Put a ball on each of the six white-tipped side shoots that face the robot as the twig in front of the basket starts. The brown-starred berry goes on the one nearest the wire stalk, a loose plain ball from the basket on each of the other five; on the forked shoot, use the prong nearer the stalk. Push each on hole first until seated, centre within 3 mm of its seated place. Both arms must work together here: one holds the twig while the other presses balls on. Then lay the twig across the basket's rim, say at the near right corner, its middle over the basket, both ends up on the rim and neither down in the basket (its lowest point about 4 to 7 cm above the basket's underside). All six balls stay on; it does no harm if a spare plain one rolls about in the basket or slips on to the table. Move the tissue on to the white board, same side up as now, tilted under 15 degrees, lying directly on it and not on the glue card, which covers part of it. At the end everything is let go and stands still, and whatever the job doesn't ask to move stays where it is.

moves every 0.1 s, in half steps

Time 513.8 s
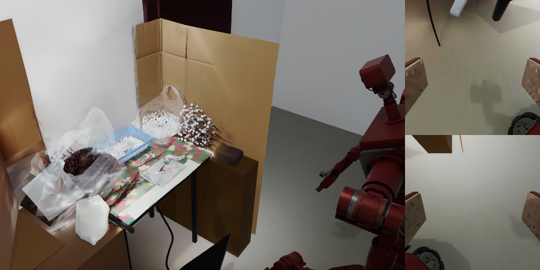C534 R662861651465591523558502581074e747779598 L545863485465591522558502581074e624779424 E500537

R505498507e505498504 B500500501
R518490529501504502500e515496514
R534480552502510503500e530492525 L496498501
R553468578505514504500e548484540
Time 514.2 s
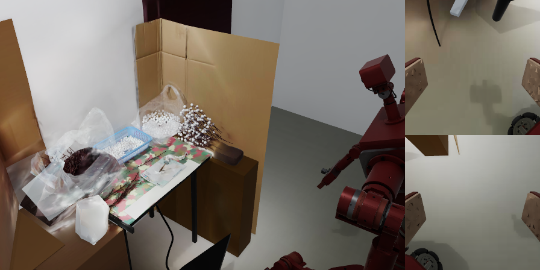C534 R666859657465590525561502579074e752778602 L545863485465591522558502581074e624779424 E500537

R568456596508514504500e563476551
R577440610509514506500e575466562
R581422619510516508500e582452572
R578402621511514509500e587438578
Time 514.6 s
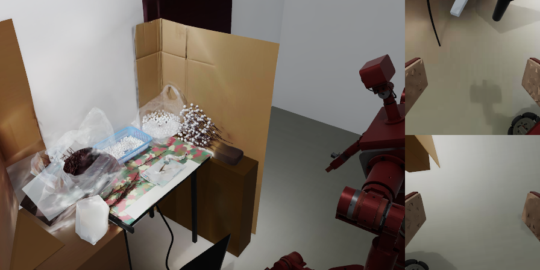C534 R680848676464588532569501573074e765772613 L545863485465591522558502581074e624779424 E500537

R570384617511510512500e588424583
R557366609511508512500e584408588
R542354595510504510500e576392591
R525346573507498510500e565380589
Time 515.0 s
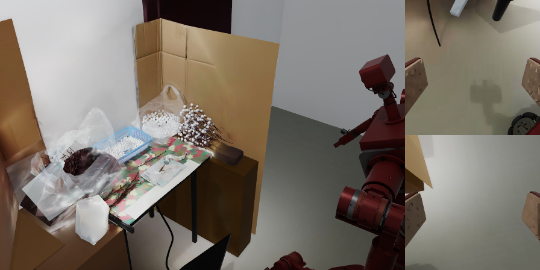C534 R693817700459582540573503569074e784749633 L545863485465591522558502581074e624779424 E500537

R504344551504494509500e553368585
R488348528503490508500e538360581
R473358504499488506500e521356575
R462372480495486503500e504356571
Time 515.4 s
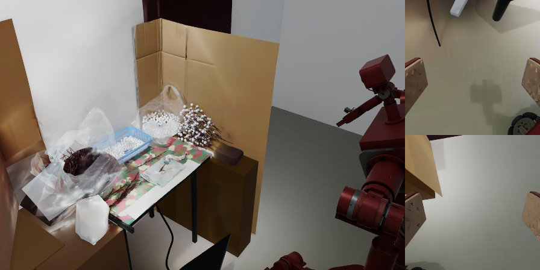C534 R691787703452580537568507573074e791721649 L545863485465591522558502581074e624779424 E500537

R455388461493484500500e489358564
R452406443490482497500e475366554
R454424435490482493500e465376547
R461444427489484491500e457390540
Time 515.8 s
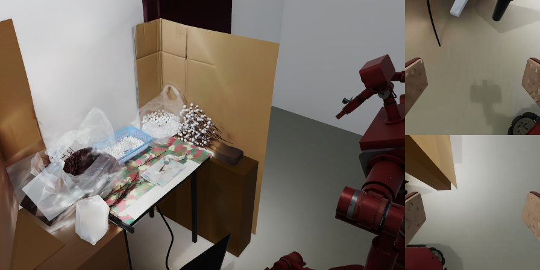C534 R682770691451584524559512580074e786694660 L545863485465591522558502581074e624779424 E500537

R466452431490486493500e459404529
R472464436490488493500e459420522
R479476446491492494500e463438517
R486484459494494495500e471456511
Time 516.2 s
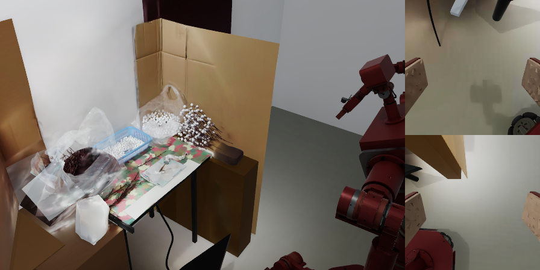C534 R677763678454588514554515583074e779678664 L545863485465591522558502581074e624779424 E500537

R490488475498496497500e482476505
R494492492e492490503
R496496501
R496496501
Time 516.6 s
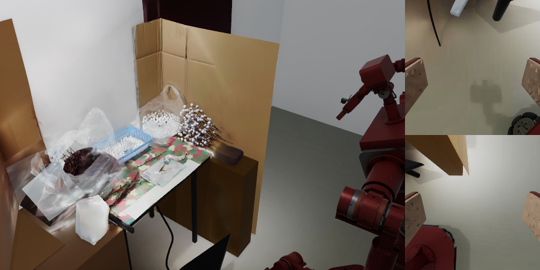C534 R677763676456589513553514583074e777675665 L545863485465591522558502581074e624779424 E500537

R496496501
R496496501
R496496501
R496498501
hold
R500496503502498499500e497496502
R497492510504496492500e483486507
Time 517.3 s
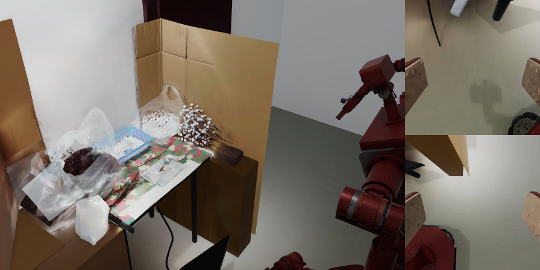C534 R676762676456589513553514584074e775674666 L545863485465591522558502581074e624779424 E500537

R490486517508492487500e462470515
R485482520513488481500e441456520
R471478518515482477500e420452525
R454478508515476472500e396454530
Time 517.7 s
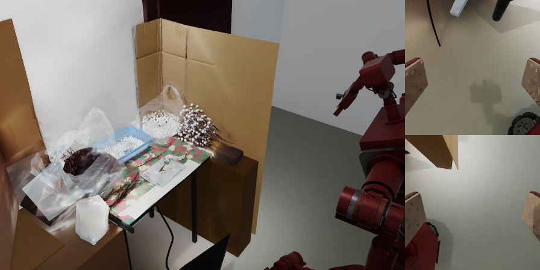C534 R672757680468593518545498589074e762666670 L545863485465591522558502581074e624779424 E500537

R438482492514474471500e375462532
R420490471512470472500e359474529
R407502445508466473500e346492525
R402512420501464474500e339512518
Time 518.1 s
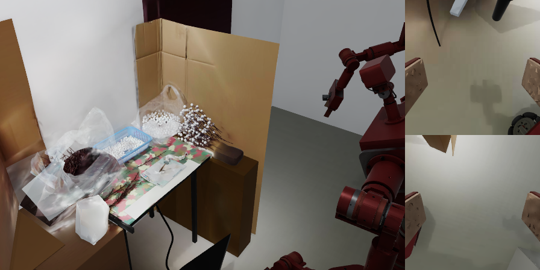C534 R655755673483596520522484596074e733662675 L545863485465591522558502581074e624779424 E500536

R403522397495464476500e340530510
R412528379492464479500e345548499
R422532366489466481500e358560490
R437532366486470483500e374566481
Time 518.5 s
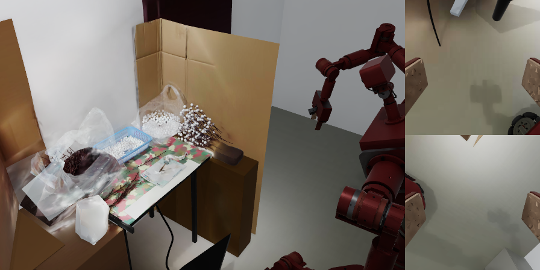C534 R639759652492599513498487599074e705670675 L545863485465591522558502581074e624779424 E500536

R452528373484474487500e396566478
R466522389485480489500e418560477
R479514417489486491500e441546478
R489508449492492496500e466528487
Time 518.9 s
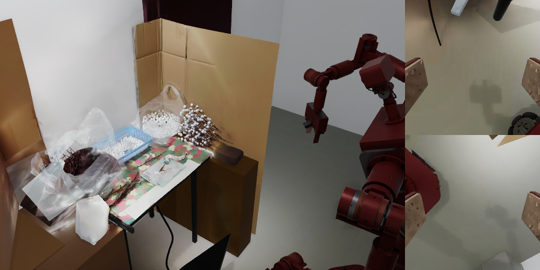C534 R630764628500600501481499598074e686681671 L545863484465591522558502582074e624779423 E500536

R495504479e489512495
R499502496
hold
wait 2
L498498511501502502500e498500501
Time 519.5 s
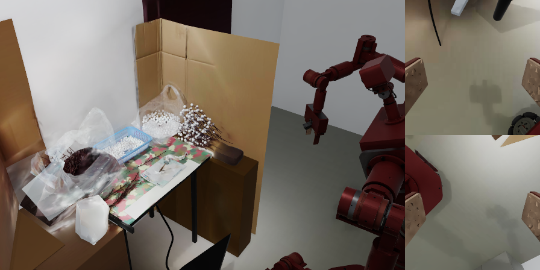C534 R630764627500600500480500598074e685683670 L545863484465591522558502581074e624779424 E500536

L491490536506510505500e491502504
L483478570511520512500e480502509
L477464604514528517500e469504515
L476450634518538522500e459504521
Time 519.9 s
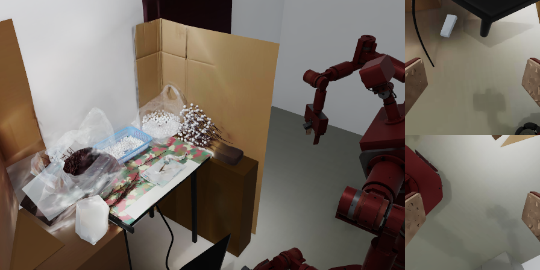C534 R630764627500600500480500598074e685683670 L541857502461585536571502570074e619779426 E500536

L478434657522546528500e451502524
L488418674526550533500e446500528
L501404683528554537500e439498531
L519394684529558541500e434496534
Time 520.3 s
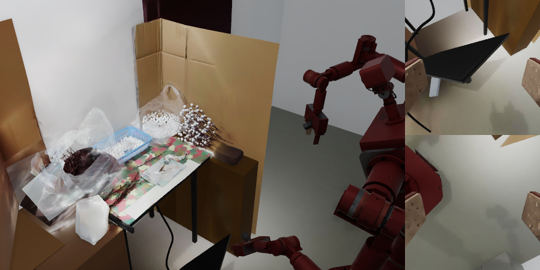C534 R630764627500600500480500598074e685683670 L540842534461568562589510544074e609780431 E500536

L537386679531560544500e432492535
L554380668533560548500e429488538
L569378652533558550500e427482539
L584382631531558551500e428478540
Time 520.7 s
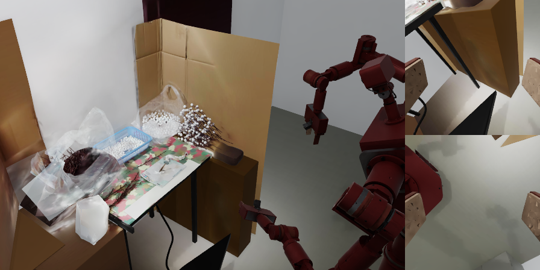C534 R630764627500600500480500598074e685683670 L555814573480535592591541504074e593776440 E500536

L593390606534556552500e430474539
L596400582534554552500e434472539
L597412559533550548500e431466538
L590424537534544545500e435462536
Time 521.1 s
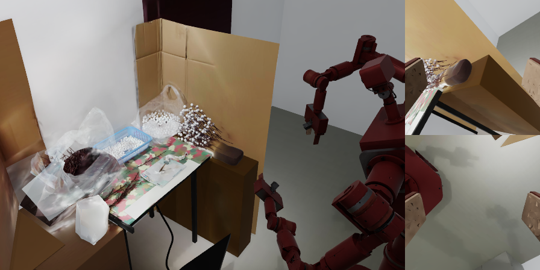C534 R630764627500600500480500598074e685683670 L576794589511508599566574487074e579770448 E500536

L580438517533540543500e441462534
L567448502532536539500e446462531
L556458490531532537500e450462530
L545466481527528532500e454462525
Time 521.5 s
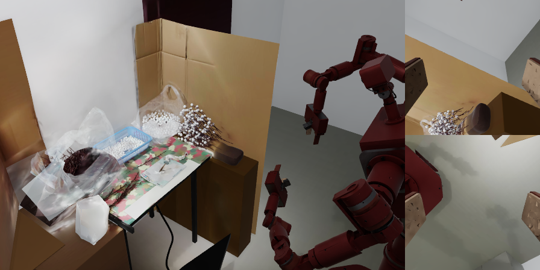C534 R630764627500600500480500598074e685683670 L591783589536492593539592493074e568763454 E500536

L532472475525524529500e459464521
L522478472523520526500e465466520
L513482474520516522500e470470516
L507484475518514519500e476474514
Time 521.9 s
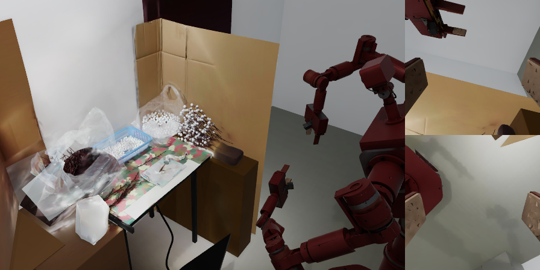C534 R630764627500600500480500598074e685683670 L596779583551485585521598504074e561756458 E500536

L502488479515510514500e482480513
L500492483510508508500e487484509
L500496490505504504500e493492505
Le498496501
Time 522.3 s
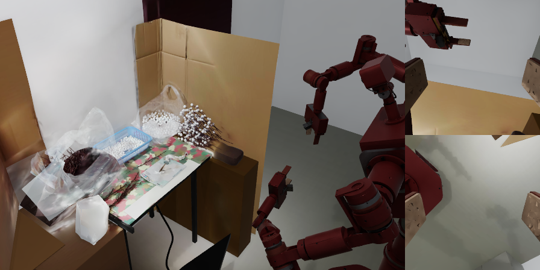C534 R630764627500600500480500598074e685683670 L596778580556483581516598510074e558753460 E500536

hold
hold
hold
hold
R500500500500500500462 L500500500500500500460
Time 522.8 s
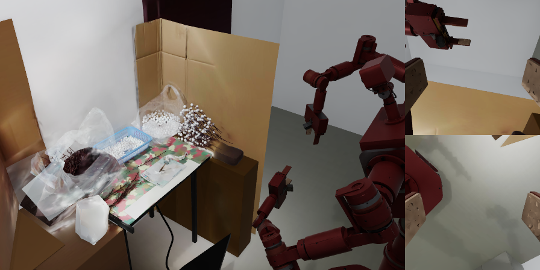C534 R630764627500600500480500598062e685683670 L596778580556483581516598510062e558753460 E500536

R500500500500500500461 L498500501500500500460
R500500500500500500485 L500500500500500500480
L500500500500500500492
hold
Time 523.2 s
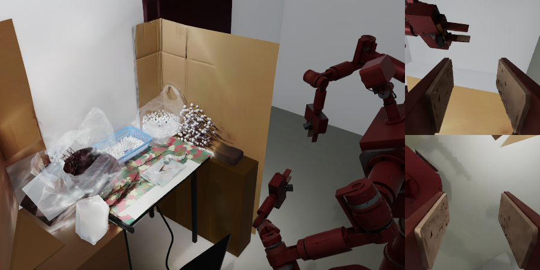C534 R630764627500600500480500598036e685683670 L596778580556483581516598510032e558753459 E500536

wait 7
B504503505
B508506510
B512509514
B515511515
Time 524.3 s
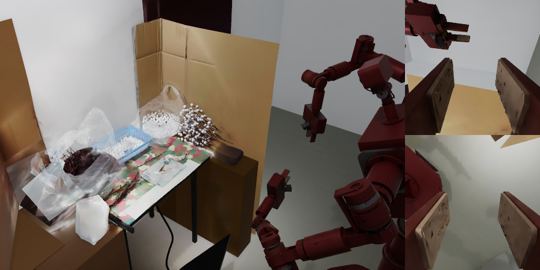C534 R628764627500600500480500598036e683683671 L594778580555483582516598510031e557753459 E500536

B516512518
B516512518
B515512518
B515512518
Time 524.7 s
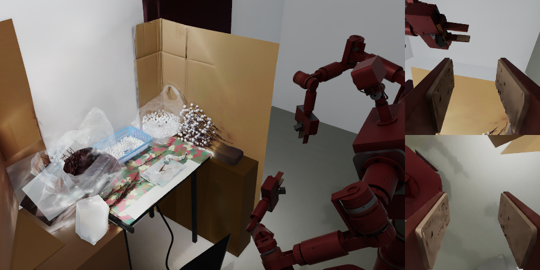C534 R617764624500600500476500597036e670683670 L585778575552483584516598511031e553753453 E500536

B515512518
B516512518
B516512518
B516512518
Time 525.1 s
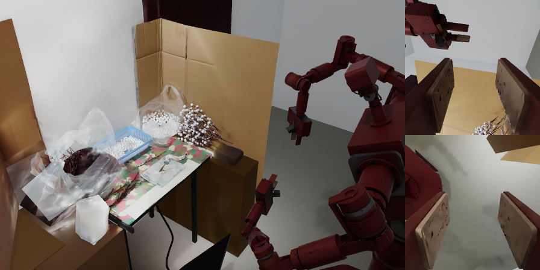C534 R609764621500600500473500596036e661683668 L579778572549483585515598511031e551753449 E500536

B516513518
B516513517
B516513517
B516512517
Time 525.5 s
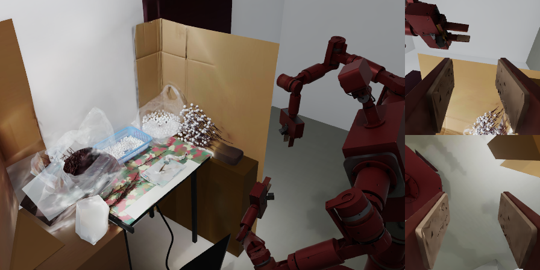C534 R599764617500600500469500595036e649683667 L570778567546483587515598512031e547753443 E500536

B515512518
B515512518
B515512518
B516512518
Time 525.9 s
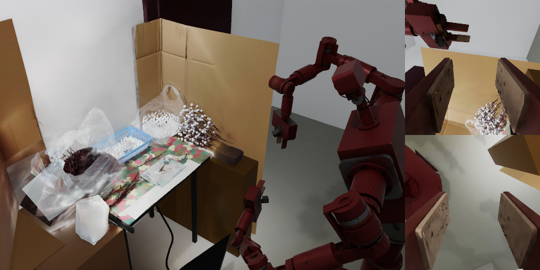C534 R590764613500600500466500594036e638683665 L563778562543483589514598512031e544753437 E500536

B516512518
B516512518
B516512518
B516512517
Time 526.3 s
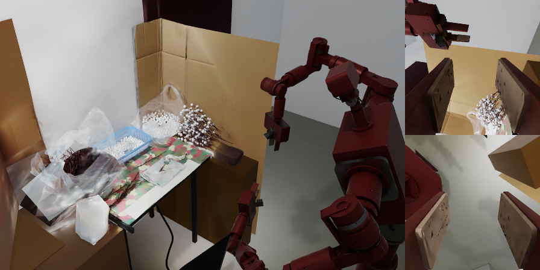C534 R581764609500600500463500593036e627683662 L556778557540483590514598513031e541753432 E500536

B516512517
B516512518
B516512518
B516512518
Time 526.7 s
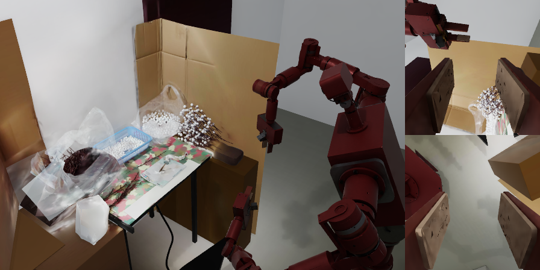C534 R572764605500600500460500591036e617683659 L549778552537483591513598513031e539753426 E500536

B515512518
B515512518
B515512518
B516512517
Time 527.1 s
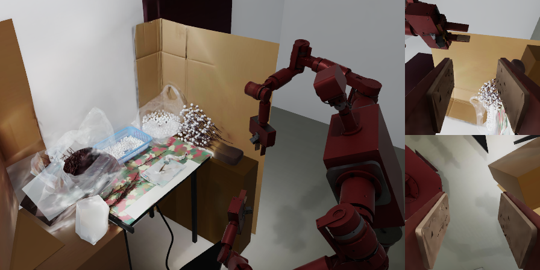C534 R564764600500600500456500590036e606683656 L543778546533483593513598514031e537753420 E500536

B516512517
B516512517
B516512518
B516512518
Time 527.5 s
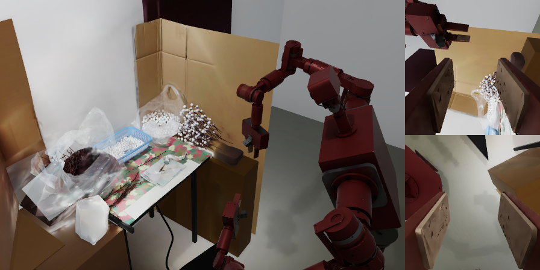C534 R555764595500600500453500588036e596683653 L536778541530483594513598514031e534753415 E500536

B516512518
B516512518
B516512518
B516512518
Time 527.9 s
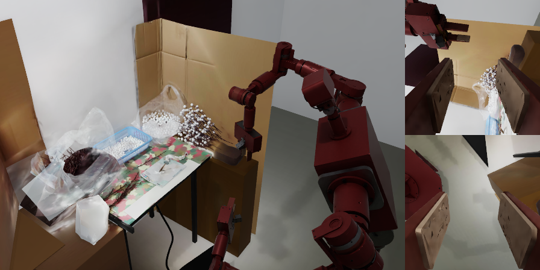C534 R547764590500600500450500587036e586683649 L530778535527483595512598515031e533753409 E500536

B516512518
B516506518
B515499518
B515493519
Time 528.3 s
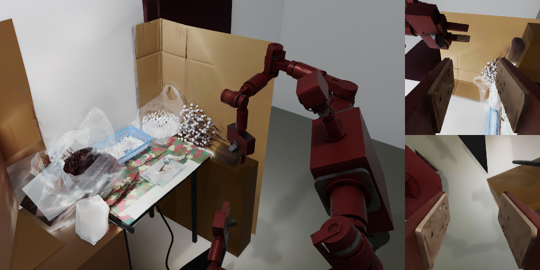C534 R539764586500600500447500585036e576683646 L524778530523483596511598515031e531753404 E500536

B515490519
B515488519
B514487519
B514486519
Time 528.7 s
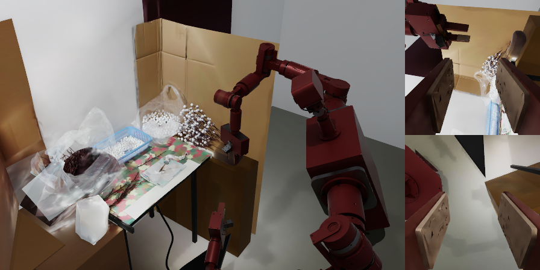C534 R533764585500600500444500583036e567683647 L519778529520483596511598515031e532753403 E500536

B514486520
B514486520
B514486520
B514486519
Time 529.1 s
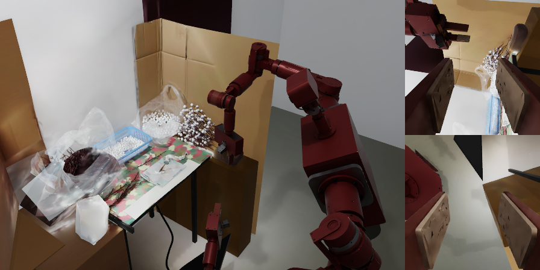C534 R526764585500600500441500581036e558683647 L515778528516483597510598516031e532753403 E500536

B514486519
B513486519
B513486519
B513486520
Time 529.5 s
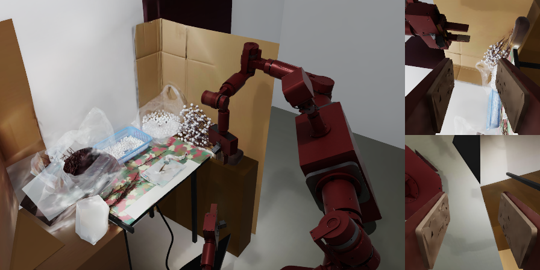C534 R520764584500600500438500578036e550683648 L511778527513483598510598516031e533753403 E500536

B514486520
B514486520
B514486520
B514486520
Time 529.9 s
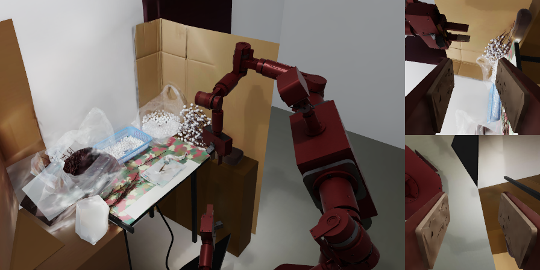C534 R515764583500600500435500576036e542683648 L508778526509483598509598517031e534753403 E500536

B514487519
B514487519
B513486519
B513486519
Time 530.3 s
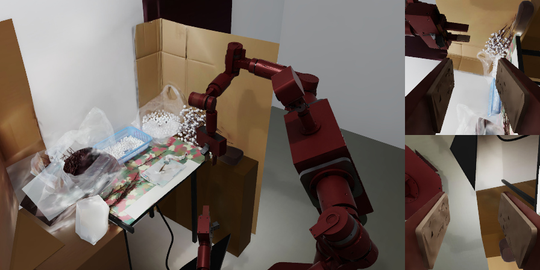C534 R508764582500600500432500573036e532683648 L503778525505483598508598517031e534753402 E500536

B513486520
B514486520
B514486520
B514486520
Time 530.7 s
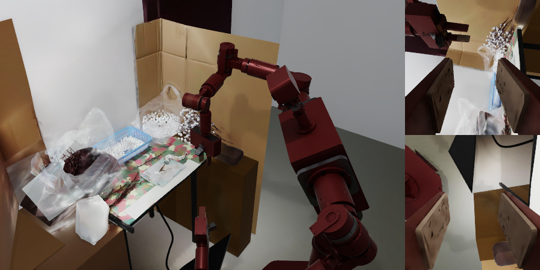C534 R502764581500600500429500571036e524683648 L500778523501483598508598517031e535753402 E500536

B514486519
B513486519
B513486519
B513486519
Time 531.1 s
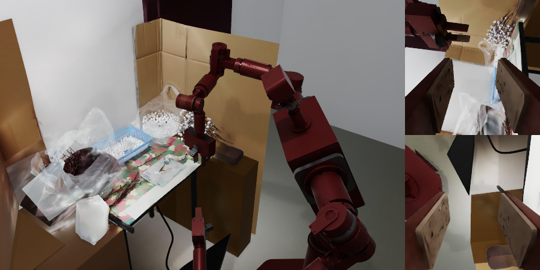C534 R497764580500600500427500568036e516683647 L496778522498483598507598517031e536753402 E500536

B513486520
B514486520
B514486520
B514487519
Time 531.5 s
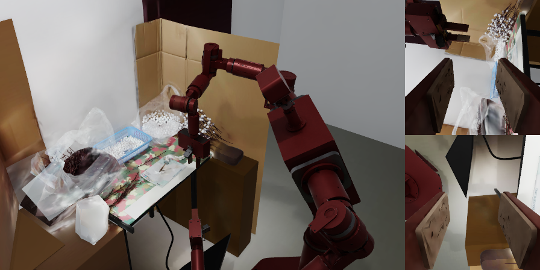C534 R490764578500600500424500565036e507683646 L492778520494483598506598518031e537753402 E500536

B513487519
B513487519
B513486520
B513486520
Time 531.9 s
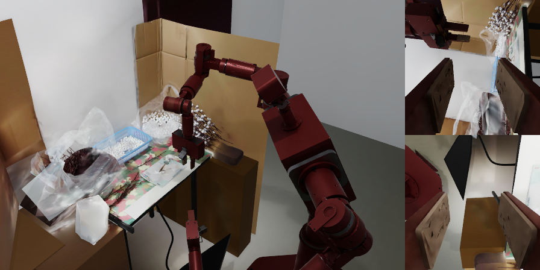C534 R484764576500600500422500562036e498683645 L488778518490483598506598518031e538753402 E500536

B513486520
B513486519
B513486519
B512485514
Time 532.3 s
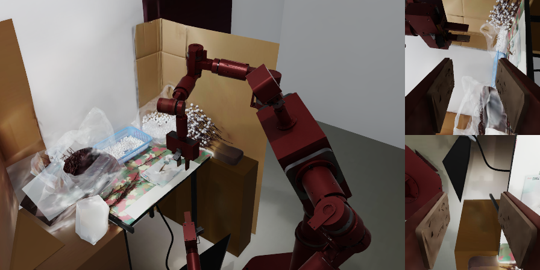C534 R478764574500600500419500559036e490683644 L485778517486483598505598518031e538753402 E500536

B511484509
B510484505
B510483502
B510483501
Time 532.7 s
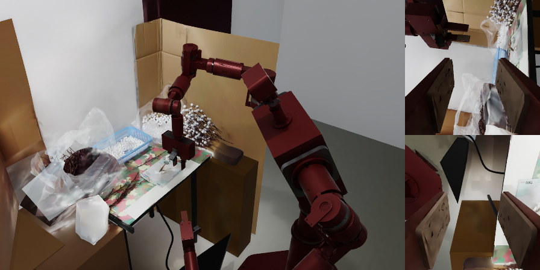C534 R475764575500600500418500558036e485683644 L482778518485483597505598518031e537753404 E500536

B509483500
B509483500
B509483500
B509484500
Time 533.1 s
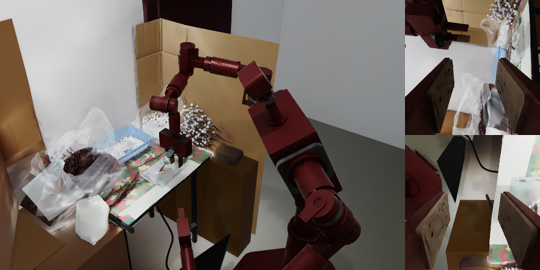C534 R471764579500600500418500558036e481683649 L478778522485483597505598518031e534753408 E500536

B509484500
B509484500
B509483500
B509483500
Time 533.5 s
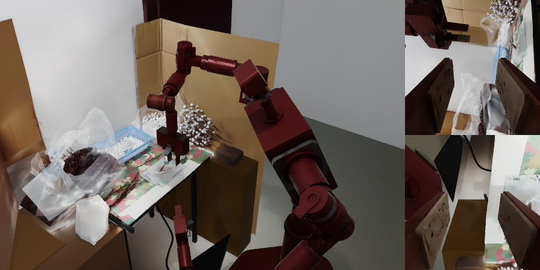C534 R468764583500600500418500558036e478683652 L475778526485483597505598518031e531753412 E500536

B509483500
B509483500
B509483500
B509483500
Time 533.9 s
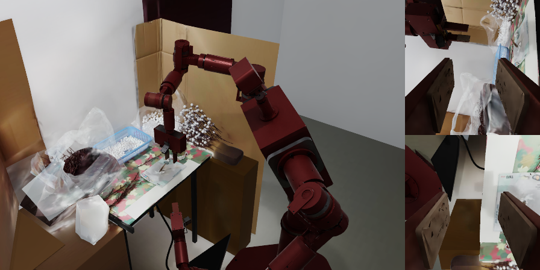C534 R465764586500600500418500558036e476683656 L473778529485483597505598518031e528753415 E500536

B509483500
B509483500
B509483500
B509484500
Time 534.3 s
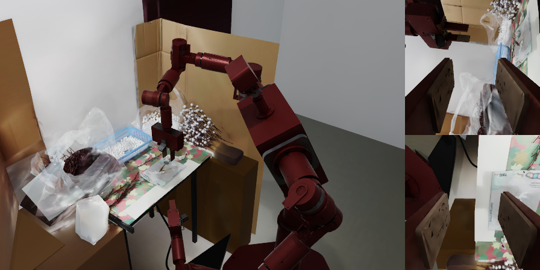C534 R462764590500600500418500558036e472683660 L469778533485483597505598518031e525753420 E500536

B509484500
B509484500
B509483500
B509483500
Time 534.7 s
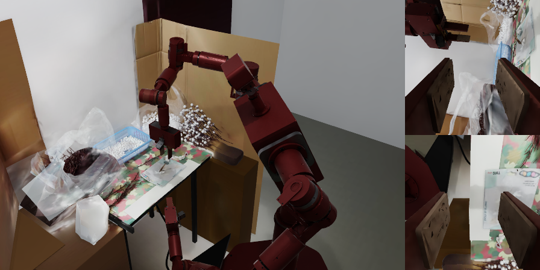C534 R459764594500600500418500558036e469683664 L466778537485483597505598518031e522753423 E500536

B509483500
B509483500
B509483500
B509483500
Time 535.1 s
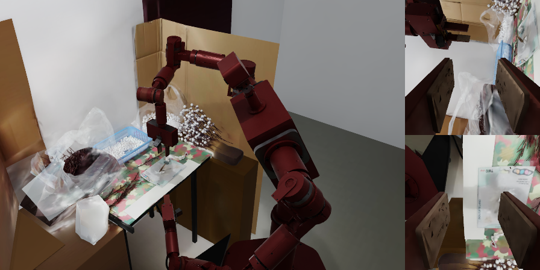C534 R456764598500600500418500558036e466683668 L463778541485483597505598518031e518753427 E500536

B509483500
B509483500
B509484500
B509484500
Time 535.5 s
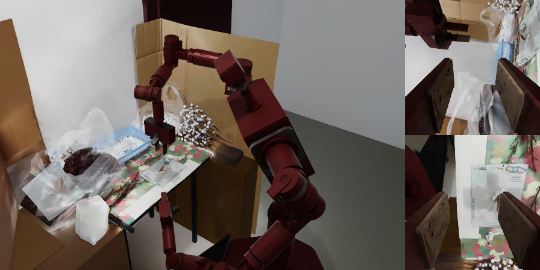C534 R453764602500600500418500558036e463683672 L460778545485483597505598518031e515753431 E500536

B509484500
B509483500
B509483500
B506487500
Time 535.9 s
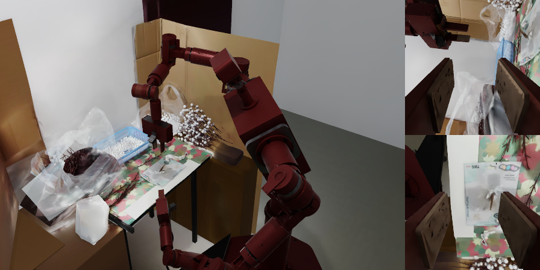C534 R450764606500600500418500558036e460683675 L457778548485483597505598518031e512753435 E500536

B504491500
hold
hold
hold
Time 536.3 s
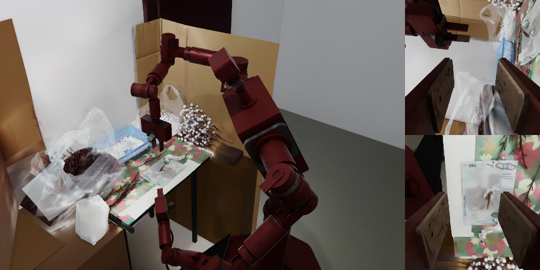C534 R449764607500600500419500558036e459683677 L456778550485483597505598518031e511753436 E497538

hold
E260593
E260593
E302550
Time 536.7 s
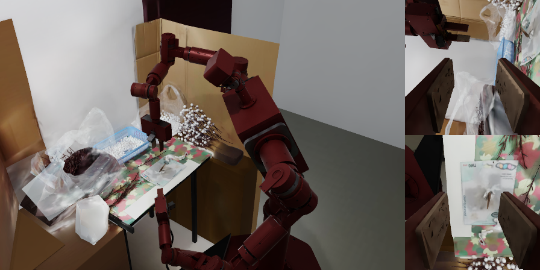C534 R449764607500600500419500558036e459683677 L456778550485483597505598518031e511753436 E478553

E372510
E444501
E488501
hold
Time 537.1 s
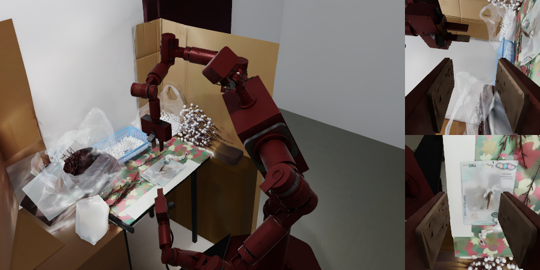C534 R449764607500600500419500558036e459683677 L456778550485483597505598518031e511753436 E452555

hold
R490508500e500506500
R462530505496504498500e499524506
R428560517493508497500e499544516
R406590538493512497500e501562519
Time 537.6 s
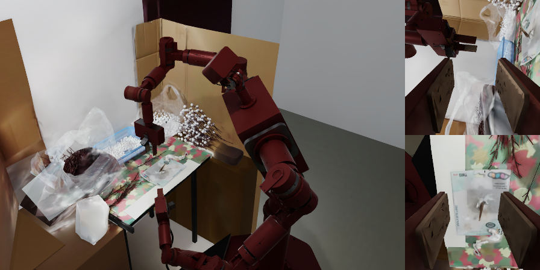C534 R441770608501600498419502559036e459687677 L456778550485483597505598518031e511753436 E452555

R398612566497514500500e505570524
R403622592503514500500e508570524
R422618603506512501500e510564520
R447598597507508500500e510550517
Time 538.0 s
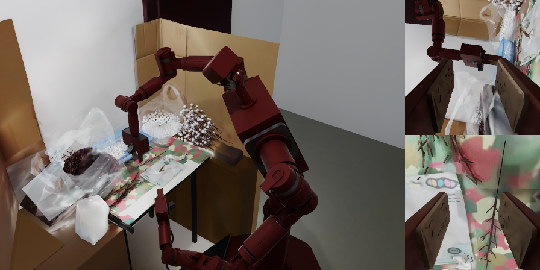C534 R419796627500600499425501566036e460702682 L456778550485483597505598518031e511753436 E452555

R472562567506506501500e508532511
R490524527e504512505
R498506504
hold
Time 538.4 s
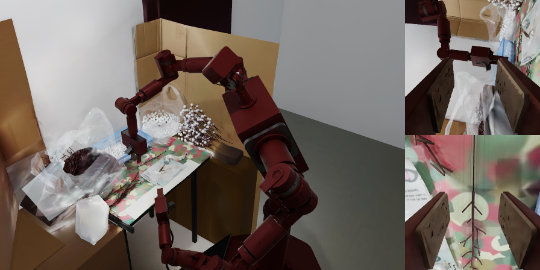C534 R417802634499600501426499568036e461706684 L456778550485483597505598518031e511753436 E452555

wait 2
R500526500e499516491
R499576498e499544478
R503586500500502497500e500550476
R504546499e499528486
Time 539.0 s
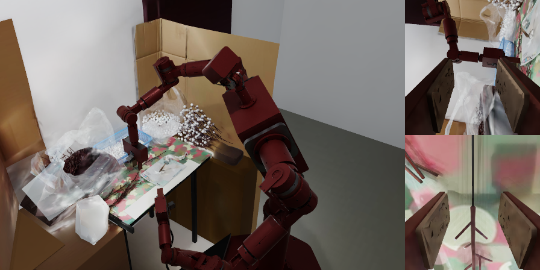C534 R417815635501600501428500569036e461712682 L456778550485483597505598518031e511753436 E452555

R502510499
hold
hold
hold
R500500500500500500464
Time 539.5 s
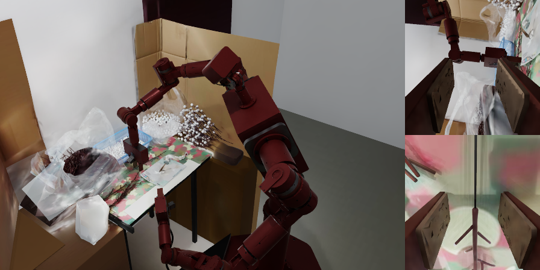C534 R418816635501600501428500569023e461713681 L456778550485483597505598518031e511753436 E452555

R500500500500500500464
R500500500500500500489
hold
hold
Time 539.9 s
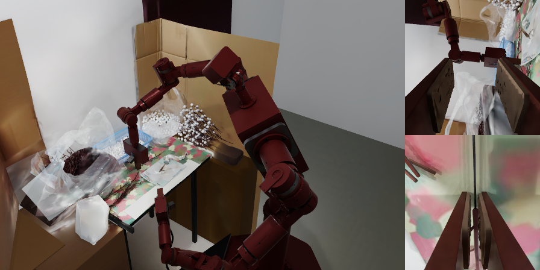C534 R418816635501600501428500569004e461712681 L456778550485483597505598518031e511753436 E452555

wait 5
R494474499e498486504
R484408495e494450509
R477334492498502501497e495410516
R485284496e500386524
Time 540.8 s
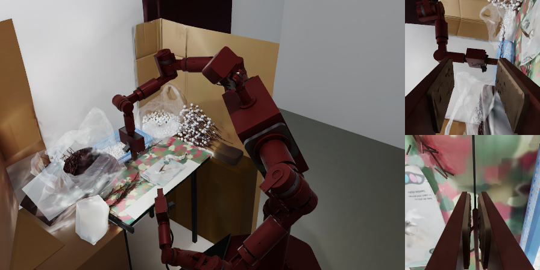C534 R415792633501600501427500569004e460701683 L456778550485483597505598518031e511753436 E452555

R502276503e512384526
R515308507501498502497e515400521
R516376508e514436512
R508450504e506474505
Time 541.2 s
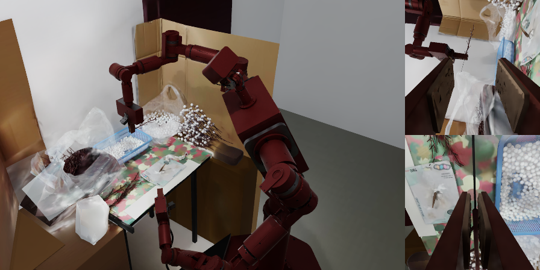C534 R416758633499600500427499568004e463683687 L456778550485483597505598518031e511753436 E452555

R501490502
hold
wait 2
R503504490502496499497e496500491
R512512462503484498497e487500468
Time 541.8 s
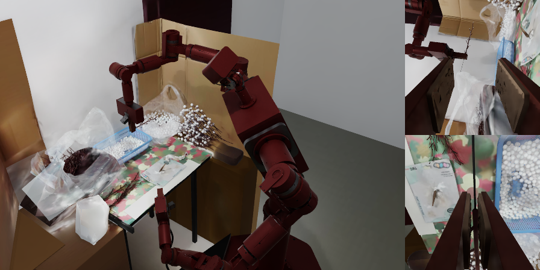C534 R417758632500600501426499567004e462682685 L456778550485483597505598518031e511753436 E452555

R525522425506470498497e477500438
R540530395509458496497e471500410
R552538375511448495497e471502385
R567542367514442495497e477504373
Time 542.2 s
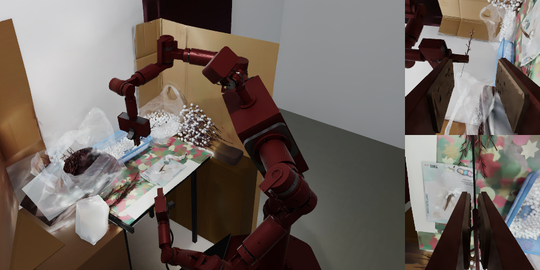C534 R426764611502600509408498539004e458683667 L456778551485483597505598518031e511753437 E452555

R579542368514440495497e487506366
R585540376514440495497e498506368
R585536393512446496497e508504378
R578532411510454497497e513504396
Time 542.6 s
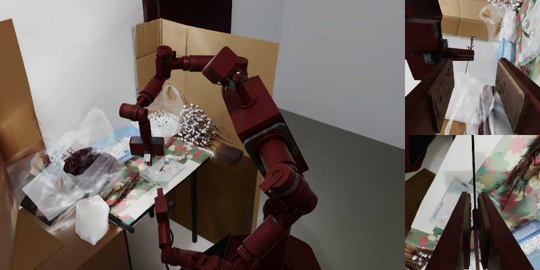C534 R443772586499598519400499499004e457684641 L456778550485483597505598518031e511753437 E452555

R562524435508464497497e515504422
R539514462504478499497e510502456
R515504487500492500497e504500485
hold
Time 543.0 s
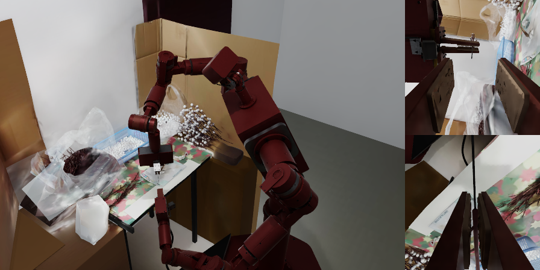C534 R450775578497598521401501484004e458684631 L456778550485483597505598518031e511753436 E452555

hold
hold
hold
L491496529e492502520
L475486592498496501500e480506564
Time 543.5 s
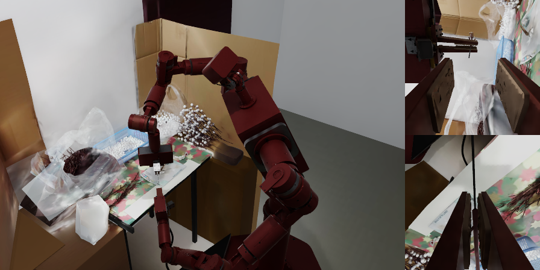C534 R450775578497598521401501484004e458684631 L455778551484483597505598518031e511753438 E452555

L469474638497492502500e473506593
L479474616e480502578
L493486552e491500536
L498496511
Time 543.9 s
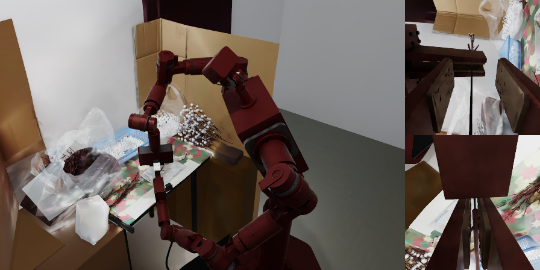C534 R450775579497598521401501485004e459684632 L451774573482484597503599516031e506754453 E452555

hold
hold
hold
L500500500499500498469
L500500500499500498469
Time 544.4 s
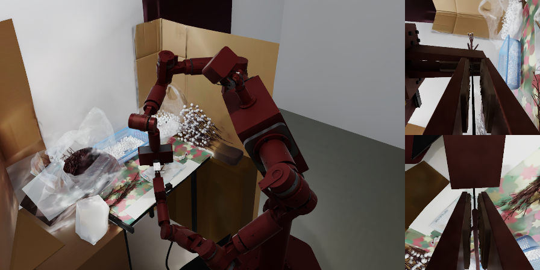C534 R450775579497598521401501485004e459684632 L451774573482485597504599516004e506754453 E452555

L500500500500500500494
hold
hold
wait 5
R499500498500500500514
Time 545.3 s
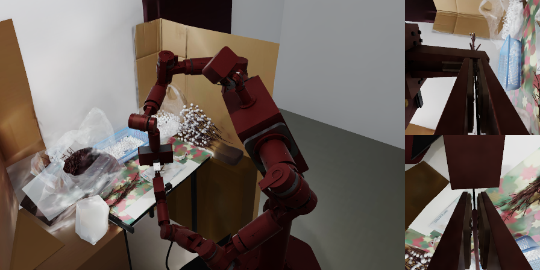C534 R450775579497598521401501485007e459684632 L451774573482485597504599516002e506754453 E452555

R499500498500500500512
hold
hold
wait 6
R481448491497502500500e503476500
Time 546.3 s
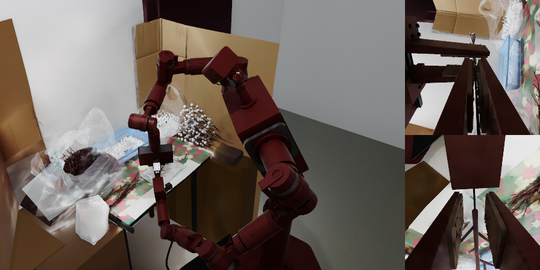C534 R450774579498598521401501485015e459683632 L451774573482485597504599516002e506754453 E452555

R457348475490502497500e512432506
R458324473486502498500e516422508
R482406486492502499500e509458506
R496478498
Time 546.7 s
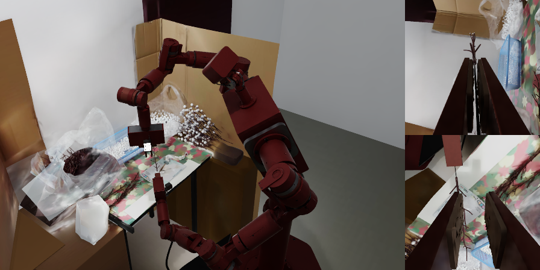C534 R443749575499599514401501486015e461673634 L451774573482485597504599516002e506754453 E452555

hold
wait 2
R490504503497500500500e498504507
R461518511492502499500e487520527
R422536529483504497500e477540554
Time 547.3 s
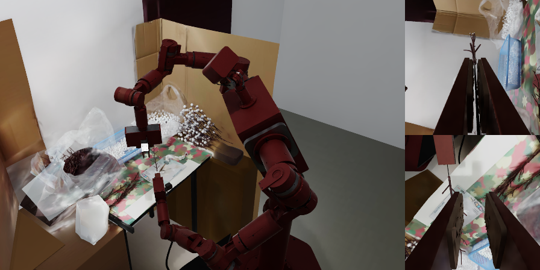C534 R438751576500600510401502486015e459676638 L451774573482485597503599516002e506754453 E452555

R388556557476508498500e473558582
R362576593476512500500e476574604
R352596636479514505500e484584615
R356614680486516508500e497586626
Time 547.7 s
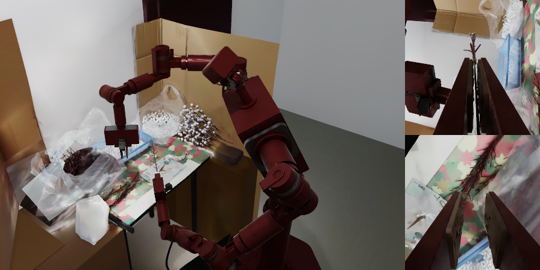C534 R409768598498600494400498492015e455691658 L451774572481485597503599516002e507754452 E452555

R372624720494516509500e511584625
R403626745503516510500e525578620
R436616750508514511500e533566611
R467598731513512508500e535550593
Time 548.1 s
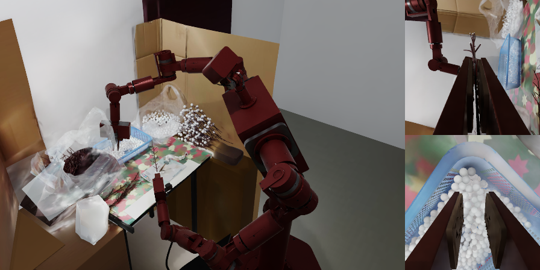C534 R390793648490599496400490500015e460705681 L451774573481485597503599516002e507754452 E452555

R488572686514508505500e531534567
R500542613510504503500e519520540
R502514543e509508516
R500502507
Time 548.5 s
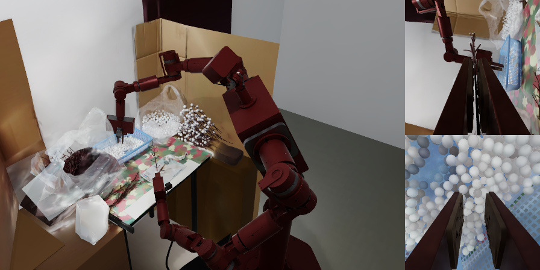C534 R390800671488599503401488504015e465710690 L451774574482485597504599516002e506754453 E452555

hold
hold
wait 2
R493520498e495512486
R483558497e488534459
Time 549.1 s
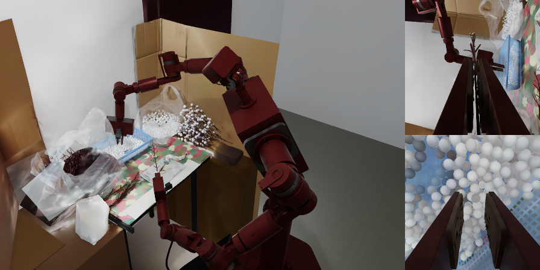C534 R389803670488599503401488503015e464711688 L451774573482485597504599516002e506754453 E452555

R486568498e489538454
R496538495e495520476
R500510497
hold
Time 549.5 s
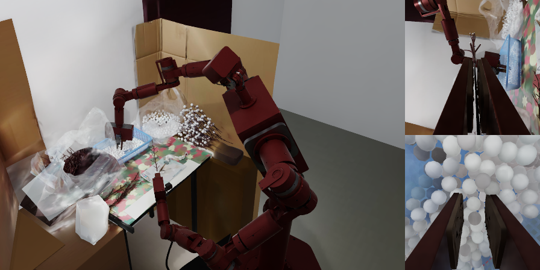C534 R388810670488599503401488503015e463715683 L451774573482485597503599516002e506754453 E452555

hold
hold
R499478498e501488512
R503440498e505468531
R509434499e507464537
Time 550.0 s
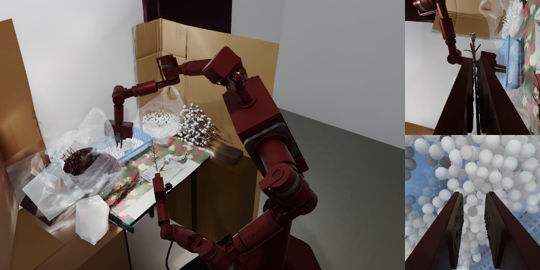C534 R389806668489599502401489502015e463713685 L451774573482485597504599516002e506754453 E452555

R505466504e505480521
R501492502
hold
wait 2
R500522503e500512493
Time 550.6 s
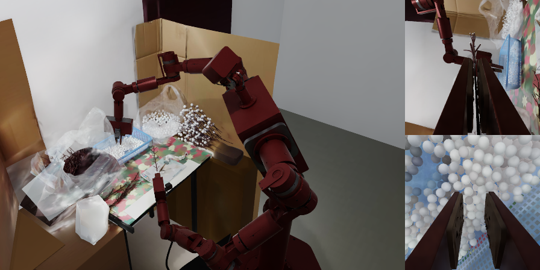C534 R388801669488599502401488503015e463711687 L451774573482485597504599516002e506754453 E452555

R499560508e499532481
R501568512e500536480
R502536503e500518490
R502508499
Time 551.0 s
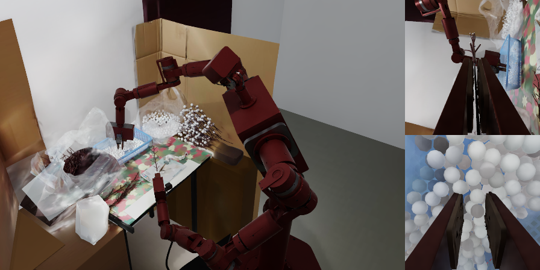C534 R389811671488599503401488503015e463715685 L451774573482485597504599516002e506754453 E452555

hold
hold
hold
R500498500500500500485 L500500500507504465499
R500500500500500500485 L500498500514510431499
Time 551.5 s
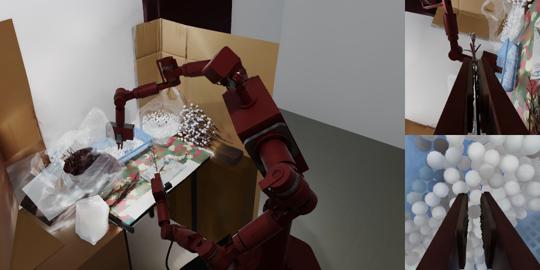C534 R389811671488599503401488503008e463715685 L451774573481485597523595520002e506753453 E452555

R498500501500500500493 L500498500516512424499
R500500500500500500493 L499500498515512425499
R500500500500500500493 L499500498515512422499
L499498498515512422499
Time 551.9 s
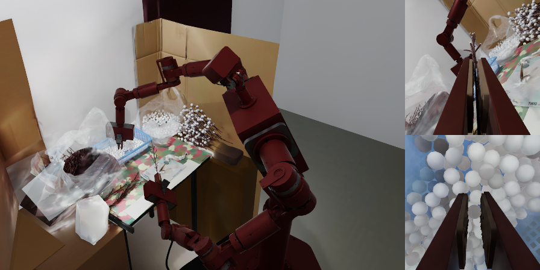C534 R389811671488599502401488503008e463715685 L451774573481485597574563524002e502750452 E452555

L500500500516512424499
L500500500515512425499
L499500498514512423499
L497498500515512422499
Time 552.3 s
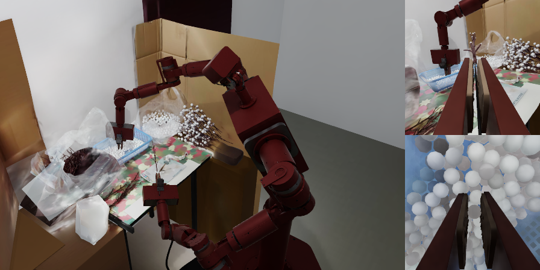C534 R389811671488599502401488503008e463715685 L451774573481485597598507520002e499746453 E452555

L498498501516512424499
L499498498515510425499
L500500500508506457499
L500500500501502492499
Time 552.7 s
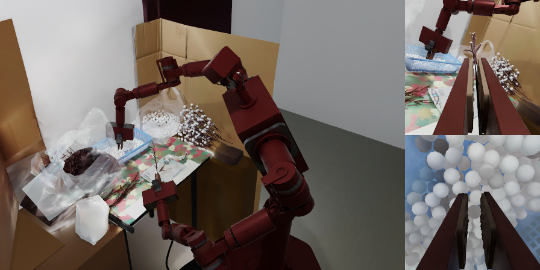C534 R389811671488599502401488503008e463715685 L451774573481485597593466513002e498744453 E452555

hold
hold
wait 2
R498466497e500482510
R496402498e502450530
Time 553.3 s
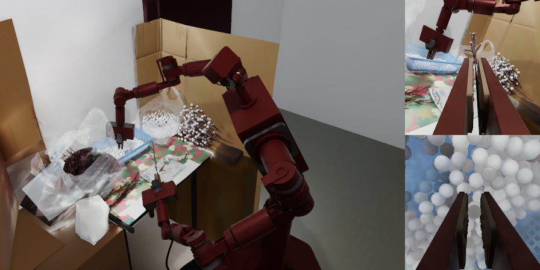C534 R390806670489599503401489502008e463714686 L450774573481485597593466513002e497744453 E452555

R498390501e504442536
R501442504e505468521
R498484501
hold
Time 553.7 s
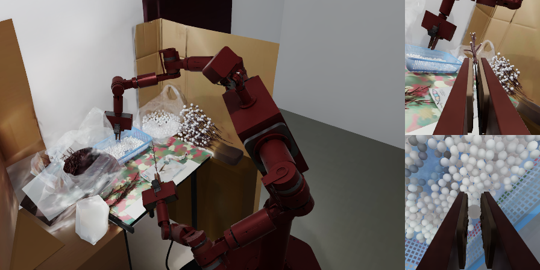C534 R388794670488599502401488502008e464707690 L450774573481485597593466513002e497743453 E452555

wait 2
R505500486494498499493e502502503
R519496451485492496493e504504509
R539486410473484493493e509506516
R562472374463476490493e513508525
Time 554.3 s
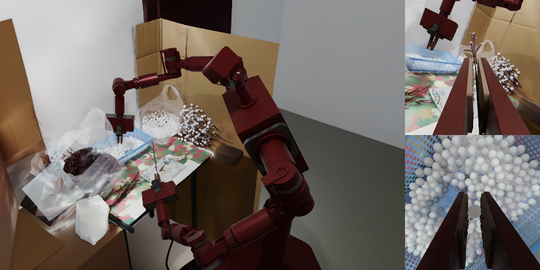C534 R393793660491599491400491498008e465707692 L450774573481485597593466513002e497743453 E452555

R585456354455472489493e517508530
R606438349451468486493e520510535
R623420359451464486493e522510534
R631408378452462485493e521508532
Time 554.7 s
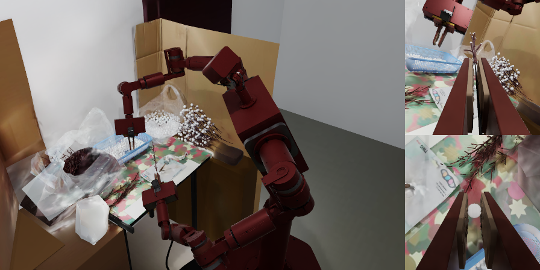C534 R418778625510588453404496472008e469709699 L450774573481485597593466513002e498743453 E452555

R629406402457464484493e520506528
R618414427463470487493e518504524
R595432454474478492493e515504521
R557458476485486496493e509502513
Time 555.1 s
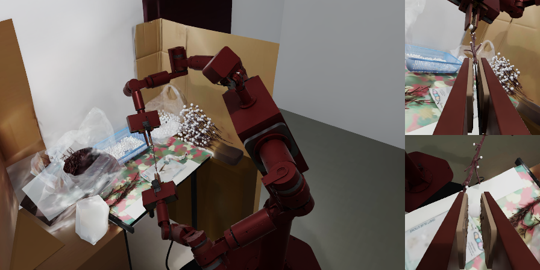C534 R439762611527574438411495456008e473710704 L450774572481485597593466513002e498743453 E452555

R520484493493494497493e502500503
hold
hold
hold
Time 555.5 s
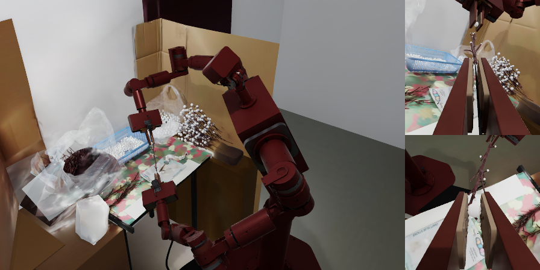C534 R442760610529572437412494453008e473710704 L450774573481485597593466513002e498743453 E452555

hold
R500508493e498504497
R501520484e495510489
R503524483e495512489
R500512490e497506492
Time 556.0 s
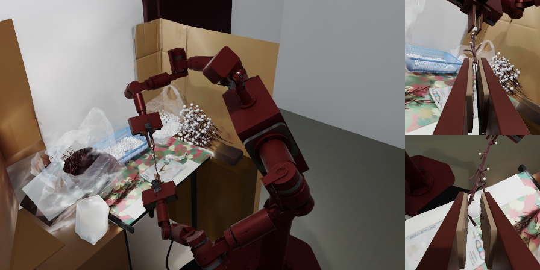C534 R442763608529572436412495454008e473712703 L450774573481485597593466513002e497743453 E452555

hold
hold
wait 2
R503502498e500500500
R507506493e499502498
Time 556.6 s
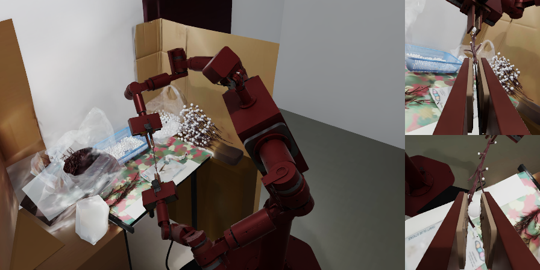C534 R442764608529572436411494454008e473712703 L450774573481485597593466513002e497743453 E452555

R506508491e498504497
R502504496e498502497
hold
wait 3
R502504499e499500498
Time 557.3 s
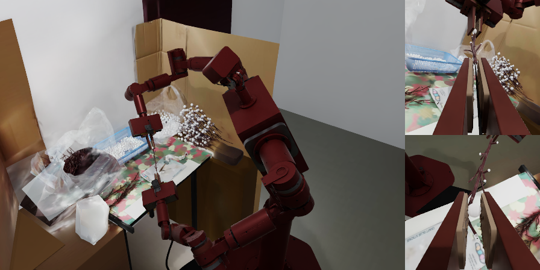C534 R443764607529572436412494454008e472712703 L450774573481485597593466513002e497743453 E452555

R505508494e498504497
R504508492e498504497
R502504496e498502497
hold
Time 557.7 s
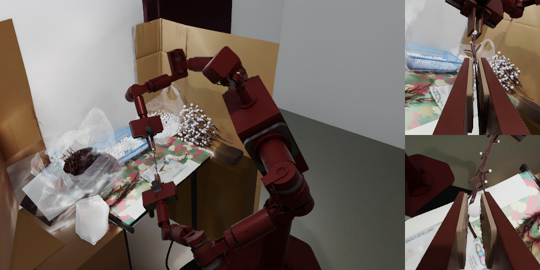C534 R443766606529572437412494454008e472713703 L450775572481486597593466513002e497744453 E452555

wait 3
R500500500500500500514
R500500500500500500508
hold
hold
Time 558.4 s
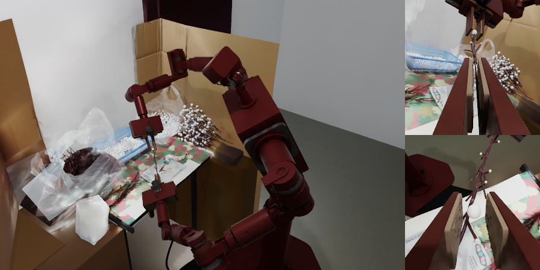C534 R443766606529572437412494454016e472713703 L451775572481486597593466513002e497744453 E452555

hold
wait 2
R495492506
R491484514
R490480517
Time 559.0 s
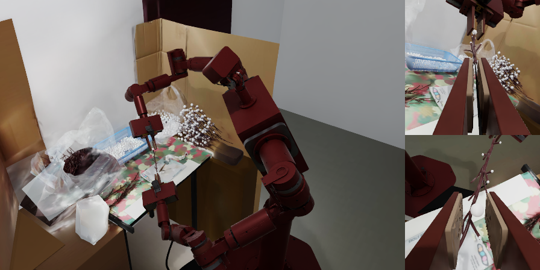C534 R443765607530572437412496453016e472712702 L451775572481486597593466513002e497744453 E452555

R487480517
R487480517
R493488510
R498496504
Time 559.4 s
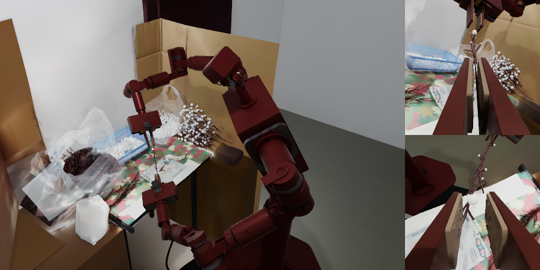C534 R441762609530572437412495453016e472711703 L451775572481486597593466513002e497744453 E452555

hold
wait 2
R491510504504502499500e498500497
R465532513514510502500e492498489
R434560531525522504500e487498482
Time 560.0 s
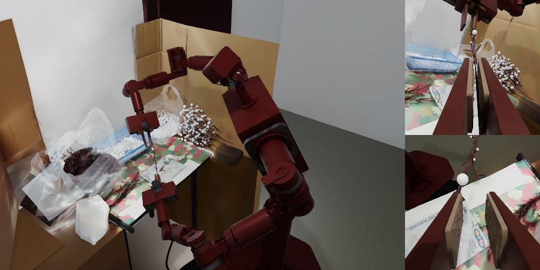C534 R436766613525576440409498459016e471710702 L451775573481486597593466513002e497744453 E452555

R408584550535530507500e482498476
R391596572543536508500e478496466
R385594591549540509500e476494463
R384586606551540512500e476494460
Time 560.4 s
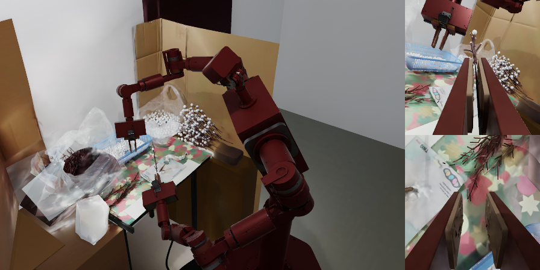C534 R416783627509591460402502482016e468710696 L451775573481486597593466513002e497744453 E452555

R392572616551538515500e477492462
R406554618546534516500e481492464
R423534608541528515500e485492469
R444518586531522512500e488494477
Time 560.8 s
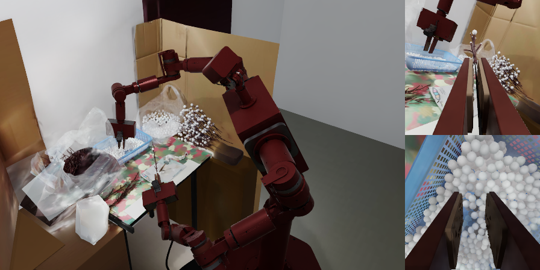C534 R396796652492600494401493507016e463708689 L451775573481486597593466513002e497744453 E452555

R468506551518512507500e492496486
R490502520507504502500e496498495
R498500504
hold
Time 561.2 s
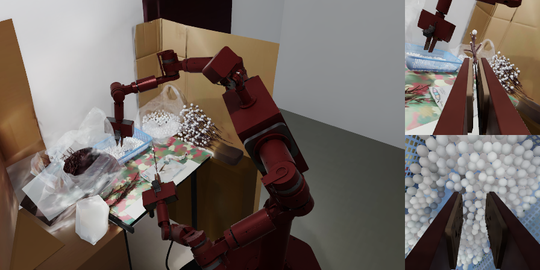C534 R392796658489599502401489512016e462708686 L451775573481486597593466513002e497744453 E452555

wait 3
R493518498e497510490
R484554495e492530466
R480578493e491544450
R492572493e494540458
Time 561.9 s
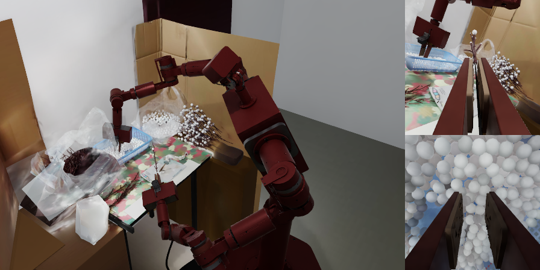C534 R388807658488599503401488512016e461713680 L451775573481486597593466513002e497744453 E452555

R498534494e499518481
R500508497
hold
hold
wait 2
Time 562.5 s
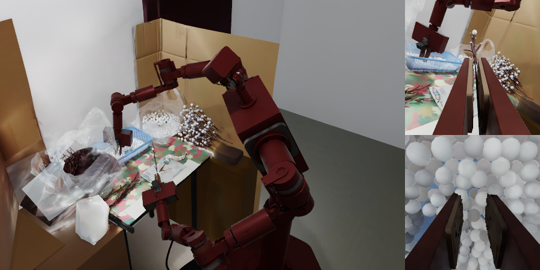C534 R389810658489599502401489512016e461715678 L451775573481486597593466513002e497744453 E452555

R500500500500500500485
R500500500500500500485
R500500500500500500494
R500500500500500500494
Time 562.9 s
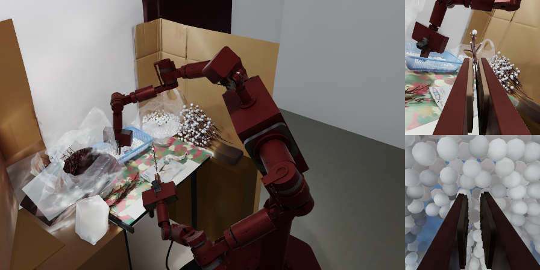C534 R389810658489599502401489512008e461715678 L451775573481486597593466513002e497744453 E452555

R500500500500500500494
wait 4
R497466500e500482510
R497404500e500450530
R498390501e500442534
R500442503e501468519
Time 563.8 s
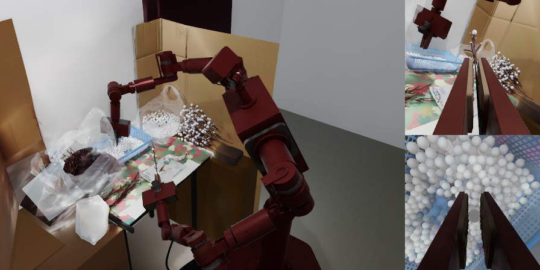C534 R387794656488599502401488511008e460707682 L451775572481486597593466513002e497744453 E452555

R500488503
hold
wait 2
R512500486495498496494e501502502
R541496451484490485494e501504502
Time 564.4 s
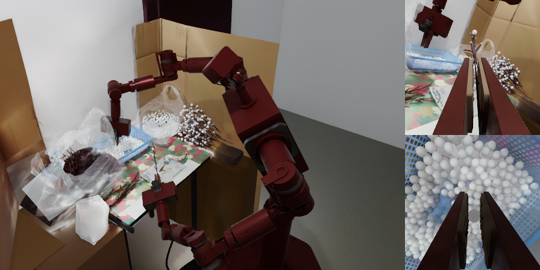C534 R390793654491600499401491510008e461706683 L451774572481486597593466513002e497743453 E452555

R579486411470480472494e501508502
R611466377459470463494e504510505
R632442365451462459494e502512503
R639416372445456461494e504512505
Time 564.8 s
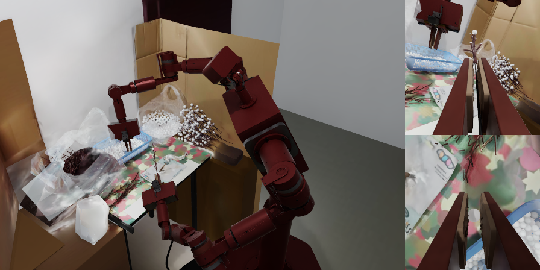C534 R414783628521593469403517484008e461708683 L451774572481486597593466513002e497743453 E452555

R633398391443454465494e505512506
R617396420449458470494e502510503
R591412449459466478494e501508502
R553444474473478487494e501506502
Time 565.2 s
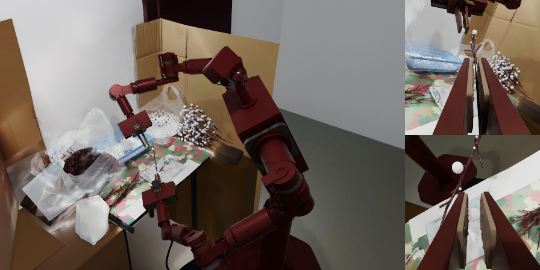C534 R436764613549572451416523451008e462710684 L451774572481486597593466513002e497743453 E452555

R519478491489492495494e501502502
R503496498
hold
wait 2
R503506498e501502502
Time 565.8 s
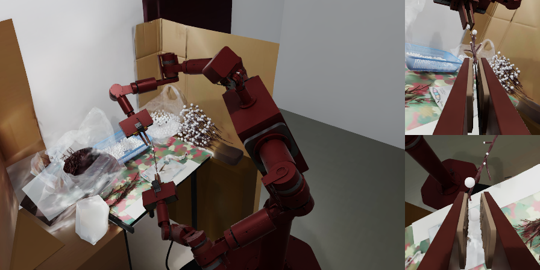C534 R438762612551570450418523448008e462710684 L451774572481486597593466513002e497743453 E452555

R510514493e504506505
R513514493e504508505
R508508497e501506502
hold
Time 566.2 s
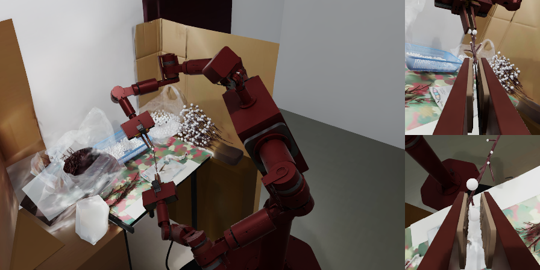C534 R440764611551570450418523448008e462711685 L451774572481486597593466513002e497743453 E452555

hold
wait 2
R500502497e499500498
R503504493e498502497
R504502495e499502498
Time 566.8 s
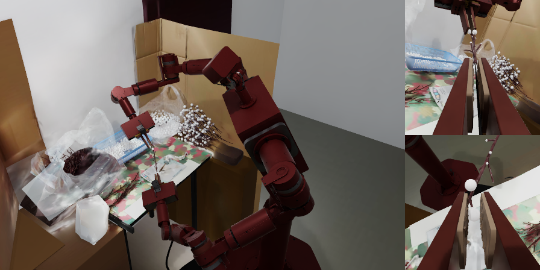C534 R440765611551570450418523448008e462712685 L451774572481486597593466513002e497743453 E452555

R502502496e499502498
hold
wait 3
R502504499e500500500
R506508498e501502502
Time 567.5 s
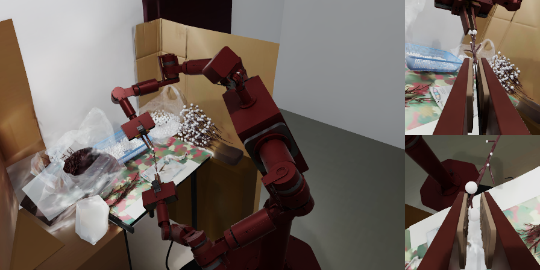C534 R440765610551570450418522448008e463712685 L450775572481486597593466513002e497743453 E452555

R506508498e502502503
R504504499e501502502
hold
hold
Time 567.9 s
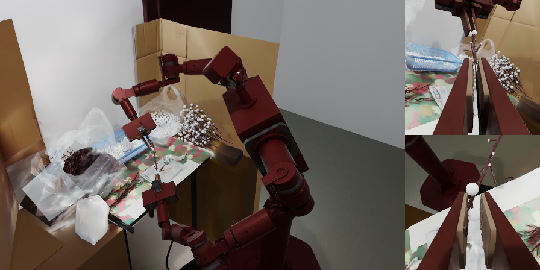C534 R441766610551570450418523448008e463712686 L451775572481486597593466513002e497743453 E452555

hold
hold
R499500498502500499514
R500500500502500499508
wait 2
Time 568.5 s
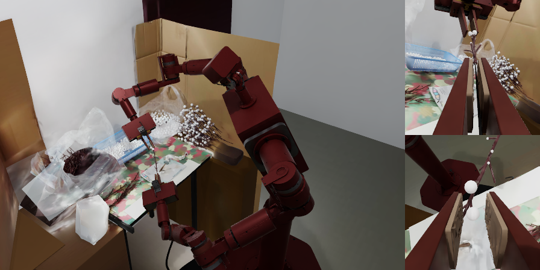C534 R441766610551570450417523448015e463712686 L451774572481486597593466513002e497743453 E452555

hold
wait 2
R492494506
R485484511
R484482512
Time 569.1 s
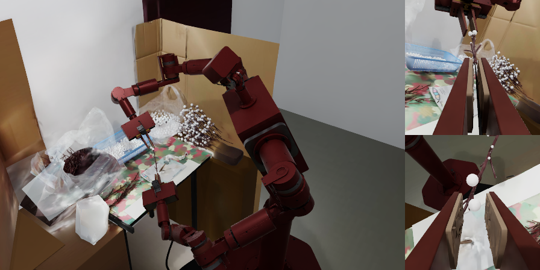C534 R440765612552570450418525449015e462711685 L451774572481486597593466513002e497743453 E452555

R481482511
R481482511
R490488507
R498496501
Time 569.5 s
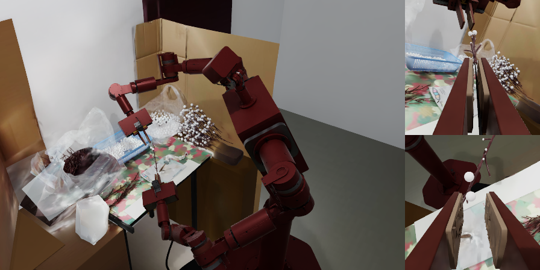C534 R437762614552569450418524449015e461709684 L451774572481486597593466513002e497743453 E452555

hold
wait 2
R493514510505504504500e504500509
R473546542523516511500e509496526
R448584585540532518500e519492546
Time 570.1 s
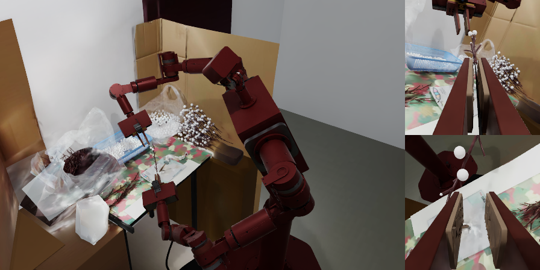C534 R435766616547575453415525454015e462709685 L451774572481486597593466513002e498743453 E452555

R429608630552542527500e527488562
R420610666559546534500e536486570
R417596686558544540500e541486571
R424574685550538543500e543484567
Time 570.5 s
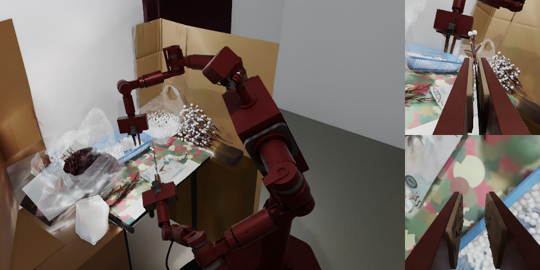C534 R416790653509598483400509497015e469706700 L451774572481486597593466513002e498743453 E452555

R438550668541532540500e542484561
R457528632529522531500e535488546
R476514579518512519500e521494526
R492504530507504507500e508498511
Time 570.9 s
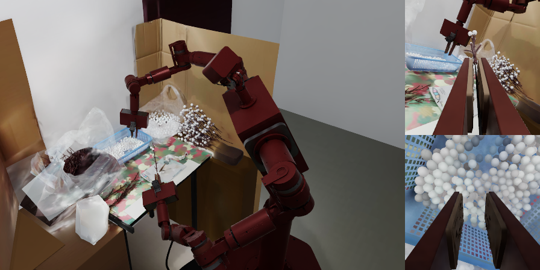C534 R408795677489599502401489512015e476704709 L451774573481486597593466513002e497743453 E452555

R499500506
hold
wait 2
R493530500e494516492
R485588503e487546475
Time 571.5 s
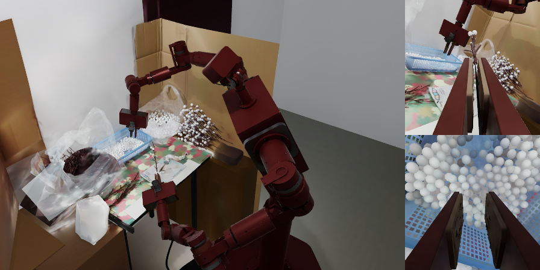C534 R406799678488599502402488513015e476705709 L451774573482486597593466513002e497743453 E452555

R488600504e486552471
R498556501e494528485
R499514498
hold
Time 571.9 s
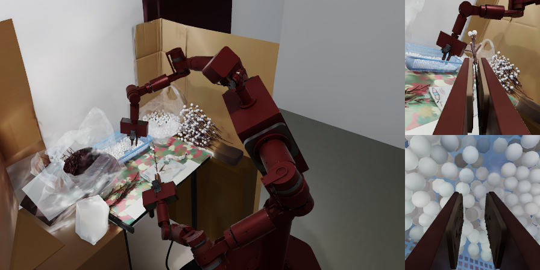C534 R407810679489599503401489512015e474711705 L451774573481486597593466513002e497743453 E452555

hold
hold
hold
R500500500500500500485 L500498500509506464499
R500500500500500500485 L500500500516510427499
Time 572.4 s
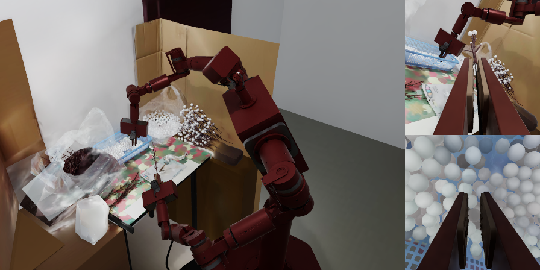C534 R407810679489599503401489512008e474711705 L450774573481485597585448508002e497743454 E452555

R500500500500500500494 L500500500516512417499
R500500500500500500494 L500500500516514417499
R500500500500500500494 L500498500516512419499
L500498500516512419499
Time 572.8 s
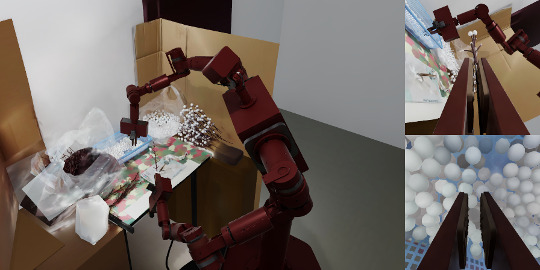C534 R407810679489599503401489512008e474711705 L451774573481485597537407493002e495740455 E452555

L500500500510508456499
L498500501501502492499
hold
hold
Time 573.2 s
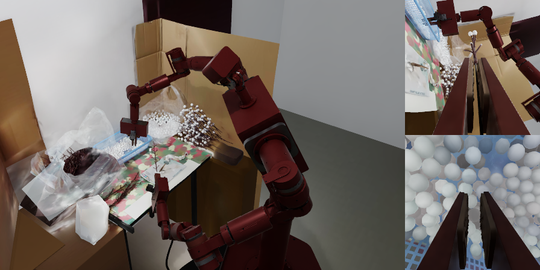C534 R407810679489599503401489512008e474711706 L450774573482485597525404490002e494739456 E452555

hold
hold
R497466500e503482508
R499402498e508452521
R499390498e509446523
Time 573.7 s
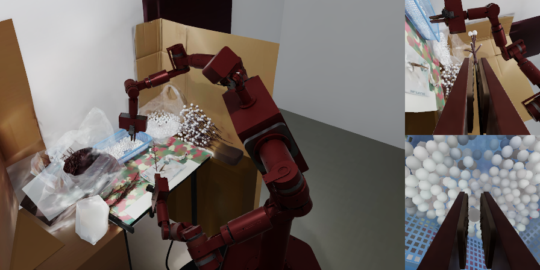C534 R406798678489599502401489511008e475707707 L450774573481485597525404490002e494739456 E452555

R500442503e507472513
R498486501
hold
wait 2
R505498489496502498494e501500502
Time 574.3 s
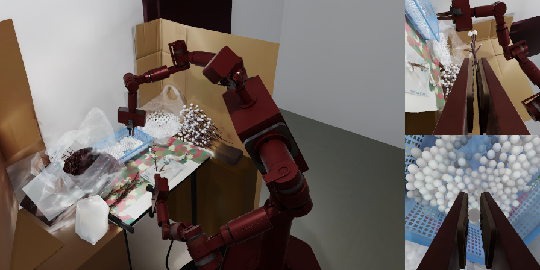C534 R405793677488599502401488511008e475703708 L450774573481485597525404490002e494739456 E452555

R518494460486506495494e500502500
R534484424476510488494e499502498
R548472393466512480494e495502494
R560456372458512473494e495504494
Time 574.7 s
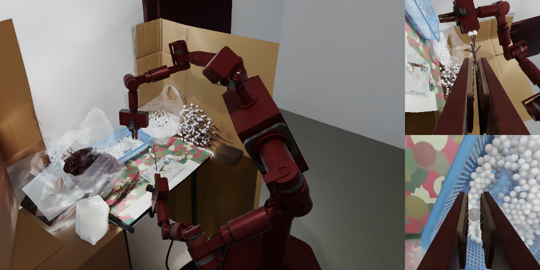C534 R413788660499598482402503521008e475704708 L450774573481485597525404490002e494739456 E452555

R572440364458512469494e494504492
R577426365456510467494e494504492
R576414376458506466494e495504494
R571410394463504465494e494504492
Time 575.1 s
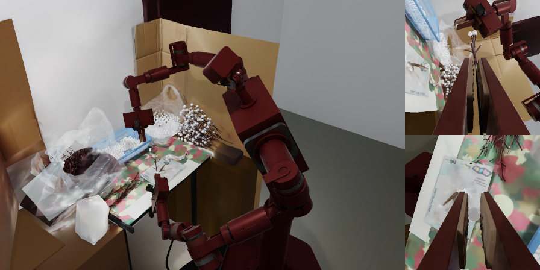C534 R427775636517588455407529523008e474704707 L450774573481485597525404490002e494739456 E452555

R563418417468502469494e495504494
R549434442476500478494e498502497
R530458466486498488494e498502497
R511484487495498496494e498500497
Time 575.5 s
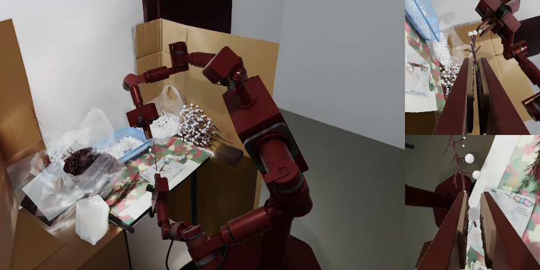C534 R438761622530574440414548516008e474705706 L450774573481485597525404490002e494739456 E452555

hold
hold
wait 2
R506510491e499504498
R519526471e498512494
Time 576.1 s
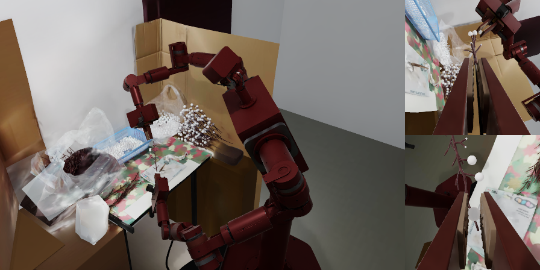C534 R438761621531574440414548516008e474705706 L450774573481485597525404490002e494739456 E452555

R521528468e498514494
R513514483e498508497
R502504496
hold
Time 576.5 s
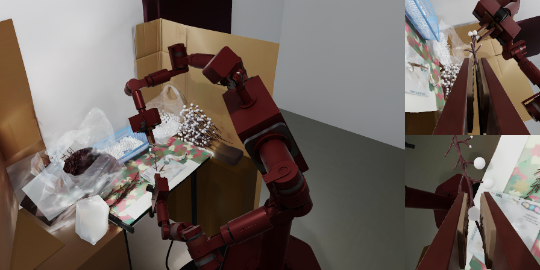C534 R441764617531574440414549515008e473707705 L450774573481485597525404490002e494739456 E452555

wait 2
R502502499e499502498
R500508497e498504497
R499510496e496504495
R500504497e498502497
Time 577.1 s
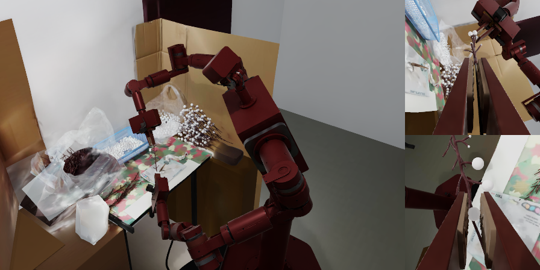C534 R441765616531574440414549515008e473707705 L450774573481485597525404490002e494739456 E452555

hold
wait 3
R500502497e498502497
R504506492e498504497
R504508492e498504497
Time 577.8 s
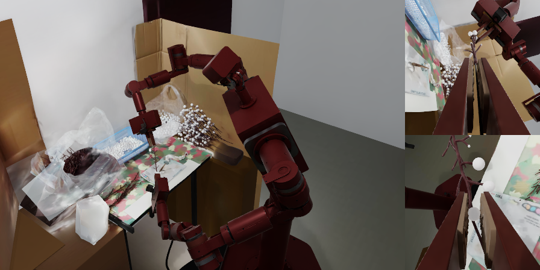C534 R442766616531574440414549516008e473708705 L450774573481486597525404491002e494739456 E452555

R502506496e498502497
hold
hold
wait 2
R500500500502500499514
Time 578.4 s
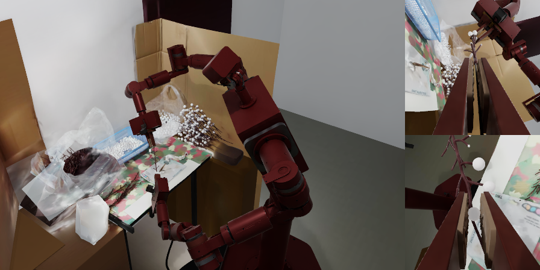C534 R442767615531574441414548516011e473708705 L450774573481486597525404491002e494739456 E452555

R500500500502500499508
hold
hold
hold
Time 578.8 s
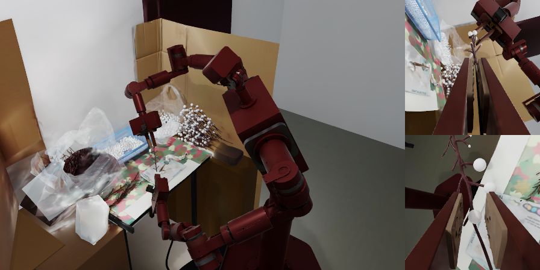C534 R442767615531574441414549516015e473708704 L450775573481486597525404491002e494739456 E452555

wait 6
R490484517e502492506
R472454550e505478511
R470446557e505474511
R484470529e503486508
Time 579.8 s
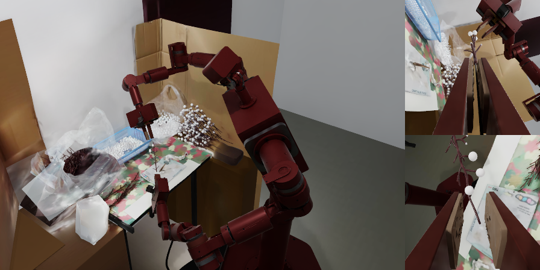C534 R438761622532574441415550516015e473705705 L450775572481486597525404491002e494739455 E452555

R496494505
hold
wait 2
R492508506501502502500e501502502
R474534522508502511500e500502500
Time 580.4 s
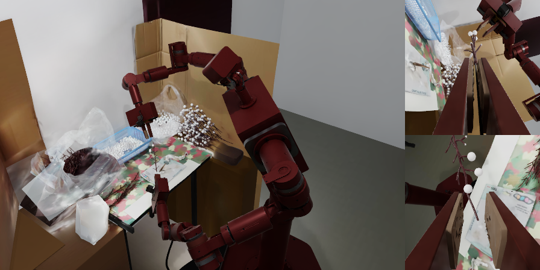C534 R437760623532574441414549516015e473704706 L450775572481486597525404491002e494739456 E452555

R453566544518502519500e500502500
R436590569527500527500e499504498
R424602592535498531500e499506498
R418604611540496535500e498506497
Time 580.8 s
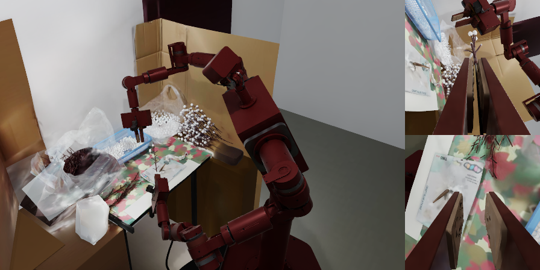C534 R424777638515589457407528524015e473705706 L450775572481486597525404491002e494739456 E452555

R418598626545492534500e499506498
R424586634545488532500e498506497
R433566630542486527500e499504498
R446548616538486522500e499504498
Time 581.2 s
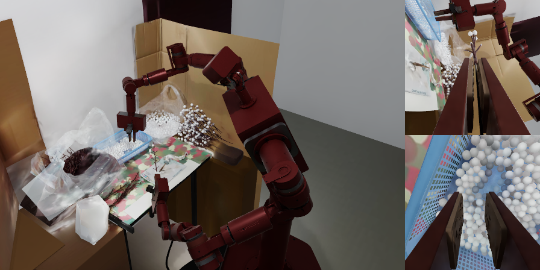C534 R406796669493599491402495518015e473706705 L450775572481486597525404491002e494739456 E452555

R460532591531488515500e499504498
R477516554517492507500e499502498
R492506520507498503500e500500500
R498502504
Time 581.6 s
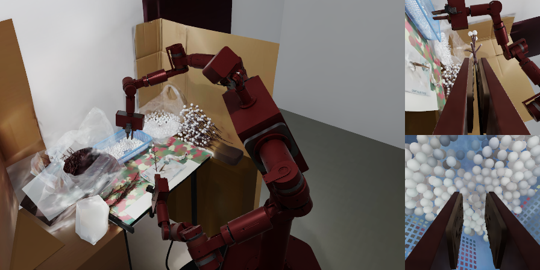C534 R402799678489599502401488512015e473707704 L450775572481486597525404491002e494739456 E452555

hold
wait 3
R488502494e493504490
R462504478e475510462
R449506463e462514441
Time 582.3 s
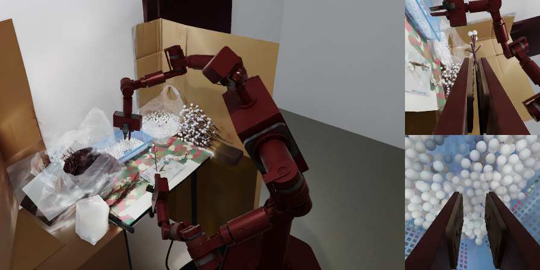C534 R399799678488599503402488513015e471707702 L450775573481486597525404491002e494739456 E452555

R462506466e471510450
R484504482e487504479
R496502495
hold
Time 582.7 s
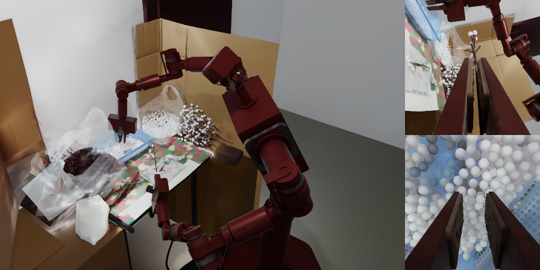C534 R393800672488599502401488512015e466709694 L450775572481486597525404491002e494739455 E452555

hold
hold
R498520501e499510496
R495558504e497532482
R497566502e496536478
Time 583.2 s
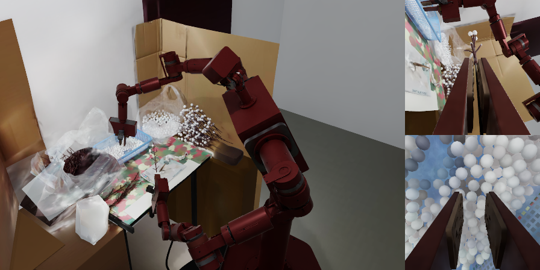C534 R393807673489599502401488512015e466712692 L450774572481486597525404491002e494739455 E452555

R502536499e500518490
R502508499
hold
hold
hold
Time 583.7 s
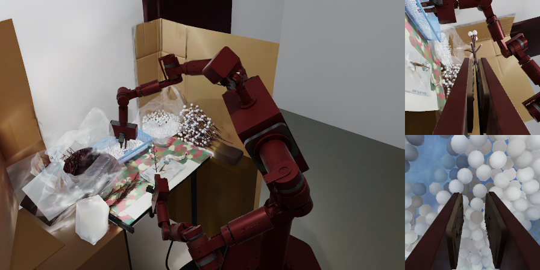C534 R393811673489599503401489512015e466714691 L450774572481486597525404491002e494739455 E452555

R500500500500500500485
R500500500500500500485
R500502500500500500494
R500500500500500500494
R500500500500500500494
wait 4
R496474488496500501494e499488506
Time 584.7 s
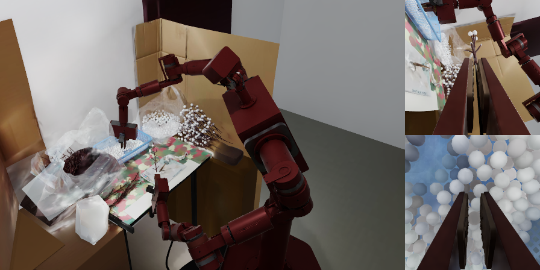C534 R393810672489599502401489512007e465713691 L450775572481486597525404491002e494739455 E452555

R490408458487502499494e495458511
R487330428482504498494e493424515
R501278416479502498494e498402518
R522270425482498498494e506398523
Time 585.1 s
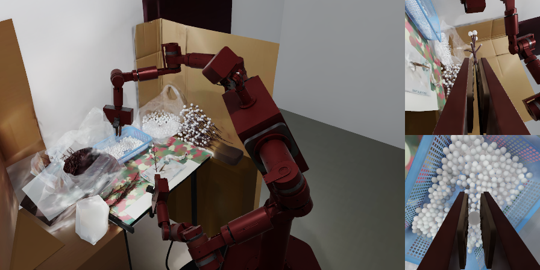C534 R392781659491599491401492515007e465701693 L450775572481486597525404491002e494739455 E452555

R536304447487496499494e514414522
R531374471493496500494e512444516
R514450492e505478506
R504490499
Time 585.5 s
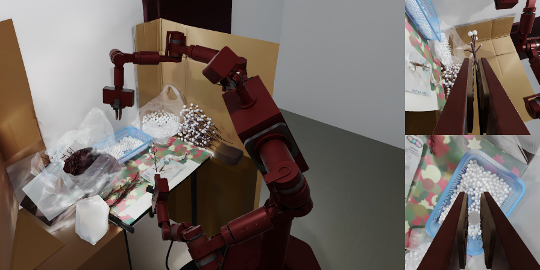C534 R397751651490598484401492513007e467688696 L450775572481486597525404491002e494739455 E452555

hold
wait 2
R507510483496498498494e500508500
R530532432484492494494e497526500
R564554373467486489494e498548501
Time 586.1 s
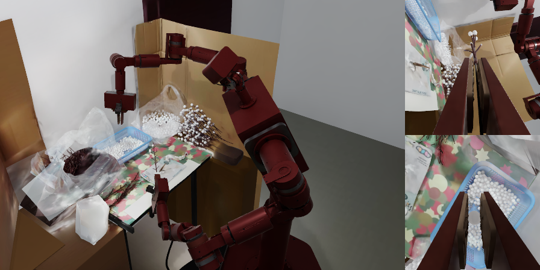C534 R402756641494597475401497510007e467692697 L450775572481486597525404491002e494739455 E452555

R601564333456484480494e500566503
R635554318450486472494e504574502
R654534327448488466494e508576504
R652510355451492464494e512570503
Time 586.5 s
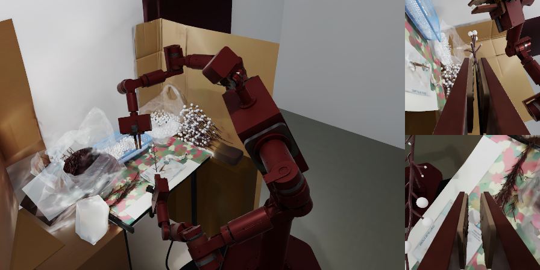C534 R427765608514583446401515499007e467705697 L450775572481486597525404491002e494739455 E452555

R626496394464496467494e512556503
R579492438479498478494e508534501
R531496478491500491494e504512502
R505498496
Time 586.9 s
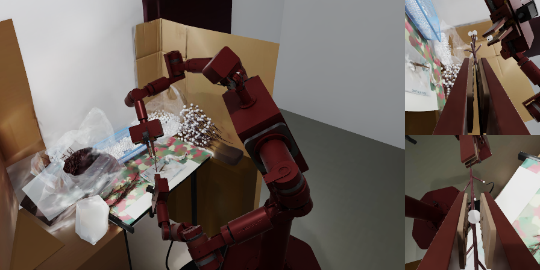C534 R444764593527569433405531493007e469713697 L450775572481486597525404491002e494739455 E452555

hold
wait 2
R503508493e499504496
R507524483e496512488
R508526480e496514488
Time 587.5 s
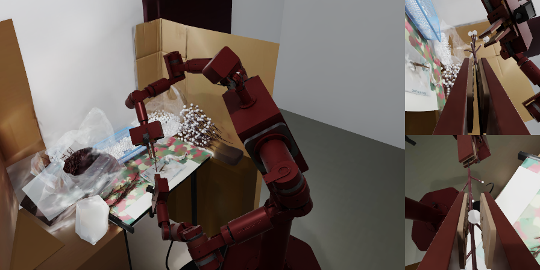C534 R445766592527569432405531493007e469714697 L450775572481486597525404491002e494739455 E452555

R505514489e497508492
hold
hold
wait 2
R502502499e499500498
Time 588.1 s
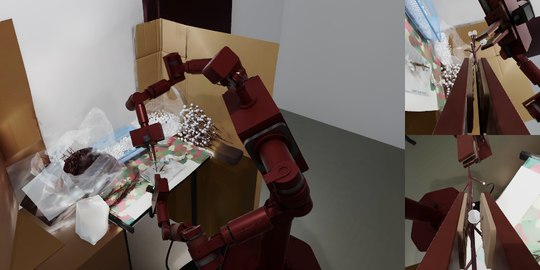C534 R445767591527569432405531493007e469715696 L450775572481486597525404491002e494739455 E452555

R505504494e499502496
R504506492e498504494
R502504496e499502496
hold
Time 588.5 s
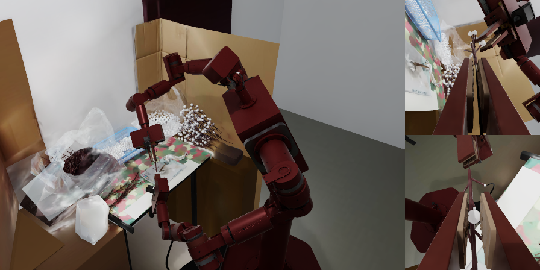C534 R446768590527569432405531493007e469715696 L450775572481486597525404491002e494739455 E452555

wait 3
R502502496e498502497
R504506492e498504494
R504506492e498504494
R502504496e498502497
hold
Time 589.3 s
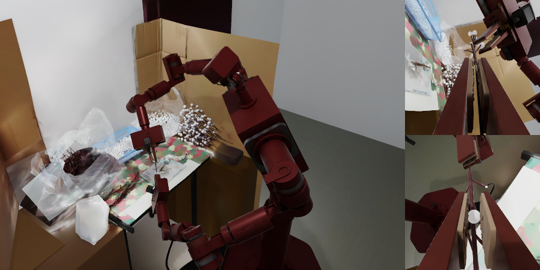C534 R446769589527569432405531494007e468716695 L450775572481486597525404491002e494739455 E452555

hold
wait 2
R500500500500498500514
R500500500500498500508
hold
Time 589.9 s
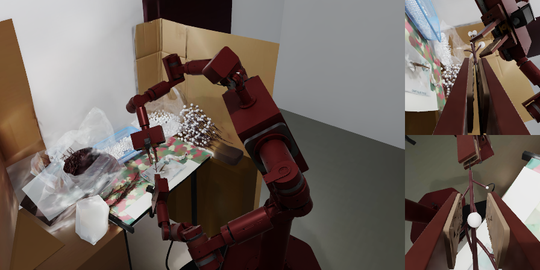C534 R446769588527569432405531493016e468716695 L450774572481486597525404491002e494739455 E452555

hold
hold
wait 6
R483478527e504486512
R456432576e509460533
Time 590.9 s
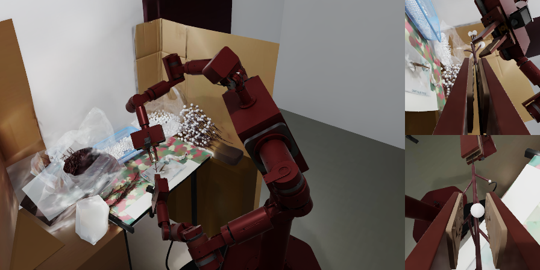C534 R447769590529569433406532492015e468716695 L450774572481486597525404491002e494739455 E452555

R454420587e513456538
R475456545e508476521
R494490509
hold
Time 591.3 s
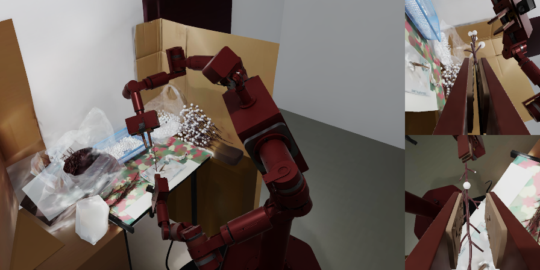C534 R439758602527569433405531493015e470709701 L450774573481486597525404491002e494739456 E452555

hold
hold
R490510507502502503500e501500502
R463536527511506509500e501500502
R429570559522510516500e500498500
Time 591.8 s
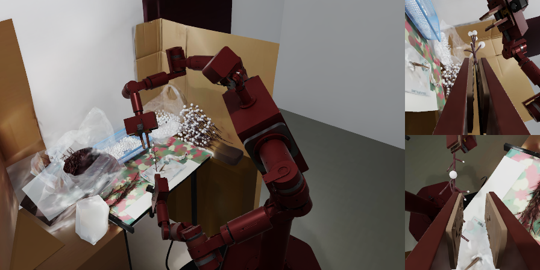C534 R434763606522574436404527498015e470709701 L450774573481486597525404491002e494739456 E452555

R404596592531512522500e501498502
R391610626540514528500e501498502
R389612657547512527500e501498502
R395606683552510524500e499498498
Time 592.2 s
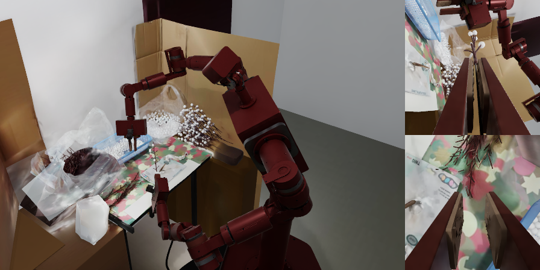C534 R412787635502592461401507511015e471709701 L450774573481486597525404491002e494739456 E452555

R412590695554508523500e500498500
R431568691550504518500e501496502
R450548672545502511500e499498498
R467530635535502507500e499498498
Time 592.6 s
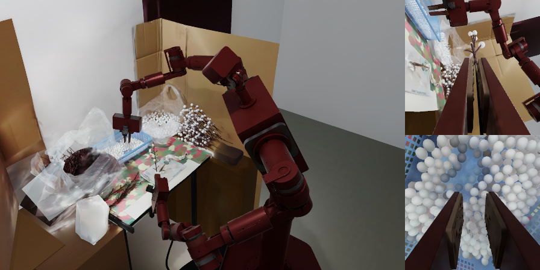C534 R399800674490599496401491513015e470709701 L450774573481486597525404491002e494739456 E452555

R484514581521500505500e500498500
R494504529508500501500e500500500
R499500506
hold
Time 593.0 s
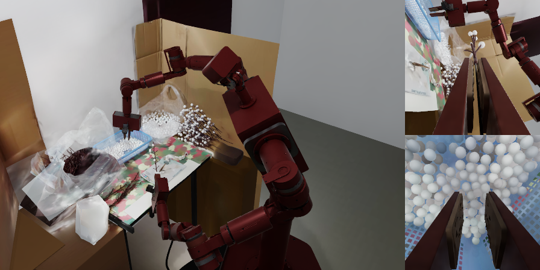C534 R397801680489599502401489512015e470709700 L450774573481486597525404491002e494739456 E452555

hold
hold
R492518499e495510489
R481552494e485530466
R483560490e485534462
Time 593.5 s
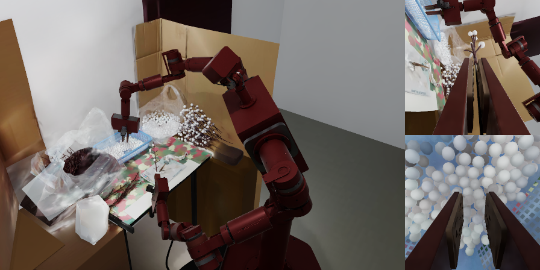C534 R395807680489599502401488512015e469711697 L450774573481486597525404491002e494739456 E452555

R495534494e493520480
R499508498
hold
hold
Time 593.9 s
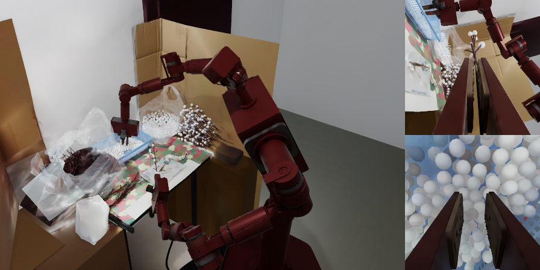C534 R394809679489599502401489512015e468714695 L450774573481486597525404491002e494739456 E452555

hold
hold
R499500498500500500485 L502500499494494536499
R499500498500500500485 L500500500487488574499
R500500500500500500494 L501500502483488582499
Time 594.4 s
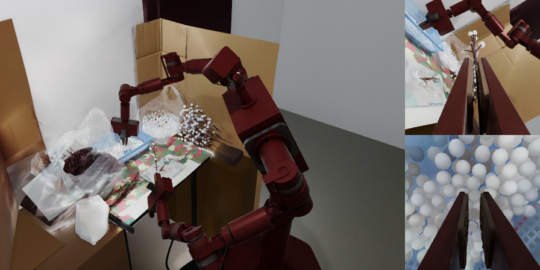C534 R394809679489599502401489512007e468714695 L450773573482485597558419499002e495740455 E452555

R500500500500500500494 L502502499483488582499
R500500500500500500494 L499500498484486581499
L500502500484486581499
L500502500491494546499
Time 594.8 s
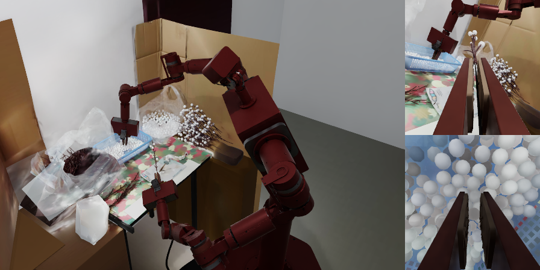C534 R394809679489599502401489512007e468714695 L450773573481485597593464512002e497743454 E452555

L502502499499500508499
hold
hold
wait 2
R499464498e501482509
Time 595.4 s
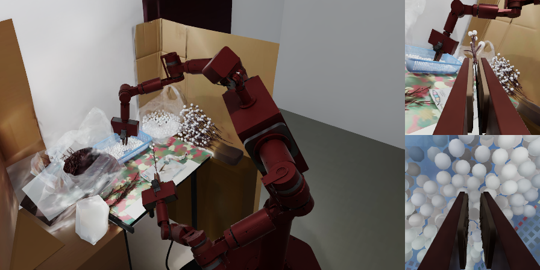C534 R395809679489599502401489512007e468713695 L450773573481485597593466513002e497743454 E452555

R499402498e504450526
R498390501e507442530
R498442504e505470516
R498486501
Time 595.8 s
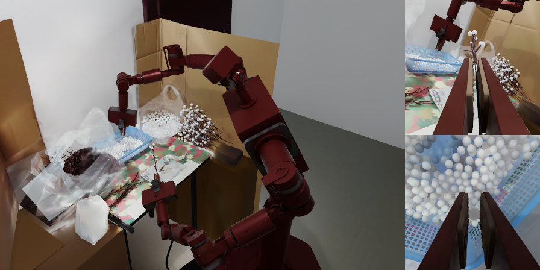C534 R393793678488599502401488511007e468705699 L450773573481485597593466513002e497743454 E452555

hold
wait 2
R509492451495498496494e492498489
R539468329478492484494e473494456
R593432207466482468494e453488415
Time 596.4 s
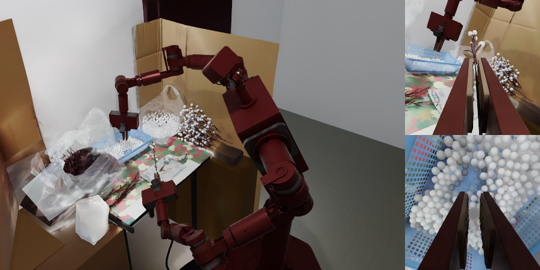C534 R399792665495600496401495512007e467705696 L450773573482485597593466512002e497743454 E452555

R568448299479484478494e467490438
R604430301483478473494e467484425
R679394260486470456494e462476397
R627426341491474470494e476484426
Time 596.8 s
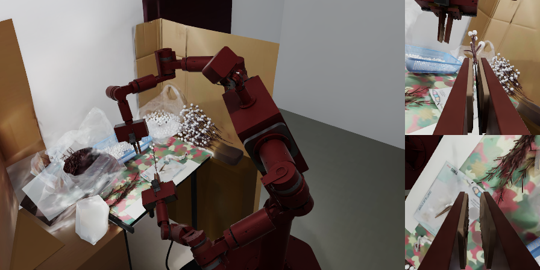C534 R427772609524595480403523491007e458701676 L450774572481485597593466513002e497744454 E452555

R607440402499478478494e485486442
R604444425500482480494e489486451
R560472460499488488494e496494474
R506494495
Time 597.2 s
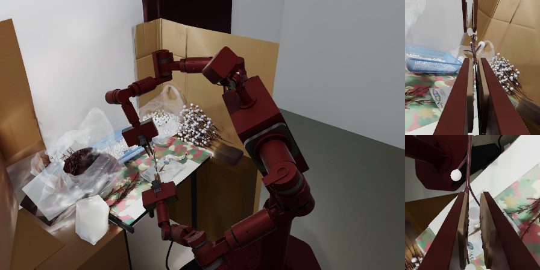C534 R442764596536592483407533481007e455699667 L451774572481485597593467513002e498744453 E452555

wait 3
R500498500e500498500
R502494499e500496500
R502494499e500496500
R500496500e500498500
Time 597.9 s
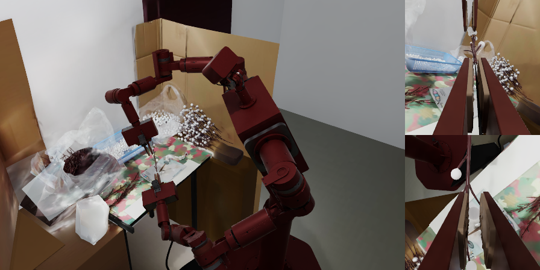C534 R442764597536592483407533482007e455699667 L450774572481485597593466513002e498744453 E452555

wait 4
R502498499e500498500
R503498498e500498500
R503498498e500498500
Re500500500
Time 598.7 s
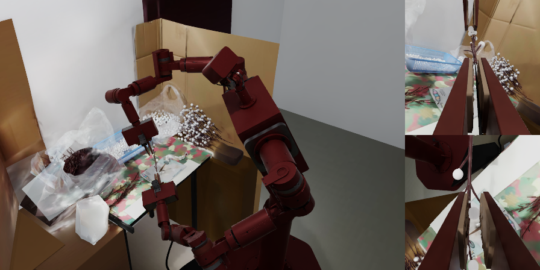C534 R442763597536592484407533482007e455699667 L450774572481485597593466513002e498744453 E452555

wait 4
R502502499e500500500
R505508496e502504499
R506510495e502506499
R504506499e500504500
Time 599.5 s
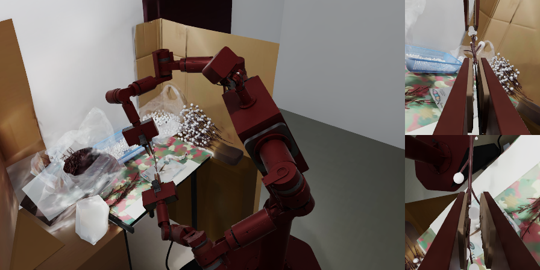C534 R442763596536592483407533482007e455699667 L450774572481485597593466513002e498744453 E452555

hold
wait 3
R502502499e500500497
R502506499e500502497
R502508499e502504499
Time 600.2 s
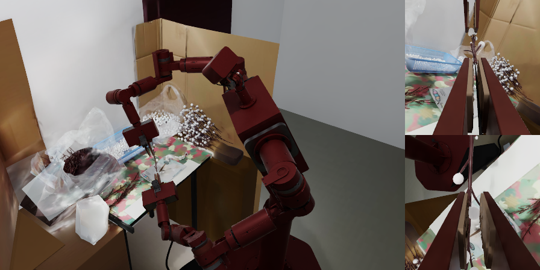C534 R443764596536592483407533482007e456699667 L450774572481485597593466513002e498744453 E452555

R502504499e500502497
hold
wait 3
R501504502e500500500
R503508500e501504502
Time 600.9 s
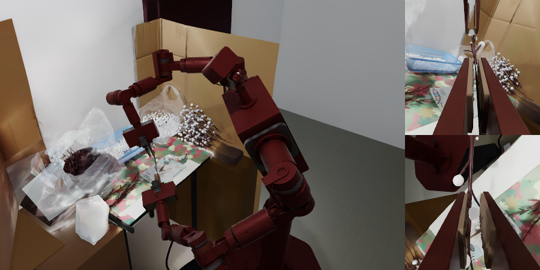C534 R443765595536592483407533482007e456699667 L450774572481485597593466513002e498744453 E452555

R506510501e501506502
R503506500e501504502
hold
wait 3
R501500502500500500518
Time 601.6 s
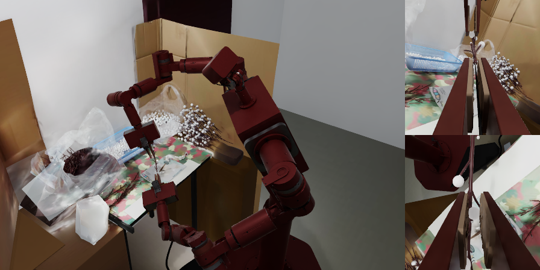C534 R444766595535592484407533482012e456700667 L451774572481485597593466513002e498744453 E452555

R501500502500500500518
R498500501500500500506
hold
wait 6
R480466507e500480493
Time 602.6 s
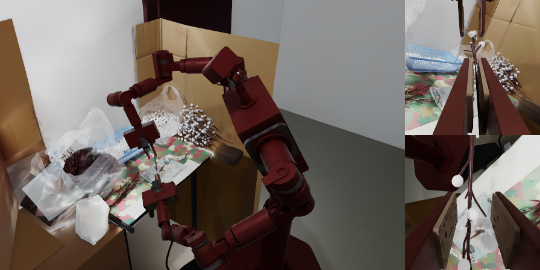C534 R443766596536592484407533482024e456699667 L451774572481485597593466513002e498744453 E452555

R446402517e496444478
R444388518e499436474
R476440508e501466487
R496486501
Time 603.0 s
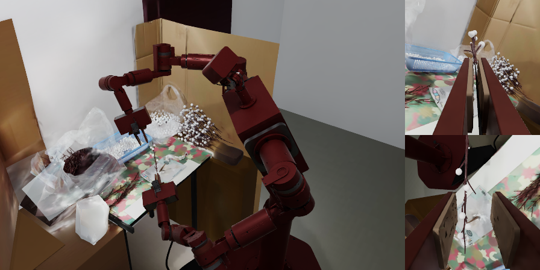C534 R435750598535592483407533483024e455691664 L451774572481485597593466513002e498744453 E452555

hold
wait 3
R500502503e501498502
R497506510501500502500e502494506
R493514517504498505500e502492513
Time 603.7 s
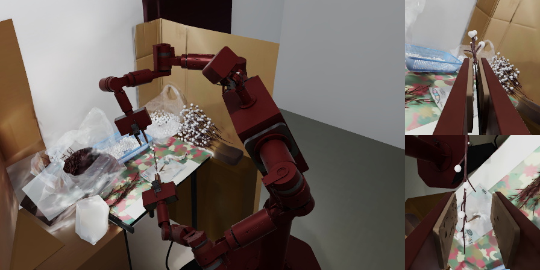C534 R435751599536592484407533483024e455691664 L451774572481485597593466513002e498744453 E452555

R488522528503498508500e505488521
R485530538503496508500e505482528
R482536547503496508500e508478531
R480540558504496509500e510474537
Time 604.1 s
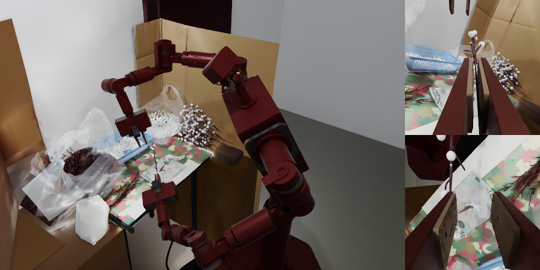C534 R433758606531594487406528480024e456688669 L451774572481485597593466513002e498744453 E452555

R480542571505498511500e513472542
R478544582507498510500e514468544
R479546594507498510500e517466544
R482546604507500510500e521464549
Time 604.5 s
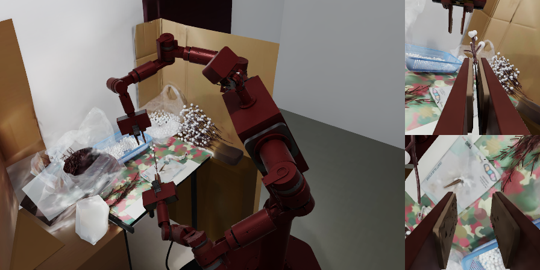C534 R428768625523597493405522479024e460680679 L451774572481485597593466513002e498744453 E452555

R485544617507502510500e525462551
R488542627507502510500e528460549
R492538636509504509500e529460548
R497534643509506509500e531462547
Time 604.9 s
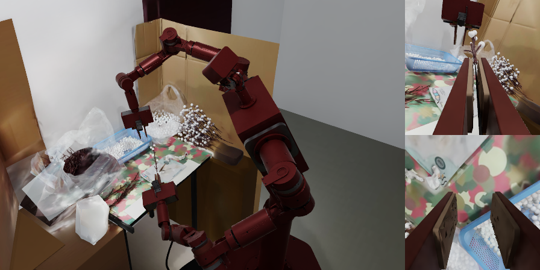C534 R426777653517599498403516481024e466672689 L451774572481485597593466513002e498744453 E452555

R503530648510508510500e534462544
R510524651511510509500e536462543
R516518649510510507500e535466539
R521514645511510509500e536468536
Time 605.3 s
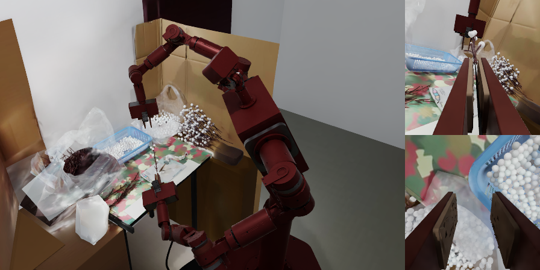C534 R429782684511599505401511487024e473665697 L451774572481485597593466513002e498744453 E452555

R526508642511510509500e536468533
R530504634510510507500e534472530
R530502624510512507500e531476527
R531500608510510507500e528480522
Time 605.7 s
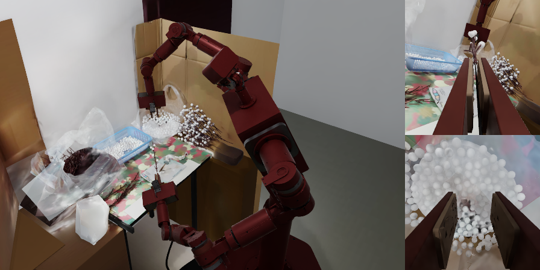C534 R435783711506599513400506495024e479659703 L451774572481485597593466513002e498744453 E452555

R531496594509508506500e526482518
R525496576506506505500e519486513
R520496555505506504500e514490509
R512498531e507496507
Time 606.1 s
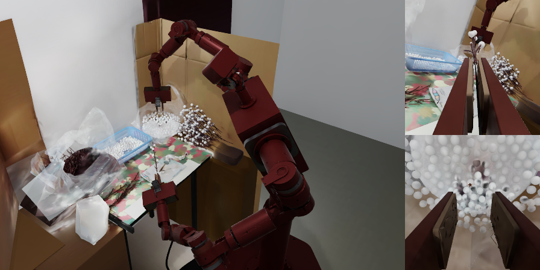C534 R440782725504598517400504499024e483657706 L451774572481485597593466513002e498744453 E452555

R504498512e502500503
hold
hold
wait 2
R498514501e494510502
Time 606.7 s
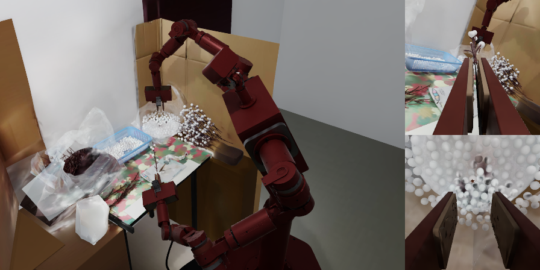C534 R440782726504598517400504500024e483656706 L451774572481485597593466513002e498744453 E452555

R496548505e480536502
R497586510e467562506
R505604514e466578507
R510596517e473574507
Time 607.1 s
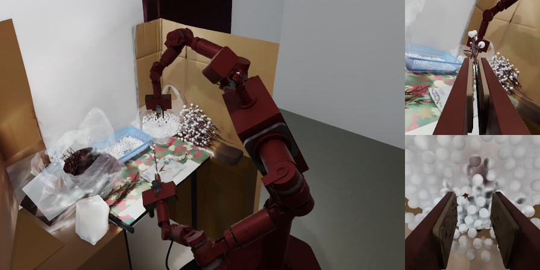C534 R440799728503598517400503500024e478668708 L451774572481485597593466513002e498744453 E452555

R511566515e484550505
R507528507e494522502
R503506500
hold
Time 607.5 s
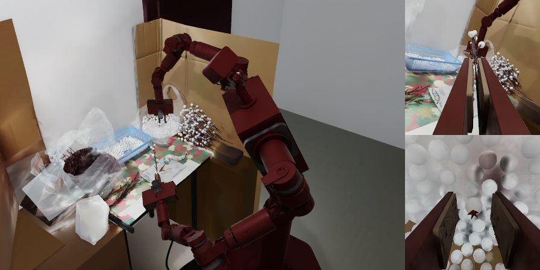C534 R441805730504598517400504500024e476674708 L451774572481485597593466513002e498744453 E452555

hold
hold
R500500500500500500476
R500500500500500500476
R500500500500500500491
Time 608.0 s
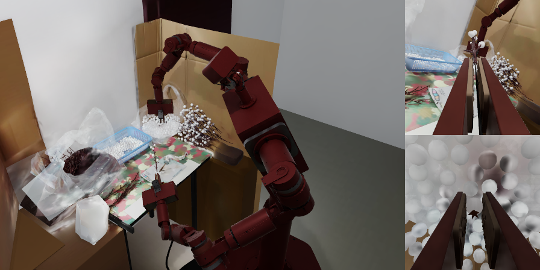C534 R441805730504598517400504500010e476673708 L451774572481485597593466513002e498744453 E452555

R500500500500500500491
R500500500500500500491
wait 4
R498486501e504490499
R494448499e516462501
R493408497e530432500
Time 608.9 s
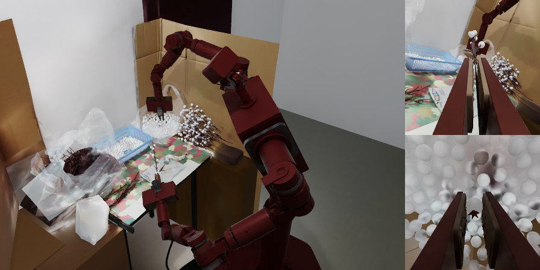C534 R440798729503599517400504500010e478669708 L451774572481485597593466513002e498744453 E452555

R496388501e540420501
R504396502e543428501
R504430502e532452499
R501470502e513480501
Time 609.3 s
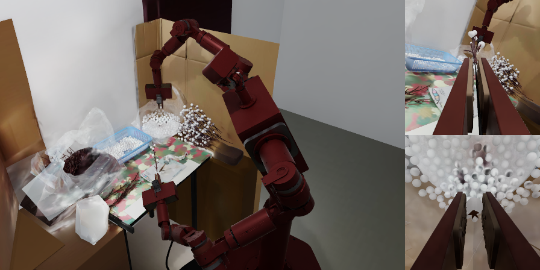C534 R440781730502599517400502500010e486656709 L451774572481485597593466513002e498744453 E452555

R500494500
hold
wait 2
R498500494e500502500
R491502477496500498491e495504496
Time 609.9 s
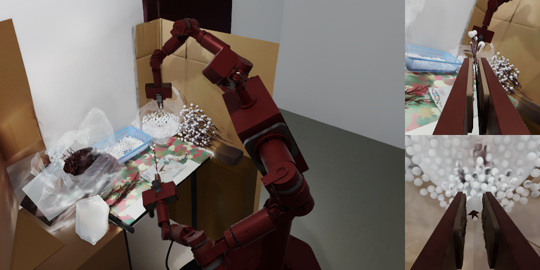C534 R440780729503599516400503500010e485656708 L451774573482485597593466513002e498744454 E452555

R482504451493498497491e487510492
R473506426490498497491e483514490
R467506403488498497491e478518486
R465506384484496495491e473522483
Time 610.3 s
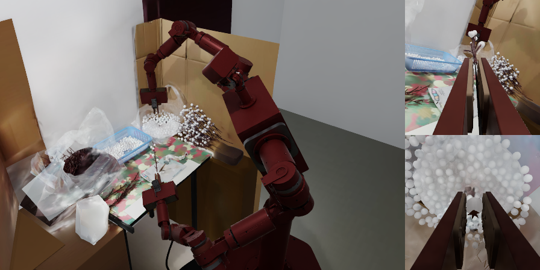C534 R435781711505600508400505499010e482660706 L451774573482485597593466512002e497744454 E452555

R466502369483496493491e469526478
R471498355481498491491e467530475
R477494346480496490491e466534473
R482488340482496489491e463538470
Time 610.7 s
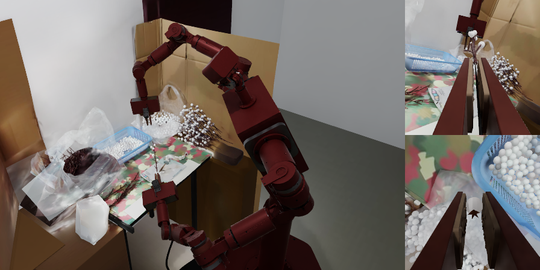C534 R429781685511599496401511496010e476665702 L451774573482485597593466512002e497744454 E452555

R488480338481496487491e462540465
R495474338479496485491e464542464
R503468342479498485491e466544463
R510462351481498484491e470542462
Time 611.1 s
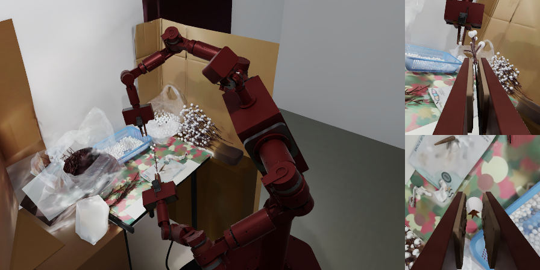C534 R427775650521596482402520492010e468674694 L451774573482485597593466512002e497744454 E452555

R516456362483500483491e472542461
R520452371483500483491e475542462
R521452386483498483491e477540462
R523452402485498483491e480538463
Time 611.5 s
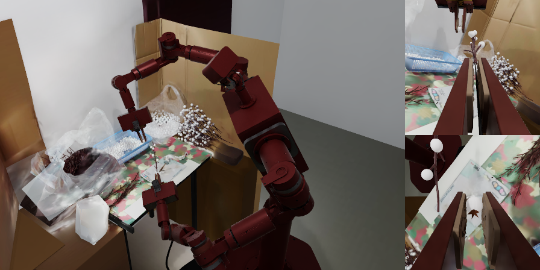C534 R432764620534589469406532488010e462683685 L451774573482485597593466512002e497744454 E452555

R523452416488500484491e484534467
R521456430489500485491e487530472
R519462444491500487491e490526475
R515468457492500489491e491520481
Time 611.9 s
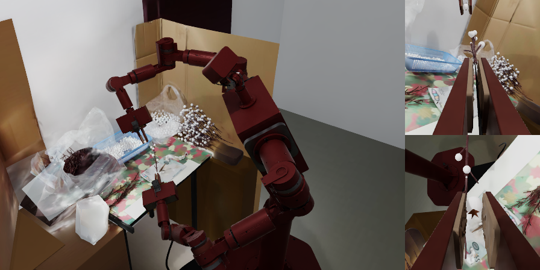C534 R435755608542583463409539486010e459689680 L451774573482485597593466512002e497744454 E452555

R510478470494500492491e495514486
R505488484e498508494
R502494493e500504500
hold
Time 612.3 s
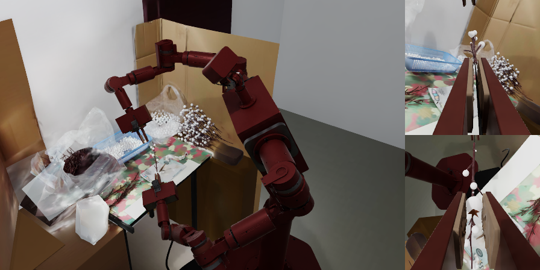C534 R436752603544580461411542485010e458691677 L451774573482485597593466512002e497744454 E452555

hold
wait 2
R503510490498502497491e498516497
R510532463492502489491e494554478
R520556436486504478491e491594457
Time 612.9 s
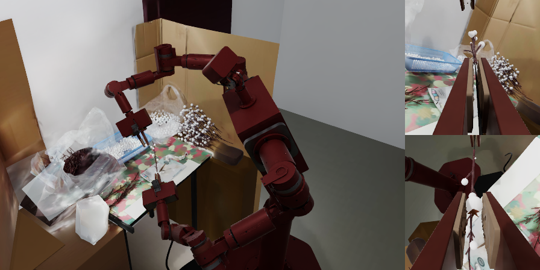C534 R438757598548576457413547485010e458698675 L451774573482485597593466512002e497744454 E452555

R530570426484508472491e499614448
R534568435486508471491e506606454
R527546458489506478491e508572467
R513518481496502491491e505530486
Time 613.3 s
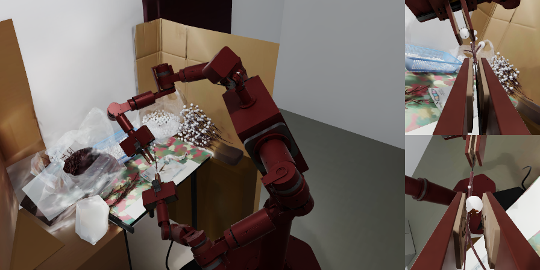C534 R444769587558563449422560484010e458716666 L451774573482485597593466512002e497744454 E452555

R504504495
hold
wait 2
R502500496e501502502
R507502492e501502502
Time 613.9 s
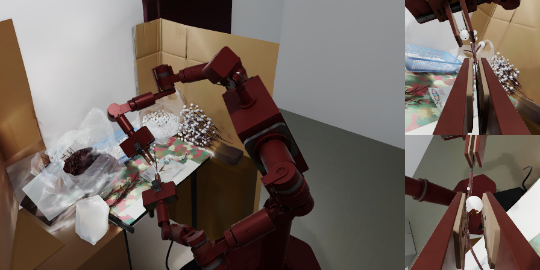C534 R444769587559563448422560484010e458717666 L451774573482485597593466513002e497744454 E452555

R509504491e501502502
R504502495e500502500
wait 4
R502504499e500502500
R506508495e500504500
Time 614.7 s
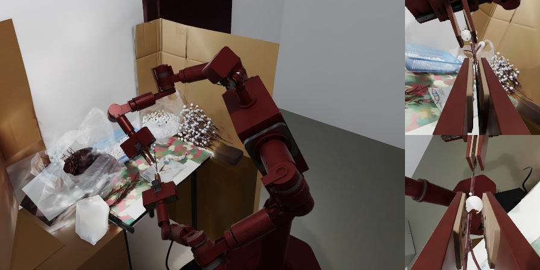C534 R445769585558563448421560484010e458717666 L451774573482485597593466513002e497744454 E452555

R507508492e502506499
R502504496e502504499
R500502500
hold
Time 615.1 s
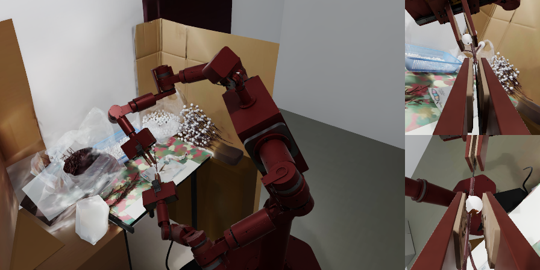C534 R446770585558563449421560484010e458718666 L451774573482485597593466513002e497744454 E452555

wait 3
R503502498e500502500
R505506494e502504499
R505506494e500504497
R502502496e500502500
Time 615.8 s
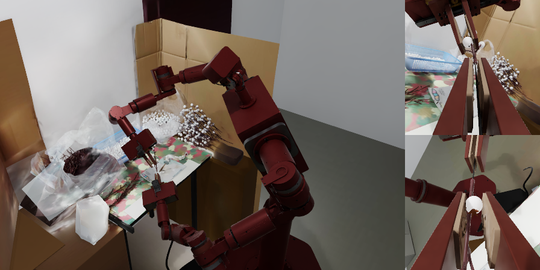C534 R446771584558563449421560484010e459719666 L451774573482485597593466513002e497744454 E452555

hold
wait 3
R502500499500500500515
R502500499500500500514
R500500500500500500505
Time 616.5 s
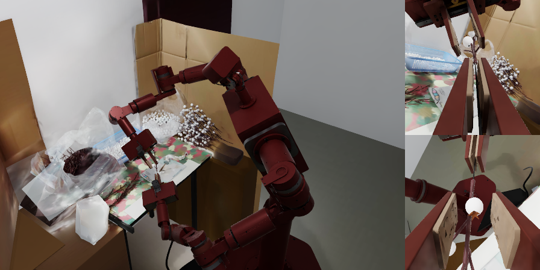C534 R446771584558563449421560484024e459718666 L451774573482485597593466513002e497744454 E452555

hold
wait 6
R486488518e497490502
R461462548e492470506
R458456555e492466506
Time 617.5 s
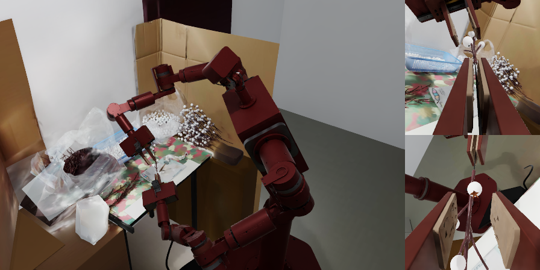C534 R443767589559563449422560484024e458716666 L451774572481485597593466513002e498744454 E452555

R478472528e495480504
R496492505
hold
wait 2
R506498488505496504500e497492490
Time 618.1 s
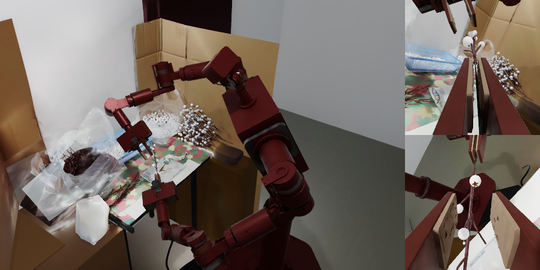C534 R441764591559563449422560484024e457712665 L451774573481485597593466513002e497744454 E452555

R525498462522486514500e489468461
R544496438542474527500e484436427
R553494427555468544500e485408399
R544496435559468561500e497390388
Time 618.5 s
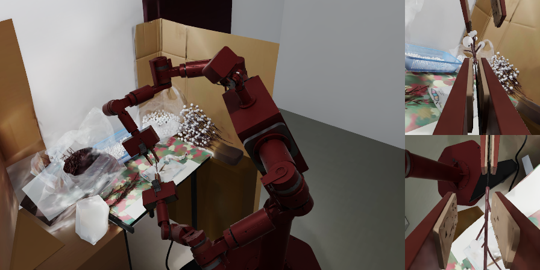C534 R449764582551583477414549487024e455702654 L451774573482485597593466512002e497744454 E452555

R527496455556470570500e513384386
R508492474548474572500e526392397
R495490486535480561500e530414419
R491492494518488539500e524446451
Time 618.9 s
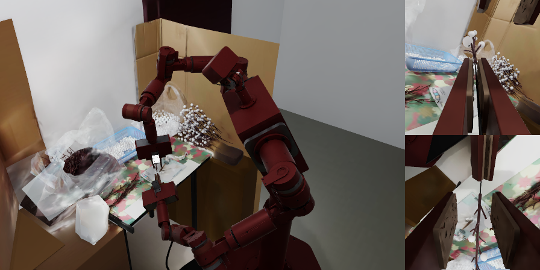C534 R451763574503598517402506479024e459680631 L451774572481485597593466513002e498744453 E452555

R496496498506494515500e510478480
hold
hold
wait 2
L500500500493494535499
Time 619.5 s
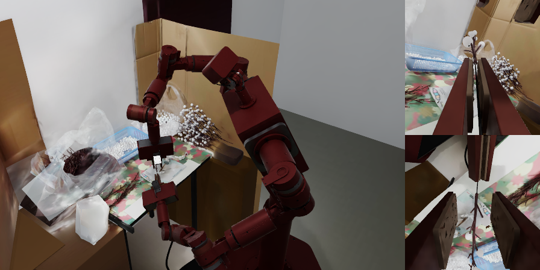C534 R451762574498598519403503478024e460678629 L450774572481485597595472514002e498744453 E452555

L500500500485488568499
L500502500485488575499
L500500500485490575499
L500500500483488576499
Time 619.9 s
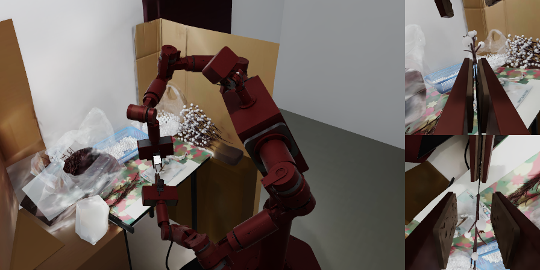C534 R451762574498598519403503478024e460678629 L450773572481485597593529523002e500747452 E452555

L500500500485488575499
L501502502485488575499
L501502502483488576499
L500502500485488575499
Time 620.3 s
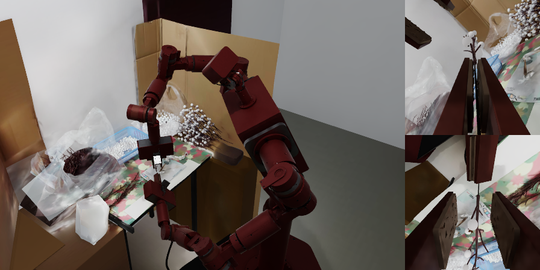C534 R451762574498598519403503478024e460678629 L450774572480485597558578524002e503750452 E452555

L500500500485488575499
L503500500483488576499
L500500500483490576499
L500502500490494541499
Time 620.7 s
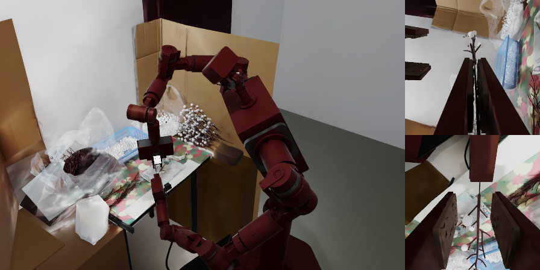C534 R451762574498598519403503478024e460678629 L450774572481485597508598516002e506753452 E452555

L501502502499498508499
hold
hold
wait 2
R493524507e497514502
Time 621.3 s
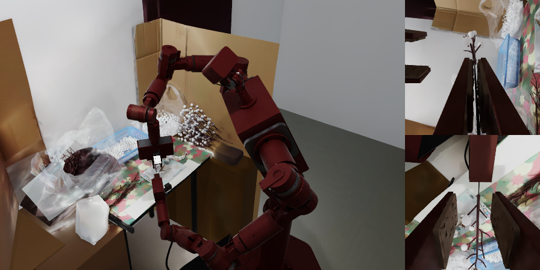C534 R451763574498598519403502478024e460679629 L450774572481485597506598516002e507754452 E452555

R485572521501502502500e488538511
R486582525e488544514
R495544514e493524507
R500510503
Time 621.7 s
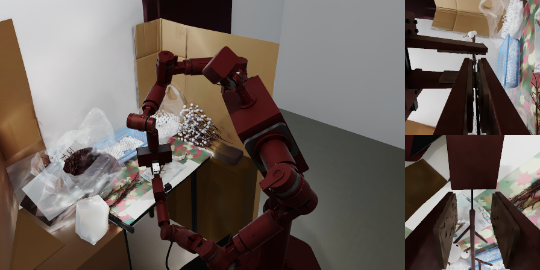C534 R449775578497598520402502479024e458684631 L450774572481485597506598516002e507754452 E452555

hold
hold
hold
R500500500500500500476
R500500500500500500476
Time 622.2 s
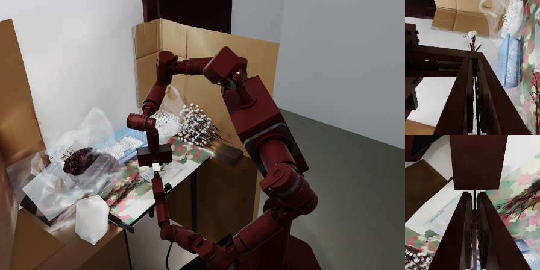C534 R449775577498598520402502479002e458684631 L450774572480485597506598516002e507754452 E452555

hold
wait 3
L500500500500500500529
L500500500500500500529
L500500500500500500510
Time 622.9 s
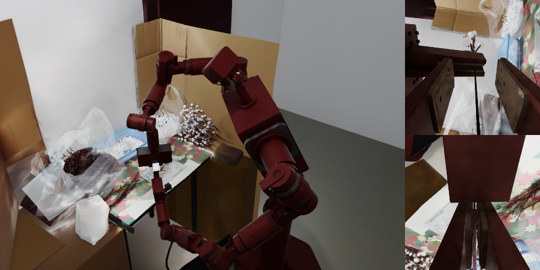C534 R449775577498598520402502479002e458684631 L450774572480485597506598516031e507754451 E452555

hold
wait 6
L501506474e504500482
L508520413e518500436
L520532347e535496388
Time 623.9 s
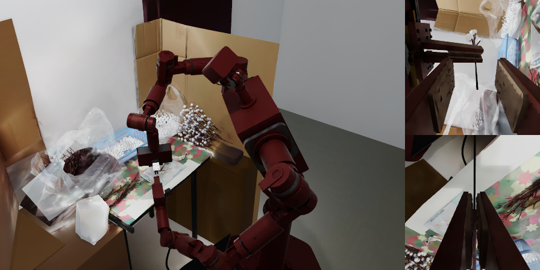C534 R449775578498598520402502479002e459684632 L452776561481484597505598517030e509753444 E452555

L532532316e549488367
L538524328e555482378
L529512384e541484420
L513504453e518492467
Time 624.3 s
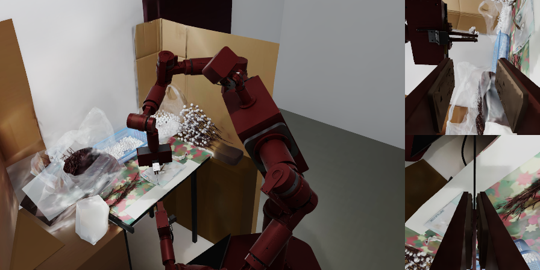C534 R449775577498598520402502479002e459684631 L458780531480485597505598517030e518751423 E452555

L503502490
hold
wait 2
R492500506497502500499e497502510
R468504523494508499499e490508534
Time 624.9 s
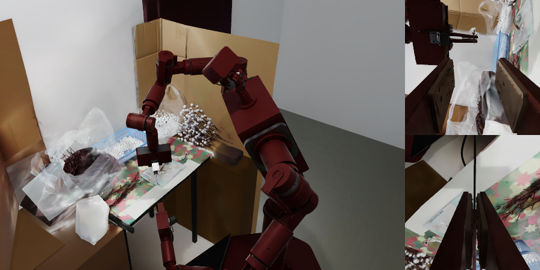C534 R448775578498598519402502479002e458684632 L458780531480485597505598517030e518751422 E452555

R435510550490514497499e485516565
R410516577488522497499e482524594
R393522609485528496499e485532617
R389526637484530499499e494534632
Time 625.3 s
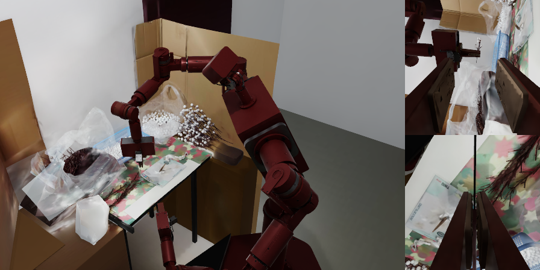C534 R430777592501599510400502493002e455688650 L458780531480485597505598517030e518751422 E452555

R392530662487534502499e506534639
R405532677490534503499e517532633
R424530678492530503499e526528622
R446526665495526504499e530522604
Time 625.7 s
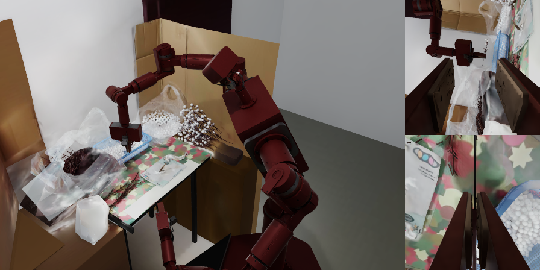C534 R409784632500600501402500518002e458695678 L458780531480485597505598517030e518751422 E452555

R465520633498522504499e529516578
R482512582500514503499e518508546
R493506532e507502517
R499502506
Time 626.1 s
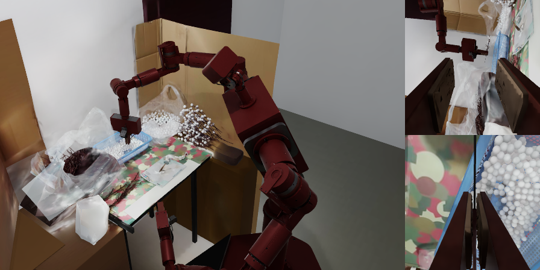C534 R406786648498600501404498527002e463697689 L458780532481485597506598517030e517751423 E452555

hold
hold
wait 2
R500524497e498514494
R502570493499498498499e495538486
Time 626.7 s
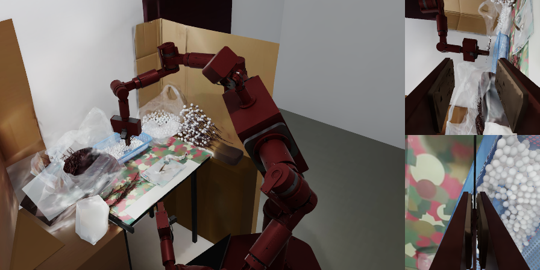C534 R406790647499600500404499527002e462699688 L458780532481485597506598517030e517751423 E452555

R507582492499496496499e494544482
R506544495e497524490
R503510498
R500500500
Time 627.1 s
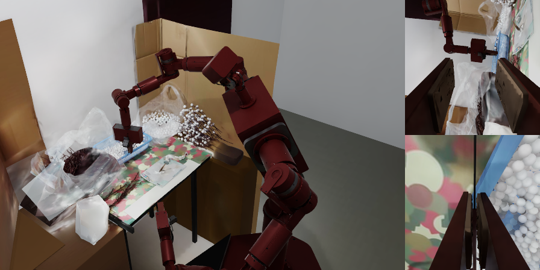C534 R408799647501600500403501525002e462704686 L458780532481485597506598517030e517751423 E452555

hold
hold
R499500498500500500514
R499500498500500500511
hold
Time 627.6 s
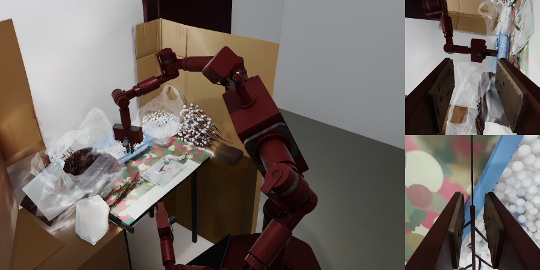C534 R408799647501600500403501525013e462704686 L458780532481485597506598517030e517751423 E452555

hold
hold
hold
R500488500
R500476500
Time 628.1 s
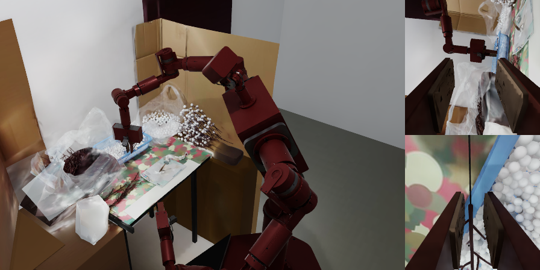C534 R407797647501600501403501525013e462703686 L458780532481485597506598517030e517751423 E452555

R500470500
R500470500
R500472500
R500472500
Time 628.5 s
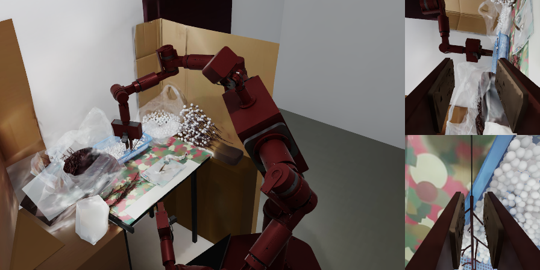C534 R407791646501600501403501524013e462700687 L458780532481485597506598517030e517751423 E452555

R499476498
R499476498498500501523
R500472500498500501523
R498470501500500500506
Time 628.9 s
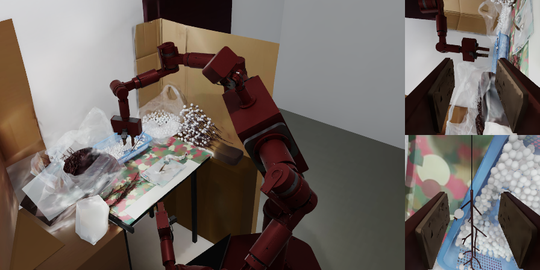C534 R407786646500600500403500524036e462697688 L458780531481485597506598517030e518751423 E452555

R497470500
R500472500
R500472500
R500476500
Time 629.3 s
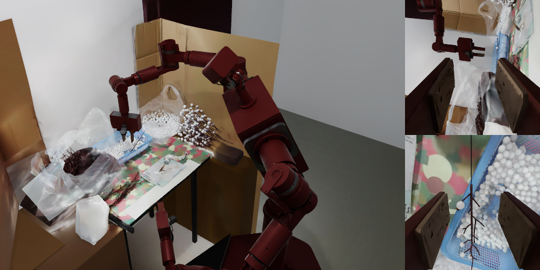C534 R407781646501600500403500524036e462695688 L458780531481485597506598517030e518751423 E452555

R499488498
hold
hold
hold
R503502500501496502500e501500502
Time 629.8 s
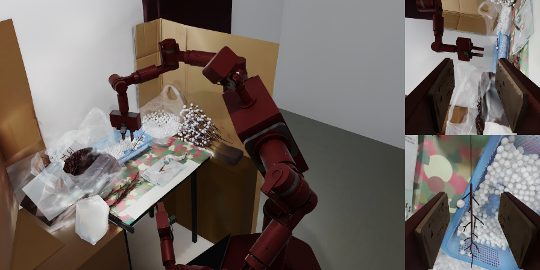C534 R407779646500600500403500524036e462694689 L458780531481485597506598517030e518751423 E452555

R508508507504486502500e503498508
R515516514507472502500e506498515
R524524520508460504500e511498522
R532530524508448504500e515496531
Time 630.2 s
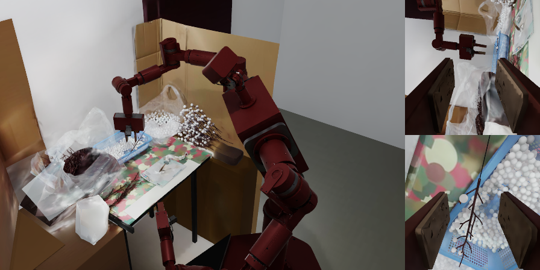C534 R411783649498600504400498499036e464693692 L458780531481485597506598517030e518751422 E452555

R543536525510438503500e518496534
R556542526511432502500e522496536
R569544527510428500500e524496540
R582546524509424499500e528494542
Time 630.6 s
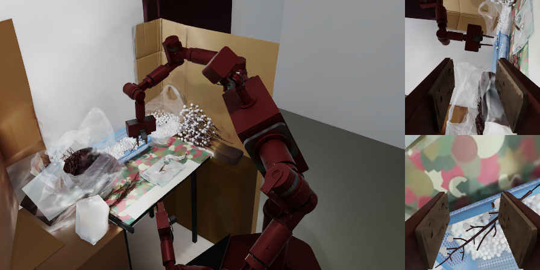C534 R424792654494599509414499448036e469692700 L458780531481485597506598517030e518751422 E452555

R594544521506422495500e528494542
R602540515504422492500e528494539
R608536513500424490500e529494536
R610532509497430490500e528494534
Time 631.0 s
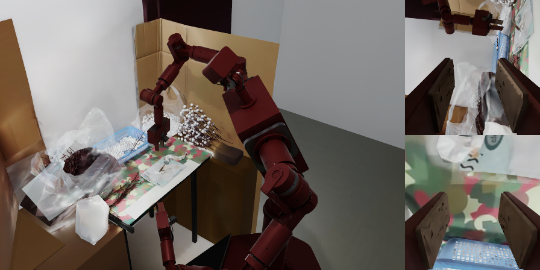C534 R446800657495600507458504410036e475691708 L458780531481485597506598517030e518751422 E452555

R607524504496438491500e527494530
R599518500494446492500e523496525
R586512499494456492500e520496520
R564506500495468494500e513498515
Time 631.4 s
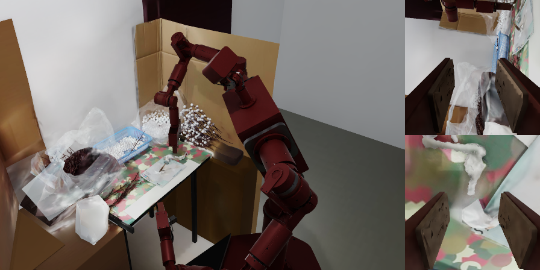C534 R466803657500600501494501400036e479690713 L458780531481485597506598517030e518751422 E452555

R536502499498484497500e509500509
R513502501e502500503
hold
hold
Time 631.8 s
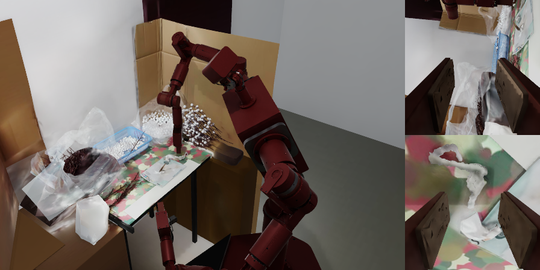C534 R469803657501600501499501400036e480690714 L458780531481485597506598517030e518751423 E452555

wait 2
R498524497e491514491
R498574494e476544478
R505586494500502500500e475552476
R506544495e488528487
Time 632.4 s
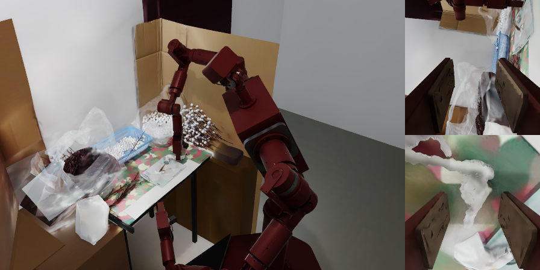C534 R468814656500600501497501400036e477696711 L458780531481485597505598517030e518751423 E452555

R503510500
hold
hold
hold
R500500500500500500464
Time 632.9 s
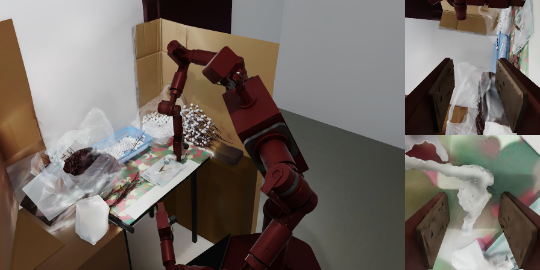C534 R469816656500600501498501400028e476697710 L458780531481485597505598517030e518751422 E452555

R500500500500500500464
R500500500500500500482
R500500500500500500483
R500500500500500500484
R500500500500500500484
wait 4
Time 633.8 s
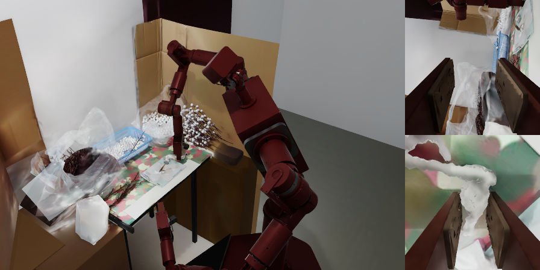C534 R469816656500600501498501400017e477696711 L458780531481485597505598517030e518751422 E452555

R497472500e505484506
R494414499e521450522
R496372498e535430531
R500394500e534444527
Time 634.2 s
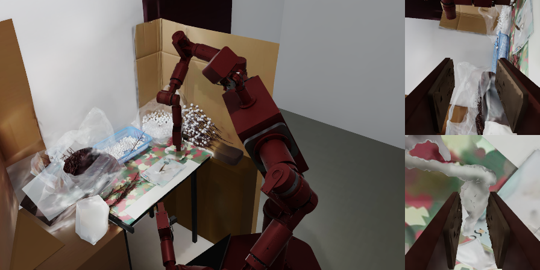C534 R469798655500600501498501400017e480689714 L458780531480485597505598517030e518751422 E452555

R500452500e517476513
R500490500
hold
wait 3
R488500497501496502490e493502493
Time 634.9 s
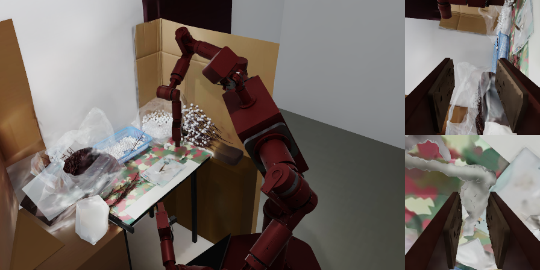C534 R468794655499600501498500400017e482686715 L458780531481485597506598517030e518751422 E452555

R456504480504486505490e471510474
R418506456507476510490e447522447
R393506422508466511490e427536417
R387506387508460511490e418550392
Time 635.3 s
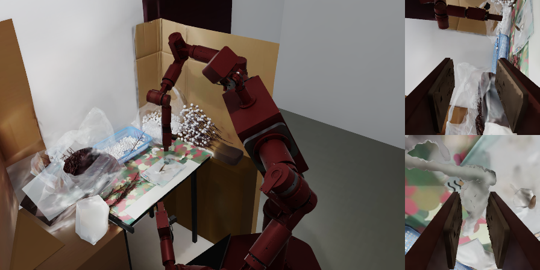C534 R450795644492600505518506402017e471692702 L458780532481485597506598517030e517751423 E452555

R397506353506458508490e420562370
R421508328504458502490e431572355
R453508314500462497490e449576346
R487508316497466492490e469574349
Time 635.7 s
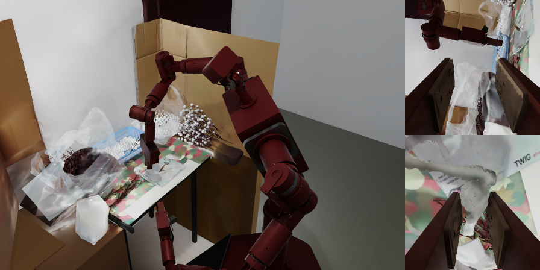C534 R435796614489599505543509410017e459704677 L458780532481485597506598517030e517751423 E452555

R516510332495472486490e487568361
R534508356495478484490e500558378
R538506393497482485490e508544405
R529504437499490491490e507526445
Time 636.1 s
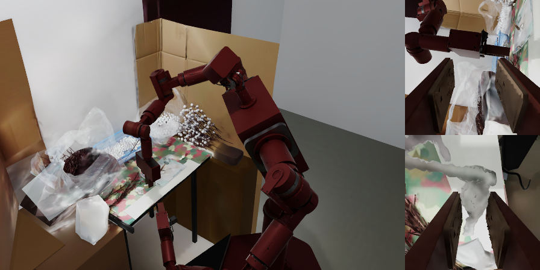C534 R439797583498600501560502420017e457716651 L458780531480485597505598517030e518751422 E452555

R512502476e504510478
R502500496
hold
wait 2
R499536498e506520495
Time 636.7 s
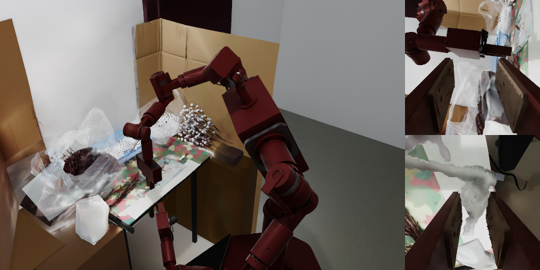C534 R440799579499600501561501421017e458718648 L458780531480485597505598517030e518751422 E452555

R500604497e518554487
R507618500e522560486
R508562501e513532493
R506516501
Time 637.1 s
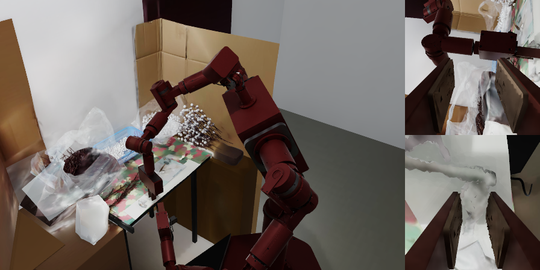C534 R442815580500600501560501420017e461727646 L458780531480485597505598517030e518751422 E452555

hold
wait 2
R499500498500500500517
R499500498500500500517
R500500500500500500508
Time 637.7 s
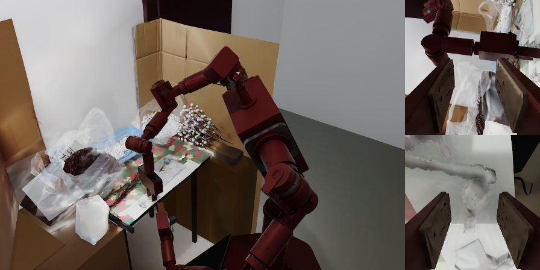C534 R441815580500600501560501420034e460726646 L458780531480485597505598517030e518751422 E452555

hold
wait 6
R498450497e490474507
R498358497e475426516
R498340501e474416519
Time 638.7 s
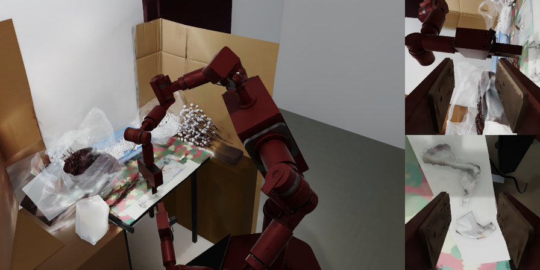C534 R442798579500600501561500421034e458719647 L458780531480485597506598517030e518751422 E452555

R496416505e487454512
R498482501
hold
hold
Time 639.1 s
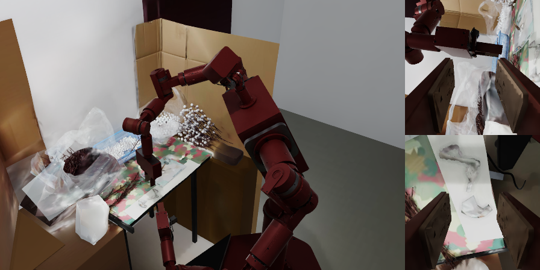C534 R441791579499600501561501421034e457714648 L458780531480485597505598517030e518751422 E452555

hold
hold
hold
hold
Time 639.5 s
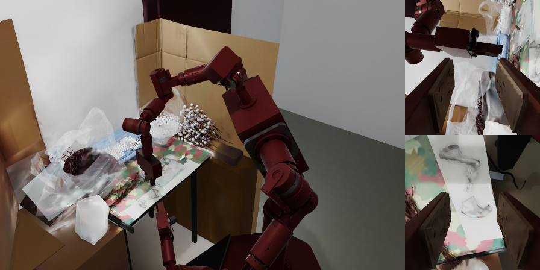C534 R441791579499600501561501421034e457714648 L458780531480485597505598517030e518751422 E452555

hold
hold
hold
hold
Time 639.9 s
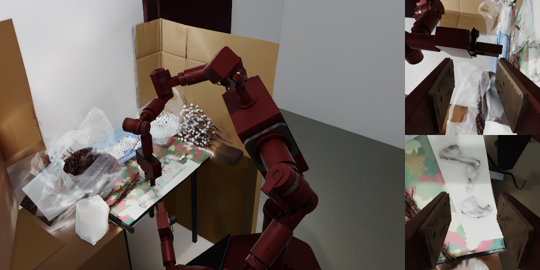C534 R441791579499600501561501421034e457714648 L458780531480485597505598517030e518751422 E452555

hold
hold
hold
hold
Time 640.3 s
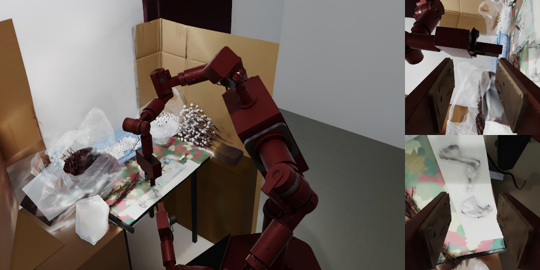C534 R441791579499600501561501421034e457714648 L458780531480485597505598517030e518751422 E452555

done
